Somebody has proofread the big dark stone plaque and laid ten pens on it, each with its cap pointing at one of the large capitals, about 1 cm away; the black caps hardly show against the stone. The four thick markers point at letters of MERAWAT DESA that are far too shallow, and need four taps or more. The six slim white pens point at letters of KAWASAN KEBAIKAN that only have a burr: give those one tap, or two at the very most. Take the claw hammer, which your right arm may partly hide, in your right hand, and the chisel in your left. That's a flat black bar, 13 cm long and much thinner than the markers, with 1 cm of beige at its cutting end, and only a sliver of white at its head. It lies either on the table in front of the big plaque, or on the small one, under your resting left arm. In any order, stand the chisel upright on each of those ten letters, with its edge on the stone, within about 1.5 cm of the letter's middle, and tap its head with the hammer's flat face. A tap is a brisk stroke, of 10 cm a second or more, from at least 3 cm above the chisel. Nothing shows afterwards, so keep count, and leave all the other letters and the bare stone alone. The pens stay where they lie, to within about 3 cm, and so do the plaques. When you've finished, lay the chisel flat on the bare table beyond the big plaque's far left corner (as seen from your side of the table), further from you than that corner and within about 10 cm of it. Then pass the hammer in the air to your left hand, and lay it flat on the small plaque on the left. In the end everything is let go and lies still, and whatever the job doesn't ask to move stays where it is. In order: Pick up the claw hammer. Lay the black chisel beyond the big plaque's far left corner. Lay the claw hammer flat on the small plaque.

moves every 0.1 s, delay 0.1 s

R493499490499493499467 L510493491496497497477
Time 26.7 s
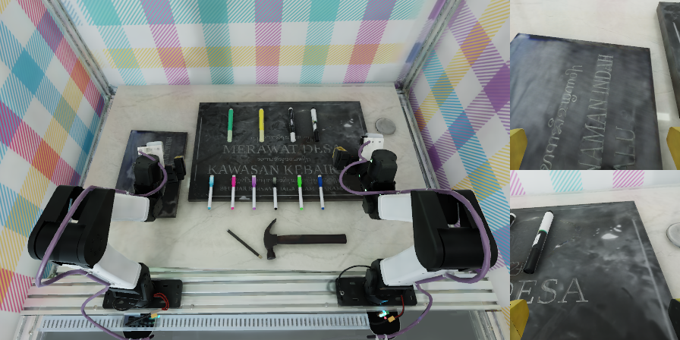C560 R574692379498538592600507499093 L423701375487549586599502514093

R486497479498485497467 L519487481491494495477
R485496478498484497482 L519484481492493495488
R482493475499481496500 L518478481491489494500
R479495472498478496500 L516482478488486493500
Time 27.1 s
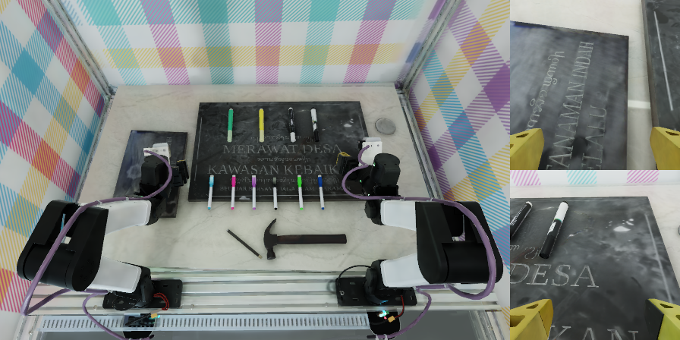C560 R570690374489539591599505511060 L430697370488556582599499515071

R481500473497480496500 L513488478488487495500
R480500471497478496500 L514487474488486495500
R478502469496476496500 L513489469486485495500
R480503472496480497500 L511489474489487496500
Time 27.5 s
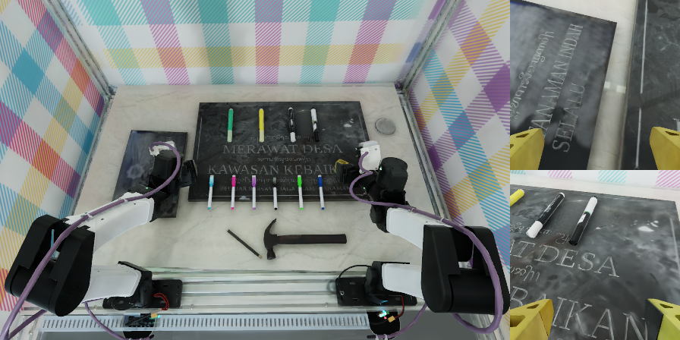C560 R566689366473542587596501529060 L439695363487567573597495522071

R478503469496478497500 L513486472489486495500
R476504465495476496500 L513487469488484495500
R480505469495480497500 L512487474490486496500
R478504467495478497500 L513488472489486496500
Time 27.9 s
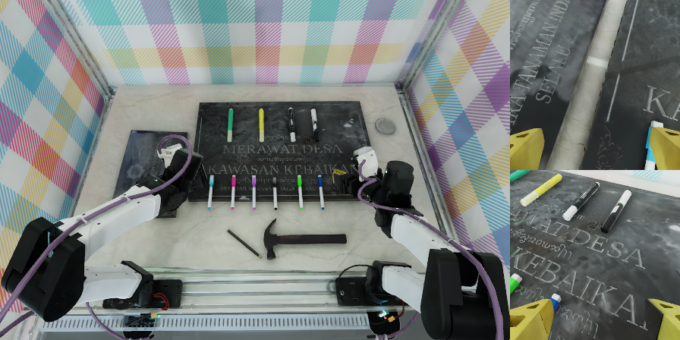C560 R560688359459545580589498546060 L447691356487576564595491530071

R477506464495476497500 L512492467487484496500
R481503469496479498500 L511494471488487498500
R479499468497478498500 L513496470487486498500
R477498467497476497500 L514497467485485497500
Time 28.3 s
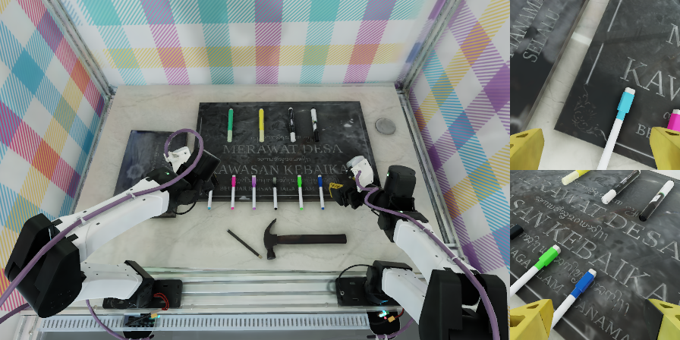C560 R555691350447550569579498562060 L454689349486583554591489540071

R481495473498479498500 L512497471487488498500
R479493472499478498500 L515496468487488496500
R477493468499476498500 L517497464485487496500
R480493471499479499500 L515498469486489497500
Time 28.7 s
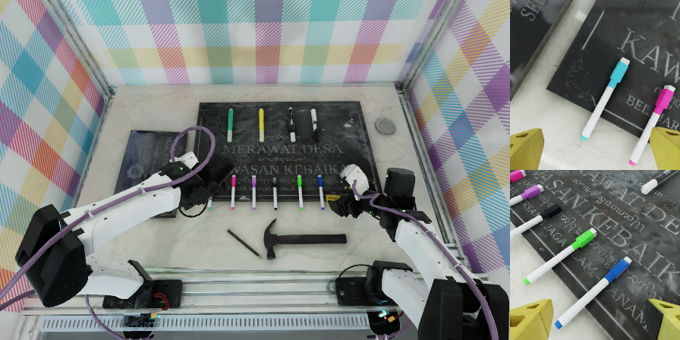C560 R551692343439554558568497574060 L460688343487588546587488548071

R478493469499477499500 L518498467485489497500
R475494465498475499500 L517499464484488496500
R477493469498478500500 L515498467486490497500
R477494467498477500500 L517498465485489497500
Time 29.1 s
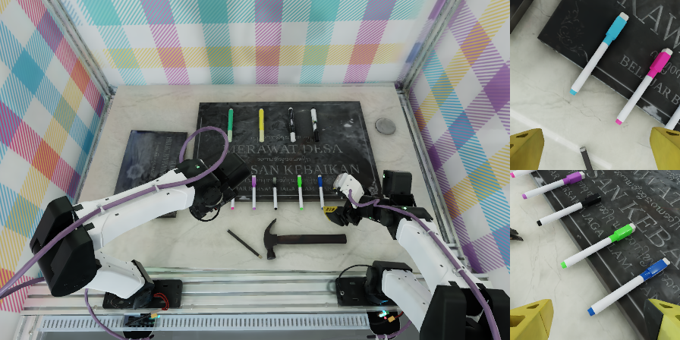C560 R546693335431559542550496587060 L470688334491594533581488557071

R477495464497476499500 L518498464483488497500
R480494469497479500500 L515498468485490498500
R480495468496479500500 L516499467485490498500
R482497468496480501500 L513499467485490498500
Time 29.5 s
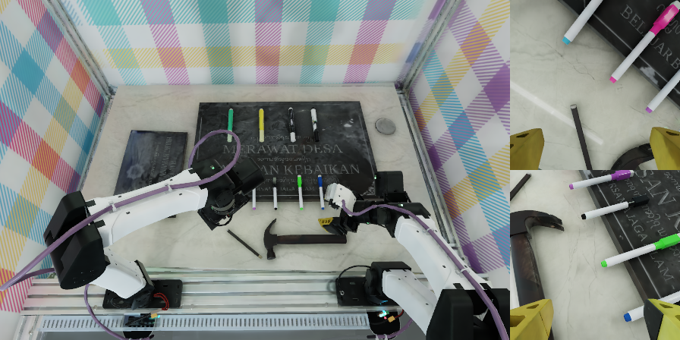C560 R541693328427561530534495594060 L477688327495597523576489564071

R481497468496480501500 L515498468485490499500
R486495476496485502500 L508498475488492500500
R487494479496487502500 L505498477489493501500
R489493481496488502500 L502498479490494502500
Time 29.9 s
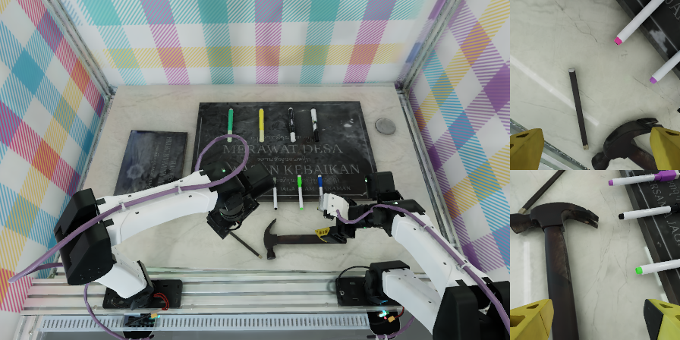C560 R537695321425564516518496598060 L484689321499599512571492570071

R488493481496489502500 L503498479491495502500
R490493482496490502500 L503497481491495502500
R491493484496491502500 L501497483492496503500
R492493485496492502500 L501497484492496503500
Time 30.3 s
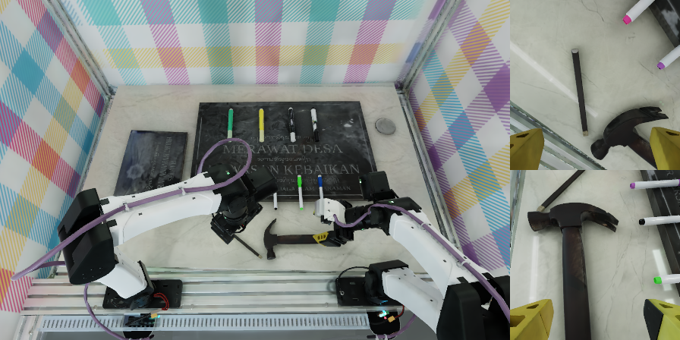C560 R535695318425565509509497600060 L487689317502600508568493573071

R492494486496493502500 L500498484493497503500
R492494486496493502500 L499498484493497503500
R493494487496494502500 L498497485493497503500
R495494489496495502500 L497497488494497504500
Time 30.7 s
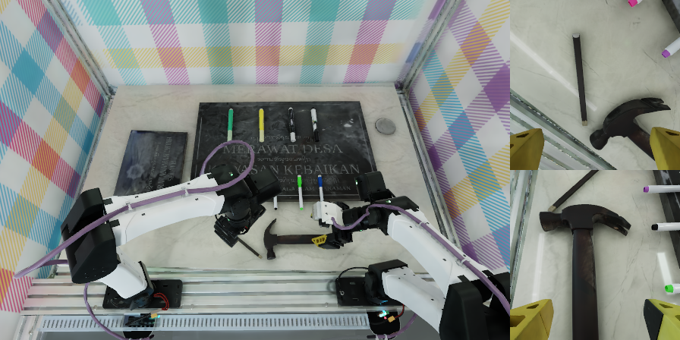C560 R534695316424565505504497600060 L489689315503600504567495574071

R496493491496496502500 L495497490495498504500
R497493491496497502500 L494497491495499505500
R496492492496497502500 L493497492496499505500
R496492492496498502500 L493497492496499505500
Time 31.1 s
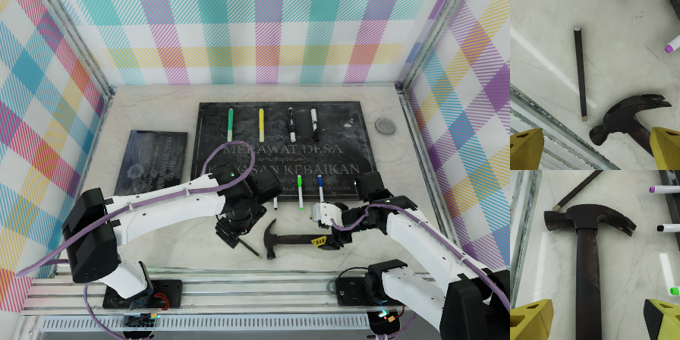C560 R533695315425566503503498600060 L489689315504600504566495575071

R497493493497498502500 L493497492496499505500
R498496494497499502500 L493498492496500505500
R498497496 L493499493497500504500
R498497498 L493500495498500503500
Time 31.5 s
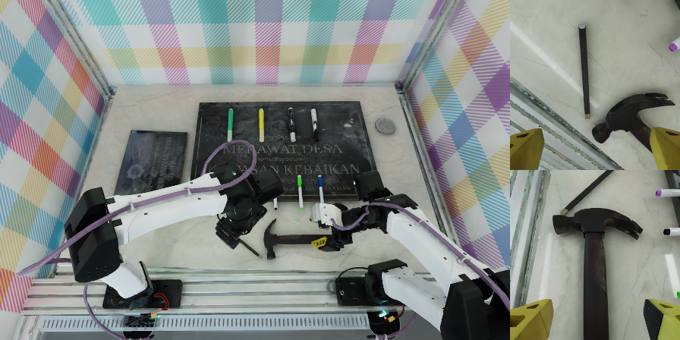C560 R533694313424565500501501600060 L489688313501600501566499576071

R499498500 L496500497
L498500499
hold
hold
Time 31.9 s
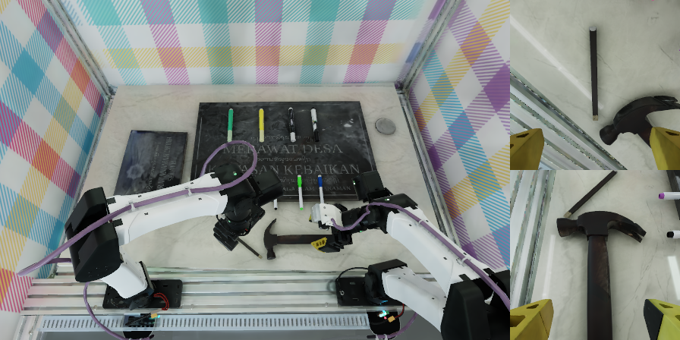C560 R533694313423564499501502600059 L487688313499600500565501576071

hold
R499507501501500500494 L497510503500500500460
R498515502501500500494 L494520506500499500460
R497523501 L492530507500499500477
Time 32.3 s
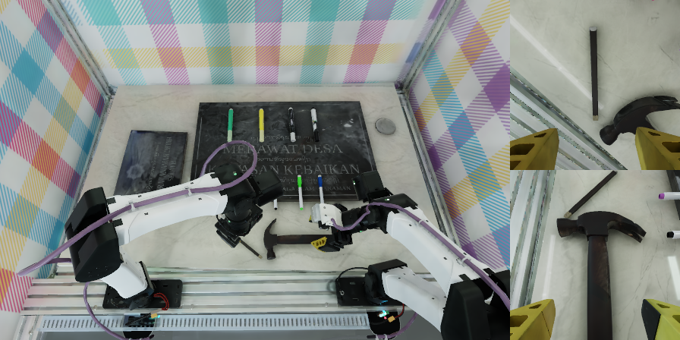C560 R532694313423564500500501600055 L487689312499600500565501576041

R498530500 L492537509
R498532500 L496539512
R499531502 L499539513502499497500
R499523503 L502529511502500496500
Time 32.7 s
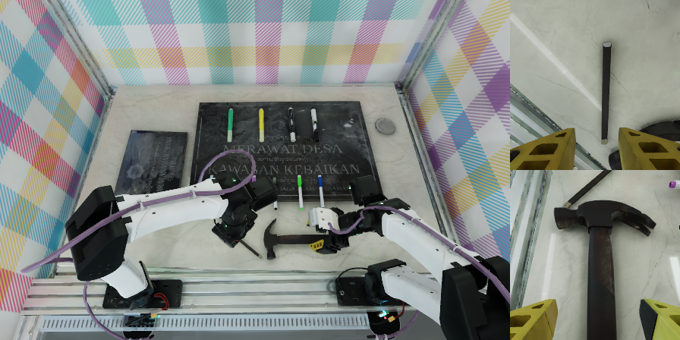C560 R532701313423564498499502600054 L483699313496600498564504577028

R499521502 L503527510502500496500
R499520502 L503525510503500496500
R500522500 L501527508502500497500
R501519499 L499522508
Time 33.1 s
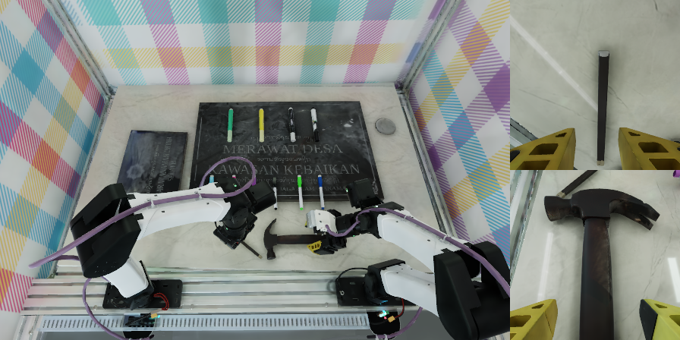C560 R531705314423564499499501600054 L484705313497600499563503577028

R501516499 L500518508
R501515499 L500517508502501498500
R501516497 L499518506
R501516496 L498519505
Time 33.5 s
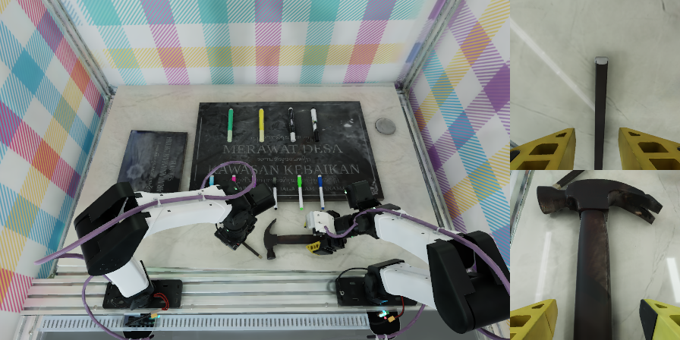C560 R531708314423564500499500600054 L484709314498600499563502578028

R501516496 L498518505
R502516496 L498517506
R502515496 L498516506
R502512496 L498513506
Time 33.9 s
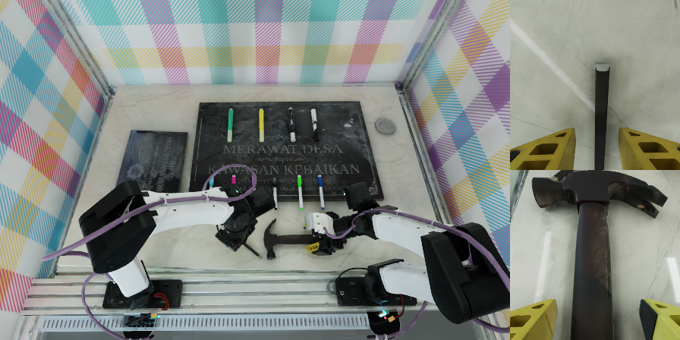C560 R531710314423564500499500600054 L484712314498600499563502578028

R502510496 L497510505
R502509495 L497509505
R502509494 L496508505
R502510494497501499500 L495508504
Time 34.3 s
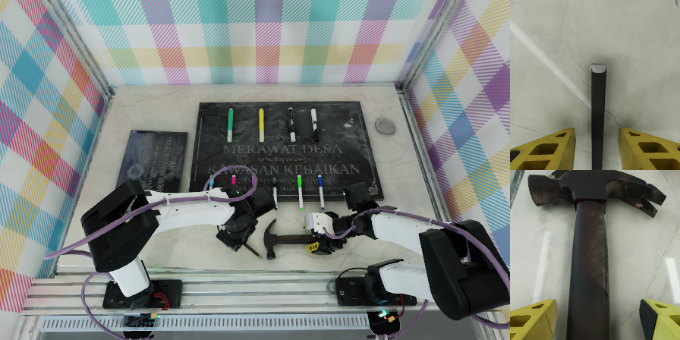C560 R531711315423564500499499600054 L485713314499600499563501578028

R502508495 L495508504
R501505498 L496507504
R501503499 L498505503
R502502499 L498505502
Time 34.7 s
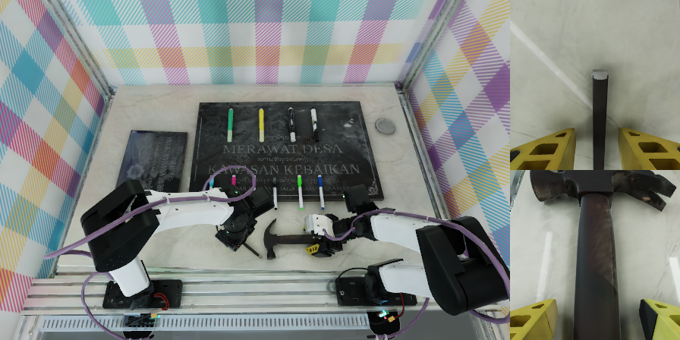C560 R531712314423563499500501600054 L484713314499600499564501577028

R502502499 L498505502
R502502499 L498505502
R502502498 L498505503
R502502499 L498505502
R502502499 L499505502
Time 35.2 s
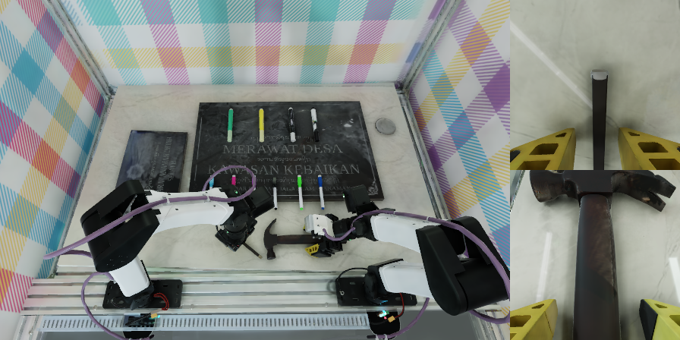C560 R531712314423563499500501600054 L484713314499600499564501577028

R501502500 L498505502
R501502500 L498505502
R501502499 L498505502
R501502500500500499460 L498505502501500500472
R501502500500500499460 L498505502501500500472
R501502499500500499464 L497505500500500501490
R502502500500500499474 L496504501500500501494
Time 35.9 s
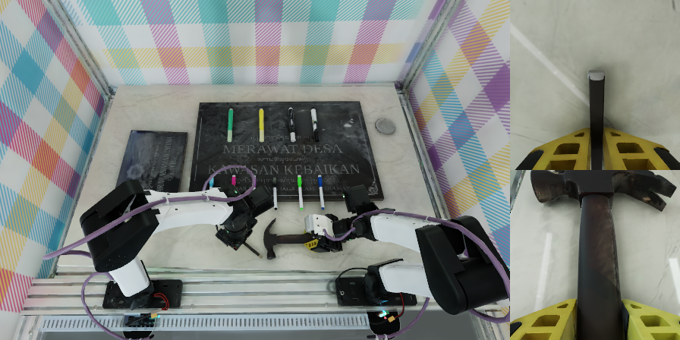C560 R531712314422563499500501600026 L485713315501600500564500577007

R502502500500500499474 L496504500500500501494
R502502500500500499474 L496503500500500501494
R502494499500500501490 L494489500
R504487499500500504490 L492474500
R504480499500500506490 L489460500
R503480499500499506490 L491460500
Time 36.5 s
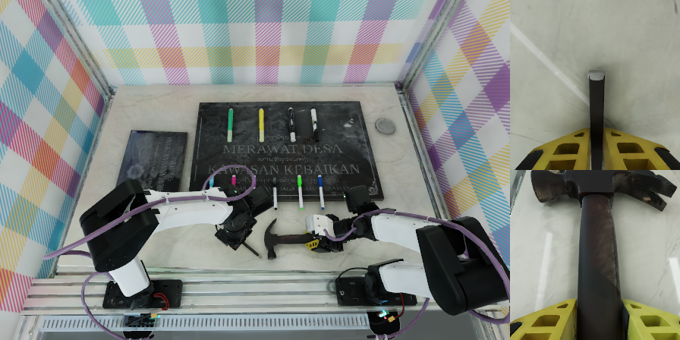C560 R533712313423563500501501600026 L482712315498600498564503577007

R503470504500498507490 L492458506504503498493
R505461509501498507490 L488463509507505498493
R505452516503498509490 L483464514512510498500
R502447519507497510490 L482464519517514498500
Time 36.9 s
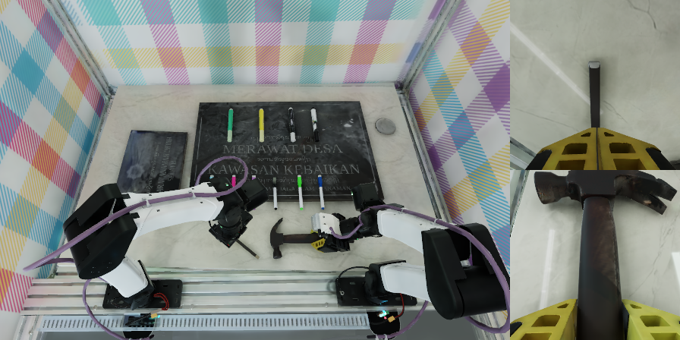C560 R537709315425566500502503600026 L481704317502600502566497575000

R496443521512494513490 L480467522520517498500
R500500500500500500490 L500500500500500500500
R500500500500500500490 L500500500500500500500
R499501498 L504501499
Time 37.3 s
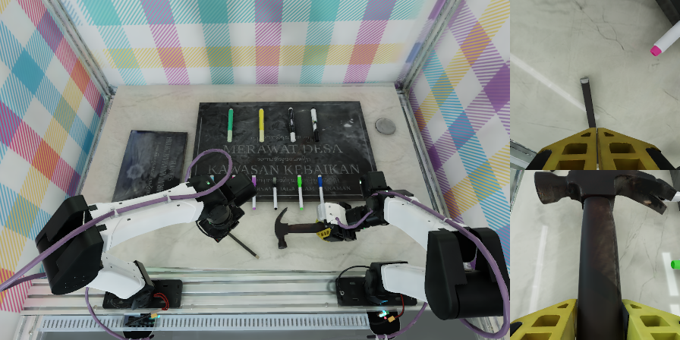C560 R540707316428569500501501600026 L477702319502600508572493569000

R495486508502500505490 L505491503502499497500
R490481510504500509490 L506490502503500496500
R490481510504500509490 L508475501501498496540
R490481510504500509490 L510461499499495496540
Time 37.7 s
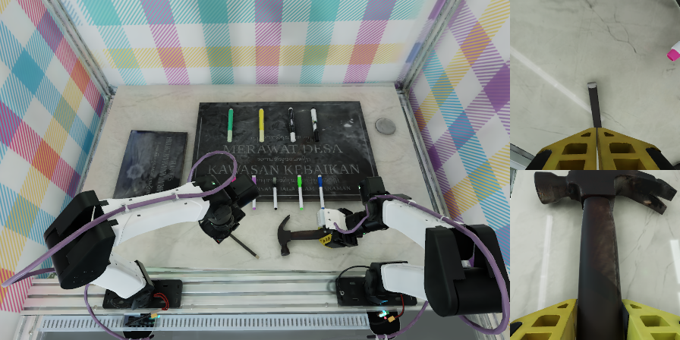C560 R541709315430571499501503600026 L477702319502600508572493569015

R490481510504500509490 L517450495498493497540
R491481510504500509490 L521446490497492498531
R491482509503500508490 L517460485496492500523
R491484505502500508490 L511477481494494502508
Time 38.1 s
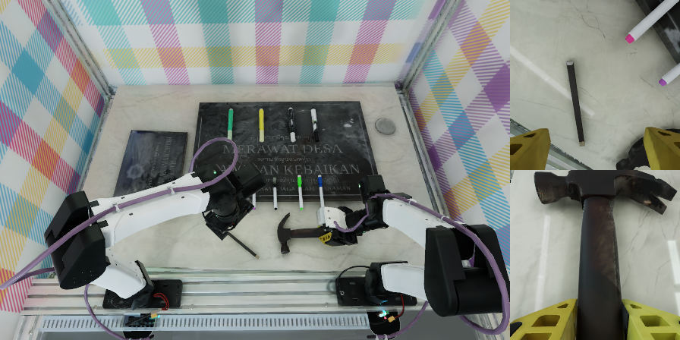C560 R541708317430571500501501600026 L483690320506599509568489572066

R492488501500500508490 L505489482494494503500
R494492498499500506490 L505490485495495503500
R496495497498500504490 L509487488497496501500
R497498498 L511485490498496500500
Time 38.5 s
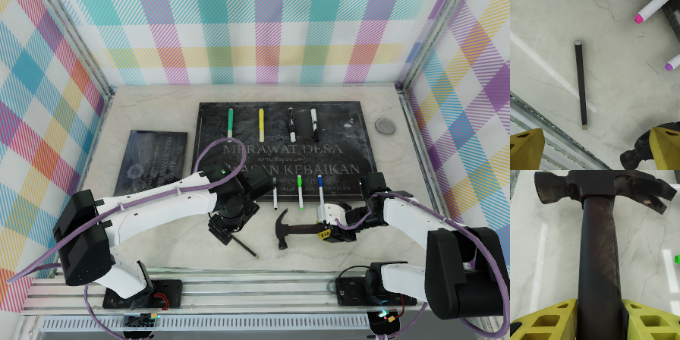C560 R539704318425567501500499600026 L485688316502600505566495575070

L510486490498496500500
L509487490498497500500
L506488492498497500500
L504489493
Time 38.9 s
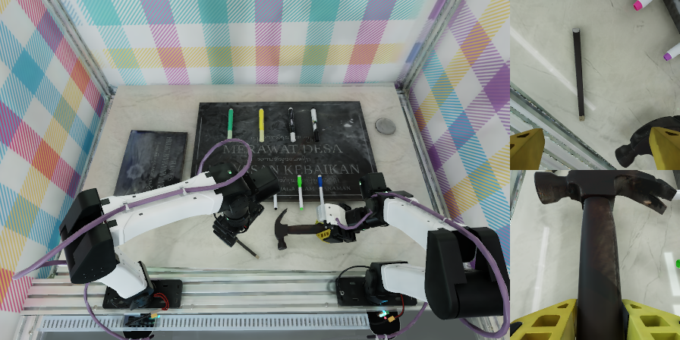C560 R539704318425566501501500600026 L488688315502600504564496577070

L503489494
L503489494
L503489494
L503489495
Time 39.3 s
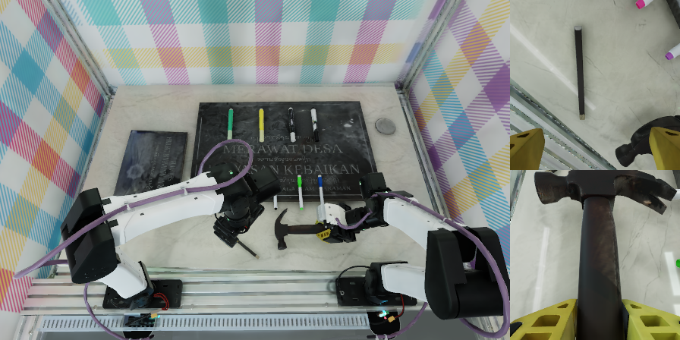C560 R539704318425566501501500600026 L488687315502600504563496577070

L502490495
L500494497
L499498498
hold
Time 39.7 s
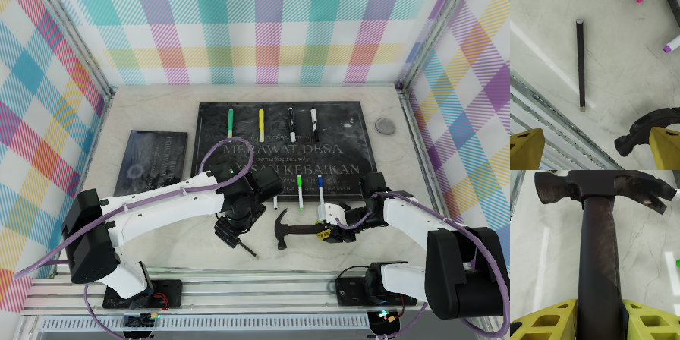C560 R539704318425566501501500600026 L488685314502600503563497578070

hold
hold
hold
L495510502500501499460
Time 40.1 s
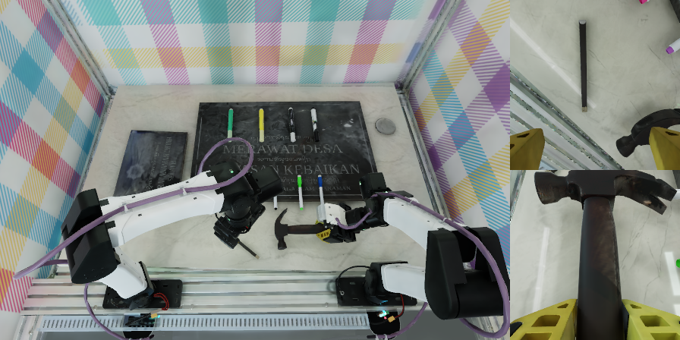C560 R539704318425566501501500600026 L488685314502600502562497578070

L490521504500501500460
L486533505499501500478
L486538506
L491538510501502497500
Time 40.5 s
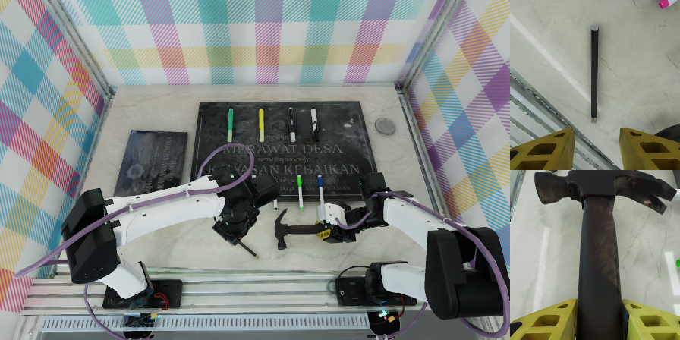C560 R539704318425566501501500600026 L485691312498600500563501578029

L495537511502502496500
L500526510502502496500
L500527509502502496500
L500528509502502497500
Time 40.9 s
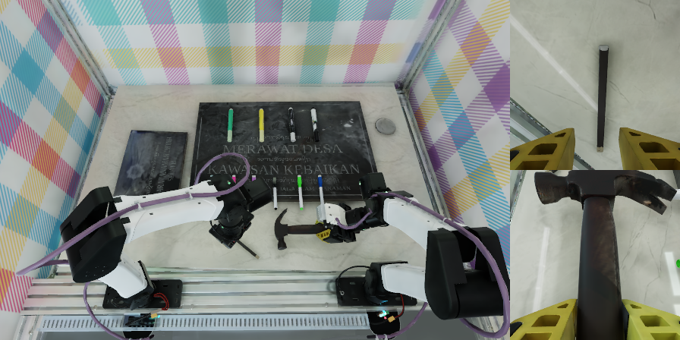C560 R539704318425566501501500600026 L483700314499600500563501578029

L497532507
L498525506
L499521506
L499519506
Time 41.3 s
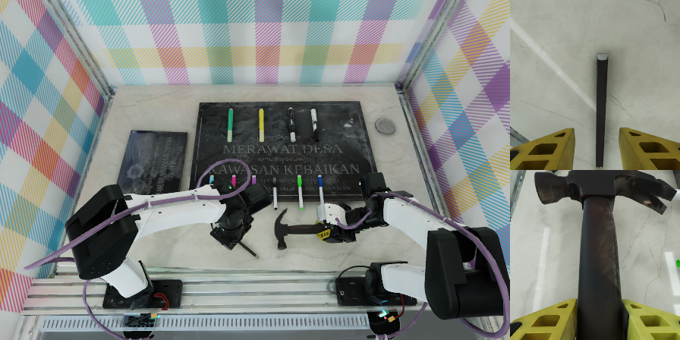C560 R539704318425566501501500600026 L482706314499600500563501577029

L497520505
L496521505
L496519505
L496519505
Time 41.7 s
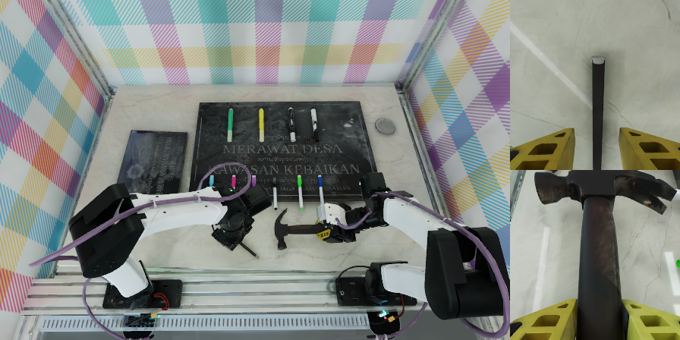C560 R539704318425566501501500600026 L483710314500600500563500577029

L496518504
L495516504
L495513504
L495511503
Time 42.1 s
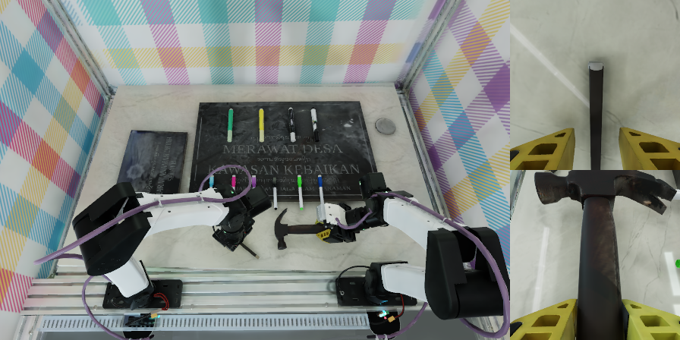C560 R539704318425566501501500600026 L483712315500600501563499577029

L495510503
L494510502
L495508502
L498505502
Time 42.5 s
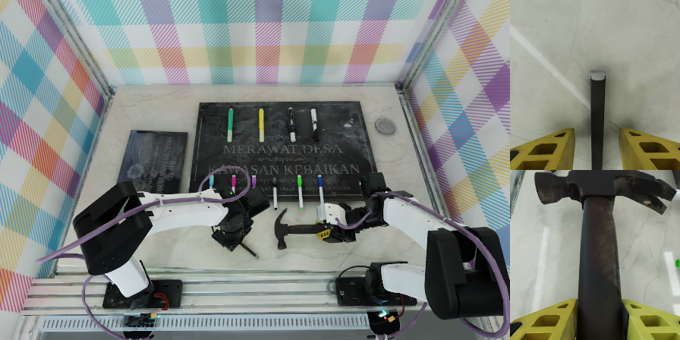C560 R539704318425566501501500600026 L482713315500600500564500577029

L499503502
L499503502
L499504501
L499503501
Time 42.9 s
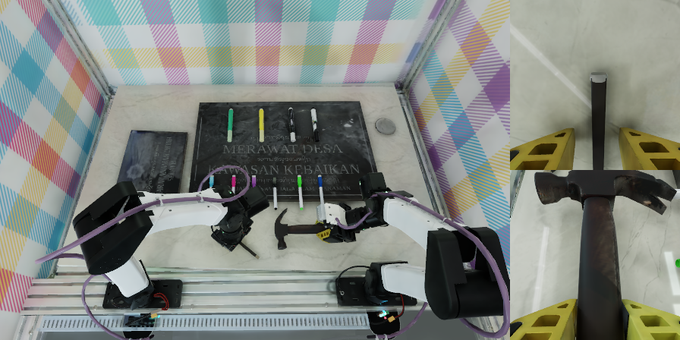C560 R539704318425566501501500600026 L482713315501600500564500577029

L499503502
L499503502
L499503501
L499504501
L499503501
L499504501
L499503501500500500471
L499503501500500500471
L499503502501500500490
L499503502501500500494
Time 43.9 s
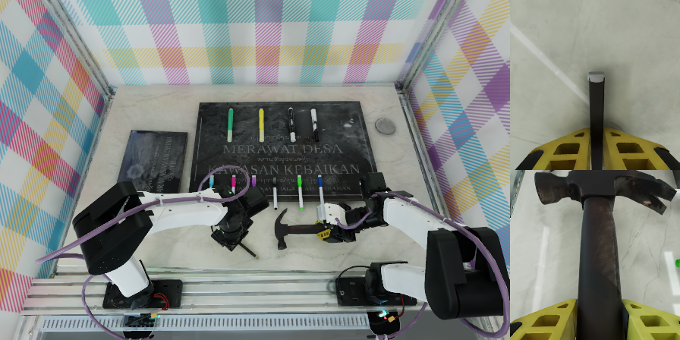C560 R539704318425566501501500600026 L482713315501600499564500577007

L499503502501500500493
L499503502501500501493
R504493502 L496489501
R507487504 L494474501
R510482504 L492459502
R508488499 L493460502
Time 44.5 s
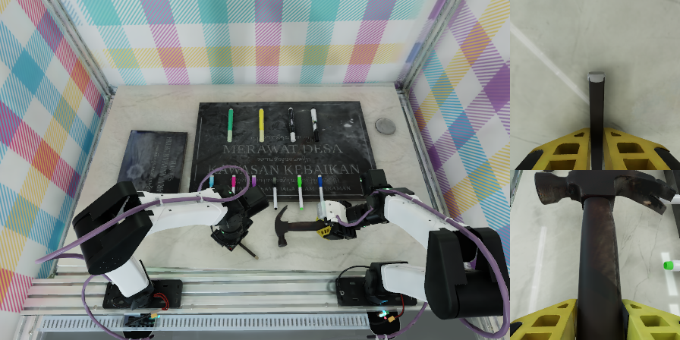C560 R540701321425566503501496600026 L480712314499600498564502577007

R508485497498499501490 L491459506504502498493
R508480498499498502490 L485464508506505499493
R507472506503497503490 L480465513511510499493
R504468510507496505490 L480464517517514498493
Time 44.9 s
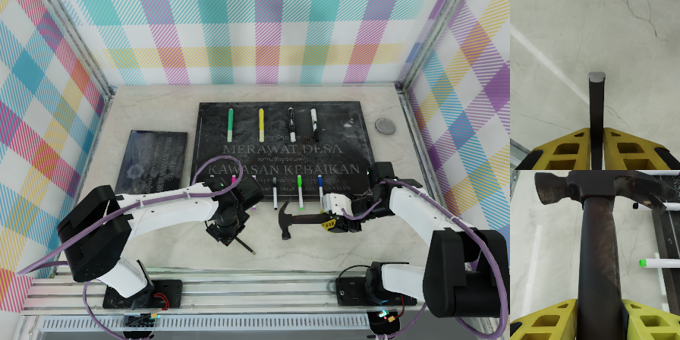C560 R542695325425566505500492600026 L479704317504600502566496575008

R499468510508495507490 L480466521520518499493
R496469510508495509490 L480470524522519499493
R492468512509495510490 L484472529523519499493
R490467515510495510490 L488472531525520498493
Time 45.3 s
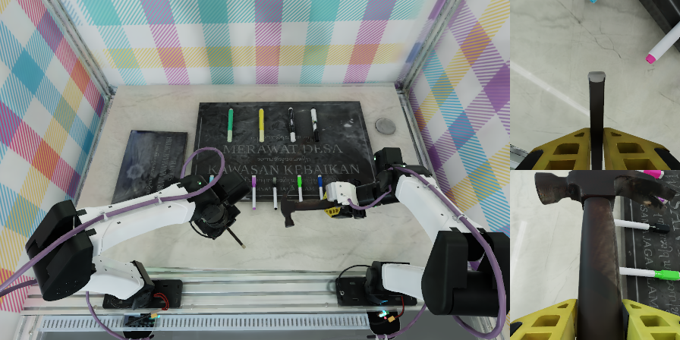C560 R542686332423564510495478597026 L473697322508598517577483561008

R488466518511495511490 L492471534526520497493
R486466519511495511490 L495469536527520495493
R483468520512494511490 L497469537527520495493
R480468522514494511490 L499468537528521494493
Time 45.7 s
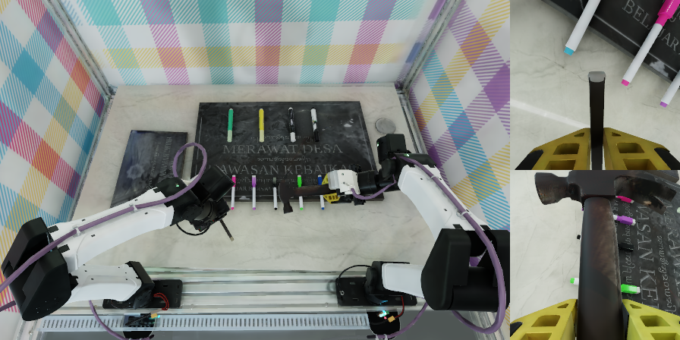C560 R540678339420558514492467594026 L469692329516593532586471542008

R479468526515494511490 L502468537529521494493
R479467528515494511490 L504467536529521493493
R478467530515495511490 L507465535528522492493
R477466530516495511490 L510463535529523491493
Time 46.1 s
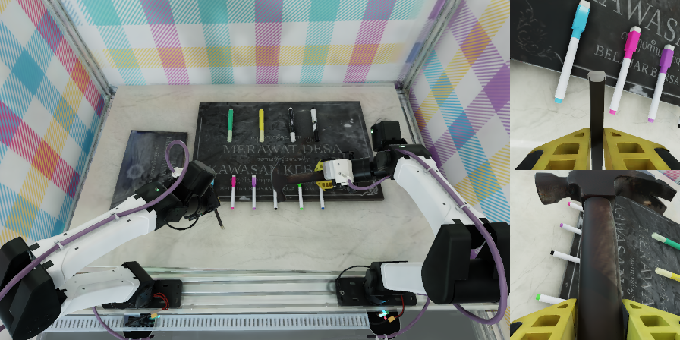C560 R534671346416552516488453588026 L466690337525585546591463520008

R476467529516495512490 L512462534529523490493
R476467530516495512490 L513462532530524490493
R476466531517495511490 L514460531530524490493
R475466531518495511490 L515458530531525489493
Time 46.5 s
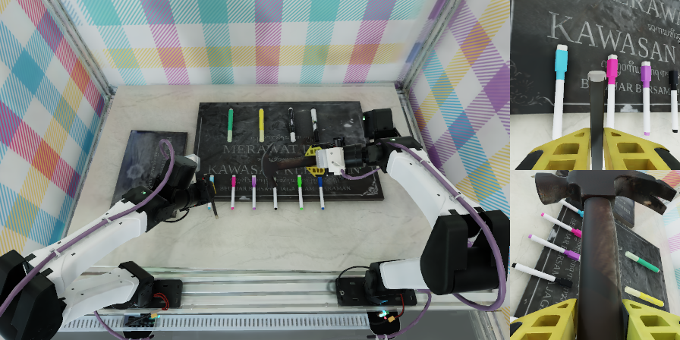C560 R528665354412544518488442580026 L464688345537575554591458497008

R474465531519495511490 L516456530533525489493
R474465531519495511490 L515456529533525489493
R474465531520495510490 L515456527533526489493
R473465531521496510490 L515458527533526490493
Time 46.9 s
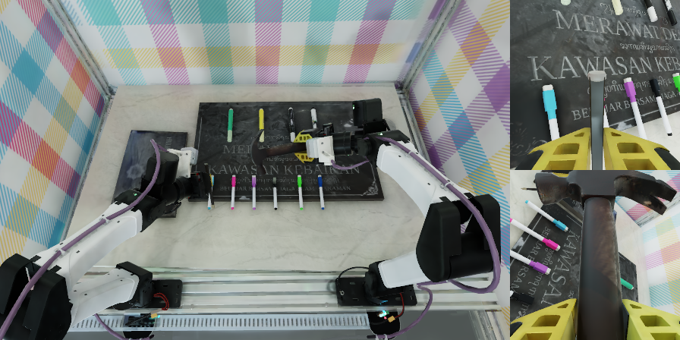C560 R520660362408535519488431571026 L464685352553561559584454472008

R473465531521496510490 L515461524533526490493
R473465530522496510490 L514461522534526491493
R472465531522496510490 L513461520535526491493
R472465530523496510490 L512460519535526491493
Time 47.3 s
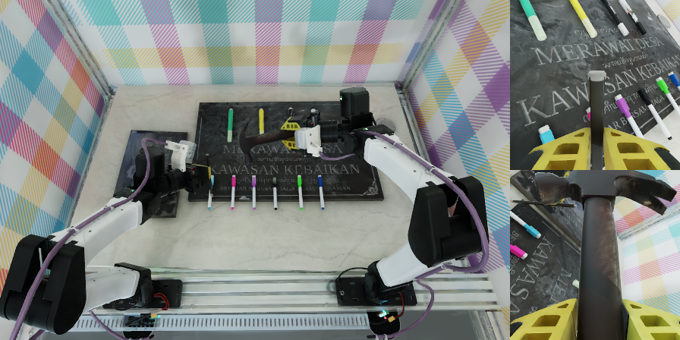C560 R511656369405527518489421560026 L464684359567546557574456449008

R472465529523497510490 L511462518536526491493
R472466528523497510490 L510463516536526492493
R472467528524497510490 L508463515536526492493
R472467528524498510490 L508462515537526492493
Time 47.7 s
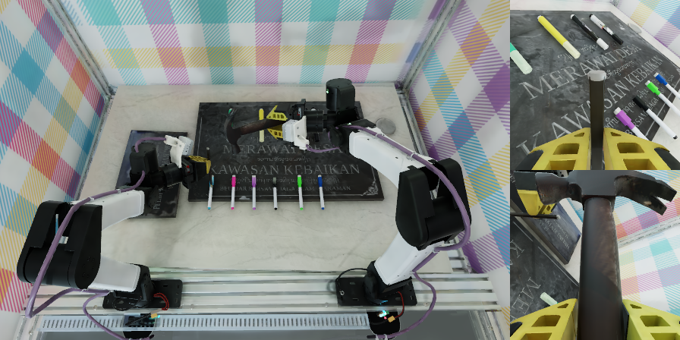C560 R503653375403520515490413549026 L463684363579533552561461431008

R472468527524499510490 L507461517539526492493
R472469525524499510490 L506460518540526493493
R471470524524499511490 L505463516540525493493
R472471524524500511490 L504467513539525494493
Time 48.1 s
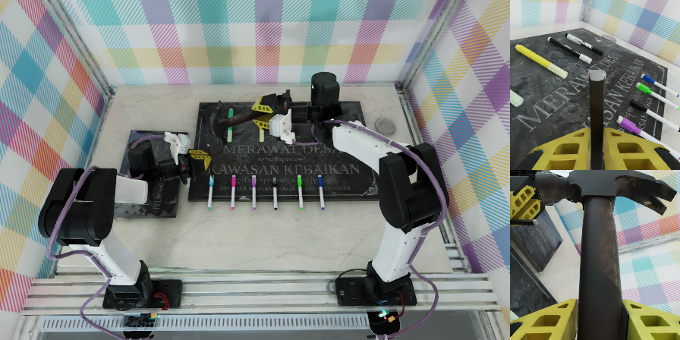C560 R492651382401510510493405532026 L463684369591514539541475412008

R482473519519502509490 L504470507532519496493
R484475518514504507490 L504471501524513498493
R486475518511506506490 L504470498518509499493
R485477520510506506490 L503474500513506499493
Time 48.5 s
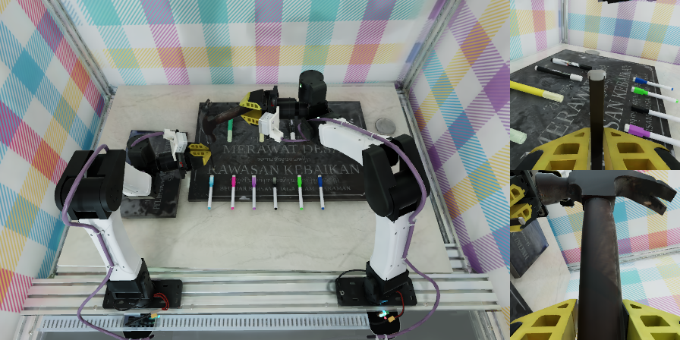C560 R485650385400506507496403523026 L464682370596504528529491405007

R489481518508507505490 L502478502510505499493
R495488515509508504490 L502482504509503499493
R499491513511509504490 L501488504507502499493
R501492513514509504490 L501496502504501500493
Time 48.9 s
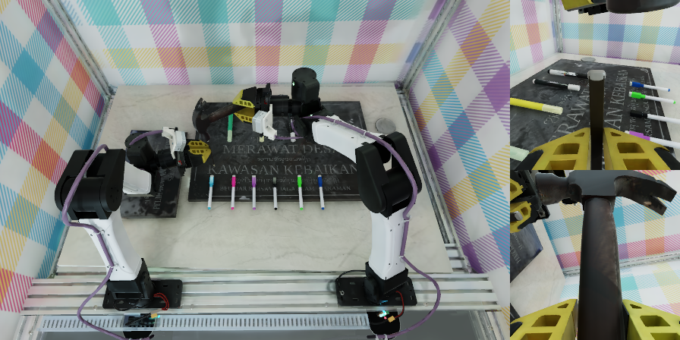C560 R482650385400505505496402520026 L464678371597501525525499403007

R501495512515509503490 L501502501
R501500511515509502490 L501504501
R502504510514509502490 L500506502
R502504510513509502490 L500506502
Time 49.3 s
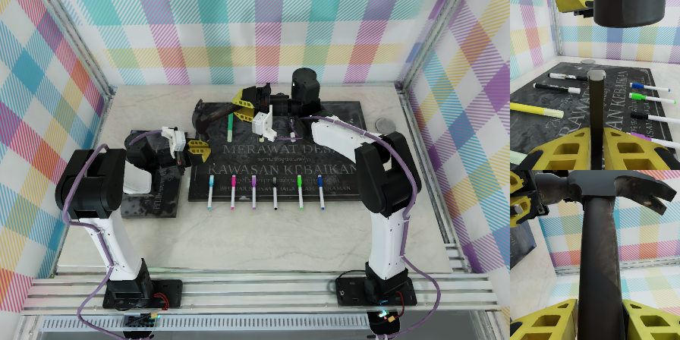C560 R482649385400503504497401512026 L464679371597501525525499403007

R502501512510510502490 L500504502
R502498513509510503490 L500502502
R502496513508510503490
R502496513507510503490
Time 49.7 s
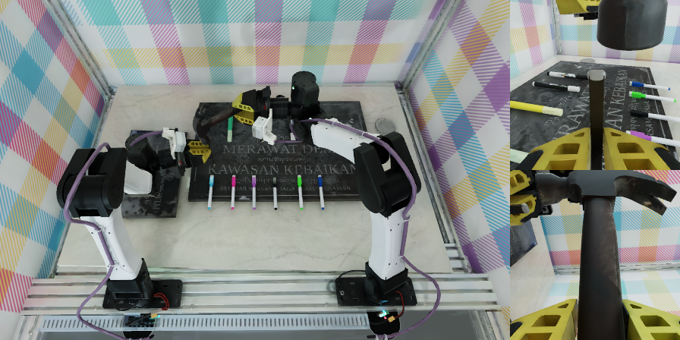C560 R482651384400503504497400507026 L464680371597501525525499403007

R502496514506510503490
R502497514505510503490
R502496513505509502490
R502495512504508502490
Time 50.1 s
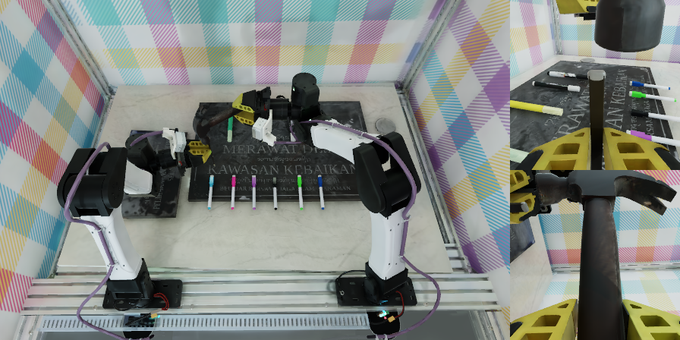C560 R482652385400503506498400505026 L464680371597501525525499403007

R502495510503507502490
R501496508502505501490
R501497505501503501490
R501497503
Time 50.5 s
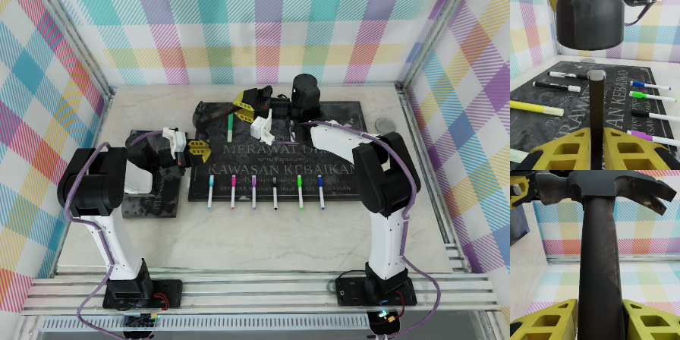C560 R482651387401501512499400502026 L464680371597501525525499403007

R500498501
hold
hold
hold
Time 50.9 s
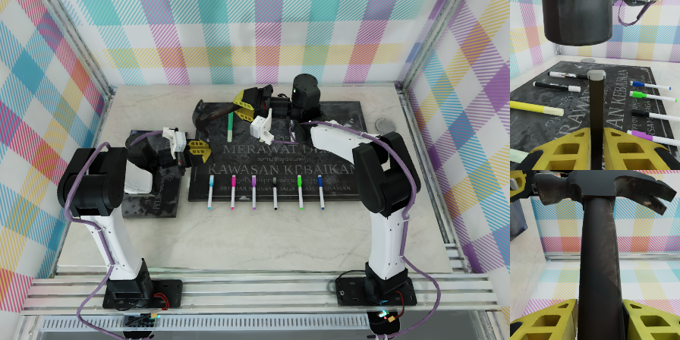C560 R482651387401501512499400502026 L464680371597501525525500403007

R500500499494500501490 L497509500502500500493
R500500498489500501490 L494518501505500500493
R500499499488500501490 L494522500503500500493
R499498500488500501490 L496518499501500500493
R499503501488500501490 L499510498500501500493
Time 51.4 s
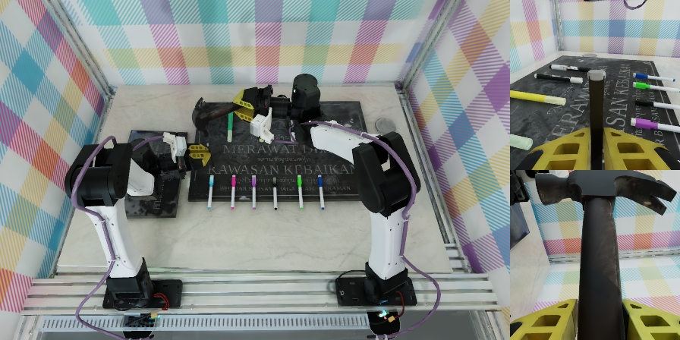C560 R482650387401501512500400509026 L463687372597501526526500403007

R499508502488500501490 L500509497498501499493
R499523500497500500490 L500513497496501499493
R500535497506500499490 L500515497495501499493
R501540495512500498490 L499518497491500499493
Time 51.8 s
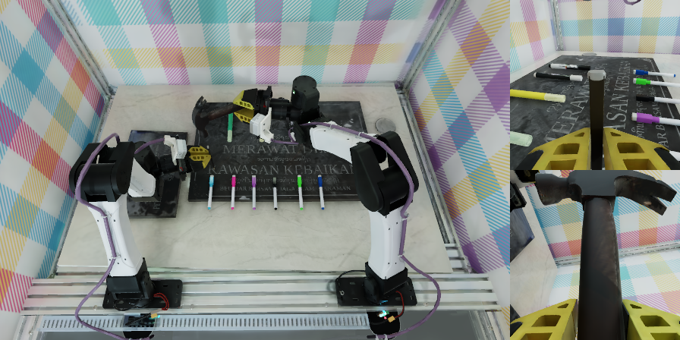C560 R482655388401501512501401517026 L463688371597500524524504403007

R502541493519500498490 L499516498490500499494
R503535492526499498490 L499514498489499499494
R501504496516499500490 L499509499490499500494
R499486500501499500490 L499505499492498500494
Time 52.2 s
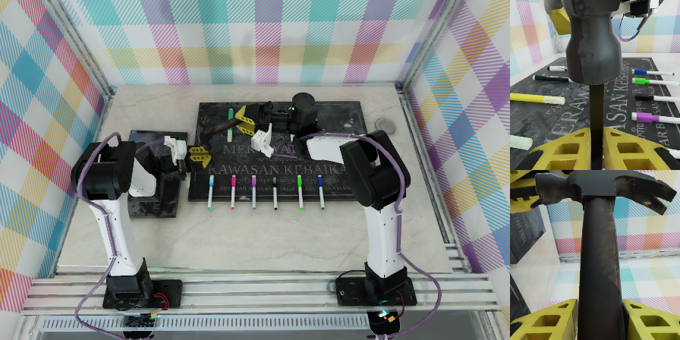C560 R483664386401499512501400501026 L463688371597499523523505403007

R499486503493500499490 L499504499492498500494
R498468505485500500490 L499483499493498500494
R498448506479500501490 L499462499494499500494
R512450504484502502490 L509464498494498500494
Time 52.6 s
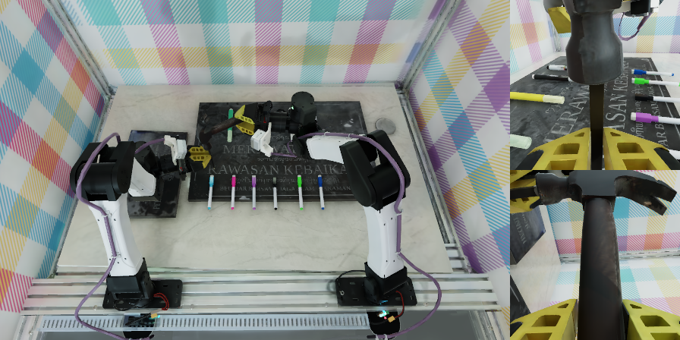C560 R482664387401501512500401510026 L463687371597500523523503403007

R528456499491503502490 L520475498497497500494
R538472494497504501490 L529494498496497499494
R543486493499505500490 L534505498493497499493
R533490494500504499490 L524506499493496500493
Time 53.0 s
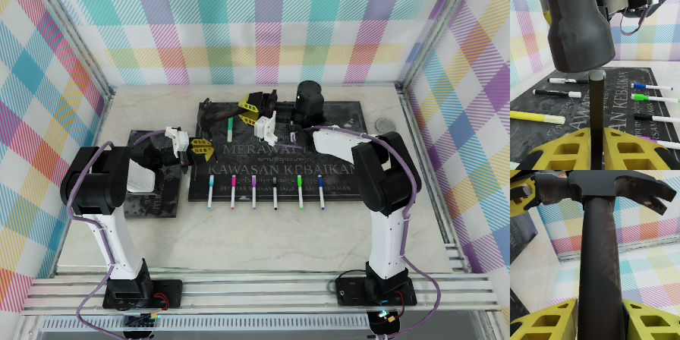C560 R489656388402502518502402521026 L470678371598500522522505403007

R526487490505502500490 L518509500494495500493
R521482488509501500490 L515511501495494500493
R522483486511501500490 L515512501495494500493
R520484488511500500490 L514512500495495500493
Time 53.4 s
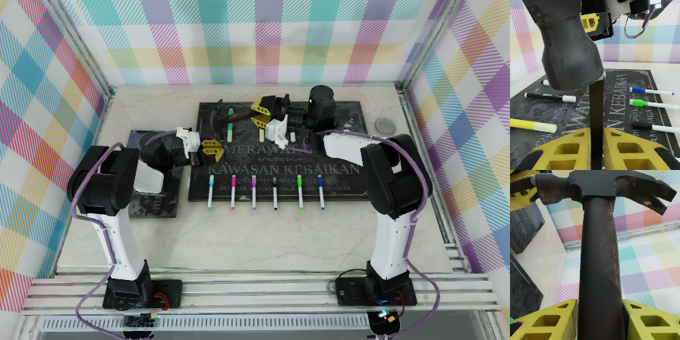C560 R495659387402503522502402522026 L475680371597500523523503403007

R516484489513500499490 L510513500496495500493
R512483489514500499490 L506512499497496500493
R511484488515500499490 L505512499498496500493
R511484488515500499490 L506511498498497500493
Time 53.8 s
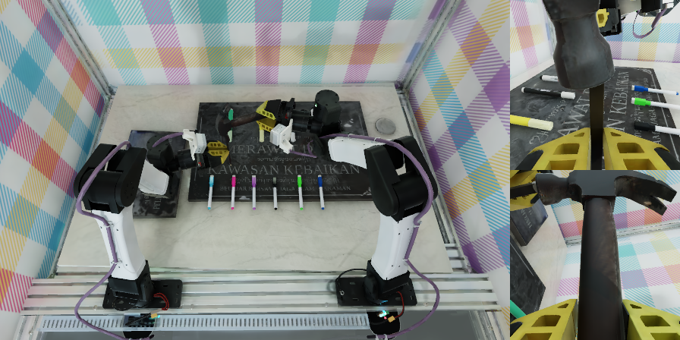C560 R498661386403503523501401517026 L477683372597501525525500403007

R511484489515501499490 L507511497499497500493
R511483491515501499490 L507509497499497500493
R510482492513501500490 L505506497500497499493
R509480494511500500490 L503503497
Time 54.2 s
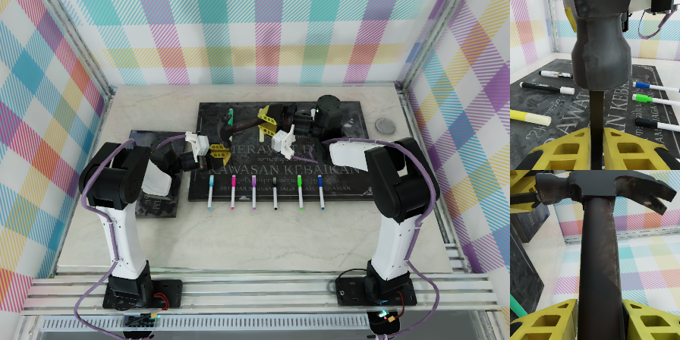C560 R498662384403503523499401510026 L478686372597501526526500403007

R508479495509500500490 L503502497
R508479496508500500490 L502501496
R508479496508500500490 L502501496
R508480496507500500490 L502502496
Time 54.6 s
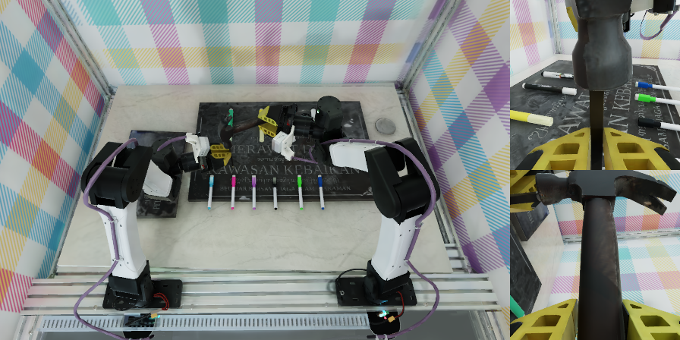C560 R499661384403503524499400508026 L478686372596501527527502404007

R507482496506500500490 L502501497
R504489496 L501501499
R500499497
R499507498
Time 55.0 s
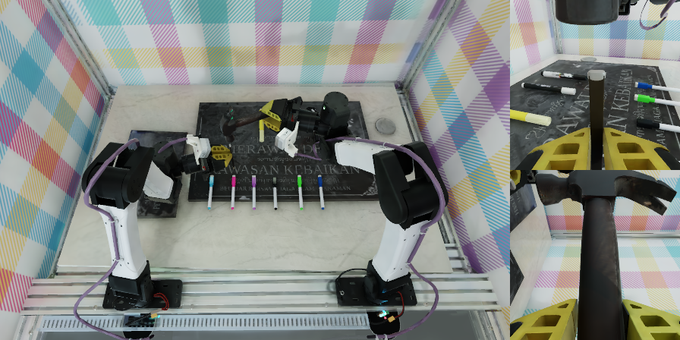C560 R501655384403500525500400499026 L479686371596500528528500404007

R499508499496499499490
R499506499497499500490
R499504499
R499503500
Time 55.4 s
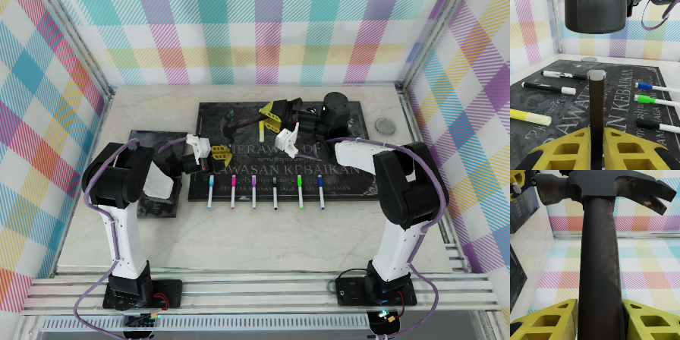C560 R501656383403501525499400501026 L479686371596500528528500404007

R499502500
R499502500
R499502501
R499502501
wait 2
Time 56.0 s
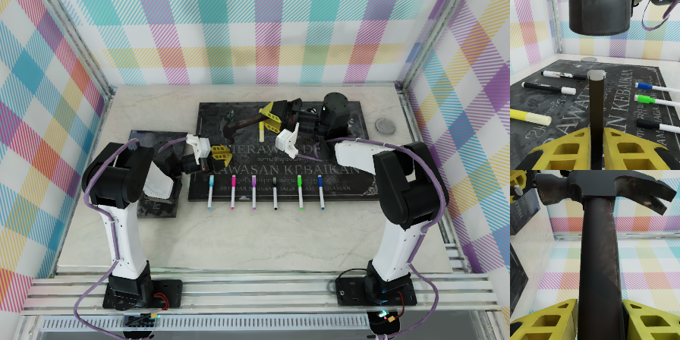C560 R501656383403501525500400502026 L479686371596500528528500404007

hold
hold
hold
R499502501
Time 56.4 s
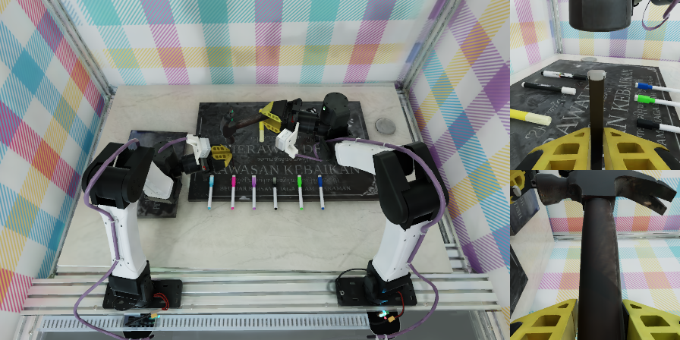C560 R501656383403501524500400502026 L479686371596500528528500404007

R499502501
hold
hold
hold
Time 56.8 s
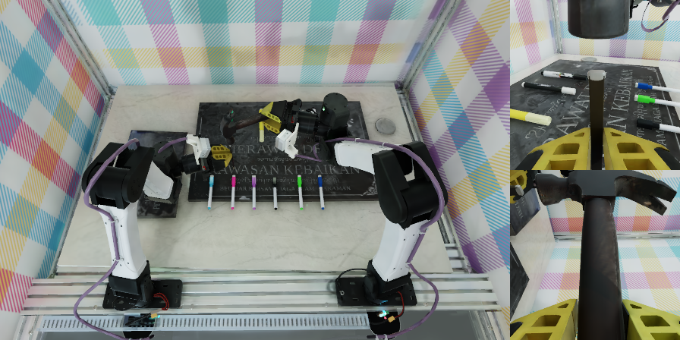C560 R501657383403501524500400503026 L479686371596500528528500404007

hold
R500487502493500502490 L501506500
R500474504485501504490 L502512500499500501493
R499480505483501504490 L501517499497500501493
R499486504485500504490 L502520499496500501493
R501504500497500501490 L501518499497500501493
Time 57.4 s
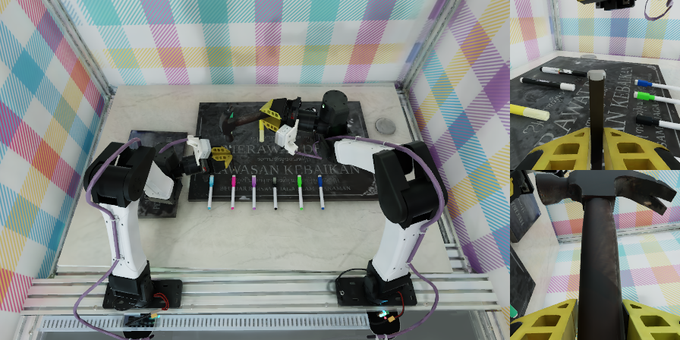C560 R501655384403501525503401516026 L479688371596501528528498404007

R502520498506501499490 L501518499496500501493
R501529496512500497490 L501520499495500501493
R502540493518500495490 L501518499495500501493
R503540492524500493490 L501515499495500501493
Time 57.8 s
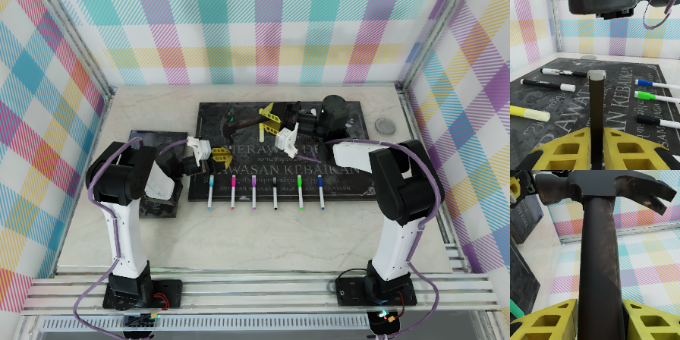C560 R501663383403502524501401512026 L479688371596500528528501404007

R501508496515500497490 L501511500496500501493
R500487501501501499490 L501506500497500501493
R499488504492501500490 L501505500
R499469506484501502490 L501484500498500501493
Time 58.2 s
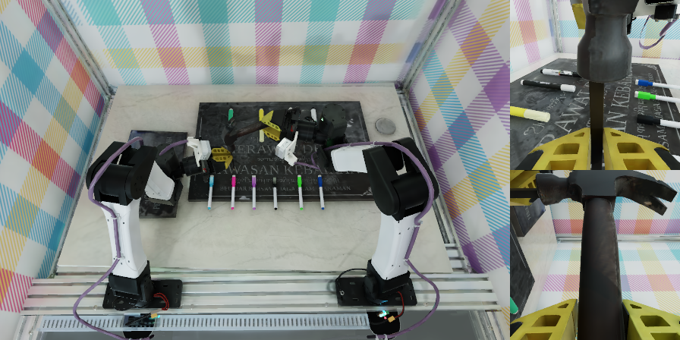C560 R501664382403500523501400502026 L479688371596500528528501404007

R499450507479501504490 L501462500
R513450504484503504490 L512464500
R528455499492505503490 L522472500
R537472495498507501490 L530493501
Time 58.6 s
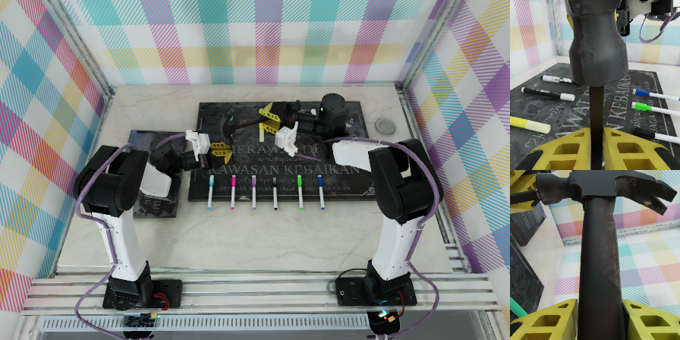C560 R502655384403500525504402517026 L482679370596501527527499404007

R539489494499508500490 L531502505500498501493
R527499492498505499490 L520499509502496500493
R520498489501504499490 L516501513503495500493
R517492488506503499490 L514503513503495500493
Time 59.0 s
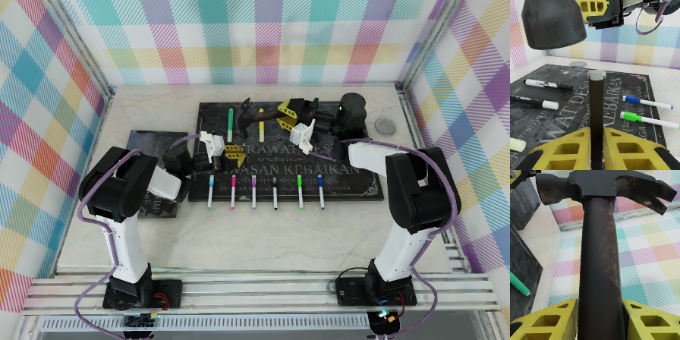C560 R512657385405502532505402520026 L490681368597503526526496404007

R518489488509503498490 L515503512504496500493
R516485491511503498490 L514500511505497499493
R512484491513502498490 L510499511506497499493
R508486489514502498490 L507498511506497499493
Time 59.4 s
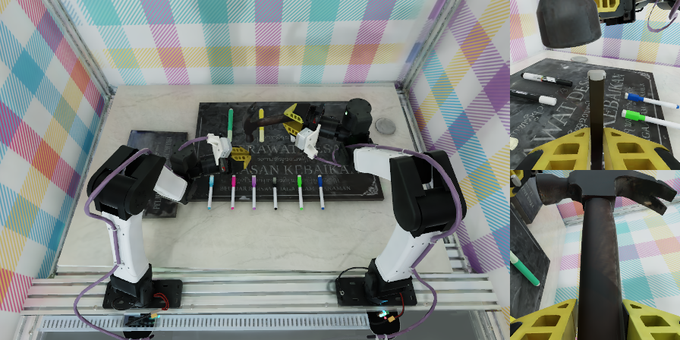C560 R517659383406503535504402519026 L493685368596505527528494404007

R506488489514502497490 L506497511507498498493
R507488490514503497490 L507496510508498498493
R507487491515503497490 L507496509508499498493
R508486493515504497490 L507494508509499498493
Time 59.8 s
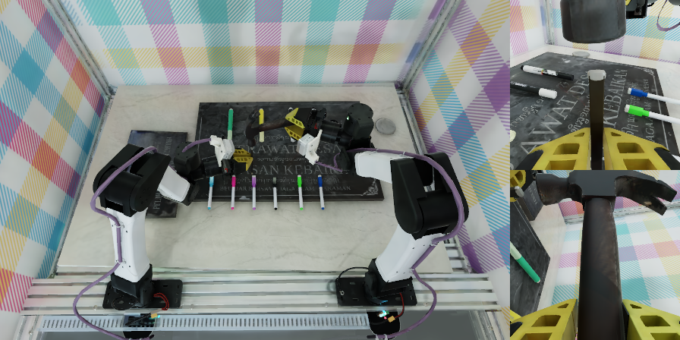C560 R517661380406503535502401514026 L494688368596506528529493405007

R507485495513503498490 L505491509509499498493
R506483497511503498490 L504492508508499498493
R506482498509503499490 L504492508508499498493
R505483498508503499490 L504491508508499498493
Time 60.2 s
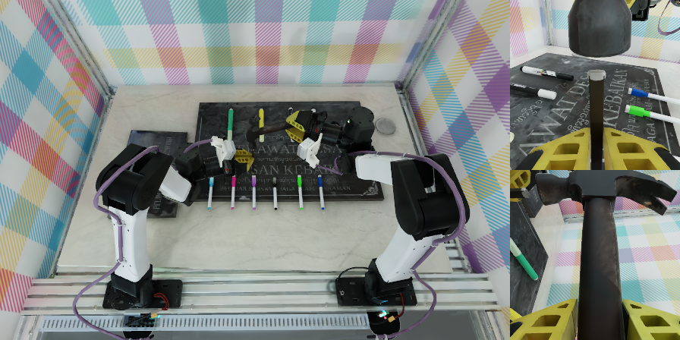C560 R518661380407503535500400509026 L495688368596505528529494404007

R505484498507503500490 L503491508507499498493
R505486499506503500490 L503492508507499498493
R503493500504502500490 L503492507506499498493
R502499502 L502493504505499499493
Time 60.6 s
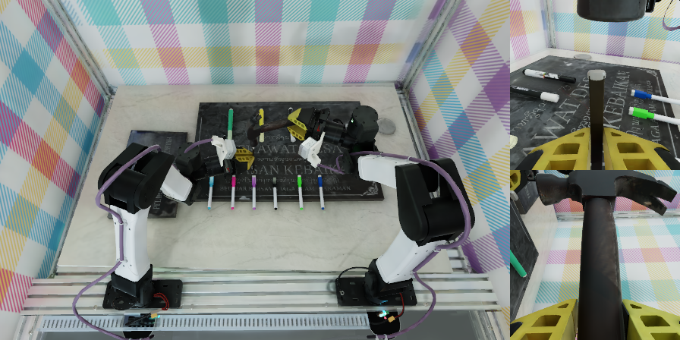C560 R518657379407501536500400503026 L495688370596504529529496404007

R501502502 L501494502504500499493
R501502501 L500496501
R500502501 L500498500
hold
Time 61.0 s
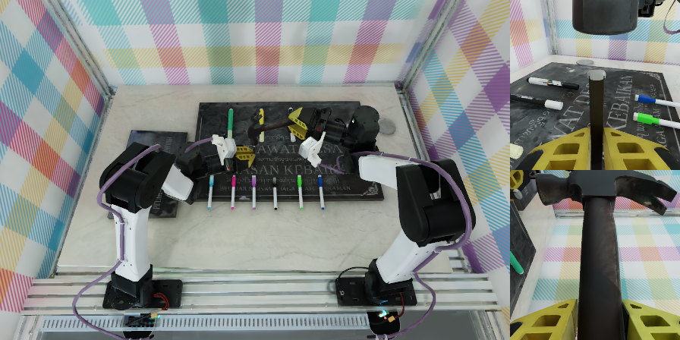C560 R519657379407500538500400502026 L496686371596501530530500404007

hold
hold
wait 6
R499488503492500503490 L500507500
R498476507484500506490 L500513500498500501493
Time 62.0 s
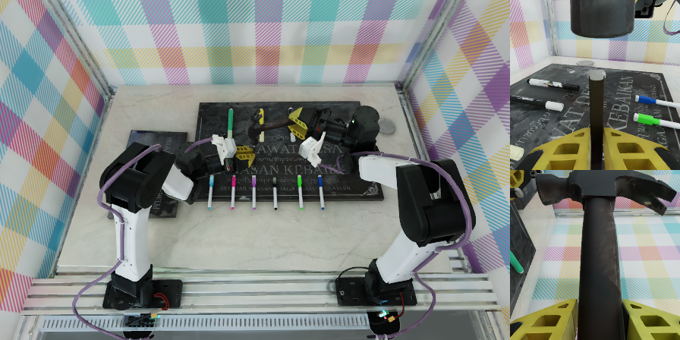C560 R519656379407500538500400502026 L496687371596501530530500404007

R498481507482500507490 L500517500497500501493
R498486507484500507490 L500516500497500501493
R499507501495500502490 L499518500495499502493
R499524498504500498490 L499521499493499503493
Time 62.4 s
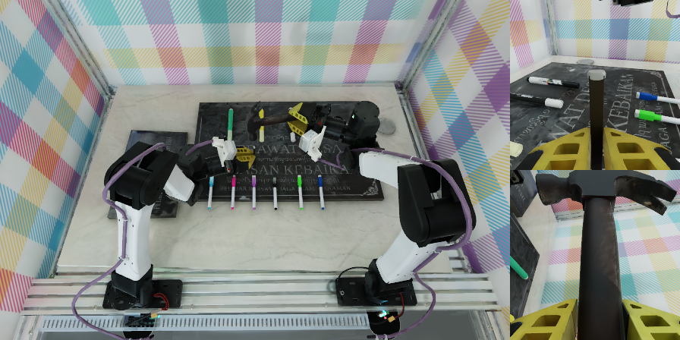C560 R519654381408501538505401514026 L496688371596500529529502404007

R500533497509500496490 L499523499492500503493
R500544495514499493490 L499520499492500503493
R500545494519500491490 L499518499492500503493
R499514498511499496490 L499513499493500503493
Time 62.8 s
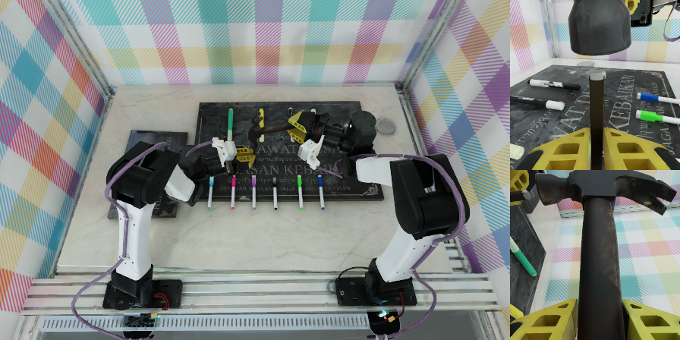C560 R519663379408501538502400506026 L496688371596499529529503404007

R499488503499500500490 L499507499494500502493
R499489505490500502490 L499506499494500502493
R498471507483500505490 L500485500495500502493
R498452509478500508490 L499463500496500502493
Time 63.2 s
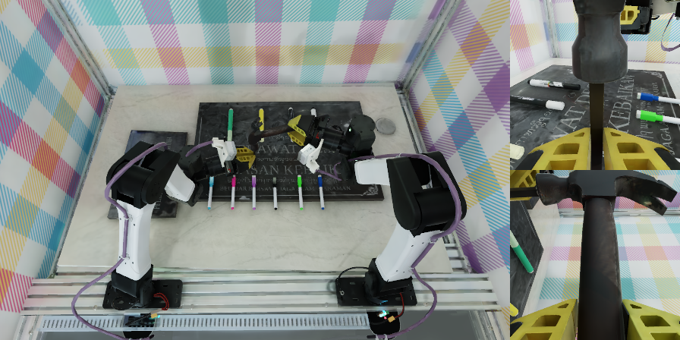C560 R519664379408501538501400505026 L496688371596499529529502404007

R511454506483502507490 L510465499496500502493
R525467501489504505490 L519471499
R533490495492506502490 L528491499
R533506493492506500490 L529503501496499502493
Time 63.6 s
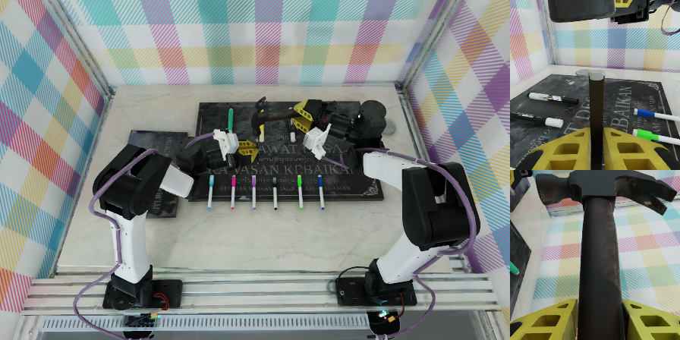C560 R525650382410498543507401510026 L501679370596500527527502404007

R520511490492502500490 L519503504497497501493
R513509489496501499490 L515508506497496501493
R511505489500500498490 L513512507496496502493
R512504488502501498490 L514511506497497501493
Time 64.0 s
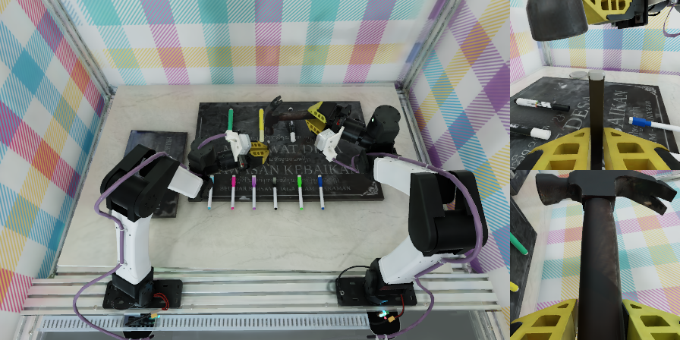C560 R532653381413500549508401514026 L507680369596500528528502404007

R510501489503500498490 L512507505498498501493
R505500489506500497490 L508507504498498501493
R502499489508499496490 L505507504
R501498489509499496490 L504508504
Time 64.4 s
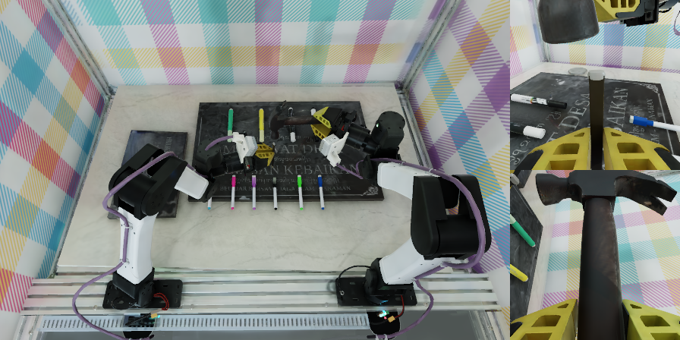C560 R535657379414502551506401513026 L510683370596501528528500404007

R502498490510500495490 L505508504
R502498491510501495490 L505507504
R502498491509501496490 L505503503
R502496494507501497490 L504499503
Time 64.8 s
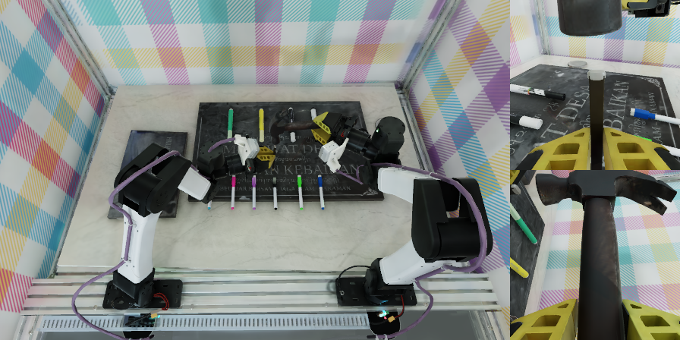C560 R535658376414502552502400507026 L511688370596504529529498404007

R502494497505500498490 L503494503502499498493
R501493498505500499490 L502492503503499498493
R501493498504500499490 L502493503502499498493
R501493498504500499490 L502494503
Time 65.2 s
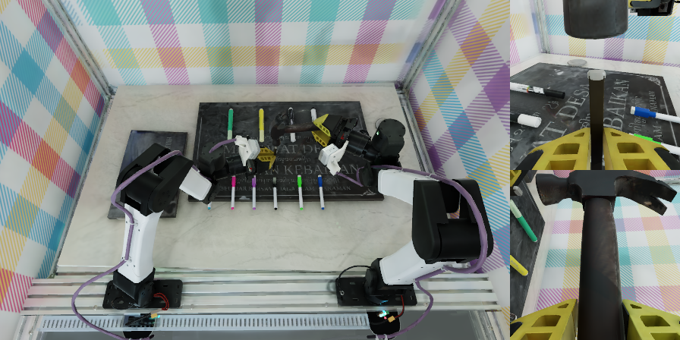C560 R535658376414502552501400505026 L511688370596503529529499404007

R501494498 L502495502
R501495499 L501497501
R501497499
hold
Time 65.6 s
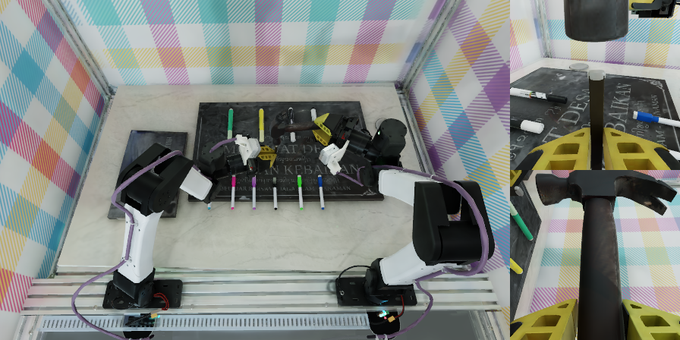C560 R536657376415501552500400502026 L512686370596502529529500404007

hold
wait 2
R500487502493500505490 L500506500
R500474504486500509490 L500512500
R500480505483500510490 L500518500498500502493
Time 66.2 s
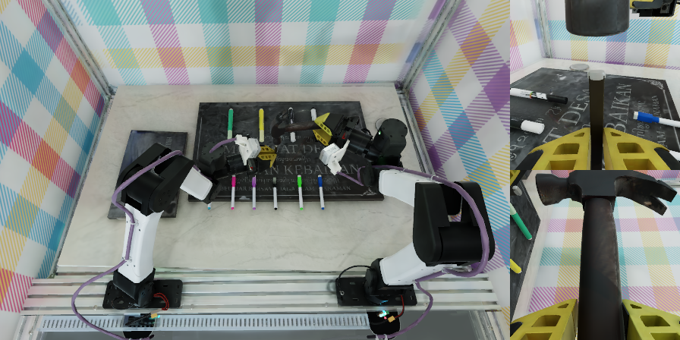C560 R536656375415501552501400503026 L512687371596502530530500404007

R500491507484500510490 L500519500497500502493
R500517505492500504490 L499520499495500503493
R500538503499500498490 L499523498494500504493
R500547501504500495490 L498525497493500505493
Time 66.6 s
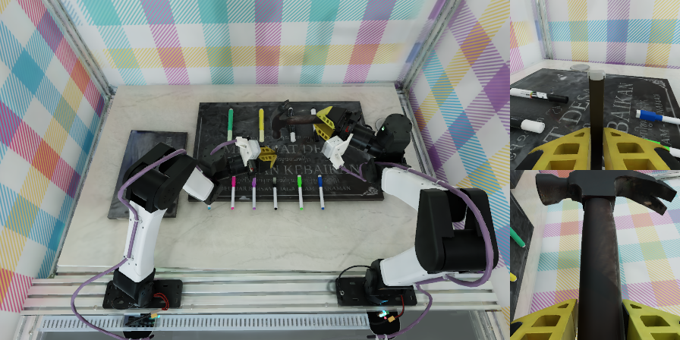C560 R536652375415498552507401508026 L512688371596500530530501404007

R500553498509500491490 L499522498493500504493
R500548496516500488490 L499520498493500504493
R500515500509500495490 L499514498495500504493
R500489505498500502490 L499508498496500503493
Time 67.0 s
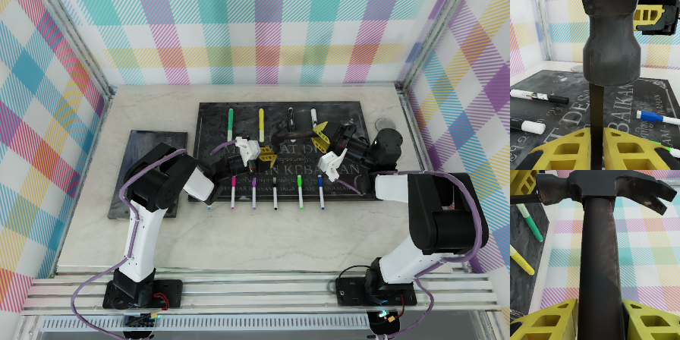C560 R536663374414499551499400497026 L512688371595499530530502405007

R501490508489501504490 L499507498496500503493
R501471510483501509490 L499485498496500503493
R501455512478501512490 L499463498497500503493
R515464508481504511490 L510465498497500503493
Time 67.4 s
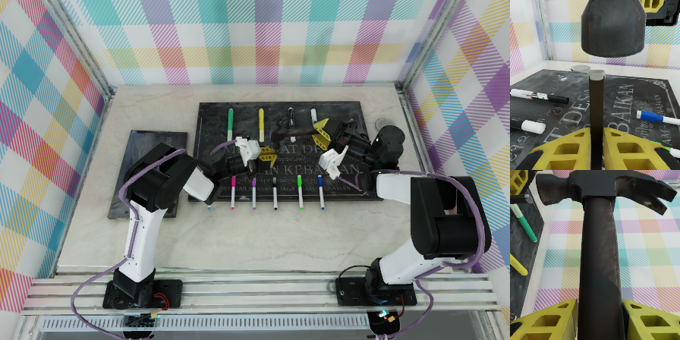C560 R536656375414499552504400505026 L512687371595501530530500405007

R529482502485507508490 L522470497
R538505498487509505490 L532489497
R536517495488509503490 L533503498497500503493
R521519493489504502490 L521508501497499503493
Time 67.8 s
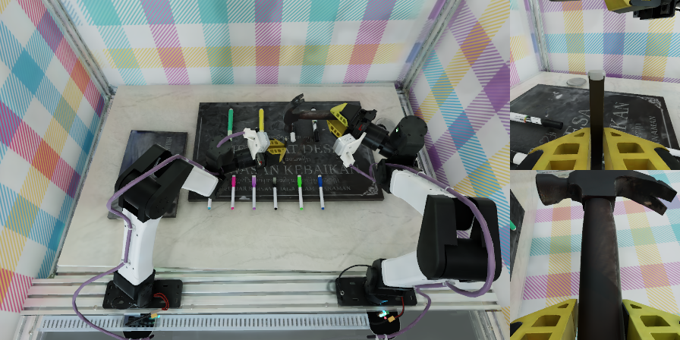C560 R547649376421497561509401507026 L521677369596498527528502404007

R515516492493503501490 L516515505496497504493
R512513492496502500490 L514519505495497504493
R513514491497503499490 L516518504496498504493
R510511493499502498490 L513514502497499503493
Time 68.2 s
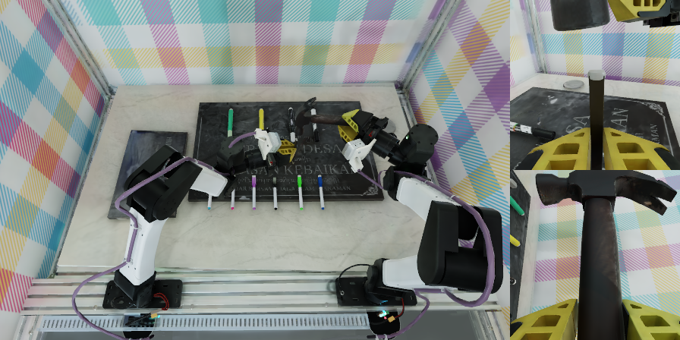C560 R553652373425499566509401509026 L527679370596499529529501404007

R505510494501501497490 L508514502497499503493
R502511494502501496490 L505515502498499503493
R501512494502501496490 L504515502498499503493
R501510494503502495490 L505515501498499503493
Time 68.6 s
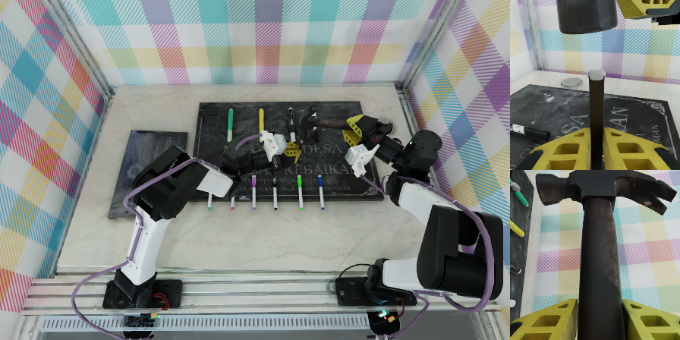C560 R555654372426500568507401508026 L529682370596500529529501404007

R502508495504502495490 L505512500
R503508495505503495490 L505511501
R503507498504503497490 L504508501
R503505500502502498490 L502506501
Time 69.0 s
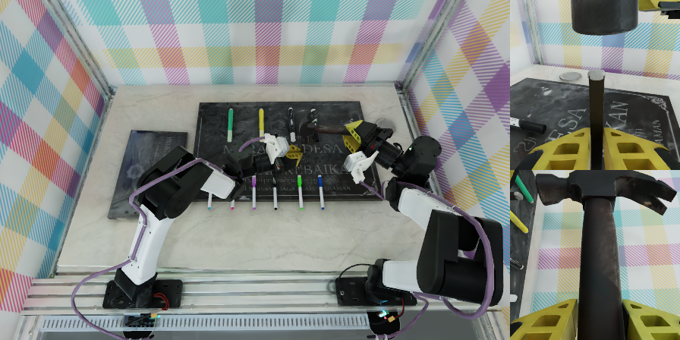C560 R555656369427501568502400503026 L531686370595502530530499405007

R502502502 L501503501
R502502503
R502502503
R502502503
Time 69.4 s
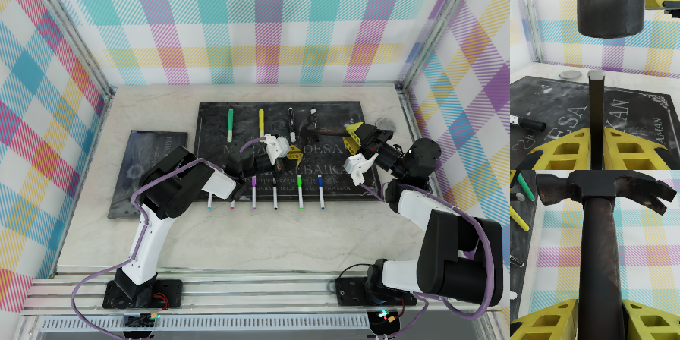C560 R555656369427501569501400502026 L531686370595502530530499405007

R502502503
R502502503 L500502500
R501503502 L500502500
R501503502 L500502499
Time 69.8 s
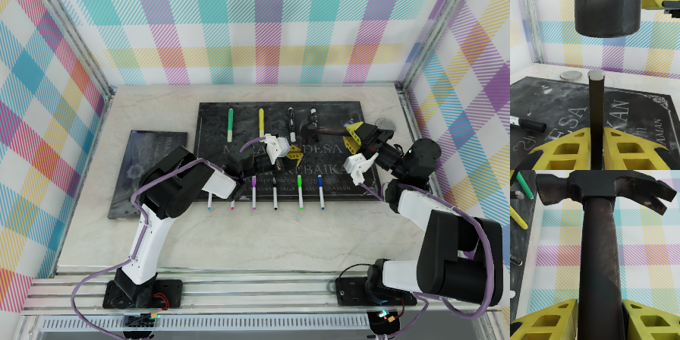C560 R555656369428500569501400501026 L531686370595502530530499405007

R500503502 L500502499
R500502501 L500502500
R500503501
R500502501
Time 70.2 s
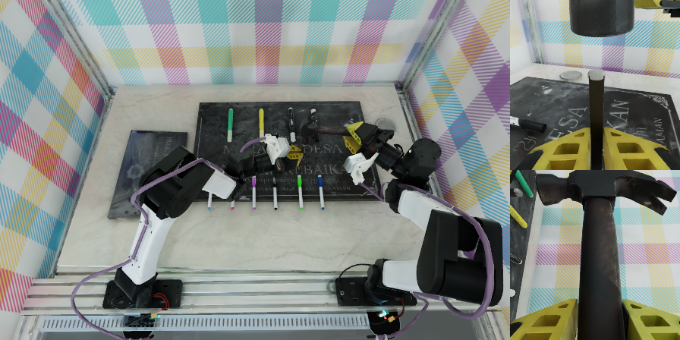C560 R556656369428500570501400501026 L531686370595502530530500405007

R500502501
hold
hold
hold
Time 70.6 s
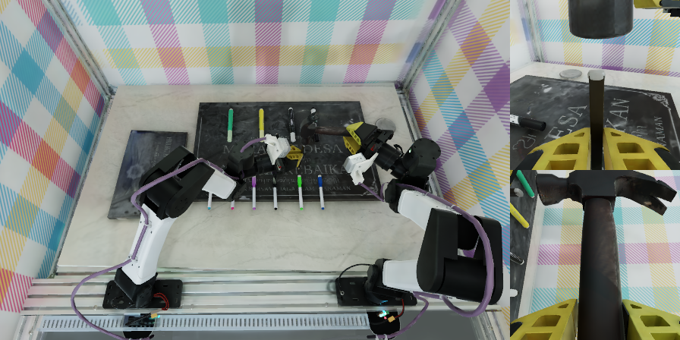C560 R556657370428501570501400502026 L531686370595503530530500405007

hold
R500487503494500506490 L500506500
R501474506489500511490 L500513500
R501480506487500513490 L500519500499500501493
R501488504488500513490 L500519499498500501493
R499511498495500505490 L499522498497500502493
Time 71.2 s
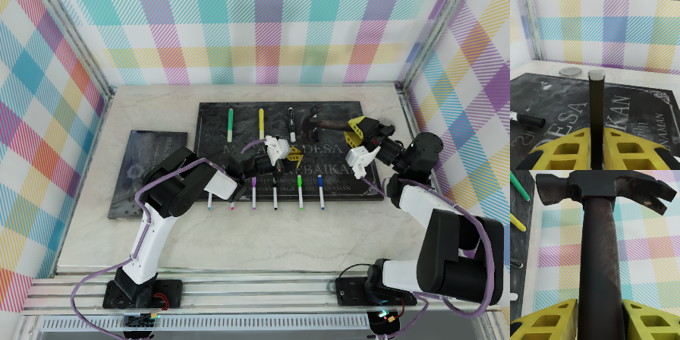C560 R556653372428500570509401509026 L532688371595502530530500405007

R499528495502500498490 L498526497495500503493
R498537494506500493490 L498528497494500504493
R498541492511500488490 L498525497494500505493
R497533490519500483490 L498522497494500505493
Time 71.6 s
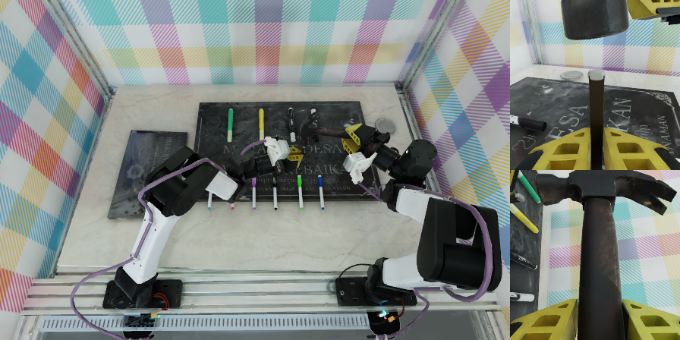C560 R556665371428503570506401511026 L532688371595500530530502405007

R498501495513500491490 L498515498495500504493
R499488499499500501490 L498509498496500503493
R501488502491501505490 L498507498496500503493
R501471504485501511490 L498485498497500502493
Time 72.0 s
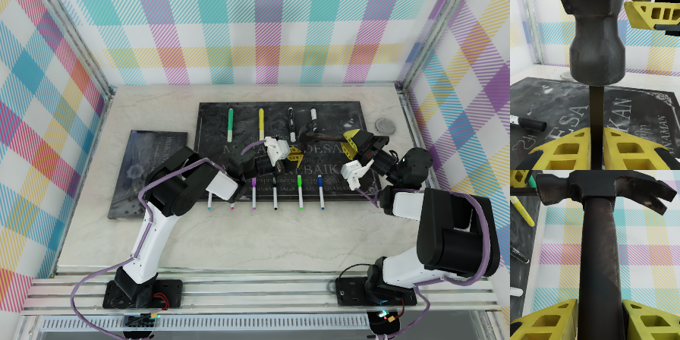C560 R556663370428500569500400500026 L532688371595500530530502405007

R502453507482501516490 L498463498497500502493
R514459502485503514490 L509465498497500502493
R525476496489506510490 L519467497
R531500491490508506490 L528477497
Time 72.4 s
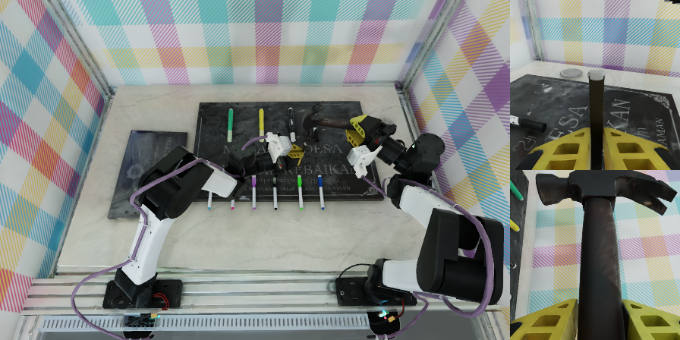C560 R560650371431497573509401505026 L534683371595503530530500405007

R528509488492507504490 L529487497
R513508487494503503490 L519494500
R507507485497501501490 L514504503
R504506486499500499490 L512513504
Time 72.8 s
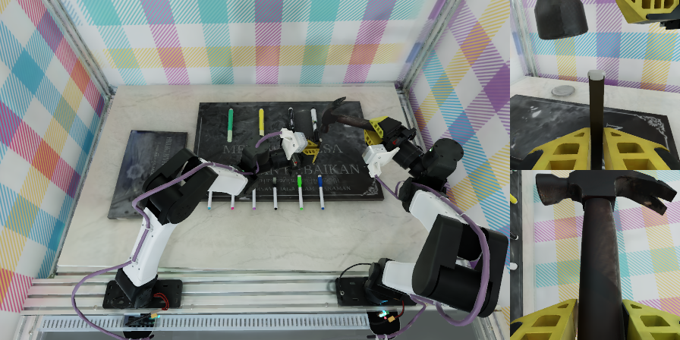C560 R569652371439500579512401508026 L542678370596501529529501404007

R506506486500501498490 L513514503
R503504487501500497490 L511509501
R498504488502500496490 L508506500
R495504488503499495490 L505505501
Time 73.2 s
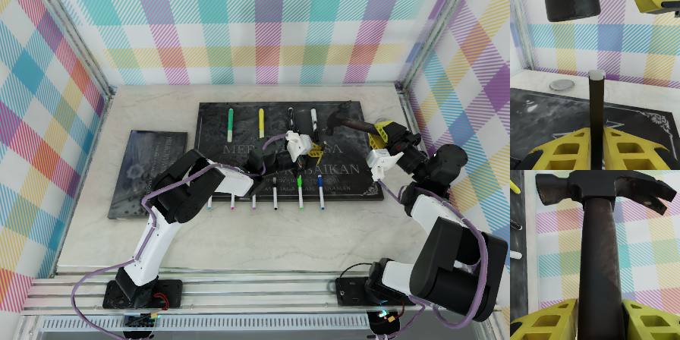C560 R573654369443500582510401508026 L546683370596503529529500404007

R495506488504500494490 L504507502
R496505488504500494490 L504508501
R496503489505501493490 L504507500
R497500490506502493490 L504503500
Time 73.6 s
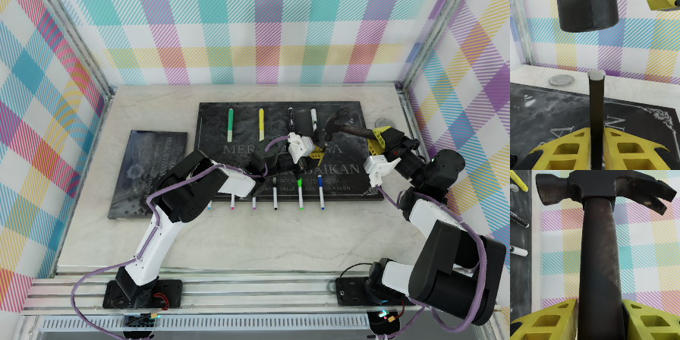C560 R572657367443502582506400507026 L547686370595505530530499405007

R498498492505501495490 L503498500502500498493
R498497494504501497490 L502494500502500497493
R498496496503500498490 L501492500503500497493
R498496496503500498490 L501492500503500497493
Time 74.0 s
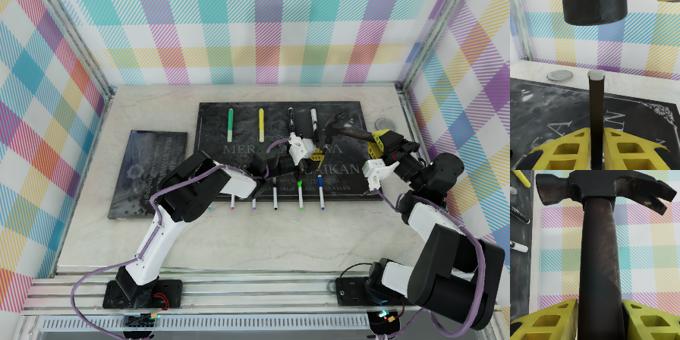C560 R572658366444502583502400504026 L547688370595506530530499405007

R498496496 L501492500503500497493
R498496496 L501492500503500497493
R498497496 L501493500502500497493
R499497497 L501496500
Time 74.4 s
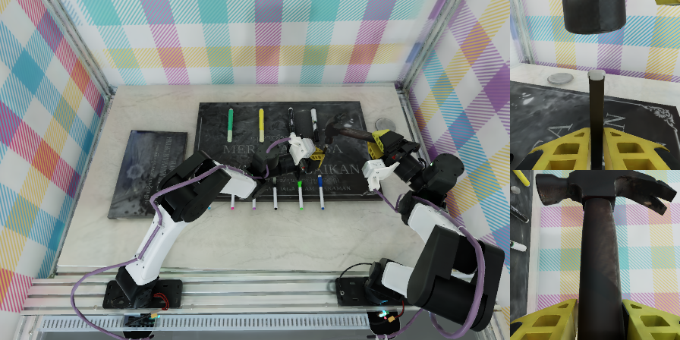C560 R571657365444501583501400502026 L547687370595503530530500405007

R499498499
R500500500
hold
hold
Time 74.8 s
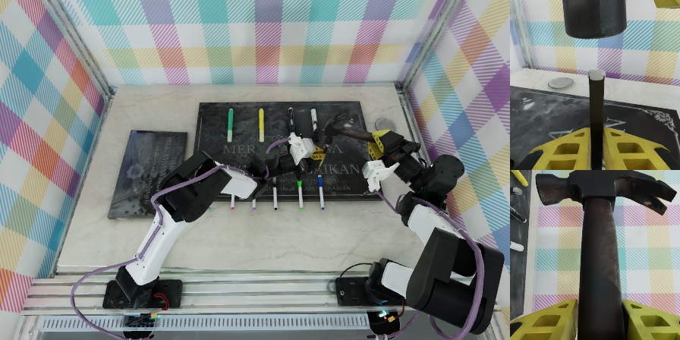C560 R571657365444501583501400501026 L548686370595502530530501405007

hold
R500488502495500507490 L500507500
R501475505491500514490 L500514501499500501493
R502481506489500516490 L500521501498500502493
R502490507490500516490 L499524500497500503493
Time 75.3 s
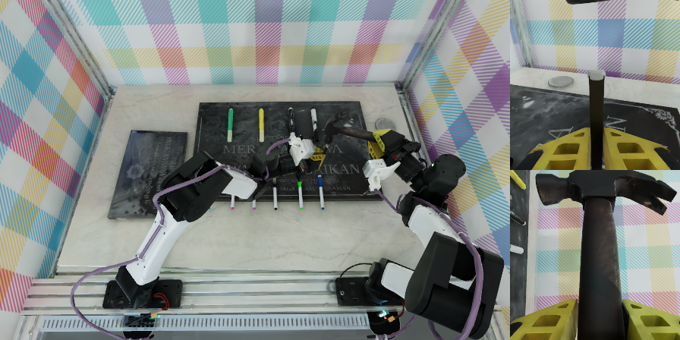C560 R571653365444499583506400504026 L548688370595501530530501405007

R501516504494500507490 L498525499496500504493
R500534502499500499490 L498528499495500505493
R499542500502500494490 L498530499494500506493
R498542498507500487490 L498527499493500506493
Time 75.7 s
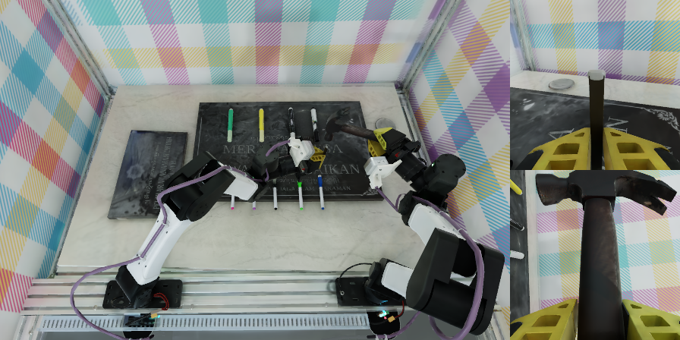C560 R571660365444501583510401508026 L548688371595499530530502405007

R497534496514500481490 L498524498493500506493
R499504500509500489490 L497517499494500506493
R501487504499500501490 L498509499496500505493
R503488506491501507490 L498508498496501505493
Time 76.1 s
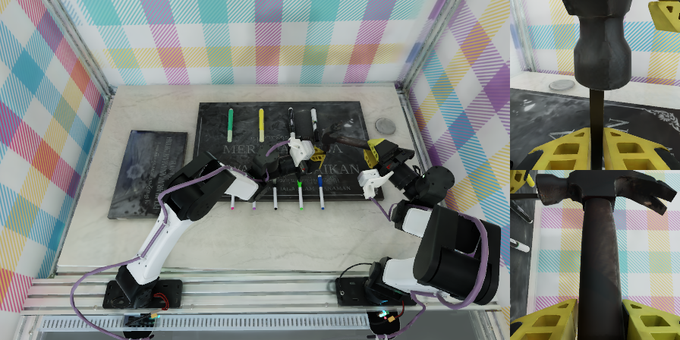C560 R570664363443499582499400497026 L548688371595499530530502405007

R504470509487501514490 L498485499496501504493
R505458512483501520490 L498463499497501504493
R507467522485500518490 L499464511496501504493
R509484532487498514490 L499467522
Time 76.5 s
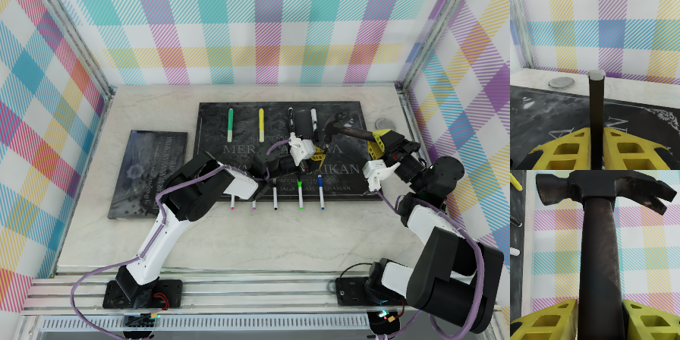C560 R571650365443497582506400500026 L548686371595502530530500405007

R508506540487497510490 L499476533
R505515543488497507490 L496490535
R500509530492497505490 L493504527497501503493
R496503527497497501490 L493522523494502506493
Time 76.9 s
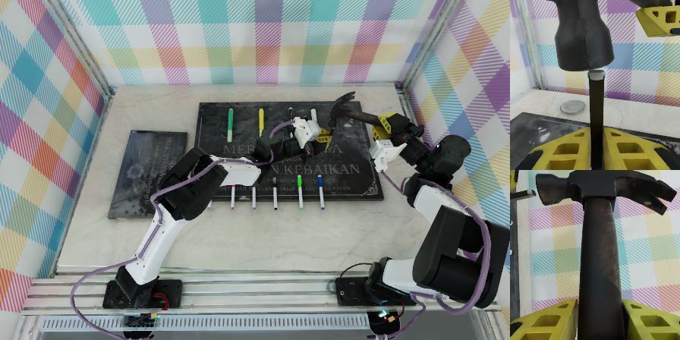C560 R575652376442500582512401508026 L550674381595495532532504405007

R496503525499497499490 L495528518494503506493
R497504527500497498490 L497523518494503505493
R498503522501498498490 L496517515495503504493
R497502517503498496490 L495516512496502504493
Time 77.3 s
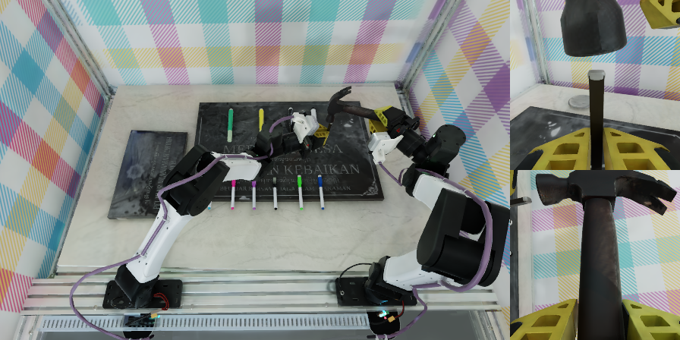C560 R574654381440501580511401510026 L551679385595498532532502405007

R496501514505498495490 L495517509496503504493
R495500513506497494490 L495520507496503504493
R495500513506497494490 L494521507495502504493
R495499513506497494490 L494521508495502504493
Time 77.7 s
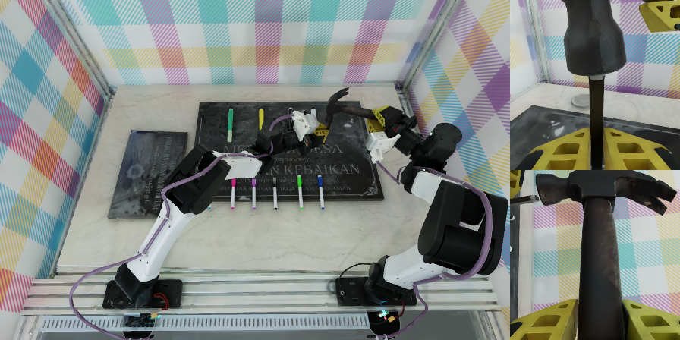C560 R574656383440502580507401508026 L551681387595499531531502405007

R494499513506497494490 L494519509496502503493
R494499511505497495490 L494515508497502503493
R495498509504497496490 L493513506497502503493
R496496508503498498490 L493509504497502503493
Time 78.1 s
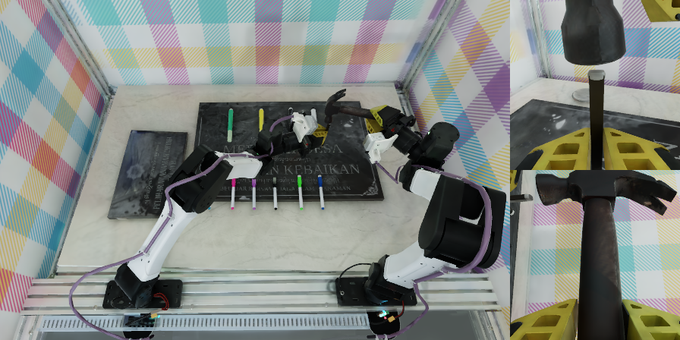C560 R574657384439502579502400504026 L551684389595499532532502405007

R496496508503498499490 L494508503497502503493
R496496508502498499490 L494508503497502503493
R496497508 L494508503497502503493
R496498506 L494507503497502503493
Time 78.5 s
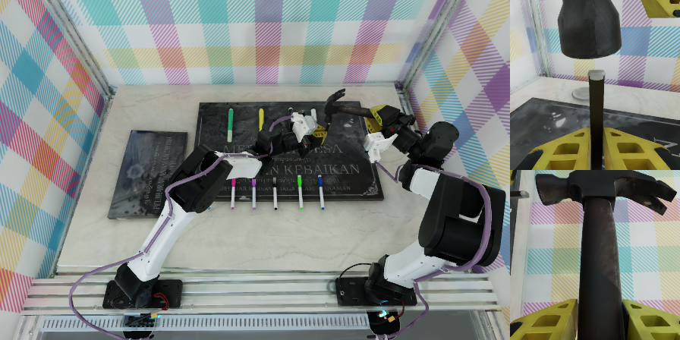C560 R574656385439501579501400502026 L550685389595500531531501405007

R497499504 L496506502497501502493
R499501502 L499503500
L501500498
L502499498
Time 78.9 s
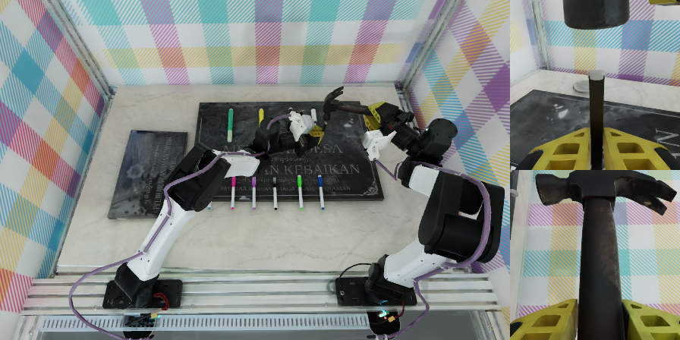C560 R573656386438501578501400501026 L549687390595503530530500405007

L502498499
L501497499
L501497499
L501497499
L501498499
L501498500
L500498500
R501489502494500507490 L500504501
R503477504490500513490 L501511501
R503483504488500515490 L501519500499500501493
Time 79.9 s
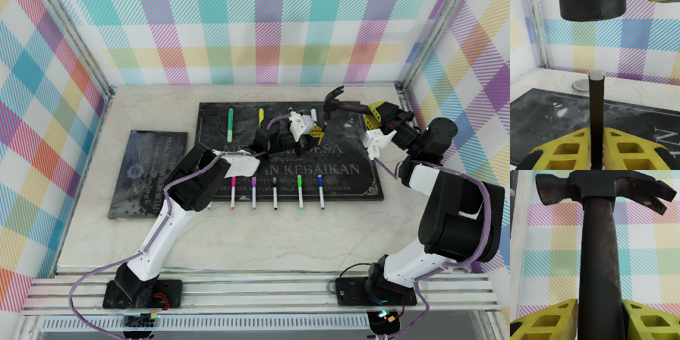C560 R573655388438501578504400504026 L549687390595503530530499405007

R502494500489500514490 L500527500498500502493
R499516495495500505490 L499528500498500502493
R498532492502500497490 L499529499497500503493
R498540491505500493490 L499532498496500503493
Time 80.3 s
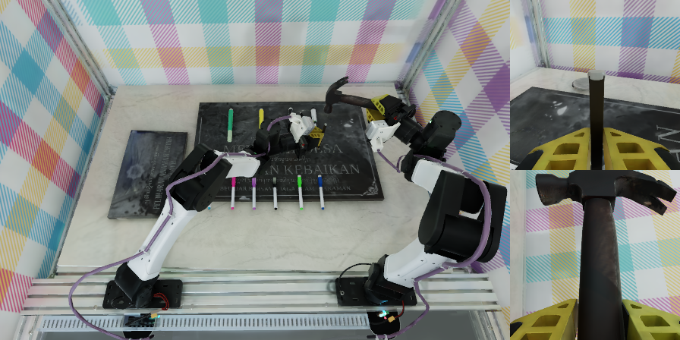C560 R574653389438500578510401509026 L549688390595502530530500405007

R497547489509500487490 L499528498496500503493
R497541487515500482490 L499525498496500503493
R498506491510500491490 L499516499497500503493
R500484496500500502490 L499507499498500502493
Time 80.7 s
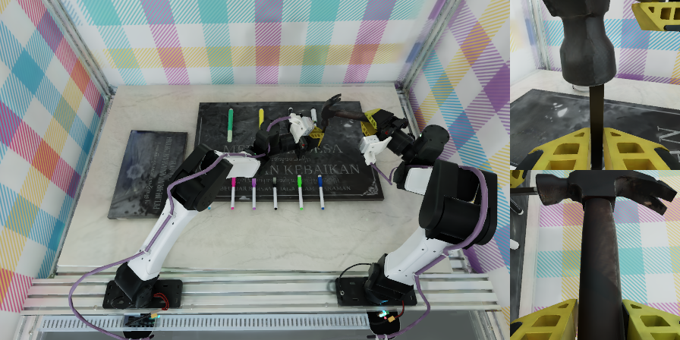C560 R573664387437500578499400499026 L549688390595501530530501405007

R502473499488501512490 L499510499498500502493
R503459501484501518490 L499513499497500503493
R503459500488501516490 L499513499497500503493
R501487496495501507490 L499516498497500503493
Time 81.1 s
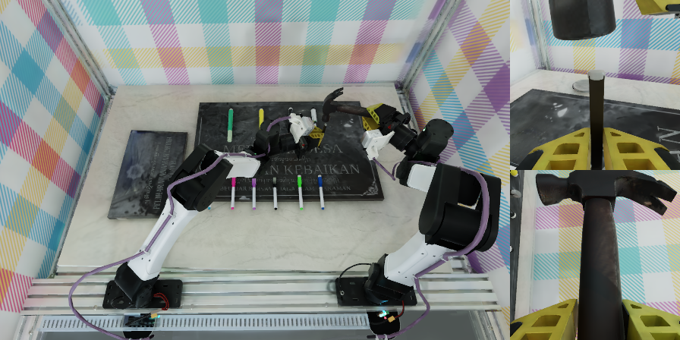C560 R573655389437500578509401507026 L549688390595501530530501405007

R500521492500501499490 L499519498496500503493
R499538491502501494490 L499521498496500503493
R499547489508501488490 L499517499497500503493
R498545488513501483490 L499514499497500503493
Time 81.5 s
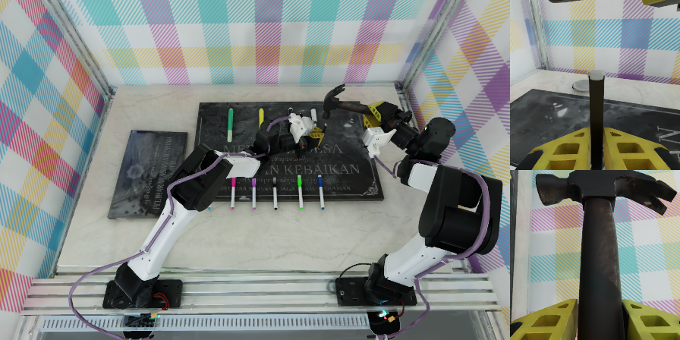C560 R573662388437502578506400507026 L549688390595501530530501405007

R499512491509501491490 L499511499498500502493
R501487496500501501490 L500508499
R503487498493502506490 L500507499
R504473500488502512490 L499510499498500502493
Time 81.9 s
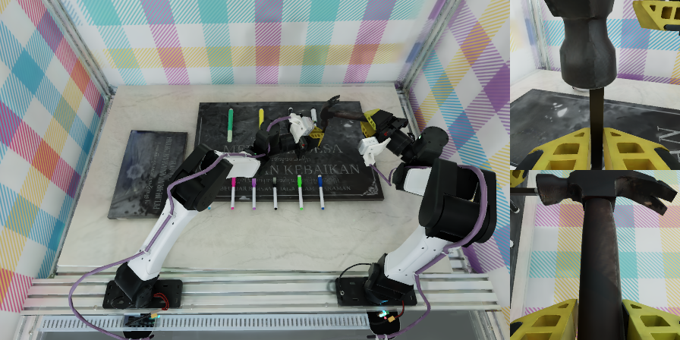C560 R573664387437501577501400501026 L549688390595501530530501405007

R504459501486502517490 L499513499497500503493
R504460501489502515490 L499513499497500503493
R502487496496502506490 L499516499497500503493
R501519493501502498490 L499519498496500503493
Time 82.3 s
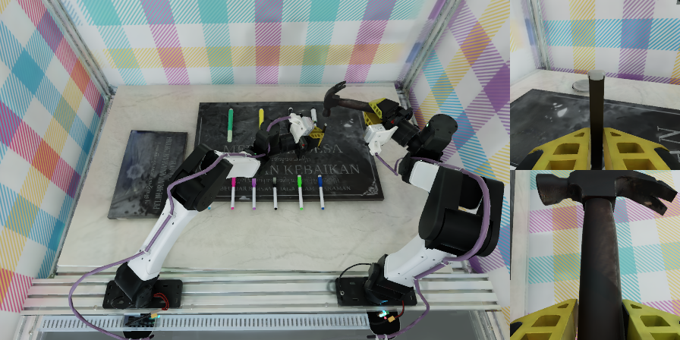C560 R573653389437499577510401507026 L549688390595501530530501405007

R501536492503502494490 L499521498496500503493
R500545490508502488490 L499517498497500503493
R499545488513502483490 L499514499497500503493
R501513492508502491490 L499511499498500502493
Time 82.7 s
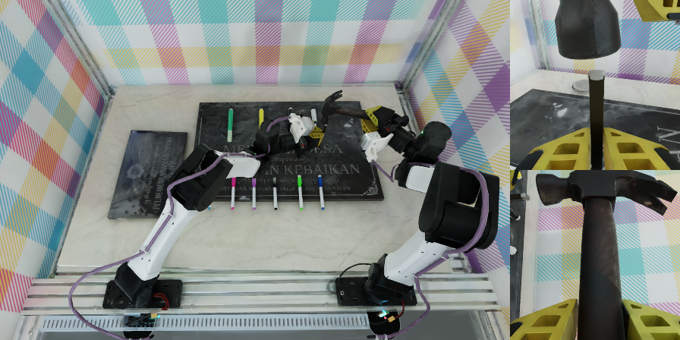C560 R573663388437501577505400506026 L549688390595501530530500405007

R502487497500502501490 L499508499
R503487499493502506490 L499508499
R504473501489502512490 L500510499498500502493
R505458502487502517490 L500513499497500503493
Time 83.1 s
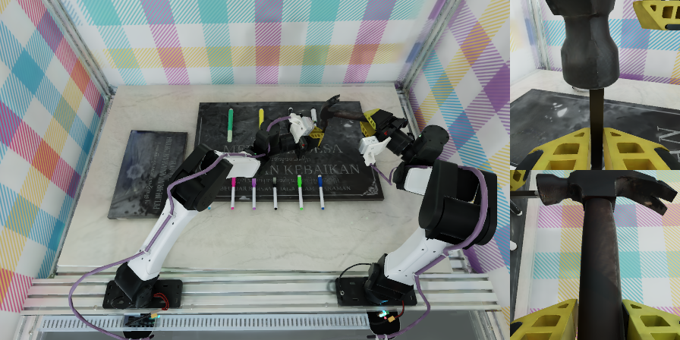C560 R573663388437502577503400504026 L549688390595501530530500405007

R504460501489502515490 L499513499497500503493
R503486496496502506490 L499516499497500503493
R501518492501502498490 L499519499497500503493
R501536492503502494490 L499521498496500503493
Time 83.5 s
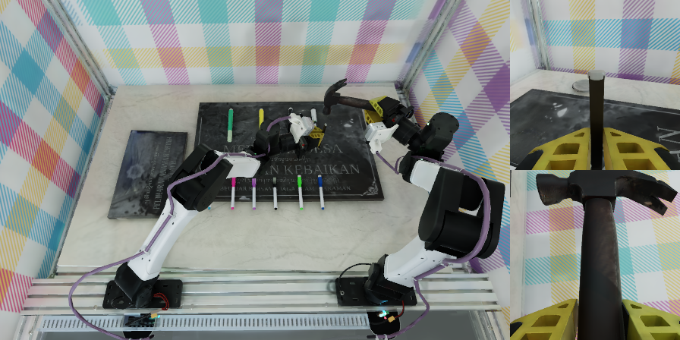C560 R573654389437499577510401507026 L549688390595501530530500405007

R500545490508502488490 L499517499497500503493
R500545489513502483490 L499514499497500503493
R501513492508502491490 L499511499498500502493
R503486496500502501490 L500508499
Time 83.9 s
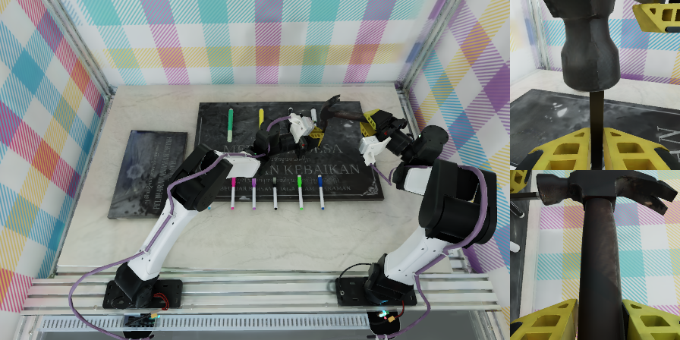C560 R572664387436500577499400499026 L549688390595501530530500405007

R504487498493502506490 L500507499
R505469500488502513490 L500485499
R505450502486502518490 L499462499499500501493
R494454503489499515490 L487464499
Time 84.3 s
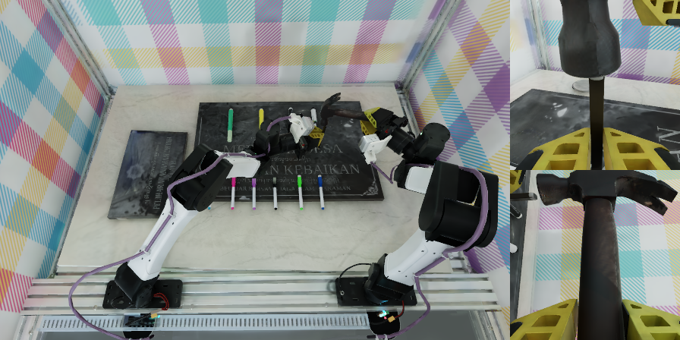C560 R573659388436502577507401508026 L549688390595503530530499405007

R483469502493496510490 L475466499
R472493502494494506490 L465474498
R465506502493493504490 L458487500
R476504502495496502490 L467491501
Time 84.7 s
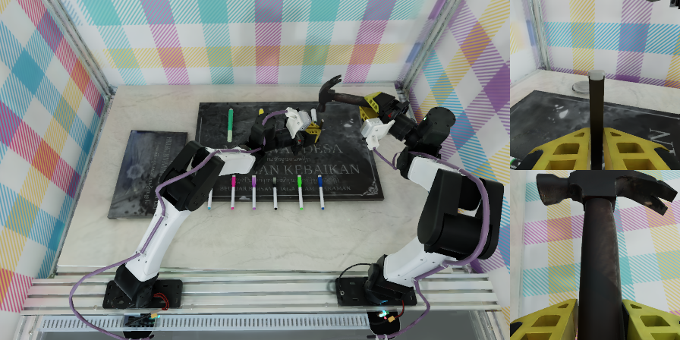C560 R565651389431500572511401510026 L542684390595505530530497405007

R482505504498497500490 L473489499503500498493
R487505506500499499490 L478482496505501496493
R486506506502498498490 L479480493506502496493
R487505505502498498490 L481477496507501496493
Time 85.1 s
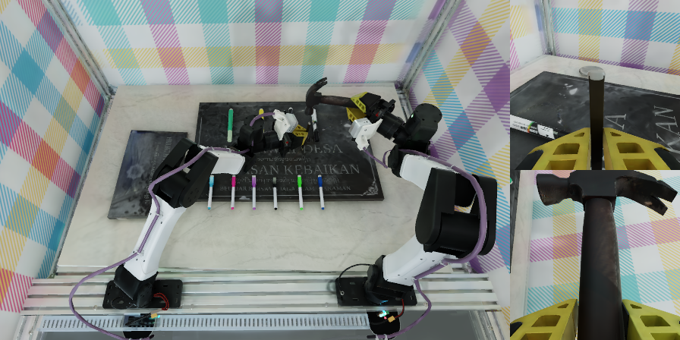C560 R559653390427501569510401512026 L536688390595507530530496405007

R491504503504498496490 L483480498506500496493
R494502503506499495490 L486483498506500496493
R494502502507499495490 L489485496505500497493
R494503502507499495490 L489487497505500497493
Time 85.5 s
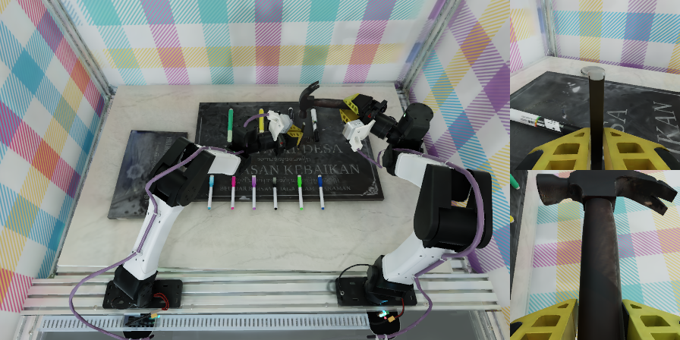C560 R556655391426502567507401511026 L533688391595506530530497405007

R494502502508498495490 L489489497504500497493
R494501501509498495490 L488492498504500498493
R495499501508498496490 L488493498504500498493
R496496500507499497490 L490492498503500498493
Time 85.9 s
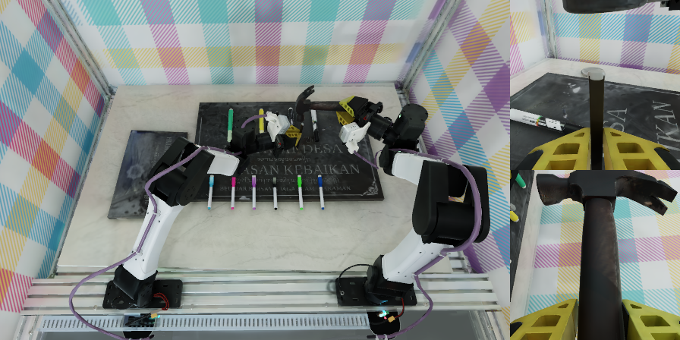C560 R554658392424503565503400508026 L531688391595505530530498405007

R498494499506499498490 L492492498503500498493
R499493499506499498490 L493493497503500499493
R499493499505499499490 L493493497
R499494499504499499490 L493493497
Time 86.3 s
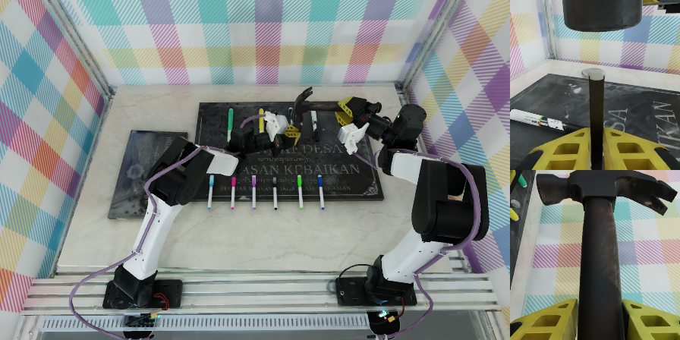C560 R554658392424502565501400505026 L531688391596504529529498404007

R499495499504500499490 L494492498
R499496499 L496493499
R499498499 L498493500
L500493500
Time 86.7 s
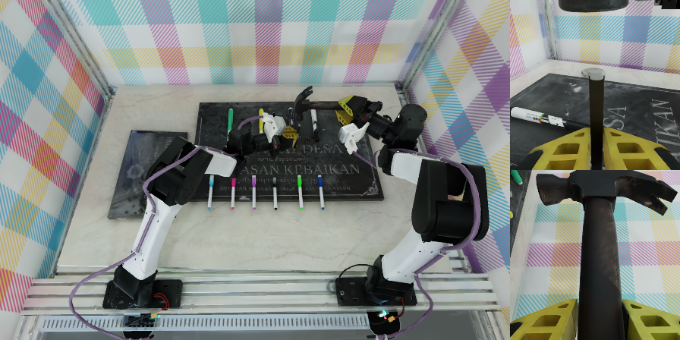C560 R554657392424501565500400502026 L529688390595503530530498404007

L500494500
L500495500
L500498500
hold
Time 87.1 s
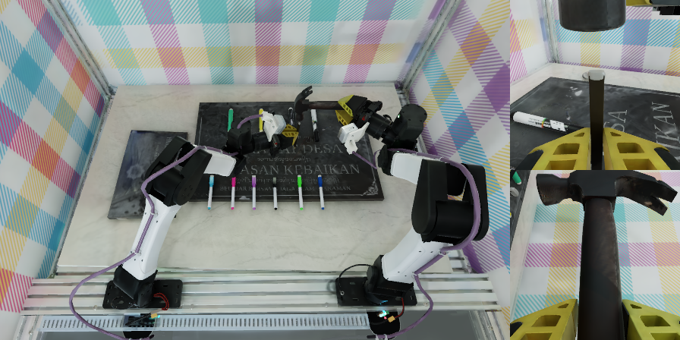C560 R553656392424501565500400501026 L529686390595502530530500404007

hold
L501502500
L500502500
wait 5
R501489501493500506490 L499508500
R502477504487500511490 L499514500
R502482504485500512490 L499522500497500501493
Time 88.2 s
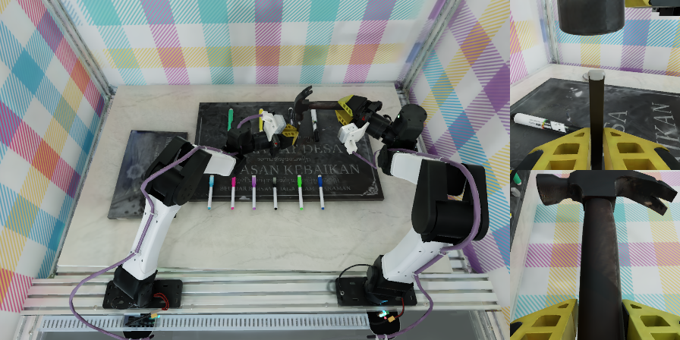C560 R553656392424501565502400504026 L529686390596502530530500404007

R502487504487500512490 L498529500496500502493
R502505500496500505490 L498532500496500502493
R501522497503500498490 L498536499495500502493
R501532496508500494490 L499538499495500503493
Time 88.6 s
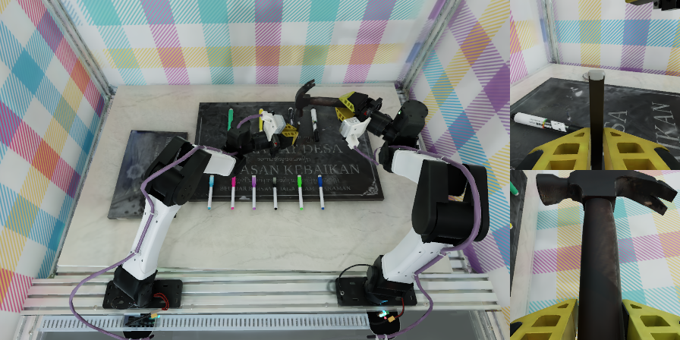C560 R553655392424500565509401510026 L529687390596502530530500404007

R501544494512500489490 L499533499495500502493
R501545493516500485490 L499526499496500502493
R501513497509500493490 L500516500498500501493
R502488502499500501490 L500508500499500500493
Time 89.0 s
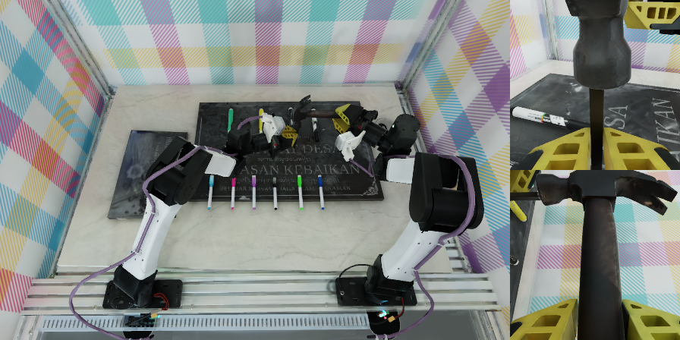C560 R553664390424499564499400498026 L529688390595503530530499404007

R503488505491501505490 L500507500
R504475507485501510490 L500510500
R504459508482501514490 L500513500
R504459507485501513490 L500513500
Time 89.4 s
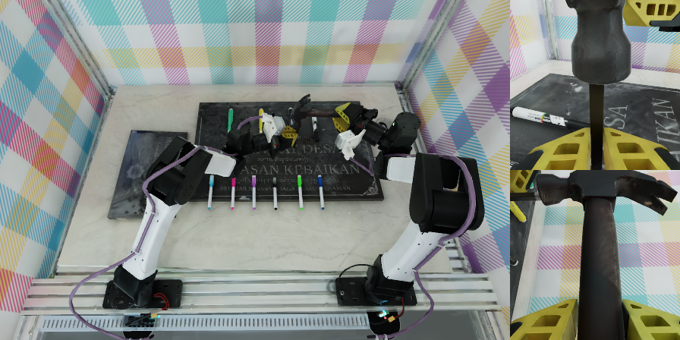C560 R553661392424502564505400508026 L529688390595503529530499404007

R503483502495501506490 L500515500
R502516498501501499490 L500518500498500501493
R502534497504501495490 L500520499
R502544495510501490490 L500517500
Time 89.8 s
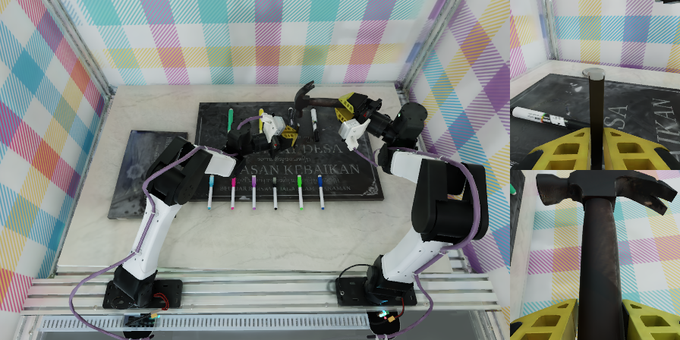C560 R553657392424500564507401508026 L529688390596503529530499404007

R502546494515501486490 L500513500
R503515498508501493490 L500511500499500500493
R503487503499501501490 L500508500
R504488506491502505490 L500507500
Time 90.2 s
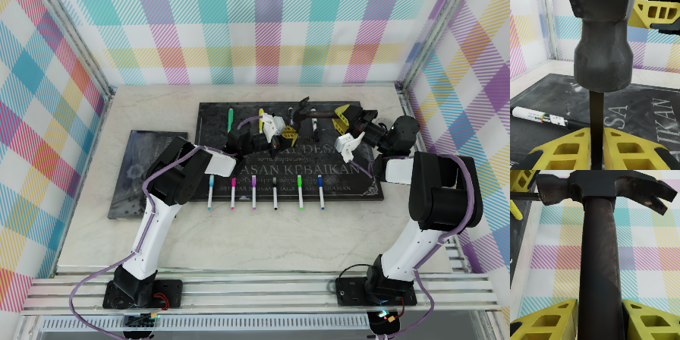C560 R553664390423499564499400498026 L529688390596503529529499404007

R505474508485501510490 L500510500
R505459509482502514490 L500513500
R505459508485502513490 L500513500
R504484502494502505490 L500515500498500500493
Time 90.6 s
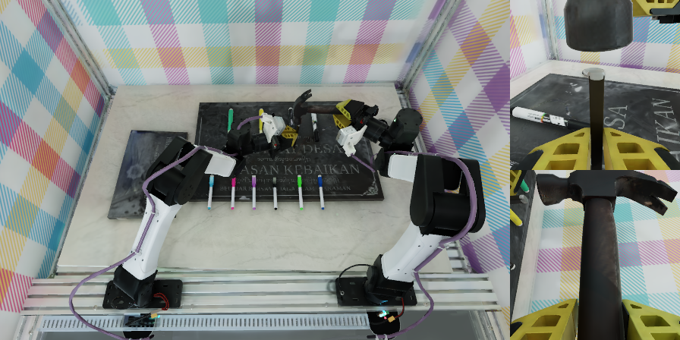C560 R553657392423500564507401509026 L529688390596503529529499404007

R503516499501501498490 L500518500
R503534498503501495490 L500520500497500501493
R503545496509501490490 L500516500
R503547494514501486490 L500514500498500500493
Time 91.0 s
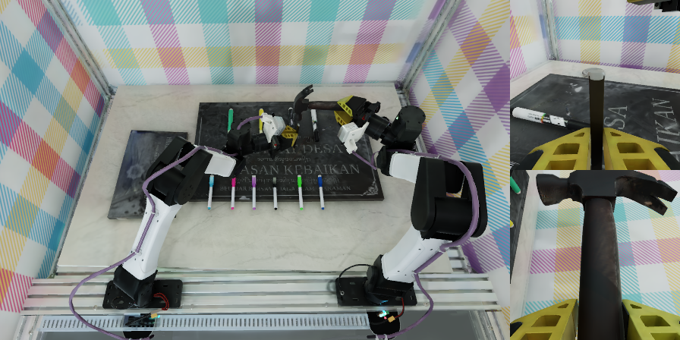C560 R553661391423501564505400507026 L529688390596503529529499404007

R503516498508501493490 L500511500
R504487503499501501490 L500508500499500500493
R505488505491502505490 L500507500
R505474507485502510490 L500510500
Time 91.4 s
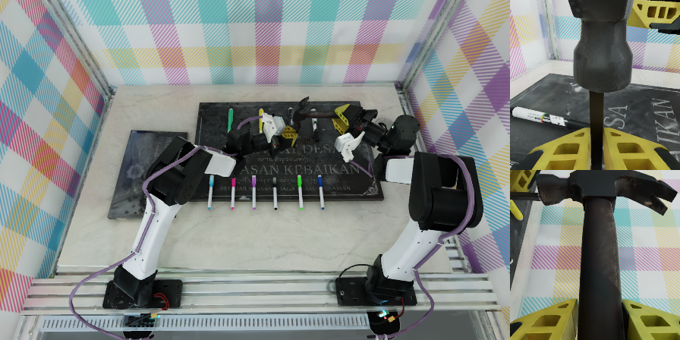C560 R553664391423500564500400501026 L529688390596503529529499404007

R505459508482502514490 L500512500
R505459508485502513490 L500513500
R505484504495502506490 L500515500498500500493
R504516499501502498490 L500518500
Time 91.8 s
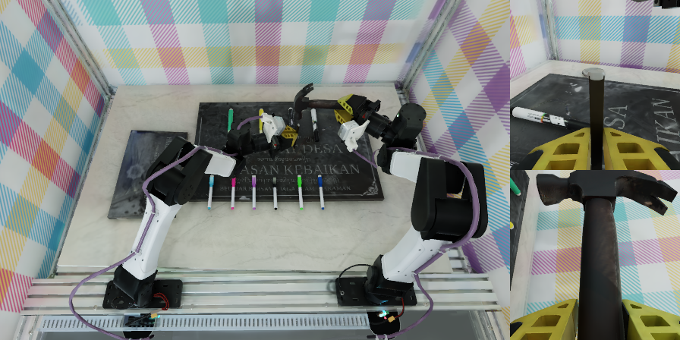C560 R553655392423500564508401509026 L529688390596503529529499404007

R503534498504502495490 L500520500497500501493
R503545496510502490490 L500517500
R503547495515502486490 L500513500498500500493
R504516499508502493490 L500511500
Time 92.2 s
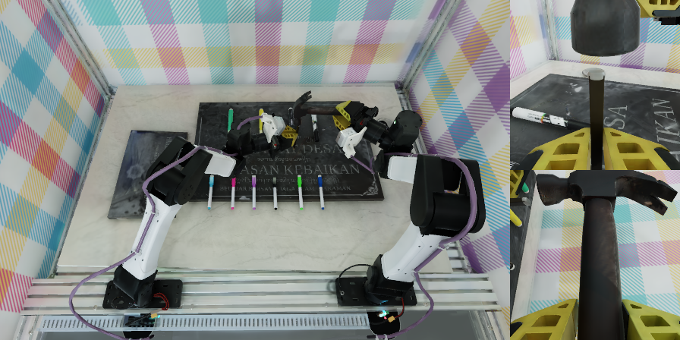C560 R553665390423500564502400503026 L529688390596503529529499404007

R504487504498502501490 L500508500499500500493
R505488506490502505490 L500508500
R506470509484502510490 L500485500500500499493
R506451510481502515490 L500462501
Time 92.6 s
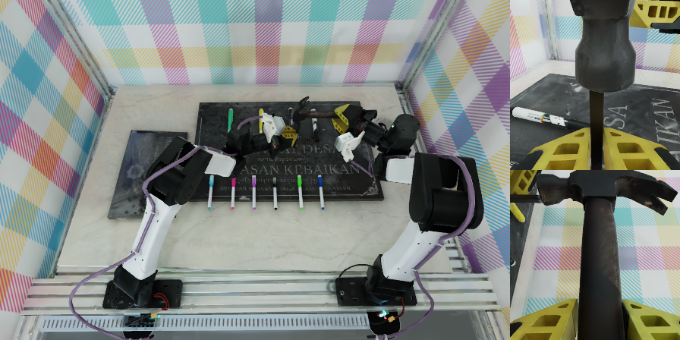C560 R553663391423501564502400504026 L529688390596503529529499404007

R495454511485499513490 L488464501
R484467509490496509490 L476471501
R472490508491494505490 L466490501
R465503508491493503490 L462509501497500501493
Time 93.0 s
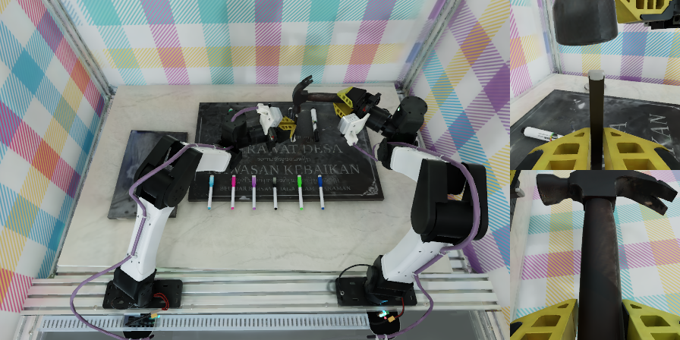C560 R548651393421499561509401510026 L523677391595501530530501405007

R464505511494493502490 L464514500
R468506515496494501490 L468505497
R481507515496497501490 L480493496503502498493
R484507513498498499490 L483489496505502497493
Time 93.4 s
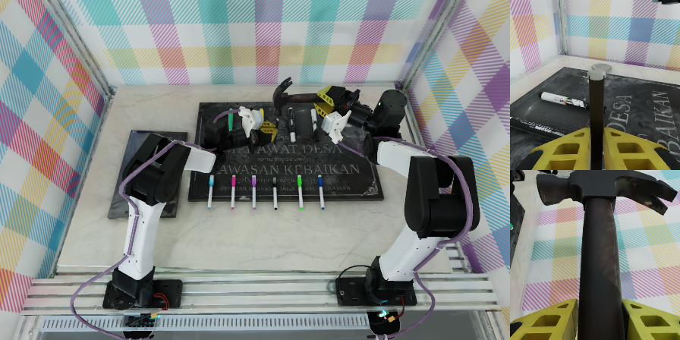C560 R537651394415499553508401512026 L512684392595506531532496405007

R485506512500498499490 L486490497505502497493
R483505512501498498490 L485495497504502498493
R486506511 L486498499503501498493
R490506509502499497490 L490500499503501498493
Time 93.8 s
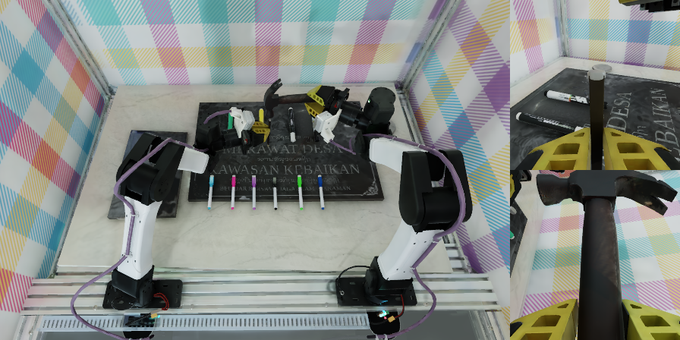C560 R530653395413500549506401511026 L506684391595504531531497405007

R494507509504499497490 L494500498503501498493
R495508510504499497490 L496503498
R494509509504499497490 L495506498
R493506507505498497490 L494509499
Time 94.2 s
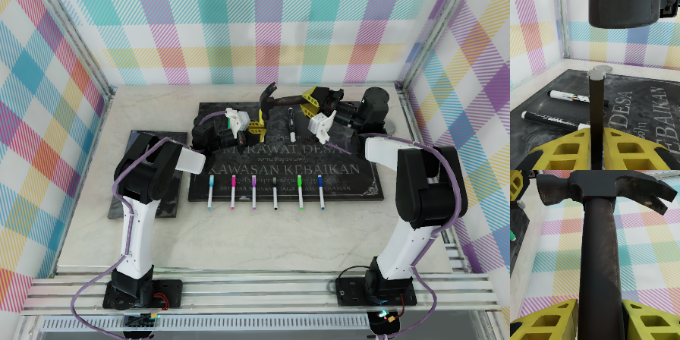C560 R528656396412501547503400509026 L504683391595502530530500405007

R493502507507498497490 L494512500
R494500507507498497490 L495513500
R496499506505499498490 L498513499
R498498505504499499490 L499514499
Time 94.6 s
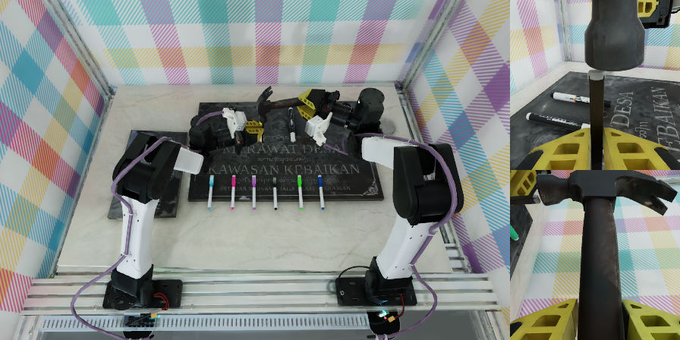C560 R526657396411502546500400505026 L502682391595501530530501405007

R499498505 L500515499
R500498506 L500515500
R500498506 L500515500
R499498505 L500515500497500501493
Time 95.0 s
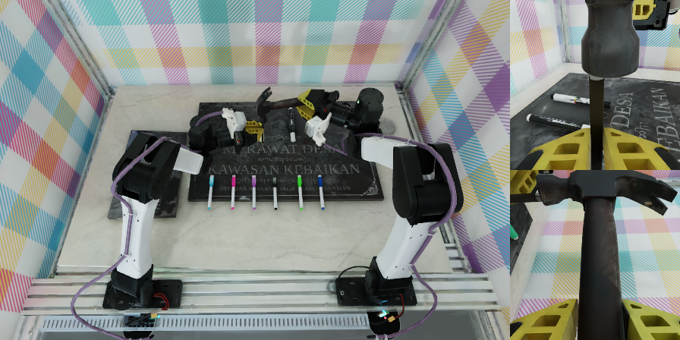C560 R526657396411502546500400504026 L502682391595500530530502405007

R500498504 L500515500496500501493
R500498502 L500511500497500501493
R500498501 L500506500
L500503500
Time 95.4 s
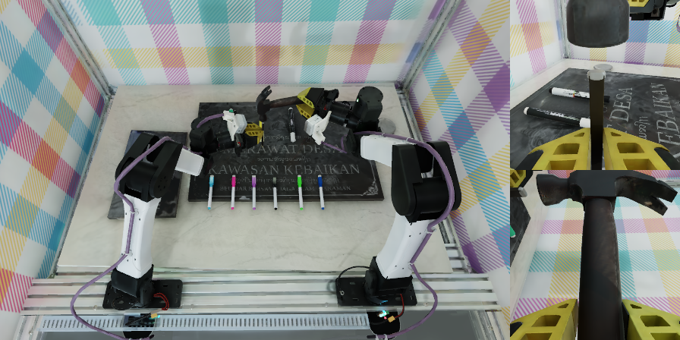C560 R526657398411501546500400502026 L502686391595502530530500405007

hold
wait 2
R500488502492500504490 L499508500
R500476504485500507490 L499515499
R501483504483500508490 L499520499497500501493
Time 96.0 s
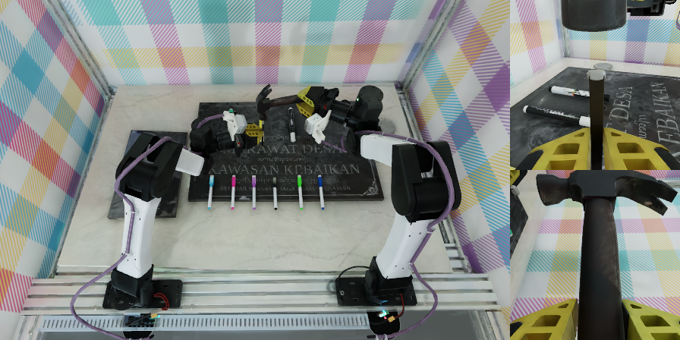C560 R526654399411500546502400503026 L502688391595502530530499405007

R501496501482500508490 L499521499497500501493
R501520496490500503490 L499521499495500501493
R502536493498500498490 L499524499494500502493
R502545492504500496490 L499526500492499503493
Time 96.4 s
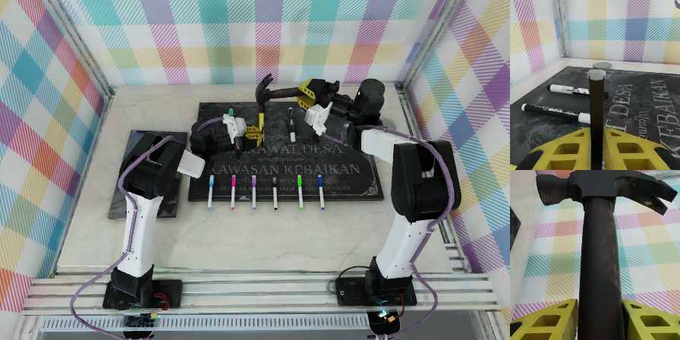C560 R526652400411498546506401508026 L502688390596500529529502404007

R502553489510500492490 L499523500492499503493
R502551488516500490490 L499520501492499503493
R502518491508500495490 L499514501493499502493
R501489496497500501490 L499507501495499502493
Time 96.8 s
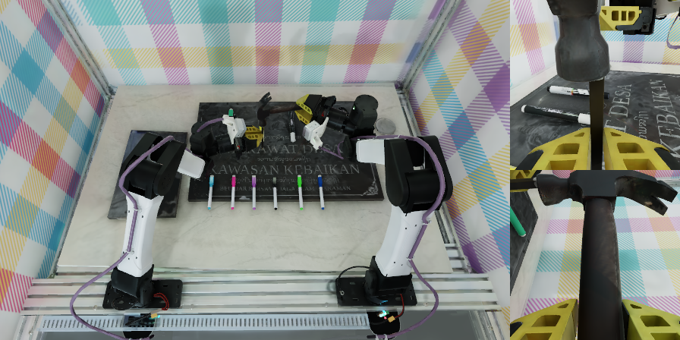C560 R526663398411498545500400496026 L502688390596499529529503404007

R502490499488501503490 L499506501495499502493
R501476501481500506490 L499509501494499502493
R501460502477500509490 L499511501494499502493
R501458500481501509490 L499511501494499502493
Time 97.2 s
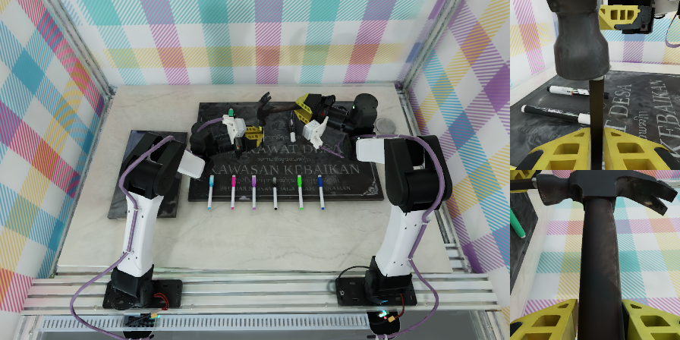C560 R526663399411501545502400506026 L502688390596499529529503404007

R502479494492501504490 L499513501493499502493
R502509490501501499490 L499516501493499502493
R502529490505501496490 L499517501493499503493
R502540488511501492490 L500514501493499502493
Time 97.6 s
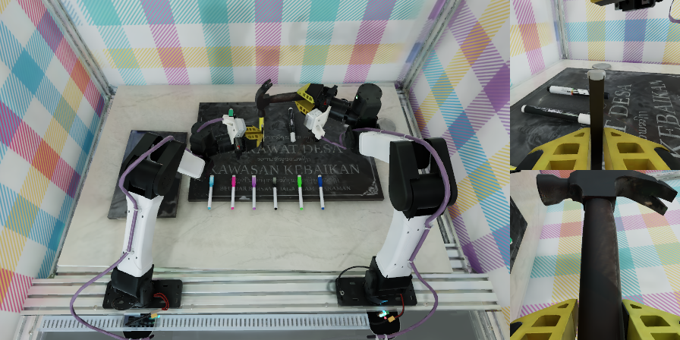C560 R526657399411499545505400508026 L502688390596499529529503404007

R502547488516501489490 L499512501494499502493
R502522493506501495490 L499509501494499502493
R502493498495501501490 L499507501495499502493
R502490500488501503490 L500507501495499502493
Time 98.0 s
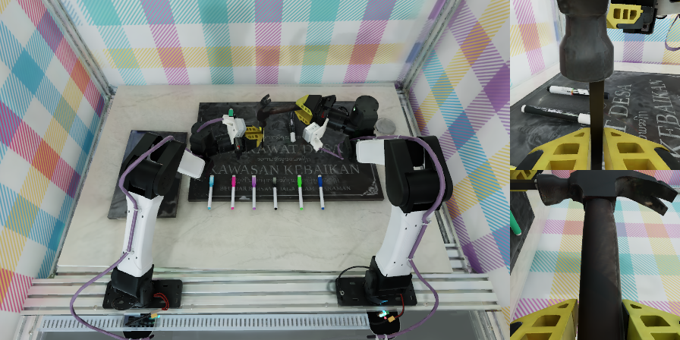C560 R526663398410499544499400496026 L502688390596499529529503404007

R502476502482501507490 L499509501494499502493
R501460503478501510490 L499511501494499502493
R502459501481501509490 L499511501494499502493
R502479496492501504490 L499513501494499502493
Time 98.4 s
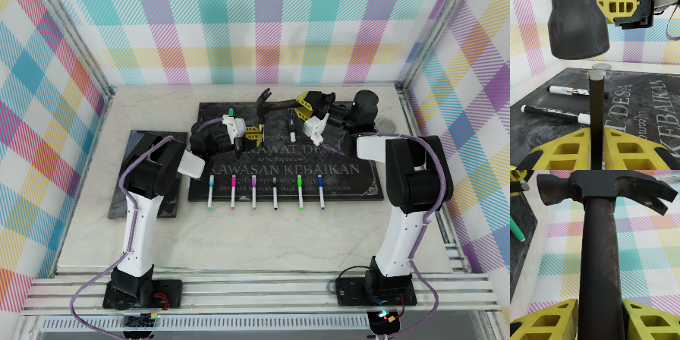C560 R526661400410501544504401510026 L502688390596499529529503404007

R502507491501501499490 L499516501493499503493
R503528490505501496490 L500517501493499503493
R503540488511501492490 L500515501493499502493
R503547488516501489490 L500512501494499502493
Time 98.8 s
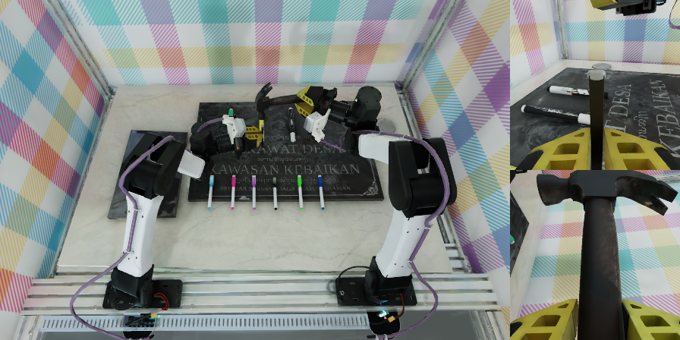C560 R526660399410499544503400505026 L502688390596499529529503404007

R502523493506501495490 L500509501494499502493
R502493498495501501490 L499507502495499502493
R502489500488501503490 L500507502495499502493
R502475502482501507490 L500509501495499502493
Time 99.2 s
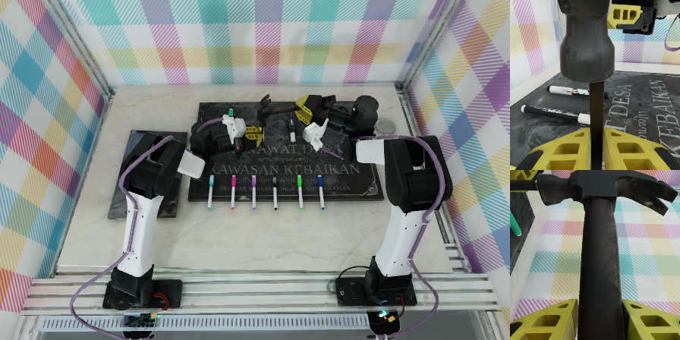C560 R526664398410500544500400499026 L502688390596499529529503404007

R502460503478501510490 L500511501494499502493
R502459501481501509490 L499511501494499502493
R502479496492501504490 L499514501494499502493
R503508491501501498490 L499516501493499503493
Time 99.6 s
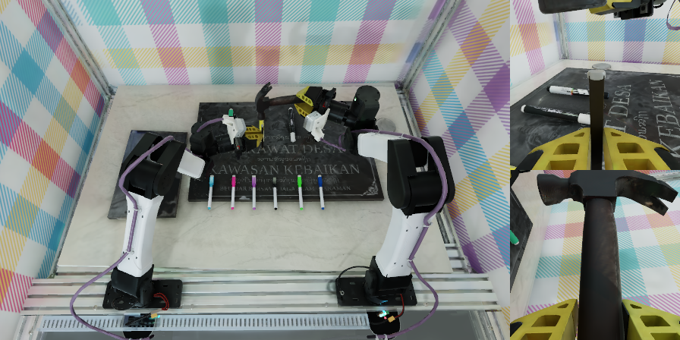C560 R526657400410500544506401511026 L502688390596499529529503404007

R503528490505501495490 L499517501493499503493
R503539488511502492490 L499515501493499502493
R503546488516502490490 L500512501494499502493
R503522493506501495490 L500509501494499502493
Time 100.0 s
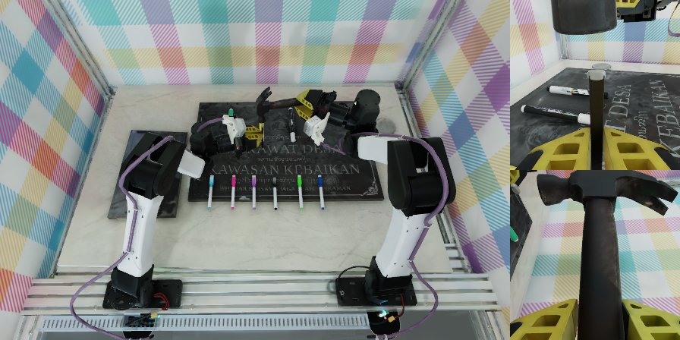C560 R526663398410500544500400501026 L502688390596499528529503404007

R502494499495501501490 L500507502495499502493
R502489501488502503490 L500507502495499502493
R502471503481502507490 L500485502496499502493
R502452504477502510490 L500462502496499501493
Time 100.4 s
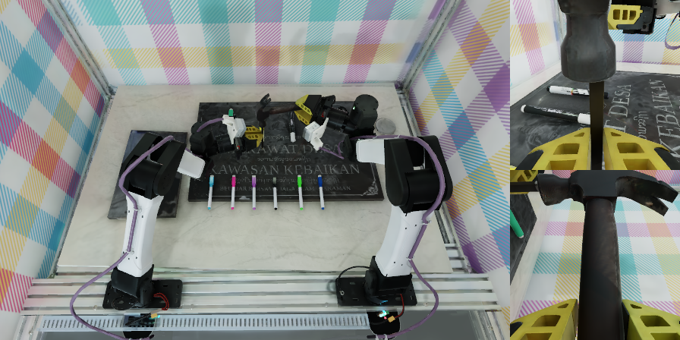C560 R526664398410501544501400503026 L502688390596499529529502404007

R491452504481499509490 L487464502496499501493
R480461503487497506490 L475467502
R468480501491495503490 L464476501
R461497500490493501490 L461486500
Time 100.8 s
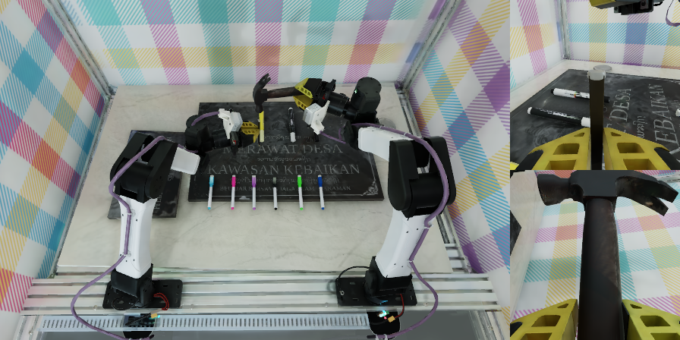C560 R521650401409498541507401510026 L496684392595502530530499405007

R459506502491494500490 L464487497
R462513507492495499490 L468483495502502499493
R476517507491498499490 L480478495504503499493
R480516507494499498490 L483476495506503499493
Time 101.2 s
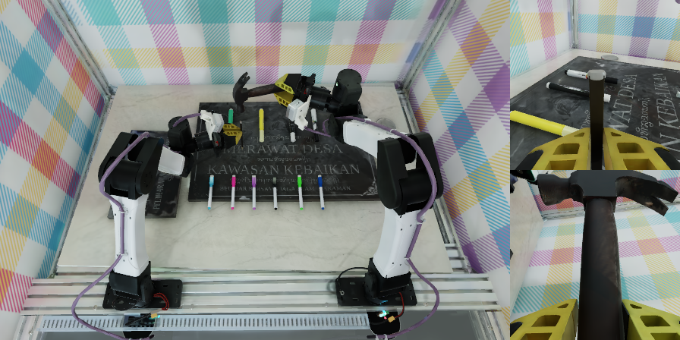C560 R507650401405498531506401511026 L483688392595505532532494406007

R483513507496500498490 L486476496507503499493
R481509507499499498490 L485478496507502499493
R483509505 L486478497507502499493
R486512503500500497490 L490480498507501499493
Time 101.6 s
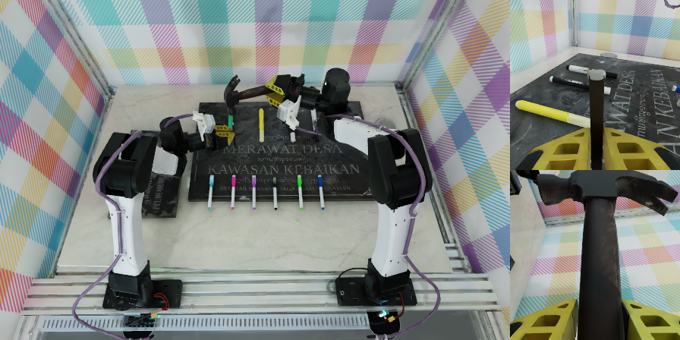C560 R502651402404498528505401509026 L478688392595504531531494405007

R490513503500500497490 L493483498507502499493
R492513504501501497490 L496485497507502499493
R493513504501501497490 L496489498506501499493
R493512503502500497490 L495492499505501499493
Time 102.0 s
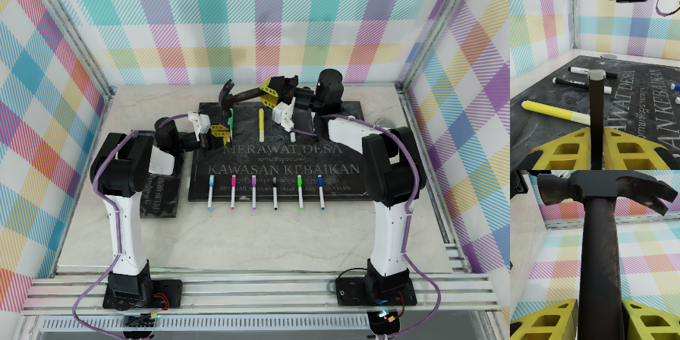C560 R499653402403499526503400505026 L476687392595502530530497405007

R492510503503500497490 L494496499503501500493
R492509502502500497490 L495499499
R495507501 L497500499
R496506500
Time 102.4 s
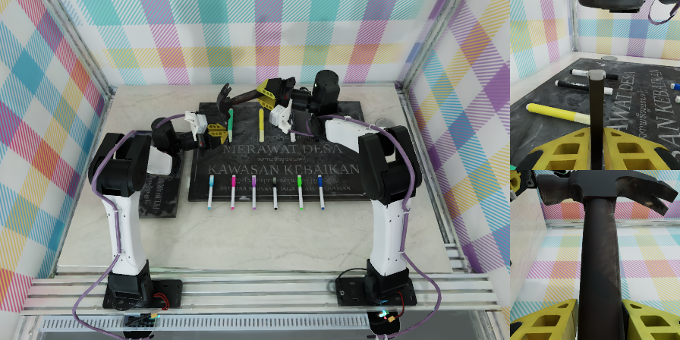C560 R498655402403499525501400500026 L475687392595502530530499405007

R498506501497501499490
R498506501496501499490
R498506501496501499490
R498506501496501499490
R499505501496501499490
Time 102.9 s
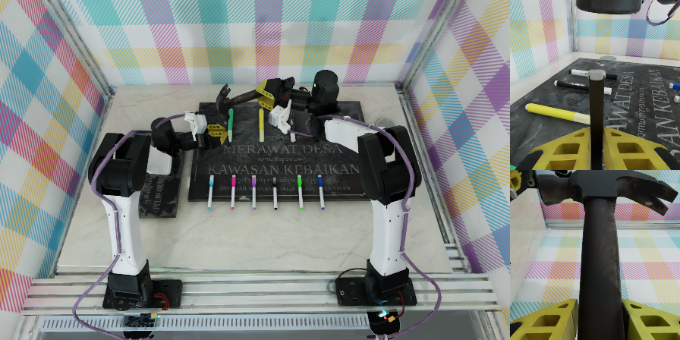C560 R497655402403499525501400500026 L475686391596502529529499404007

R499505502497501499490
R500503502
R500501502
hold
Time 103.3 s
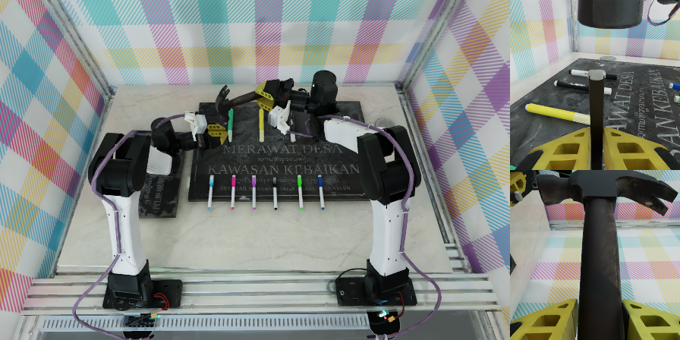C560 R497656402403501525500400503026 L475686391596501529529499404007

hold
hold
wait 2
R499488502493500502490 L500506499
R498476505485500504490 L500512499
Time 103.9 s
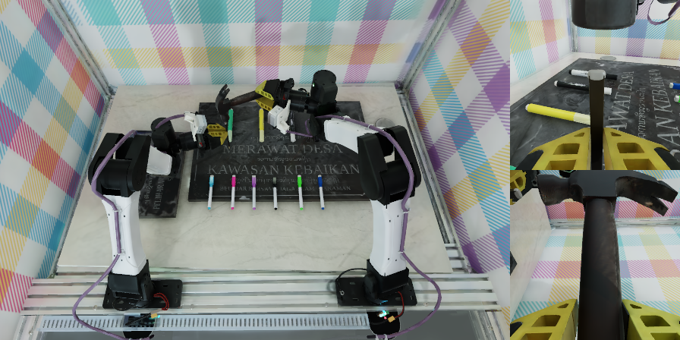C560 R497656403403501526500400503026 L475687391596501529529499404007

R498482505483500505490 L500517498498500500493
R499495503483500505490 L500518499496499500493
R501520498492500502490 L500518499494499500493
R501538496501500499490 L500521499492499500493
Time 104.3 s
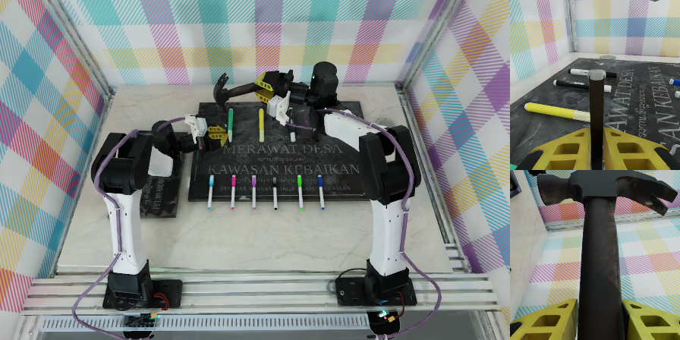C560 R496651405403500526503401513026 L475688391596500529529503404007

R502545494507500497490 L500523499491499500493
R503550491515500495490 L500520500490498500493
R503545489522500494490 L499518501489498501493
R502512493513500498490 L499512502490498501493
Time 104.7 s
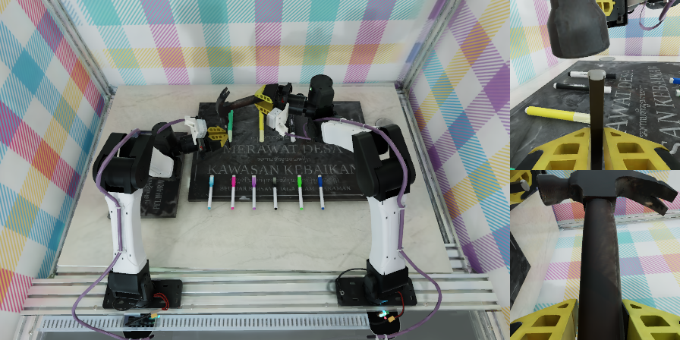C560 R497664404403502526500400506026 L475688390596499528528505404007

R501488497500499501490 L500507502491498500493
R502488500491500502490 L500506502492498500493
R501474502484500504490 L499508502491498500493
R501459503479500506490 L500510502490498500493
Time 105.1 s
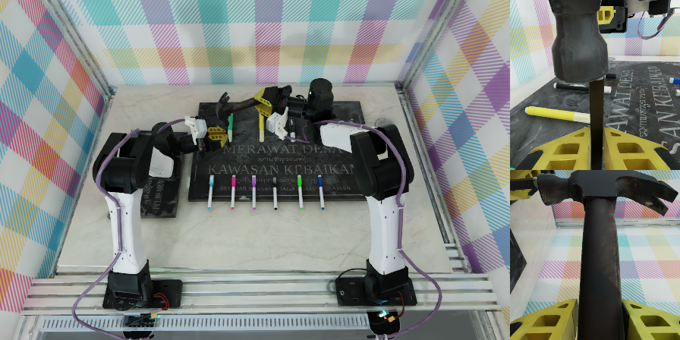C560 R496664404403502526500400505026 L475688390596499528528505404007

R501458502482500505490 L500510502490498500493
R503480497494500503490 L499512502490498500493
R505503491505500500490 L500514502490498501493
R505515489511500498490 L500515501489498501493
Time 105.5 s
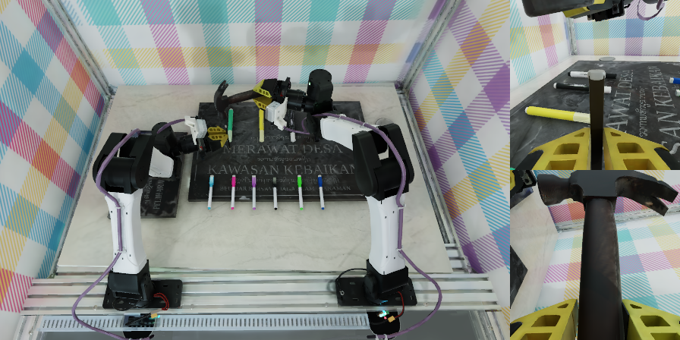C560 R495660406403502526502401516026 L475688390596499528528505404007

R506525487518500496490 L500513502490498500493
R506529487525500495490 L500511502490498500493
R504507492514500498490 L499508502491498500493
R502488498500500501490 L500506502491498500493
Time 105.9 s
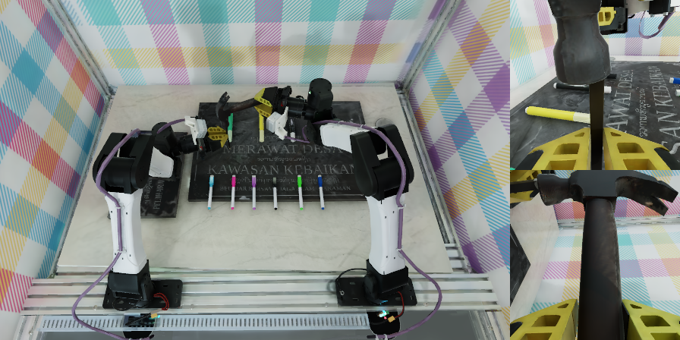C560 R496664403403500525500400499026 L475688390596499528528505404007

R503488500491500502490 L500506502491498500493
R502474502484500504490 L500508502491498500493
R502459504479500506490 L499510502491498500493
R502458503482500506490 L500510502491498500493
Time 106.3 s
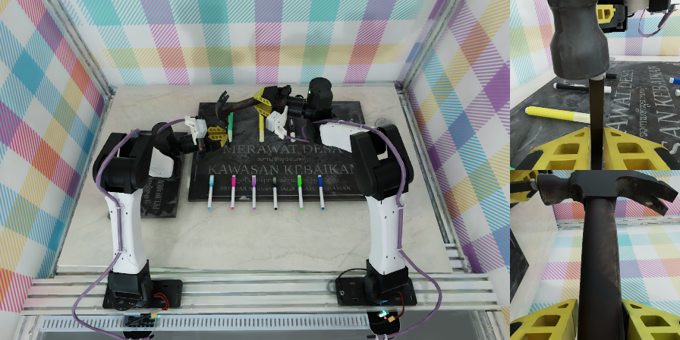C560 R495662405403502526501401511026 L475688390596499528528505404007

R504479497494500503490 L500512502490498500493
R506504491505500500490 L500514501489498501493
R506516489510500498490 L500515501489498501493
R507525487518500496490 L500513501490498500493
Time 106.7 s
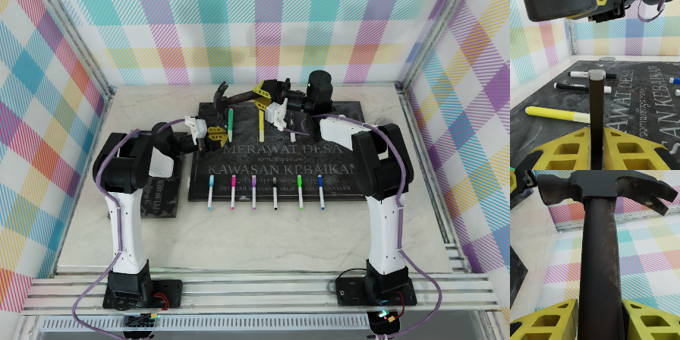C560 R495662405403502526502401515026 L475688390596499528528505404007

R507529488525500495490 L500510502490498500493
R505507493514500498490 L499508502491498500493
R503487498500500501490 L500506502491498500493
R504488501491500502490 L500506502492498500493
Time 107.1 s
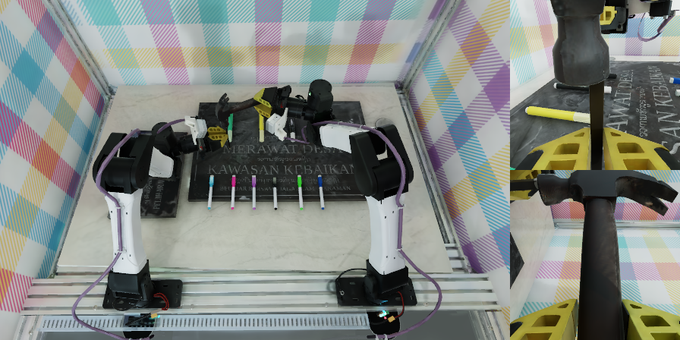C560 R496664403403500525500400499026 L475688390596499528528505404007

R503474503484500503490 L499508502491498500493
R503458504479500506490 L500510502491498500493
R503458503482500506490 L500510502490498500493
R505480497494500503490 L499512502490498500493
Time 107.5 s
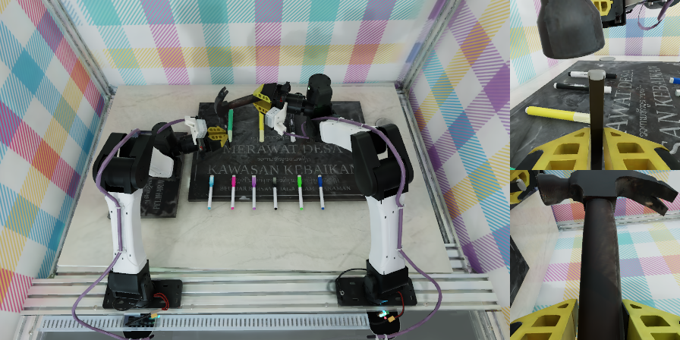C560 R495660406403502525502401515026 L475688390596499528528505404007

R507503492505500500490 L500514501489498501493
R507515490511500498490 L500515501489498501493
R508525487518500496490 L500513501490498500493
R508530487524500495490 L500510502490498500493
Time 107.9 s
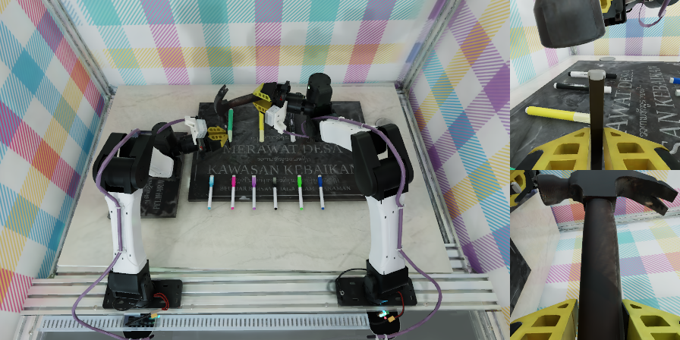C560 R495663404403502525500401511026 L475688390596499528528505404007

R506508493513500498490 L500508502491498500493
R504490498501500501490 L500507502491498500493
R504488501492500502490 L500506502492498500493
R504469503484500504490 L500484502492498500493
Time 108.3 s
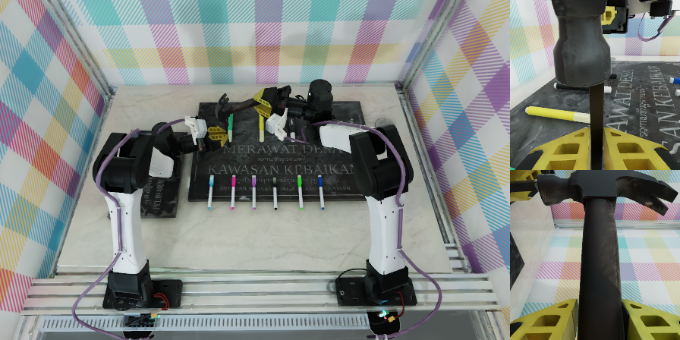C560 R496664403403501525500400501026 L475688390596499528528505404007

R503450505478500506490 L499462502493498500493
R504453503482500505490 L499464502493498500493
R505461499488500504490 L500467503496498500493
R506472494493500503490 L500480503497498500493
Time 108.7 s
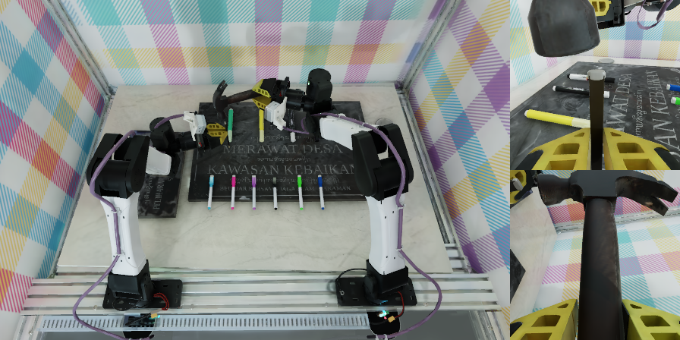C560 R495658406403502525502401516026 L475683390596500528528502404007

R506477494496500502490 L500489503496498500493
R507475494 L500488503497498500493
R507474494 L500487503
R505474494 L500486503
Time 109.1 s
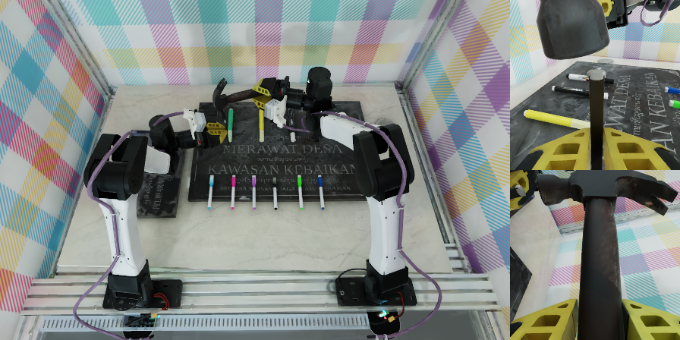C560 R495657406403503525503403523026 L475683390596502528528498404007

R504478494502500502490 L500487503
R503488496 L500492503
R502500499 L500497503
R501508501 L500499502
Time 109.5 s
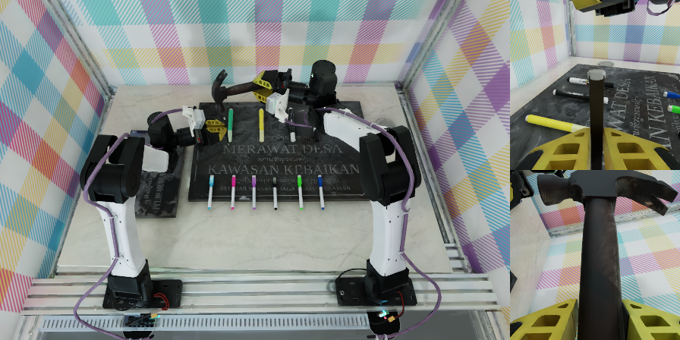C560 R495649404403500525505402520026 L475680390596502529529499404007

R501510501 L500498502
R501510501 L501498501
R501510502 L501498501
R501509501 L501498501
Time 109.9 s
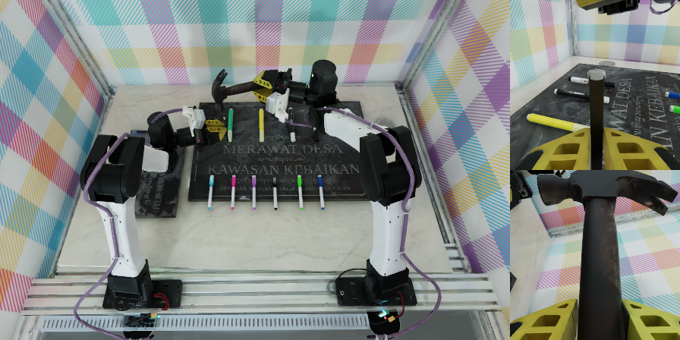C560 R495649404403500525505402520026 L474680391596502529529498404007

R501508501 L501498501
R500507501 L501498501
R500505501 L501498501
R499504502
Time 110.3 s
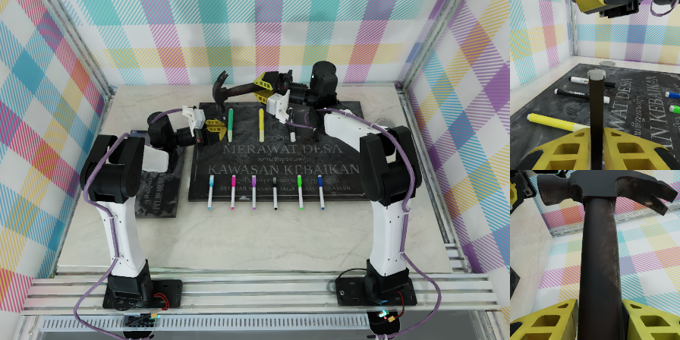C560 R496650404403501525505402521026 L474680391596502529529498404007

R499503501
R499503501
R499503501
R499503501
R499503501
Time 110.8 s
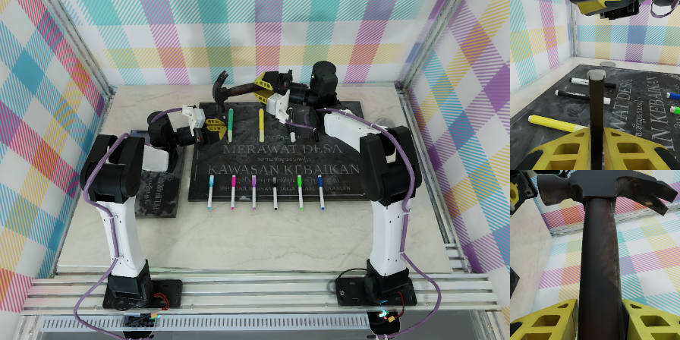C560 R496650404403501525505402521026 L474679391596502529529499404007

R499504501
R499504501
R499503501
hold
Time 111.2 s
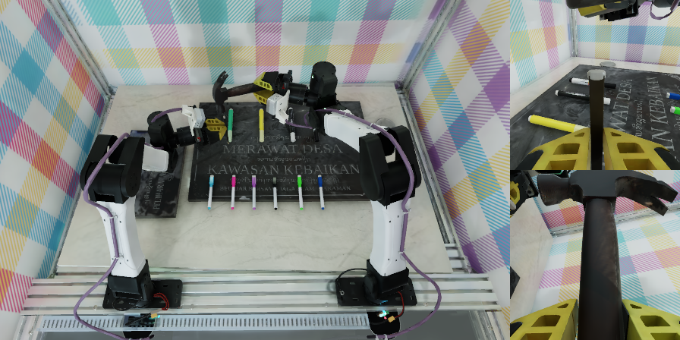C560 R496651404403501525505402521026 L474679391596502529529499404007

hold
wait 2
R507496498496503502490 L489500506498496502493
R514493496491507504490 L479499513496492505493
R519494489487510506490 L471498519494488507493
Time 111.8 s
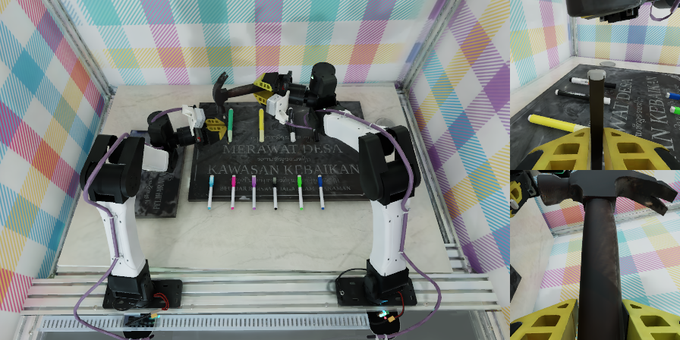C560 R496654404403501526505403524026 L474680392595503531531496405007

R522486485485513507490 L464497524494486509493
R518473481489515509490 L463500526493485510493
R513462479492515511490 L465506525491486511493
R508464478493515512490 L466511525490486511493
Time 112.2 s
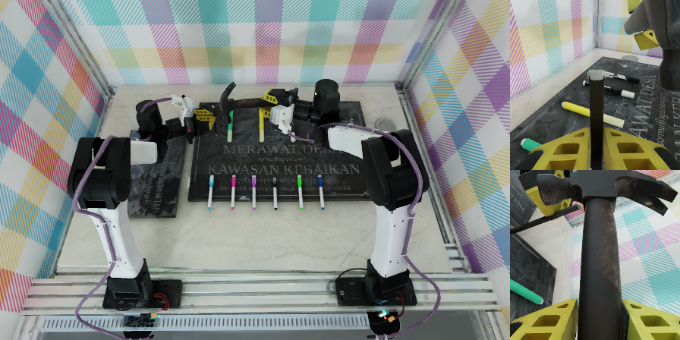C560 R502661399408506538511411543026 L463676401589512544545496411007

R504471479492515511490 L466512524490486511493
R497479478490515511490 L466511524490486511493
R495481477490514511490 L466511525490486511493
R495480478491515512490 L466511526490486511493
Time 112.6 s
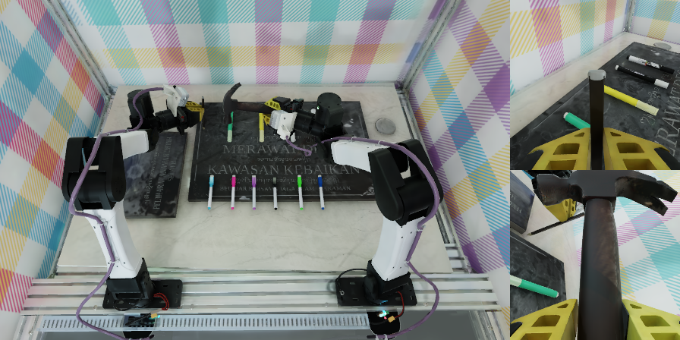C560 R502664392413509549522419554026 L454677410580524555558493419007

R497477480492516512490 L466514526490486511493
R497475482493516513490 L465521527489486511493
R497474483494516513490 L465529528487486510493
R497473483494516514490 L466538529485486510493
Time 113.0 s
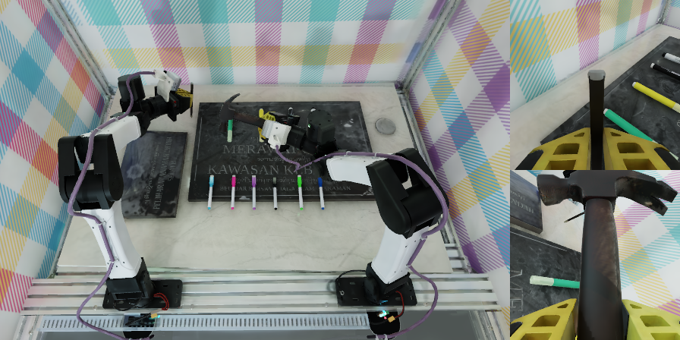C560 R500669386419515557532429563026 L446672418570531564568497427007

R497473483494516514490 L466545529484486510493
R497473484494517514490 L467547529484486510493
R496473484494517514490 L467546530484486510493
R496476484493517514490 L469547532485486510493
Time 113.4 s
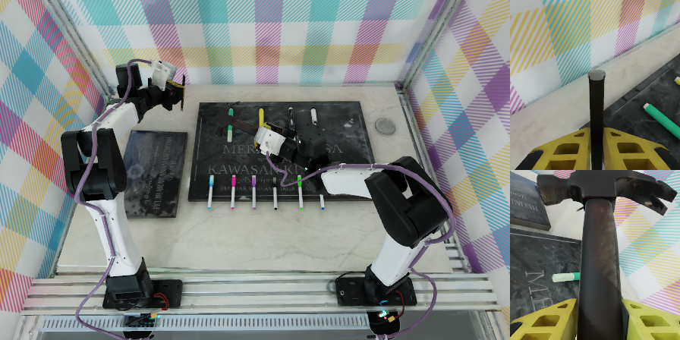C560 R497673380428520567545441567026 L437677431555543571580498440007

R497480484492517514490 L471550532485486510493
R499483485491517514490 L479556529486488508493
R499484485491518514490 L486560527486490507493
R499483486491518514490 L495558520488494504509
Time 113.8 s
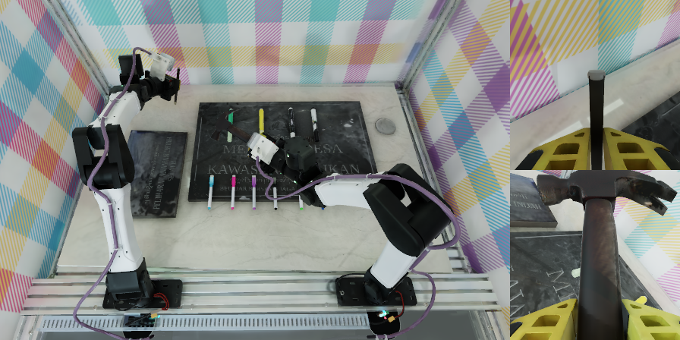C560 R494678374437527572557453568026 L430683443541552575587502451007

R498481486492518515490 L502553516490496502500
R498481486492518515490 L508547512493499500500
R498481486492518515490 L513541513496500499500
R498482486491518515490 L515539513498501498500
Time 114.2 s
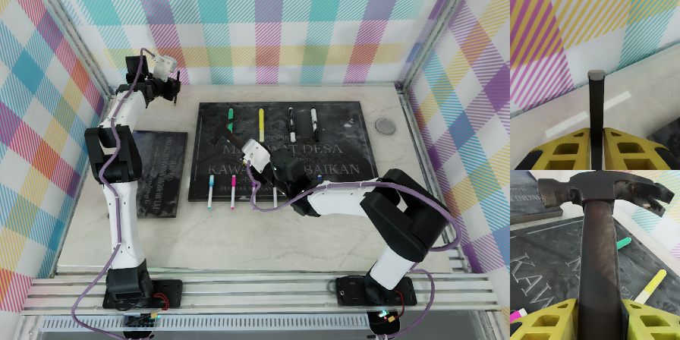C560 R491683368445535576568466565026 L429691449537555575589502454008

R497482487491519515490 L515540513499501497500
R496480488491519515490 L513540514
R494478490492519516490 L511538515502501497500
R491475492493520517490 L511537514504501497500
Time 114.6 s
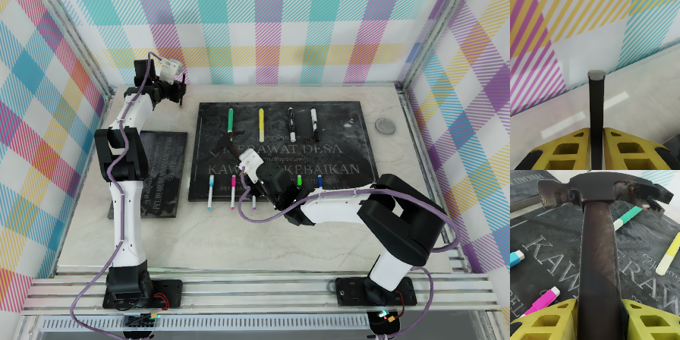C560 R490690361455547576578479559026 L432696453538554575589500454008

R489474493493520517490 L511541512503501497500
R492472499497516514490 L510541508
R494477499497515512490 L510544505
R496483499497515510490 L510546502497502499500
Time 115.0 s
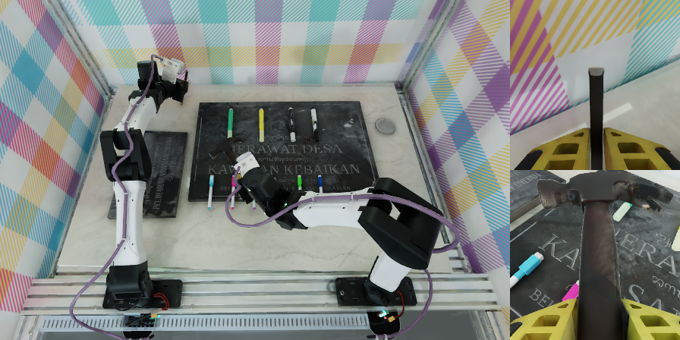C560 R487689357459551576586492551026 L433698457538549579589502455008

R495485498497514509490 L509547501496502499500
R495484500499511508490 L509546499496502499500
R496484503502509506490 L508547498495502499500
R499483506504508504490 L508549497494502499500
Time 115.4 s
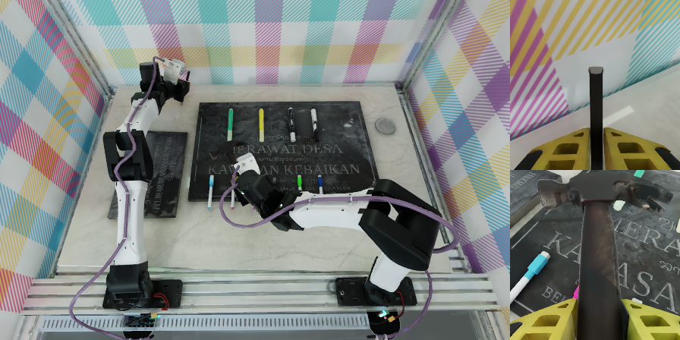C560 R487690355463554575589500545026 L433699458539547579589502455008

R498482507505507503490 L508551497494502499500
R497480507506505503490 L507550496494502499500
R496479507506505503490 L507551496493502499500
R496481507506504503490 L507553495493502500500
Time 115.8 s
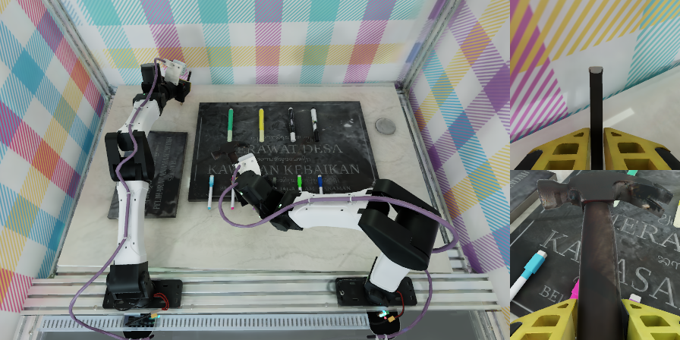C560 R487689355464554577591500542026 L434700459539546580589503455008

R499486505504503502490 L506552494492502500500
R501492503503502501490 L506550493492502500500
R501495502 L506549493492502500500
R500496501 L506548492492502500500
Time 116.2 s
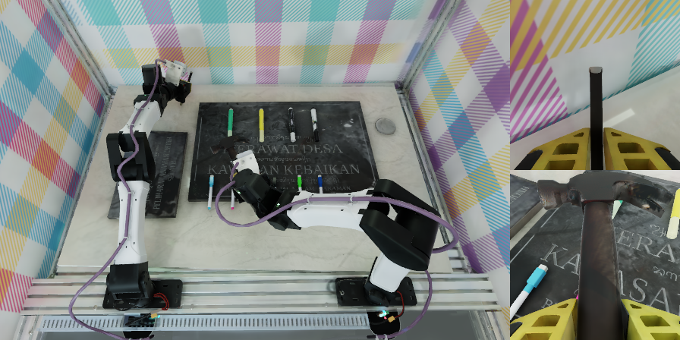C560 R486686356466551579592499540026 L434701460539545580589503455008

R499497500 L506547493492502500500
R499497500 L506546493492502500500
R499497500 L505543493493502500500
R499497500 L505535492493501499500
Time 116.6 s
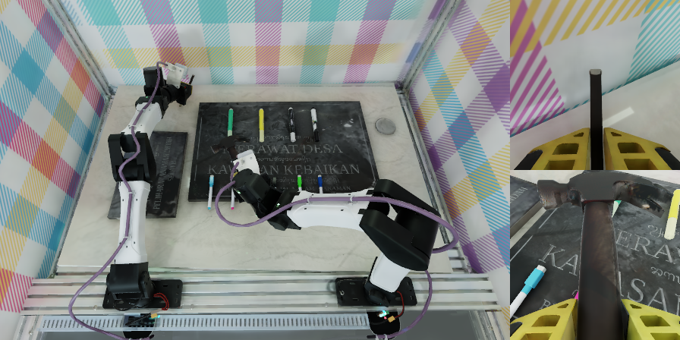C560 R486686357467551580592499539026 L434706459539547579589502455008

R499497500 L503519494496501500500
R499498500 L502503496
L502502497
L502502497
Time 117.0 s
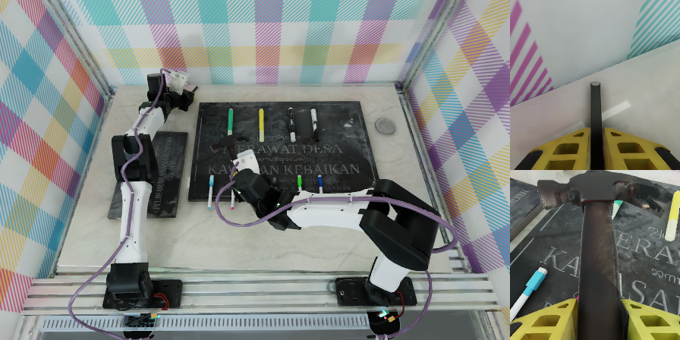C560 R486686357466550580592500539026 L435713458539549578589500454008

L502502496
L502502496
L502502496
L501502497
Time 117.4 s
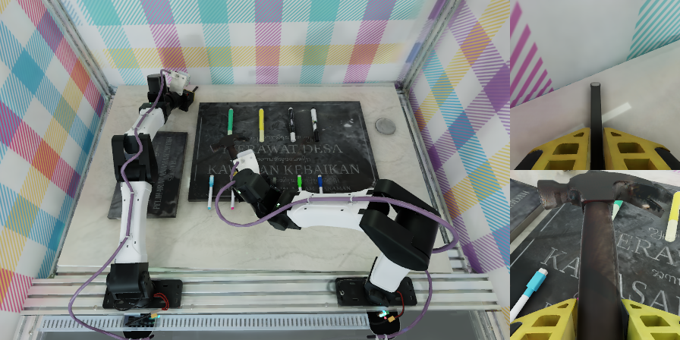C560 R486686357466550580592500539026 L435713458540549578589501454008

L501502497
L501501497
L501501498
L501501498
L501501498
L501501498
hold
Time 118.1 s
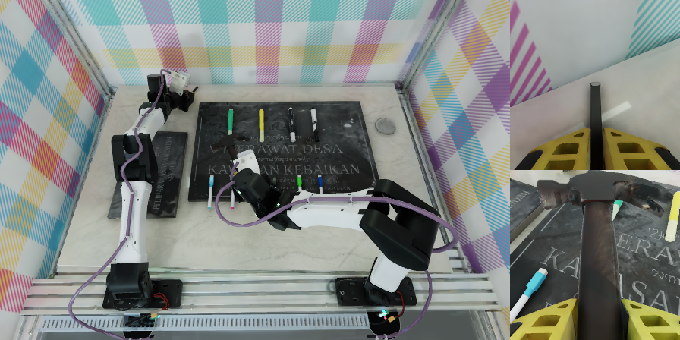C560 R486686357466550580592500539026 L435713458540549577589501454008

hold
hold
hold
L500500500500500499516
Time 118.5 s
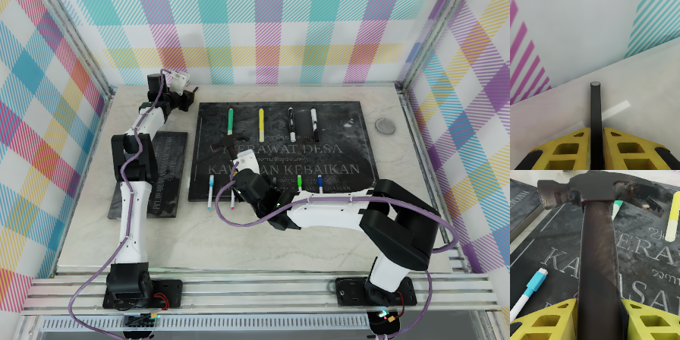C560 R486686357466550580592500539026 L435713458540550577589501454008

L500501500500500499516
L500499501501500500510
L496499502
L496499502
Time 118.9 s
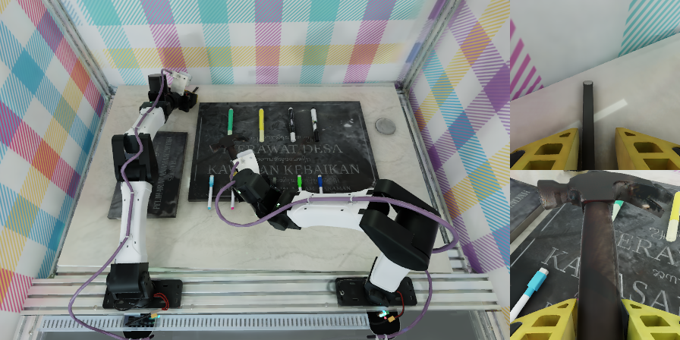C560 R486686357466550580592500540026 L436713457541551576588499453024

L496499502
L495494500
L494488496
L490477489500499500510
L487464485501499500510
L487456480498495500531
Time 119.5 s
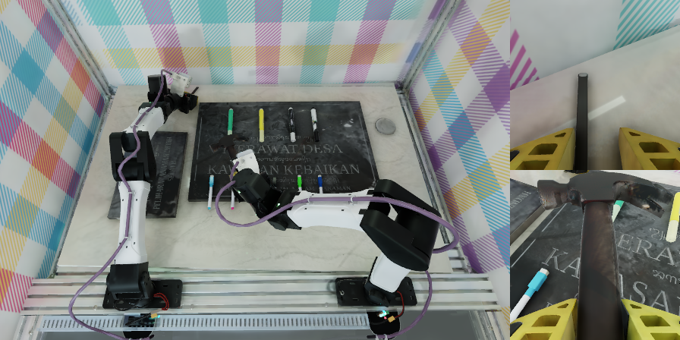C560 R486685357466550580592500540026 L436713452541554573588497452034

L489446478496492501526
L488447490499492501514
L494439490500491501500
L497434489500489501500
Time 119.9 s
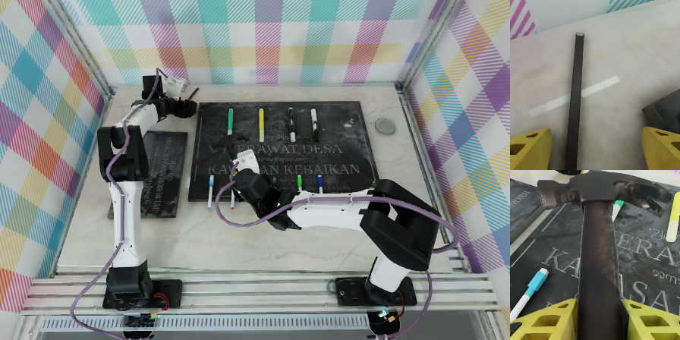C560 R486686357466550580592500540026 L433711443537565566590492458060

L498439493502490501500
L500435491502489501500
L501436487501488501500
L498446490501489500500
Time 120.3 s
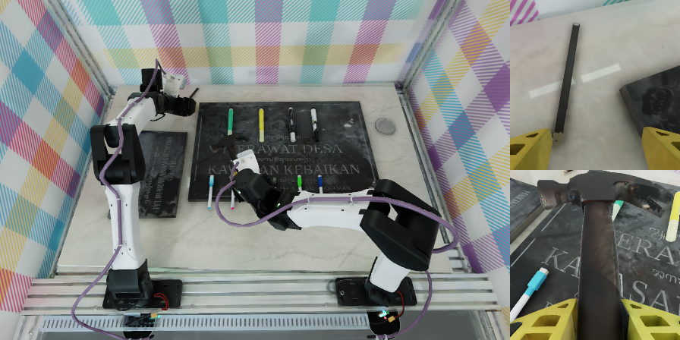C560 R486686357466550580592500540026 L434704435531573561593490465060

R494502500 L499444488501488500500
R487503500 L500444485499487501500
R487503500 L499450489501489501500
R481504500 L502448486501489501500
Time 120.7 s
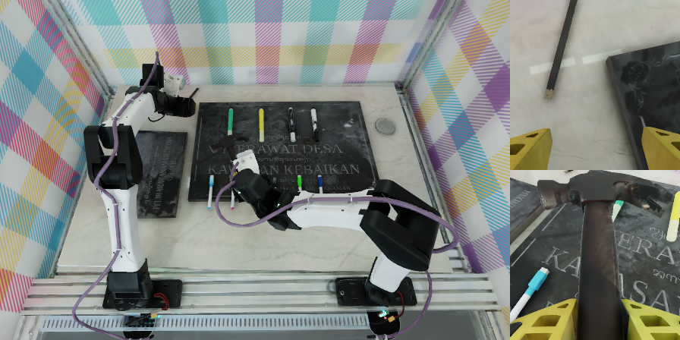C560 R485686356465550579592500540026 L435697425524581553596487476060

R476505502 L502448481499487501500
R478506504 L500454487501489501500
R479509504 L502452484500488501500
R480511504499504499490 L502453480499487501500
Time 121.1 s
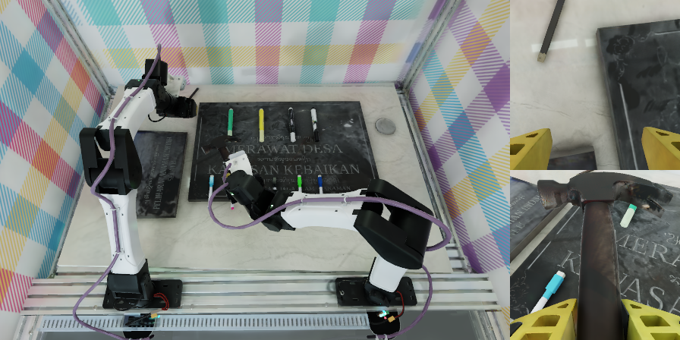C560 R480685355463549579590501543026 L437693417519586546598487484060

R483511505499504499490 L501457487501488501500
R482511504499504498490 L503455483500488501500
R482513504499504498490 L503455479499486501500
R486513504499505498490 L501457487501488500500
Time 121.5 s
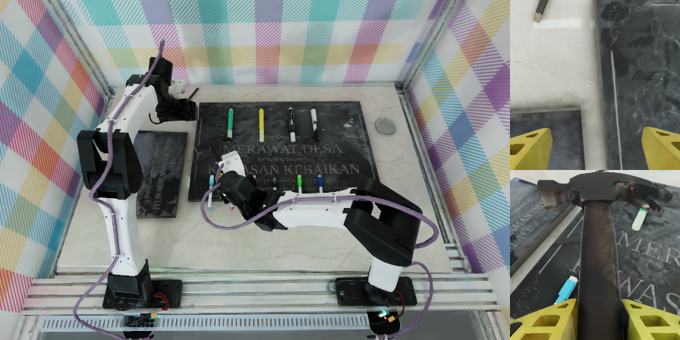C560 R474685356461548579590502543026 L439690406513593535599488495060

R485515503499504497490 L503454485501487501500
R484516503499505497490 L504453482500486501500
R486514504499505497490 L503454490504488501500
R484515503499505497490 L505453486503488501500
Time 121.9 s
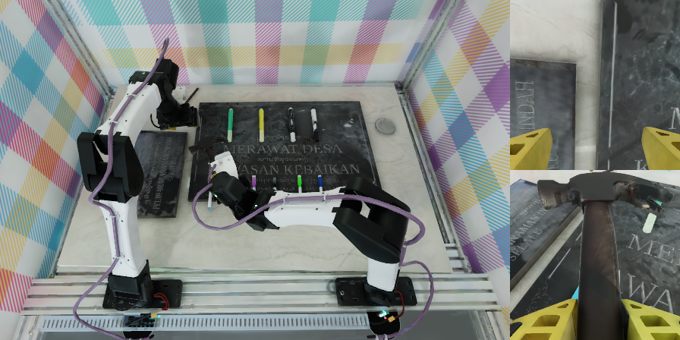C560 R469686356461548579590502543026 L442688396509597523599490505060

R484516503499505496490 L506454482502487501500
R487515504499505496490 L504458489504488500500
R486517503499504496490 L506460484502488500500
R485518502499505496490 L507462480500486501500
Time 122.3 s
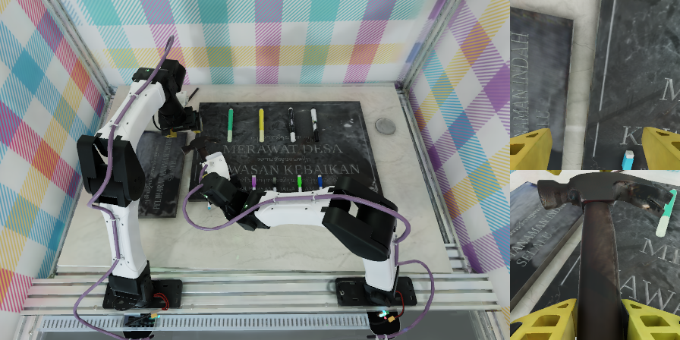C560 R465686356461548579590503543026 L444685388506599515599492513060

R488517503499505496490 L504464488503488501500
R487517502499505496490 L506466486503489501500
R489515503499505497490 L507469483501489500500
R488513506500505497490 L507472481500489500500
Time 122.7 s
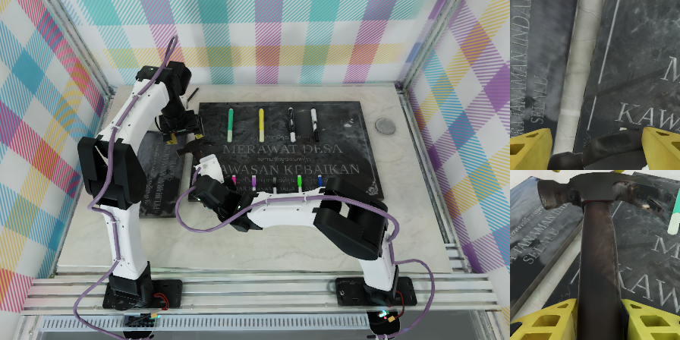C560 R460689355461549578590502544026 L446682381502600507597496523060

R491512507500505498490 L506475485501492500500
R493513506500505497490 L504478491503492499500
R493513505500505497490 L504481493504492499500
R493514504500505497490 L504483493504493498500
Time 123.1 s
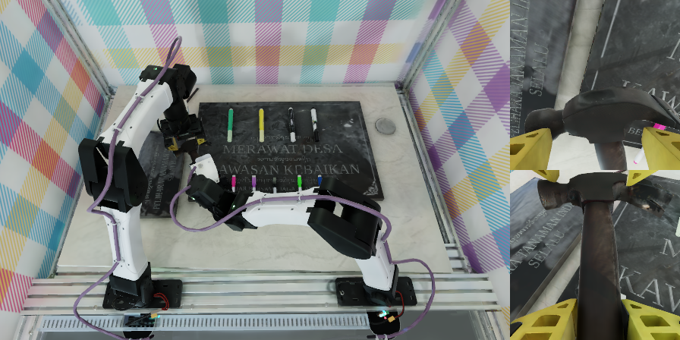C560 R458688356461549578590502544026 L447681374500600499596500529060

R494515503500505497490 L505484494504494498500
R495515503500505497490 L505483497505494498500
R495515503499505496490 L505483499506494498500
R495515503499505496490 L505483499506495498500
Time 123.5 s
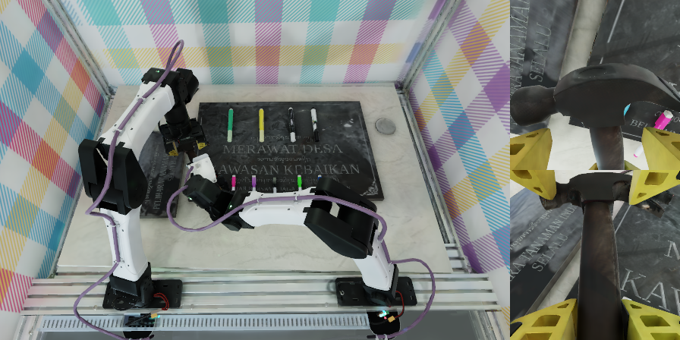C560 R456688356461548578590502544026 L448682371499600496595502532060

R495516502499505496490 L505483498505495498500
R497517502499505496490 L504482501506495498500
R499518501499505496490 L504482503507496498500
R500518502499505495490 L503482505507497498500
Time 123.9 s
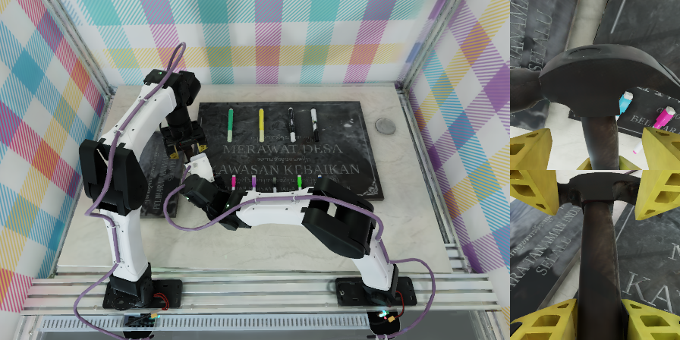C560 R455688356461548578590503543026 L449682369499600493594504534060

R500517502500505495490 L503482506508497497500
R500517502500504496490 L503482506508497497500
R501516501499504496490 L503482507508498497500
R503511501499502497490 L503484507508498497500
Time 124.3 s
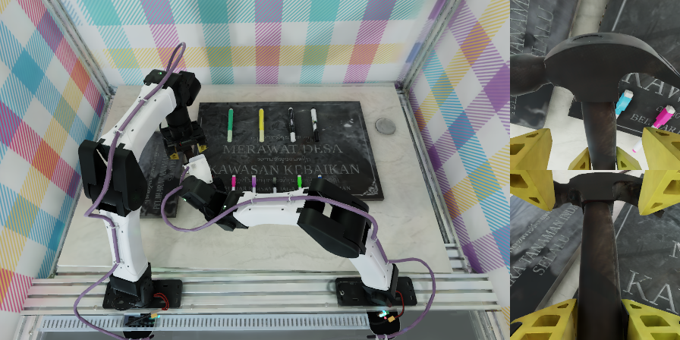C560 R454691356464549579591501541026 L449680368499600495593503535060

R502504501 L503489507506499498500
R501498502 L503495507504499498500
R500497502 L503499507
R499497501 L503500507
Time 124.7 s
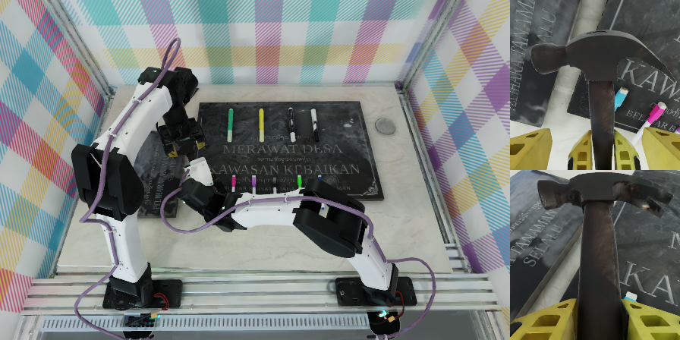C560 R455693356466550579592499540026 L449678368500600498593501537060

R499497501 L502500507
R499498501 L501500506
R499498501 L501500504
L500500503
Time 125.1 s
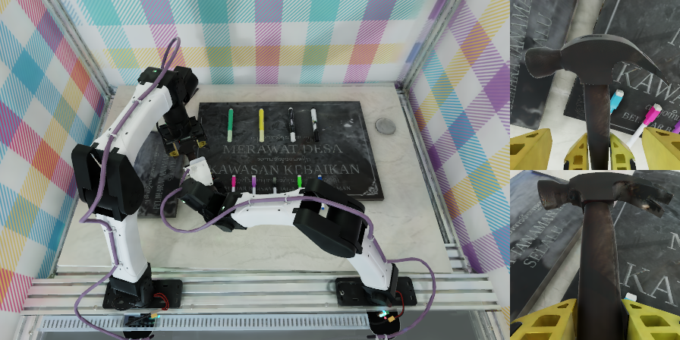C560 R455693356466550579592499540026 L449678370501600500593499537060

hold
hold
hold
R499498501
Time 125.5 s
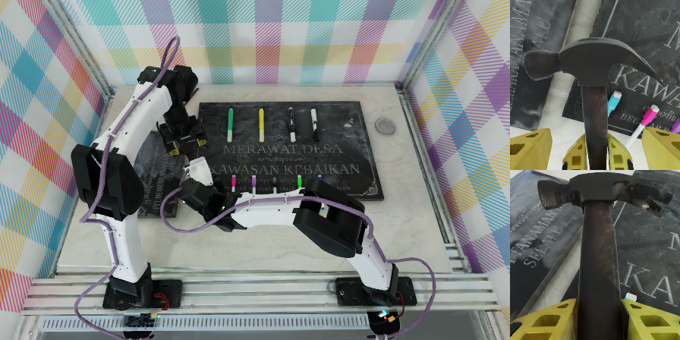C560 R455693356466550579592499540026 L449677370501600501593498537060

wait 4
L501512499499500501494
L501522498499499501494
L501532497498498501500
L501538494497497501500
L502536497499497501500
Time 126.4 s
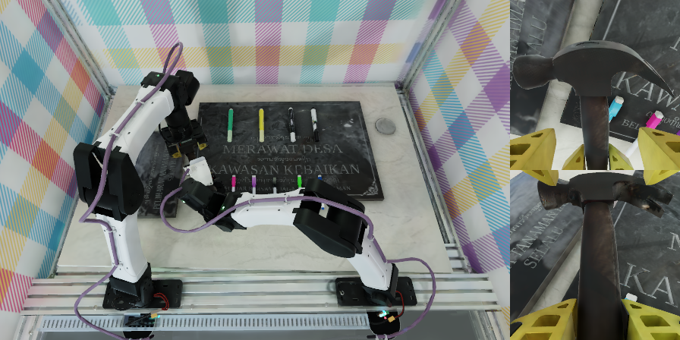C560 R455693356466550579592500540026 L449684370501600499593499538054

L502536498
L502531499501498500494
L502527499500499500494
L502518499500499500460
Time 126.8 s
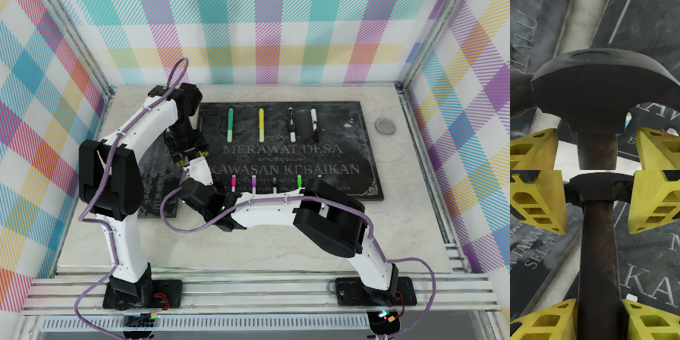C560 R455692356466550580592500540026 L449692370501600499592499539050

L501513497500499501460
L501511494498499501469
L501511492497499501474
L501511492497499501474
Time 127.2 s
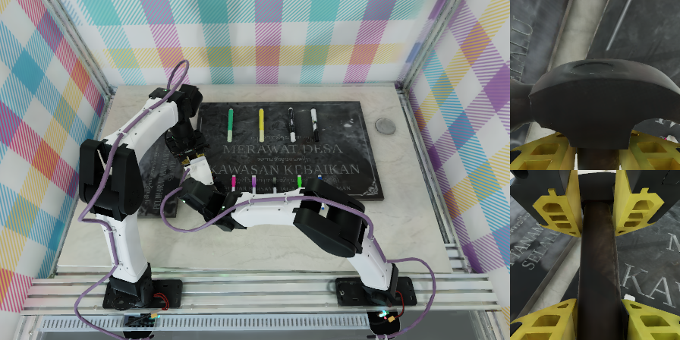C560 R455693357466550580592499539026 L450693371501600501592499539027

L501511492497499501474
R498499499500500500534 L501510493
R498497500501500501534 L501507494
R499496500501500500528 L501504496
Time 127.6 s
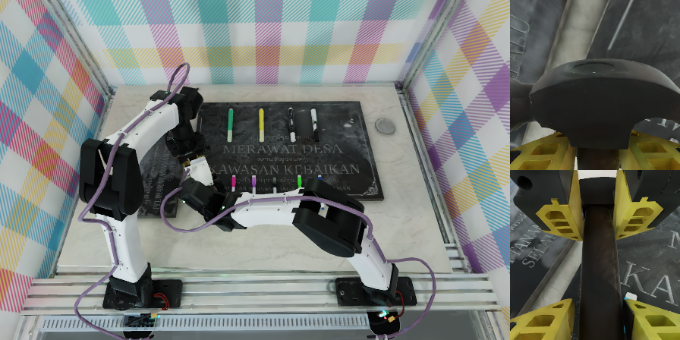C560 R453689358463546581592505539058 L450696369501600498592500540027

R509514495498499493500 L499497502
R514524493496499489500 L497493504
R514524493495499489500 L497493504
R514523493495500490500 L498494504
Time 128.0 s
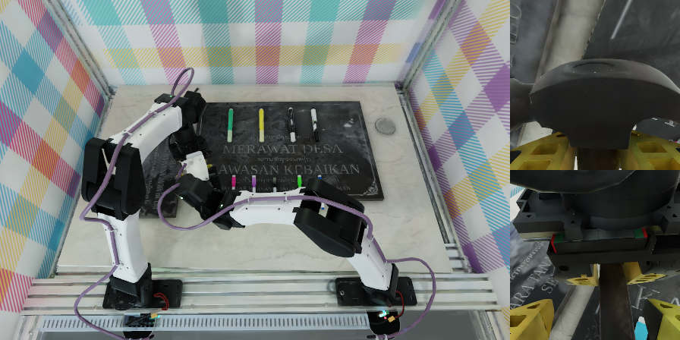C560 R451687358462543582592506539059 L451697368501600497592501540027

R515508486496500491520 L499489504
R515489481497500493520 L500485504
R513477480498500496511 L500483503
R518471482499500499514 L499483500
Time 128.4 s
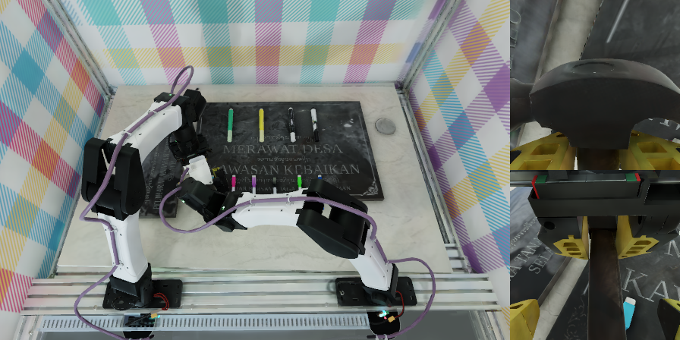C560 R455688355465548580592500540078 L451696369501600499592499540027

R526478486499501499514 L498484496
R536490491498502497507 L486487499498503500490
R538495493497502497500 L475489503497505500490
R540497496498501498500 L465492506497507499490
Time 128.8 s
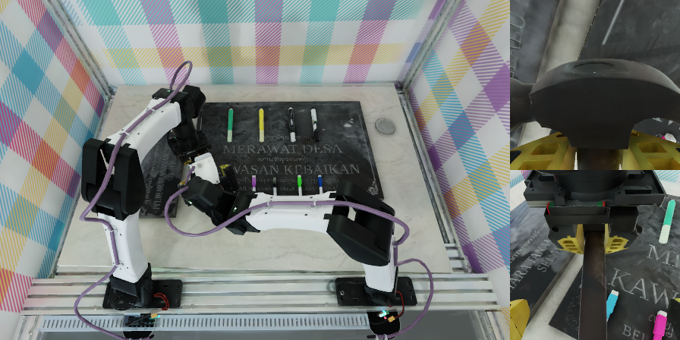C560 R463678350464547580591500541092 L450693370502600499592499539027

R540497498 L460495508496509499490
R540497501 L461501507494511499490
R536496503 L464503505493512500490
R533496503 L466504505493513499490
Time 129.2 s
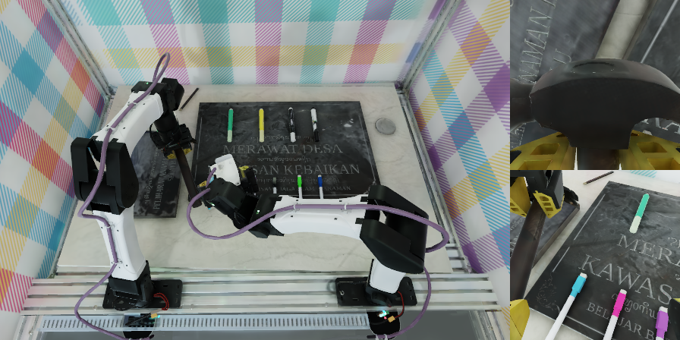C560 R478677349467549581592498538092 L436692375501600498594499535027

R531496502498498502500 L466503504494513499490
R531497502498498502500 L465503504494512498490
R531498502498497502500 L465505503494512498490
R531499502498497502500 L466508503493512498490
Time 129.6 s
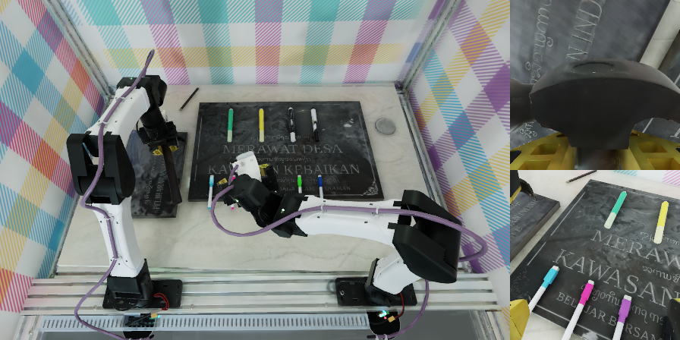C560 R490675349468549581593498537092 L425694379501600495596500528027

R531500502499497502500 L467510502493513498490
R530500502499497502500 L469514501493513498490
R529500502499496502500 L470517500493512498490
R516500502499496502500 L476523498493512498490
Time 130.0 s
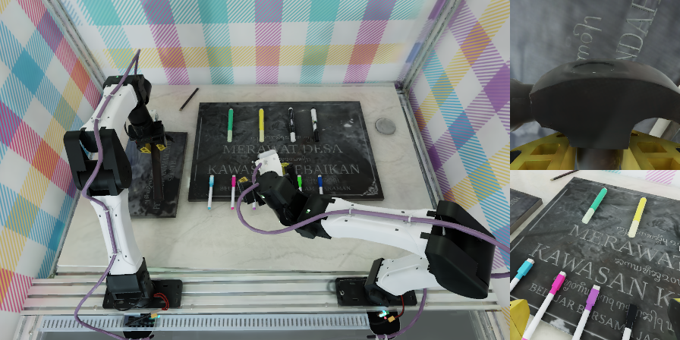C560 R503675350469549582593498536092 L415699383502600491598500520027

R504500501499496502500 L481527497493512498490
R494502500498495502500 L489526496494510498490
R493503500498496502500 L493524498497507499490
R494503500498497502500 L495517499499505500490
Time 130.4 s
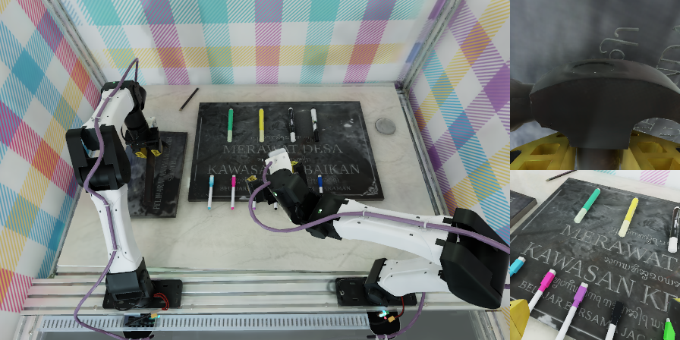C560 R505674350468549581593498538092 L412706382503599485599499512027

R495503501498497502500 L496513498500503500490
R496503501 L496511495498502500530
R497503501 L497508494497502500530
R498503500 L496506494497502500525
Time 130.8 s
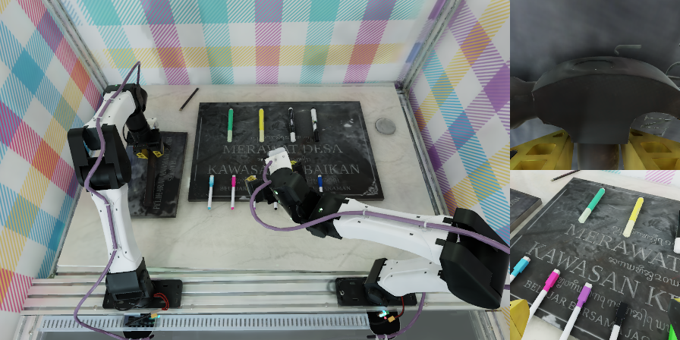C560 R505674350465549580592501540092 L412708383503599487599499511055

R499503500 L496506494497502500500
R500503500 L497506494497502499500
R500503500 L497506494497502499500
R501503500 L497491494500502500515
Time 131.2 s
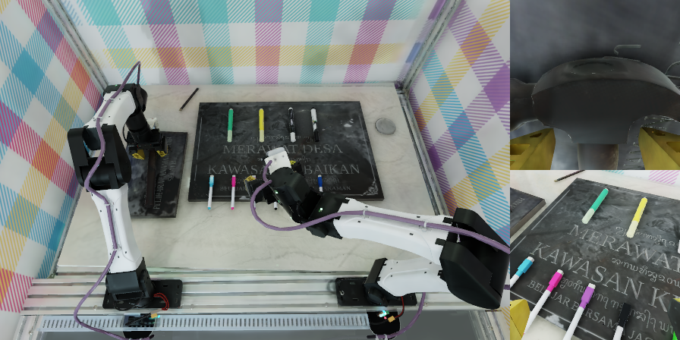C560 R504674350464549580591501540092 L411708383503599487599499510055

R501503500 L497478495502501500515
R501502500 L498468495503500501507
L500468495503500500500
L501462496506500501523
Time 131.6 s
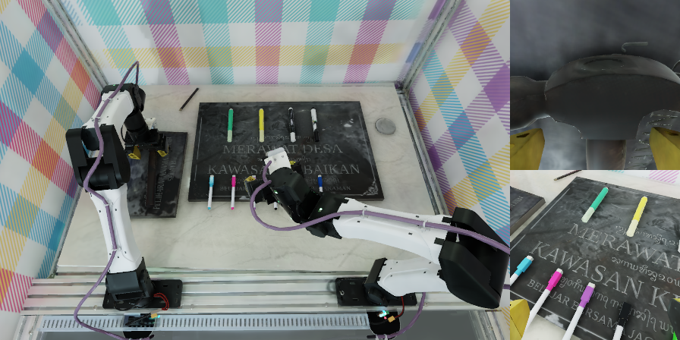C560 R504674350464549579591501540092 L410706383503599488599499510070

L501460497508500501523
L500461497508500501512
L501466495507500501500
L501475494505500501500
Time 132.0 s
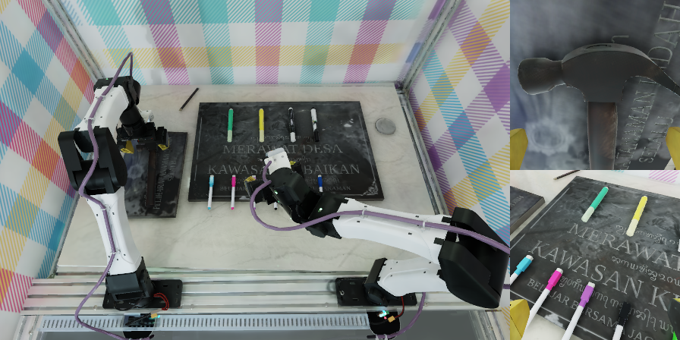C560 R504675350464549579591501540092 L410697384502600496600499510093

L501481493503500500500
L501482494503500500500
L501481495504500500500
L501479495505500501500
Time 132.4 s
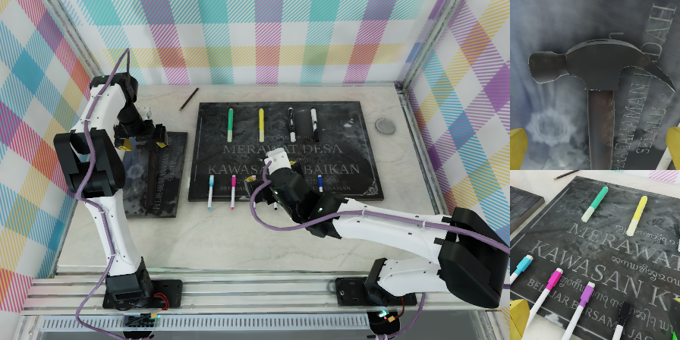C560 R504675350464549579591501540092 L410695384501600497600499510093

L501479495505500501500
L500482497504500501500
L501486498504500500500
L501489498
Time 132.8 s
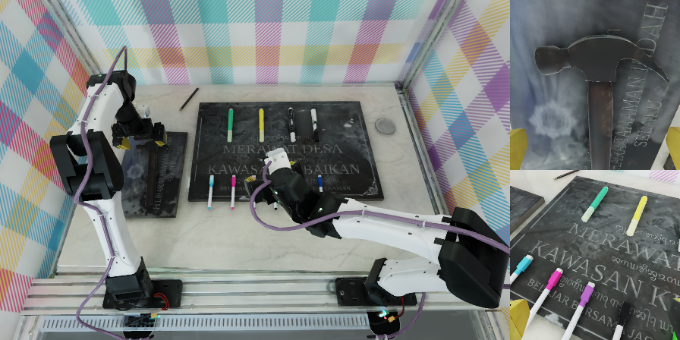C560 R504675350464549579591501540092 L410692383501600500600499510093

L501489498
L500489498
L500489498
L500490500
L500493501
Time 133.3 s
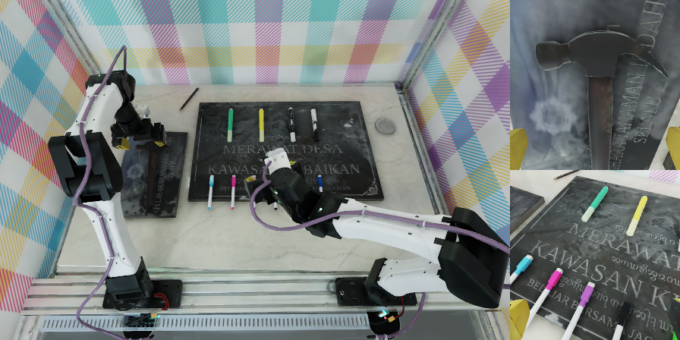C560 R504675350464549579591501540092 L411690382501600501600499510093

L500498501
hold
L500502501
hold
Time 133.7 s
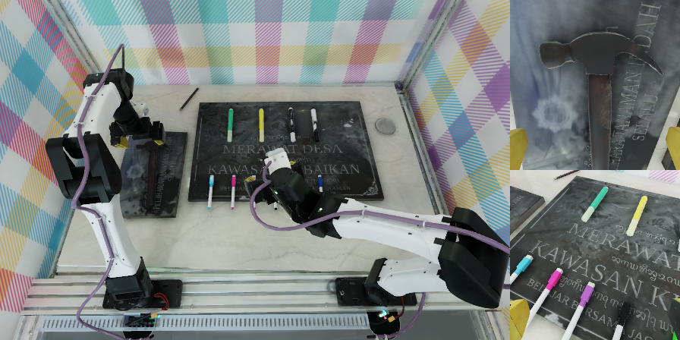C560 R504675350464549579591501540092 L411689382501600502600499510093

hold
hold
hold
hold
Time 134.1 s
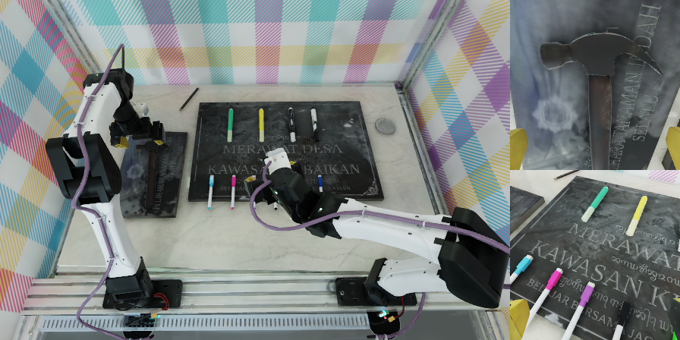C560 R504675350464549579591501540092 L410689382501600502600499510093

hold
hold
hold
hold
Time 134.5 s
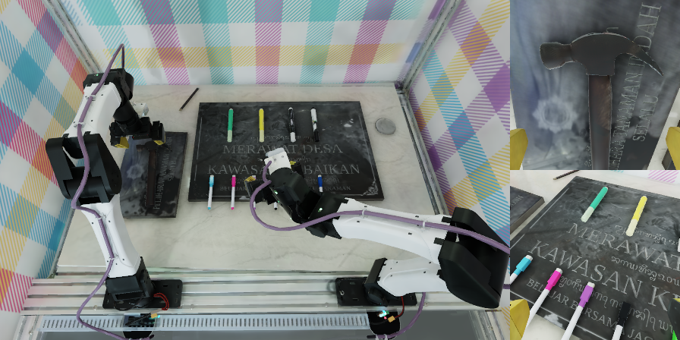C560 R504675350465549579592501540092 L410689382501600502600499510093

hold
hold
hold
hold
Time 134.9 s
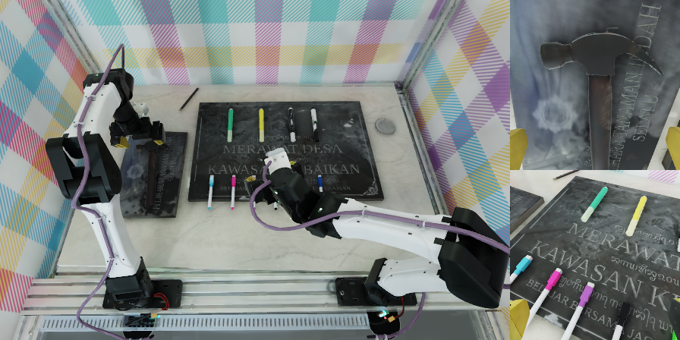C560 R504675350465549579592501540092 L410689382501600502600499510093

done
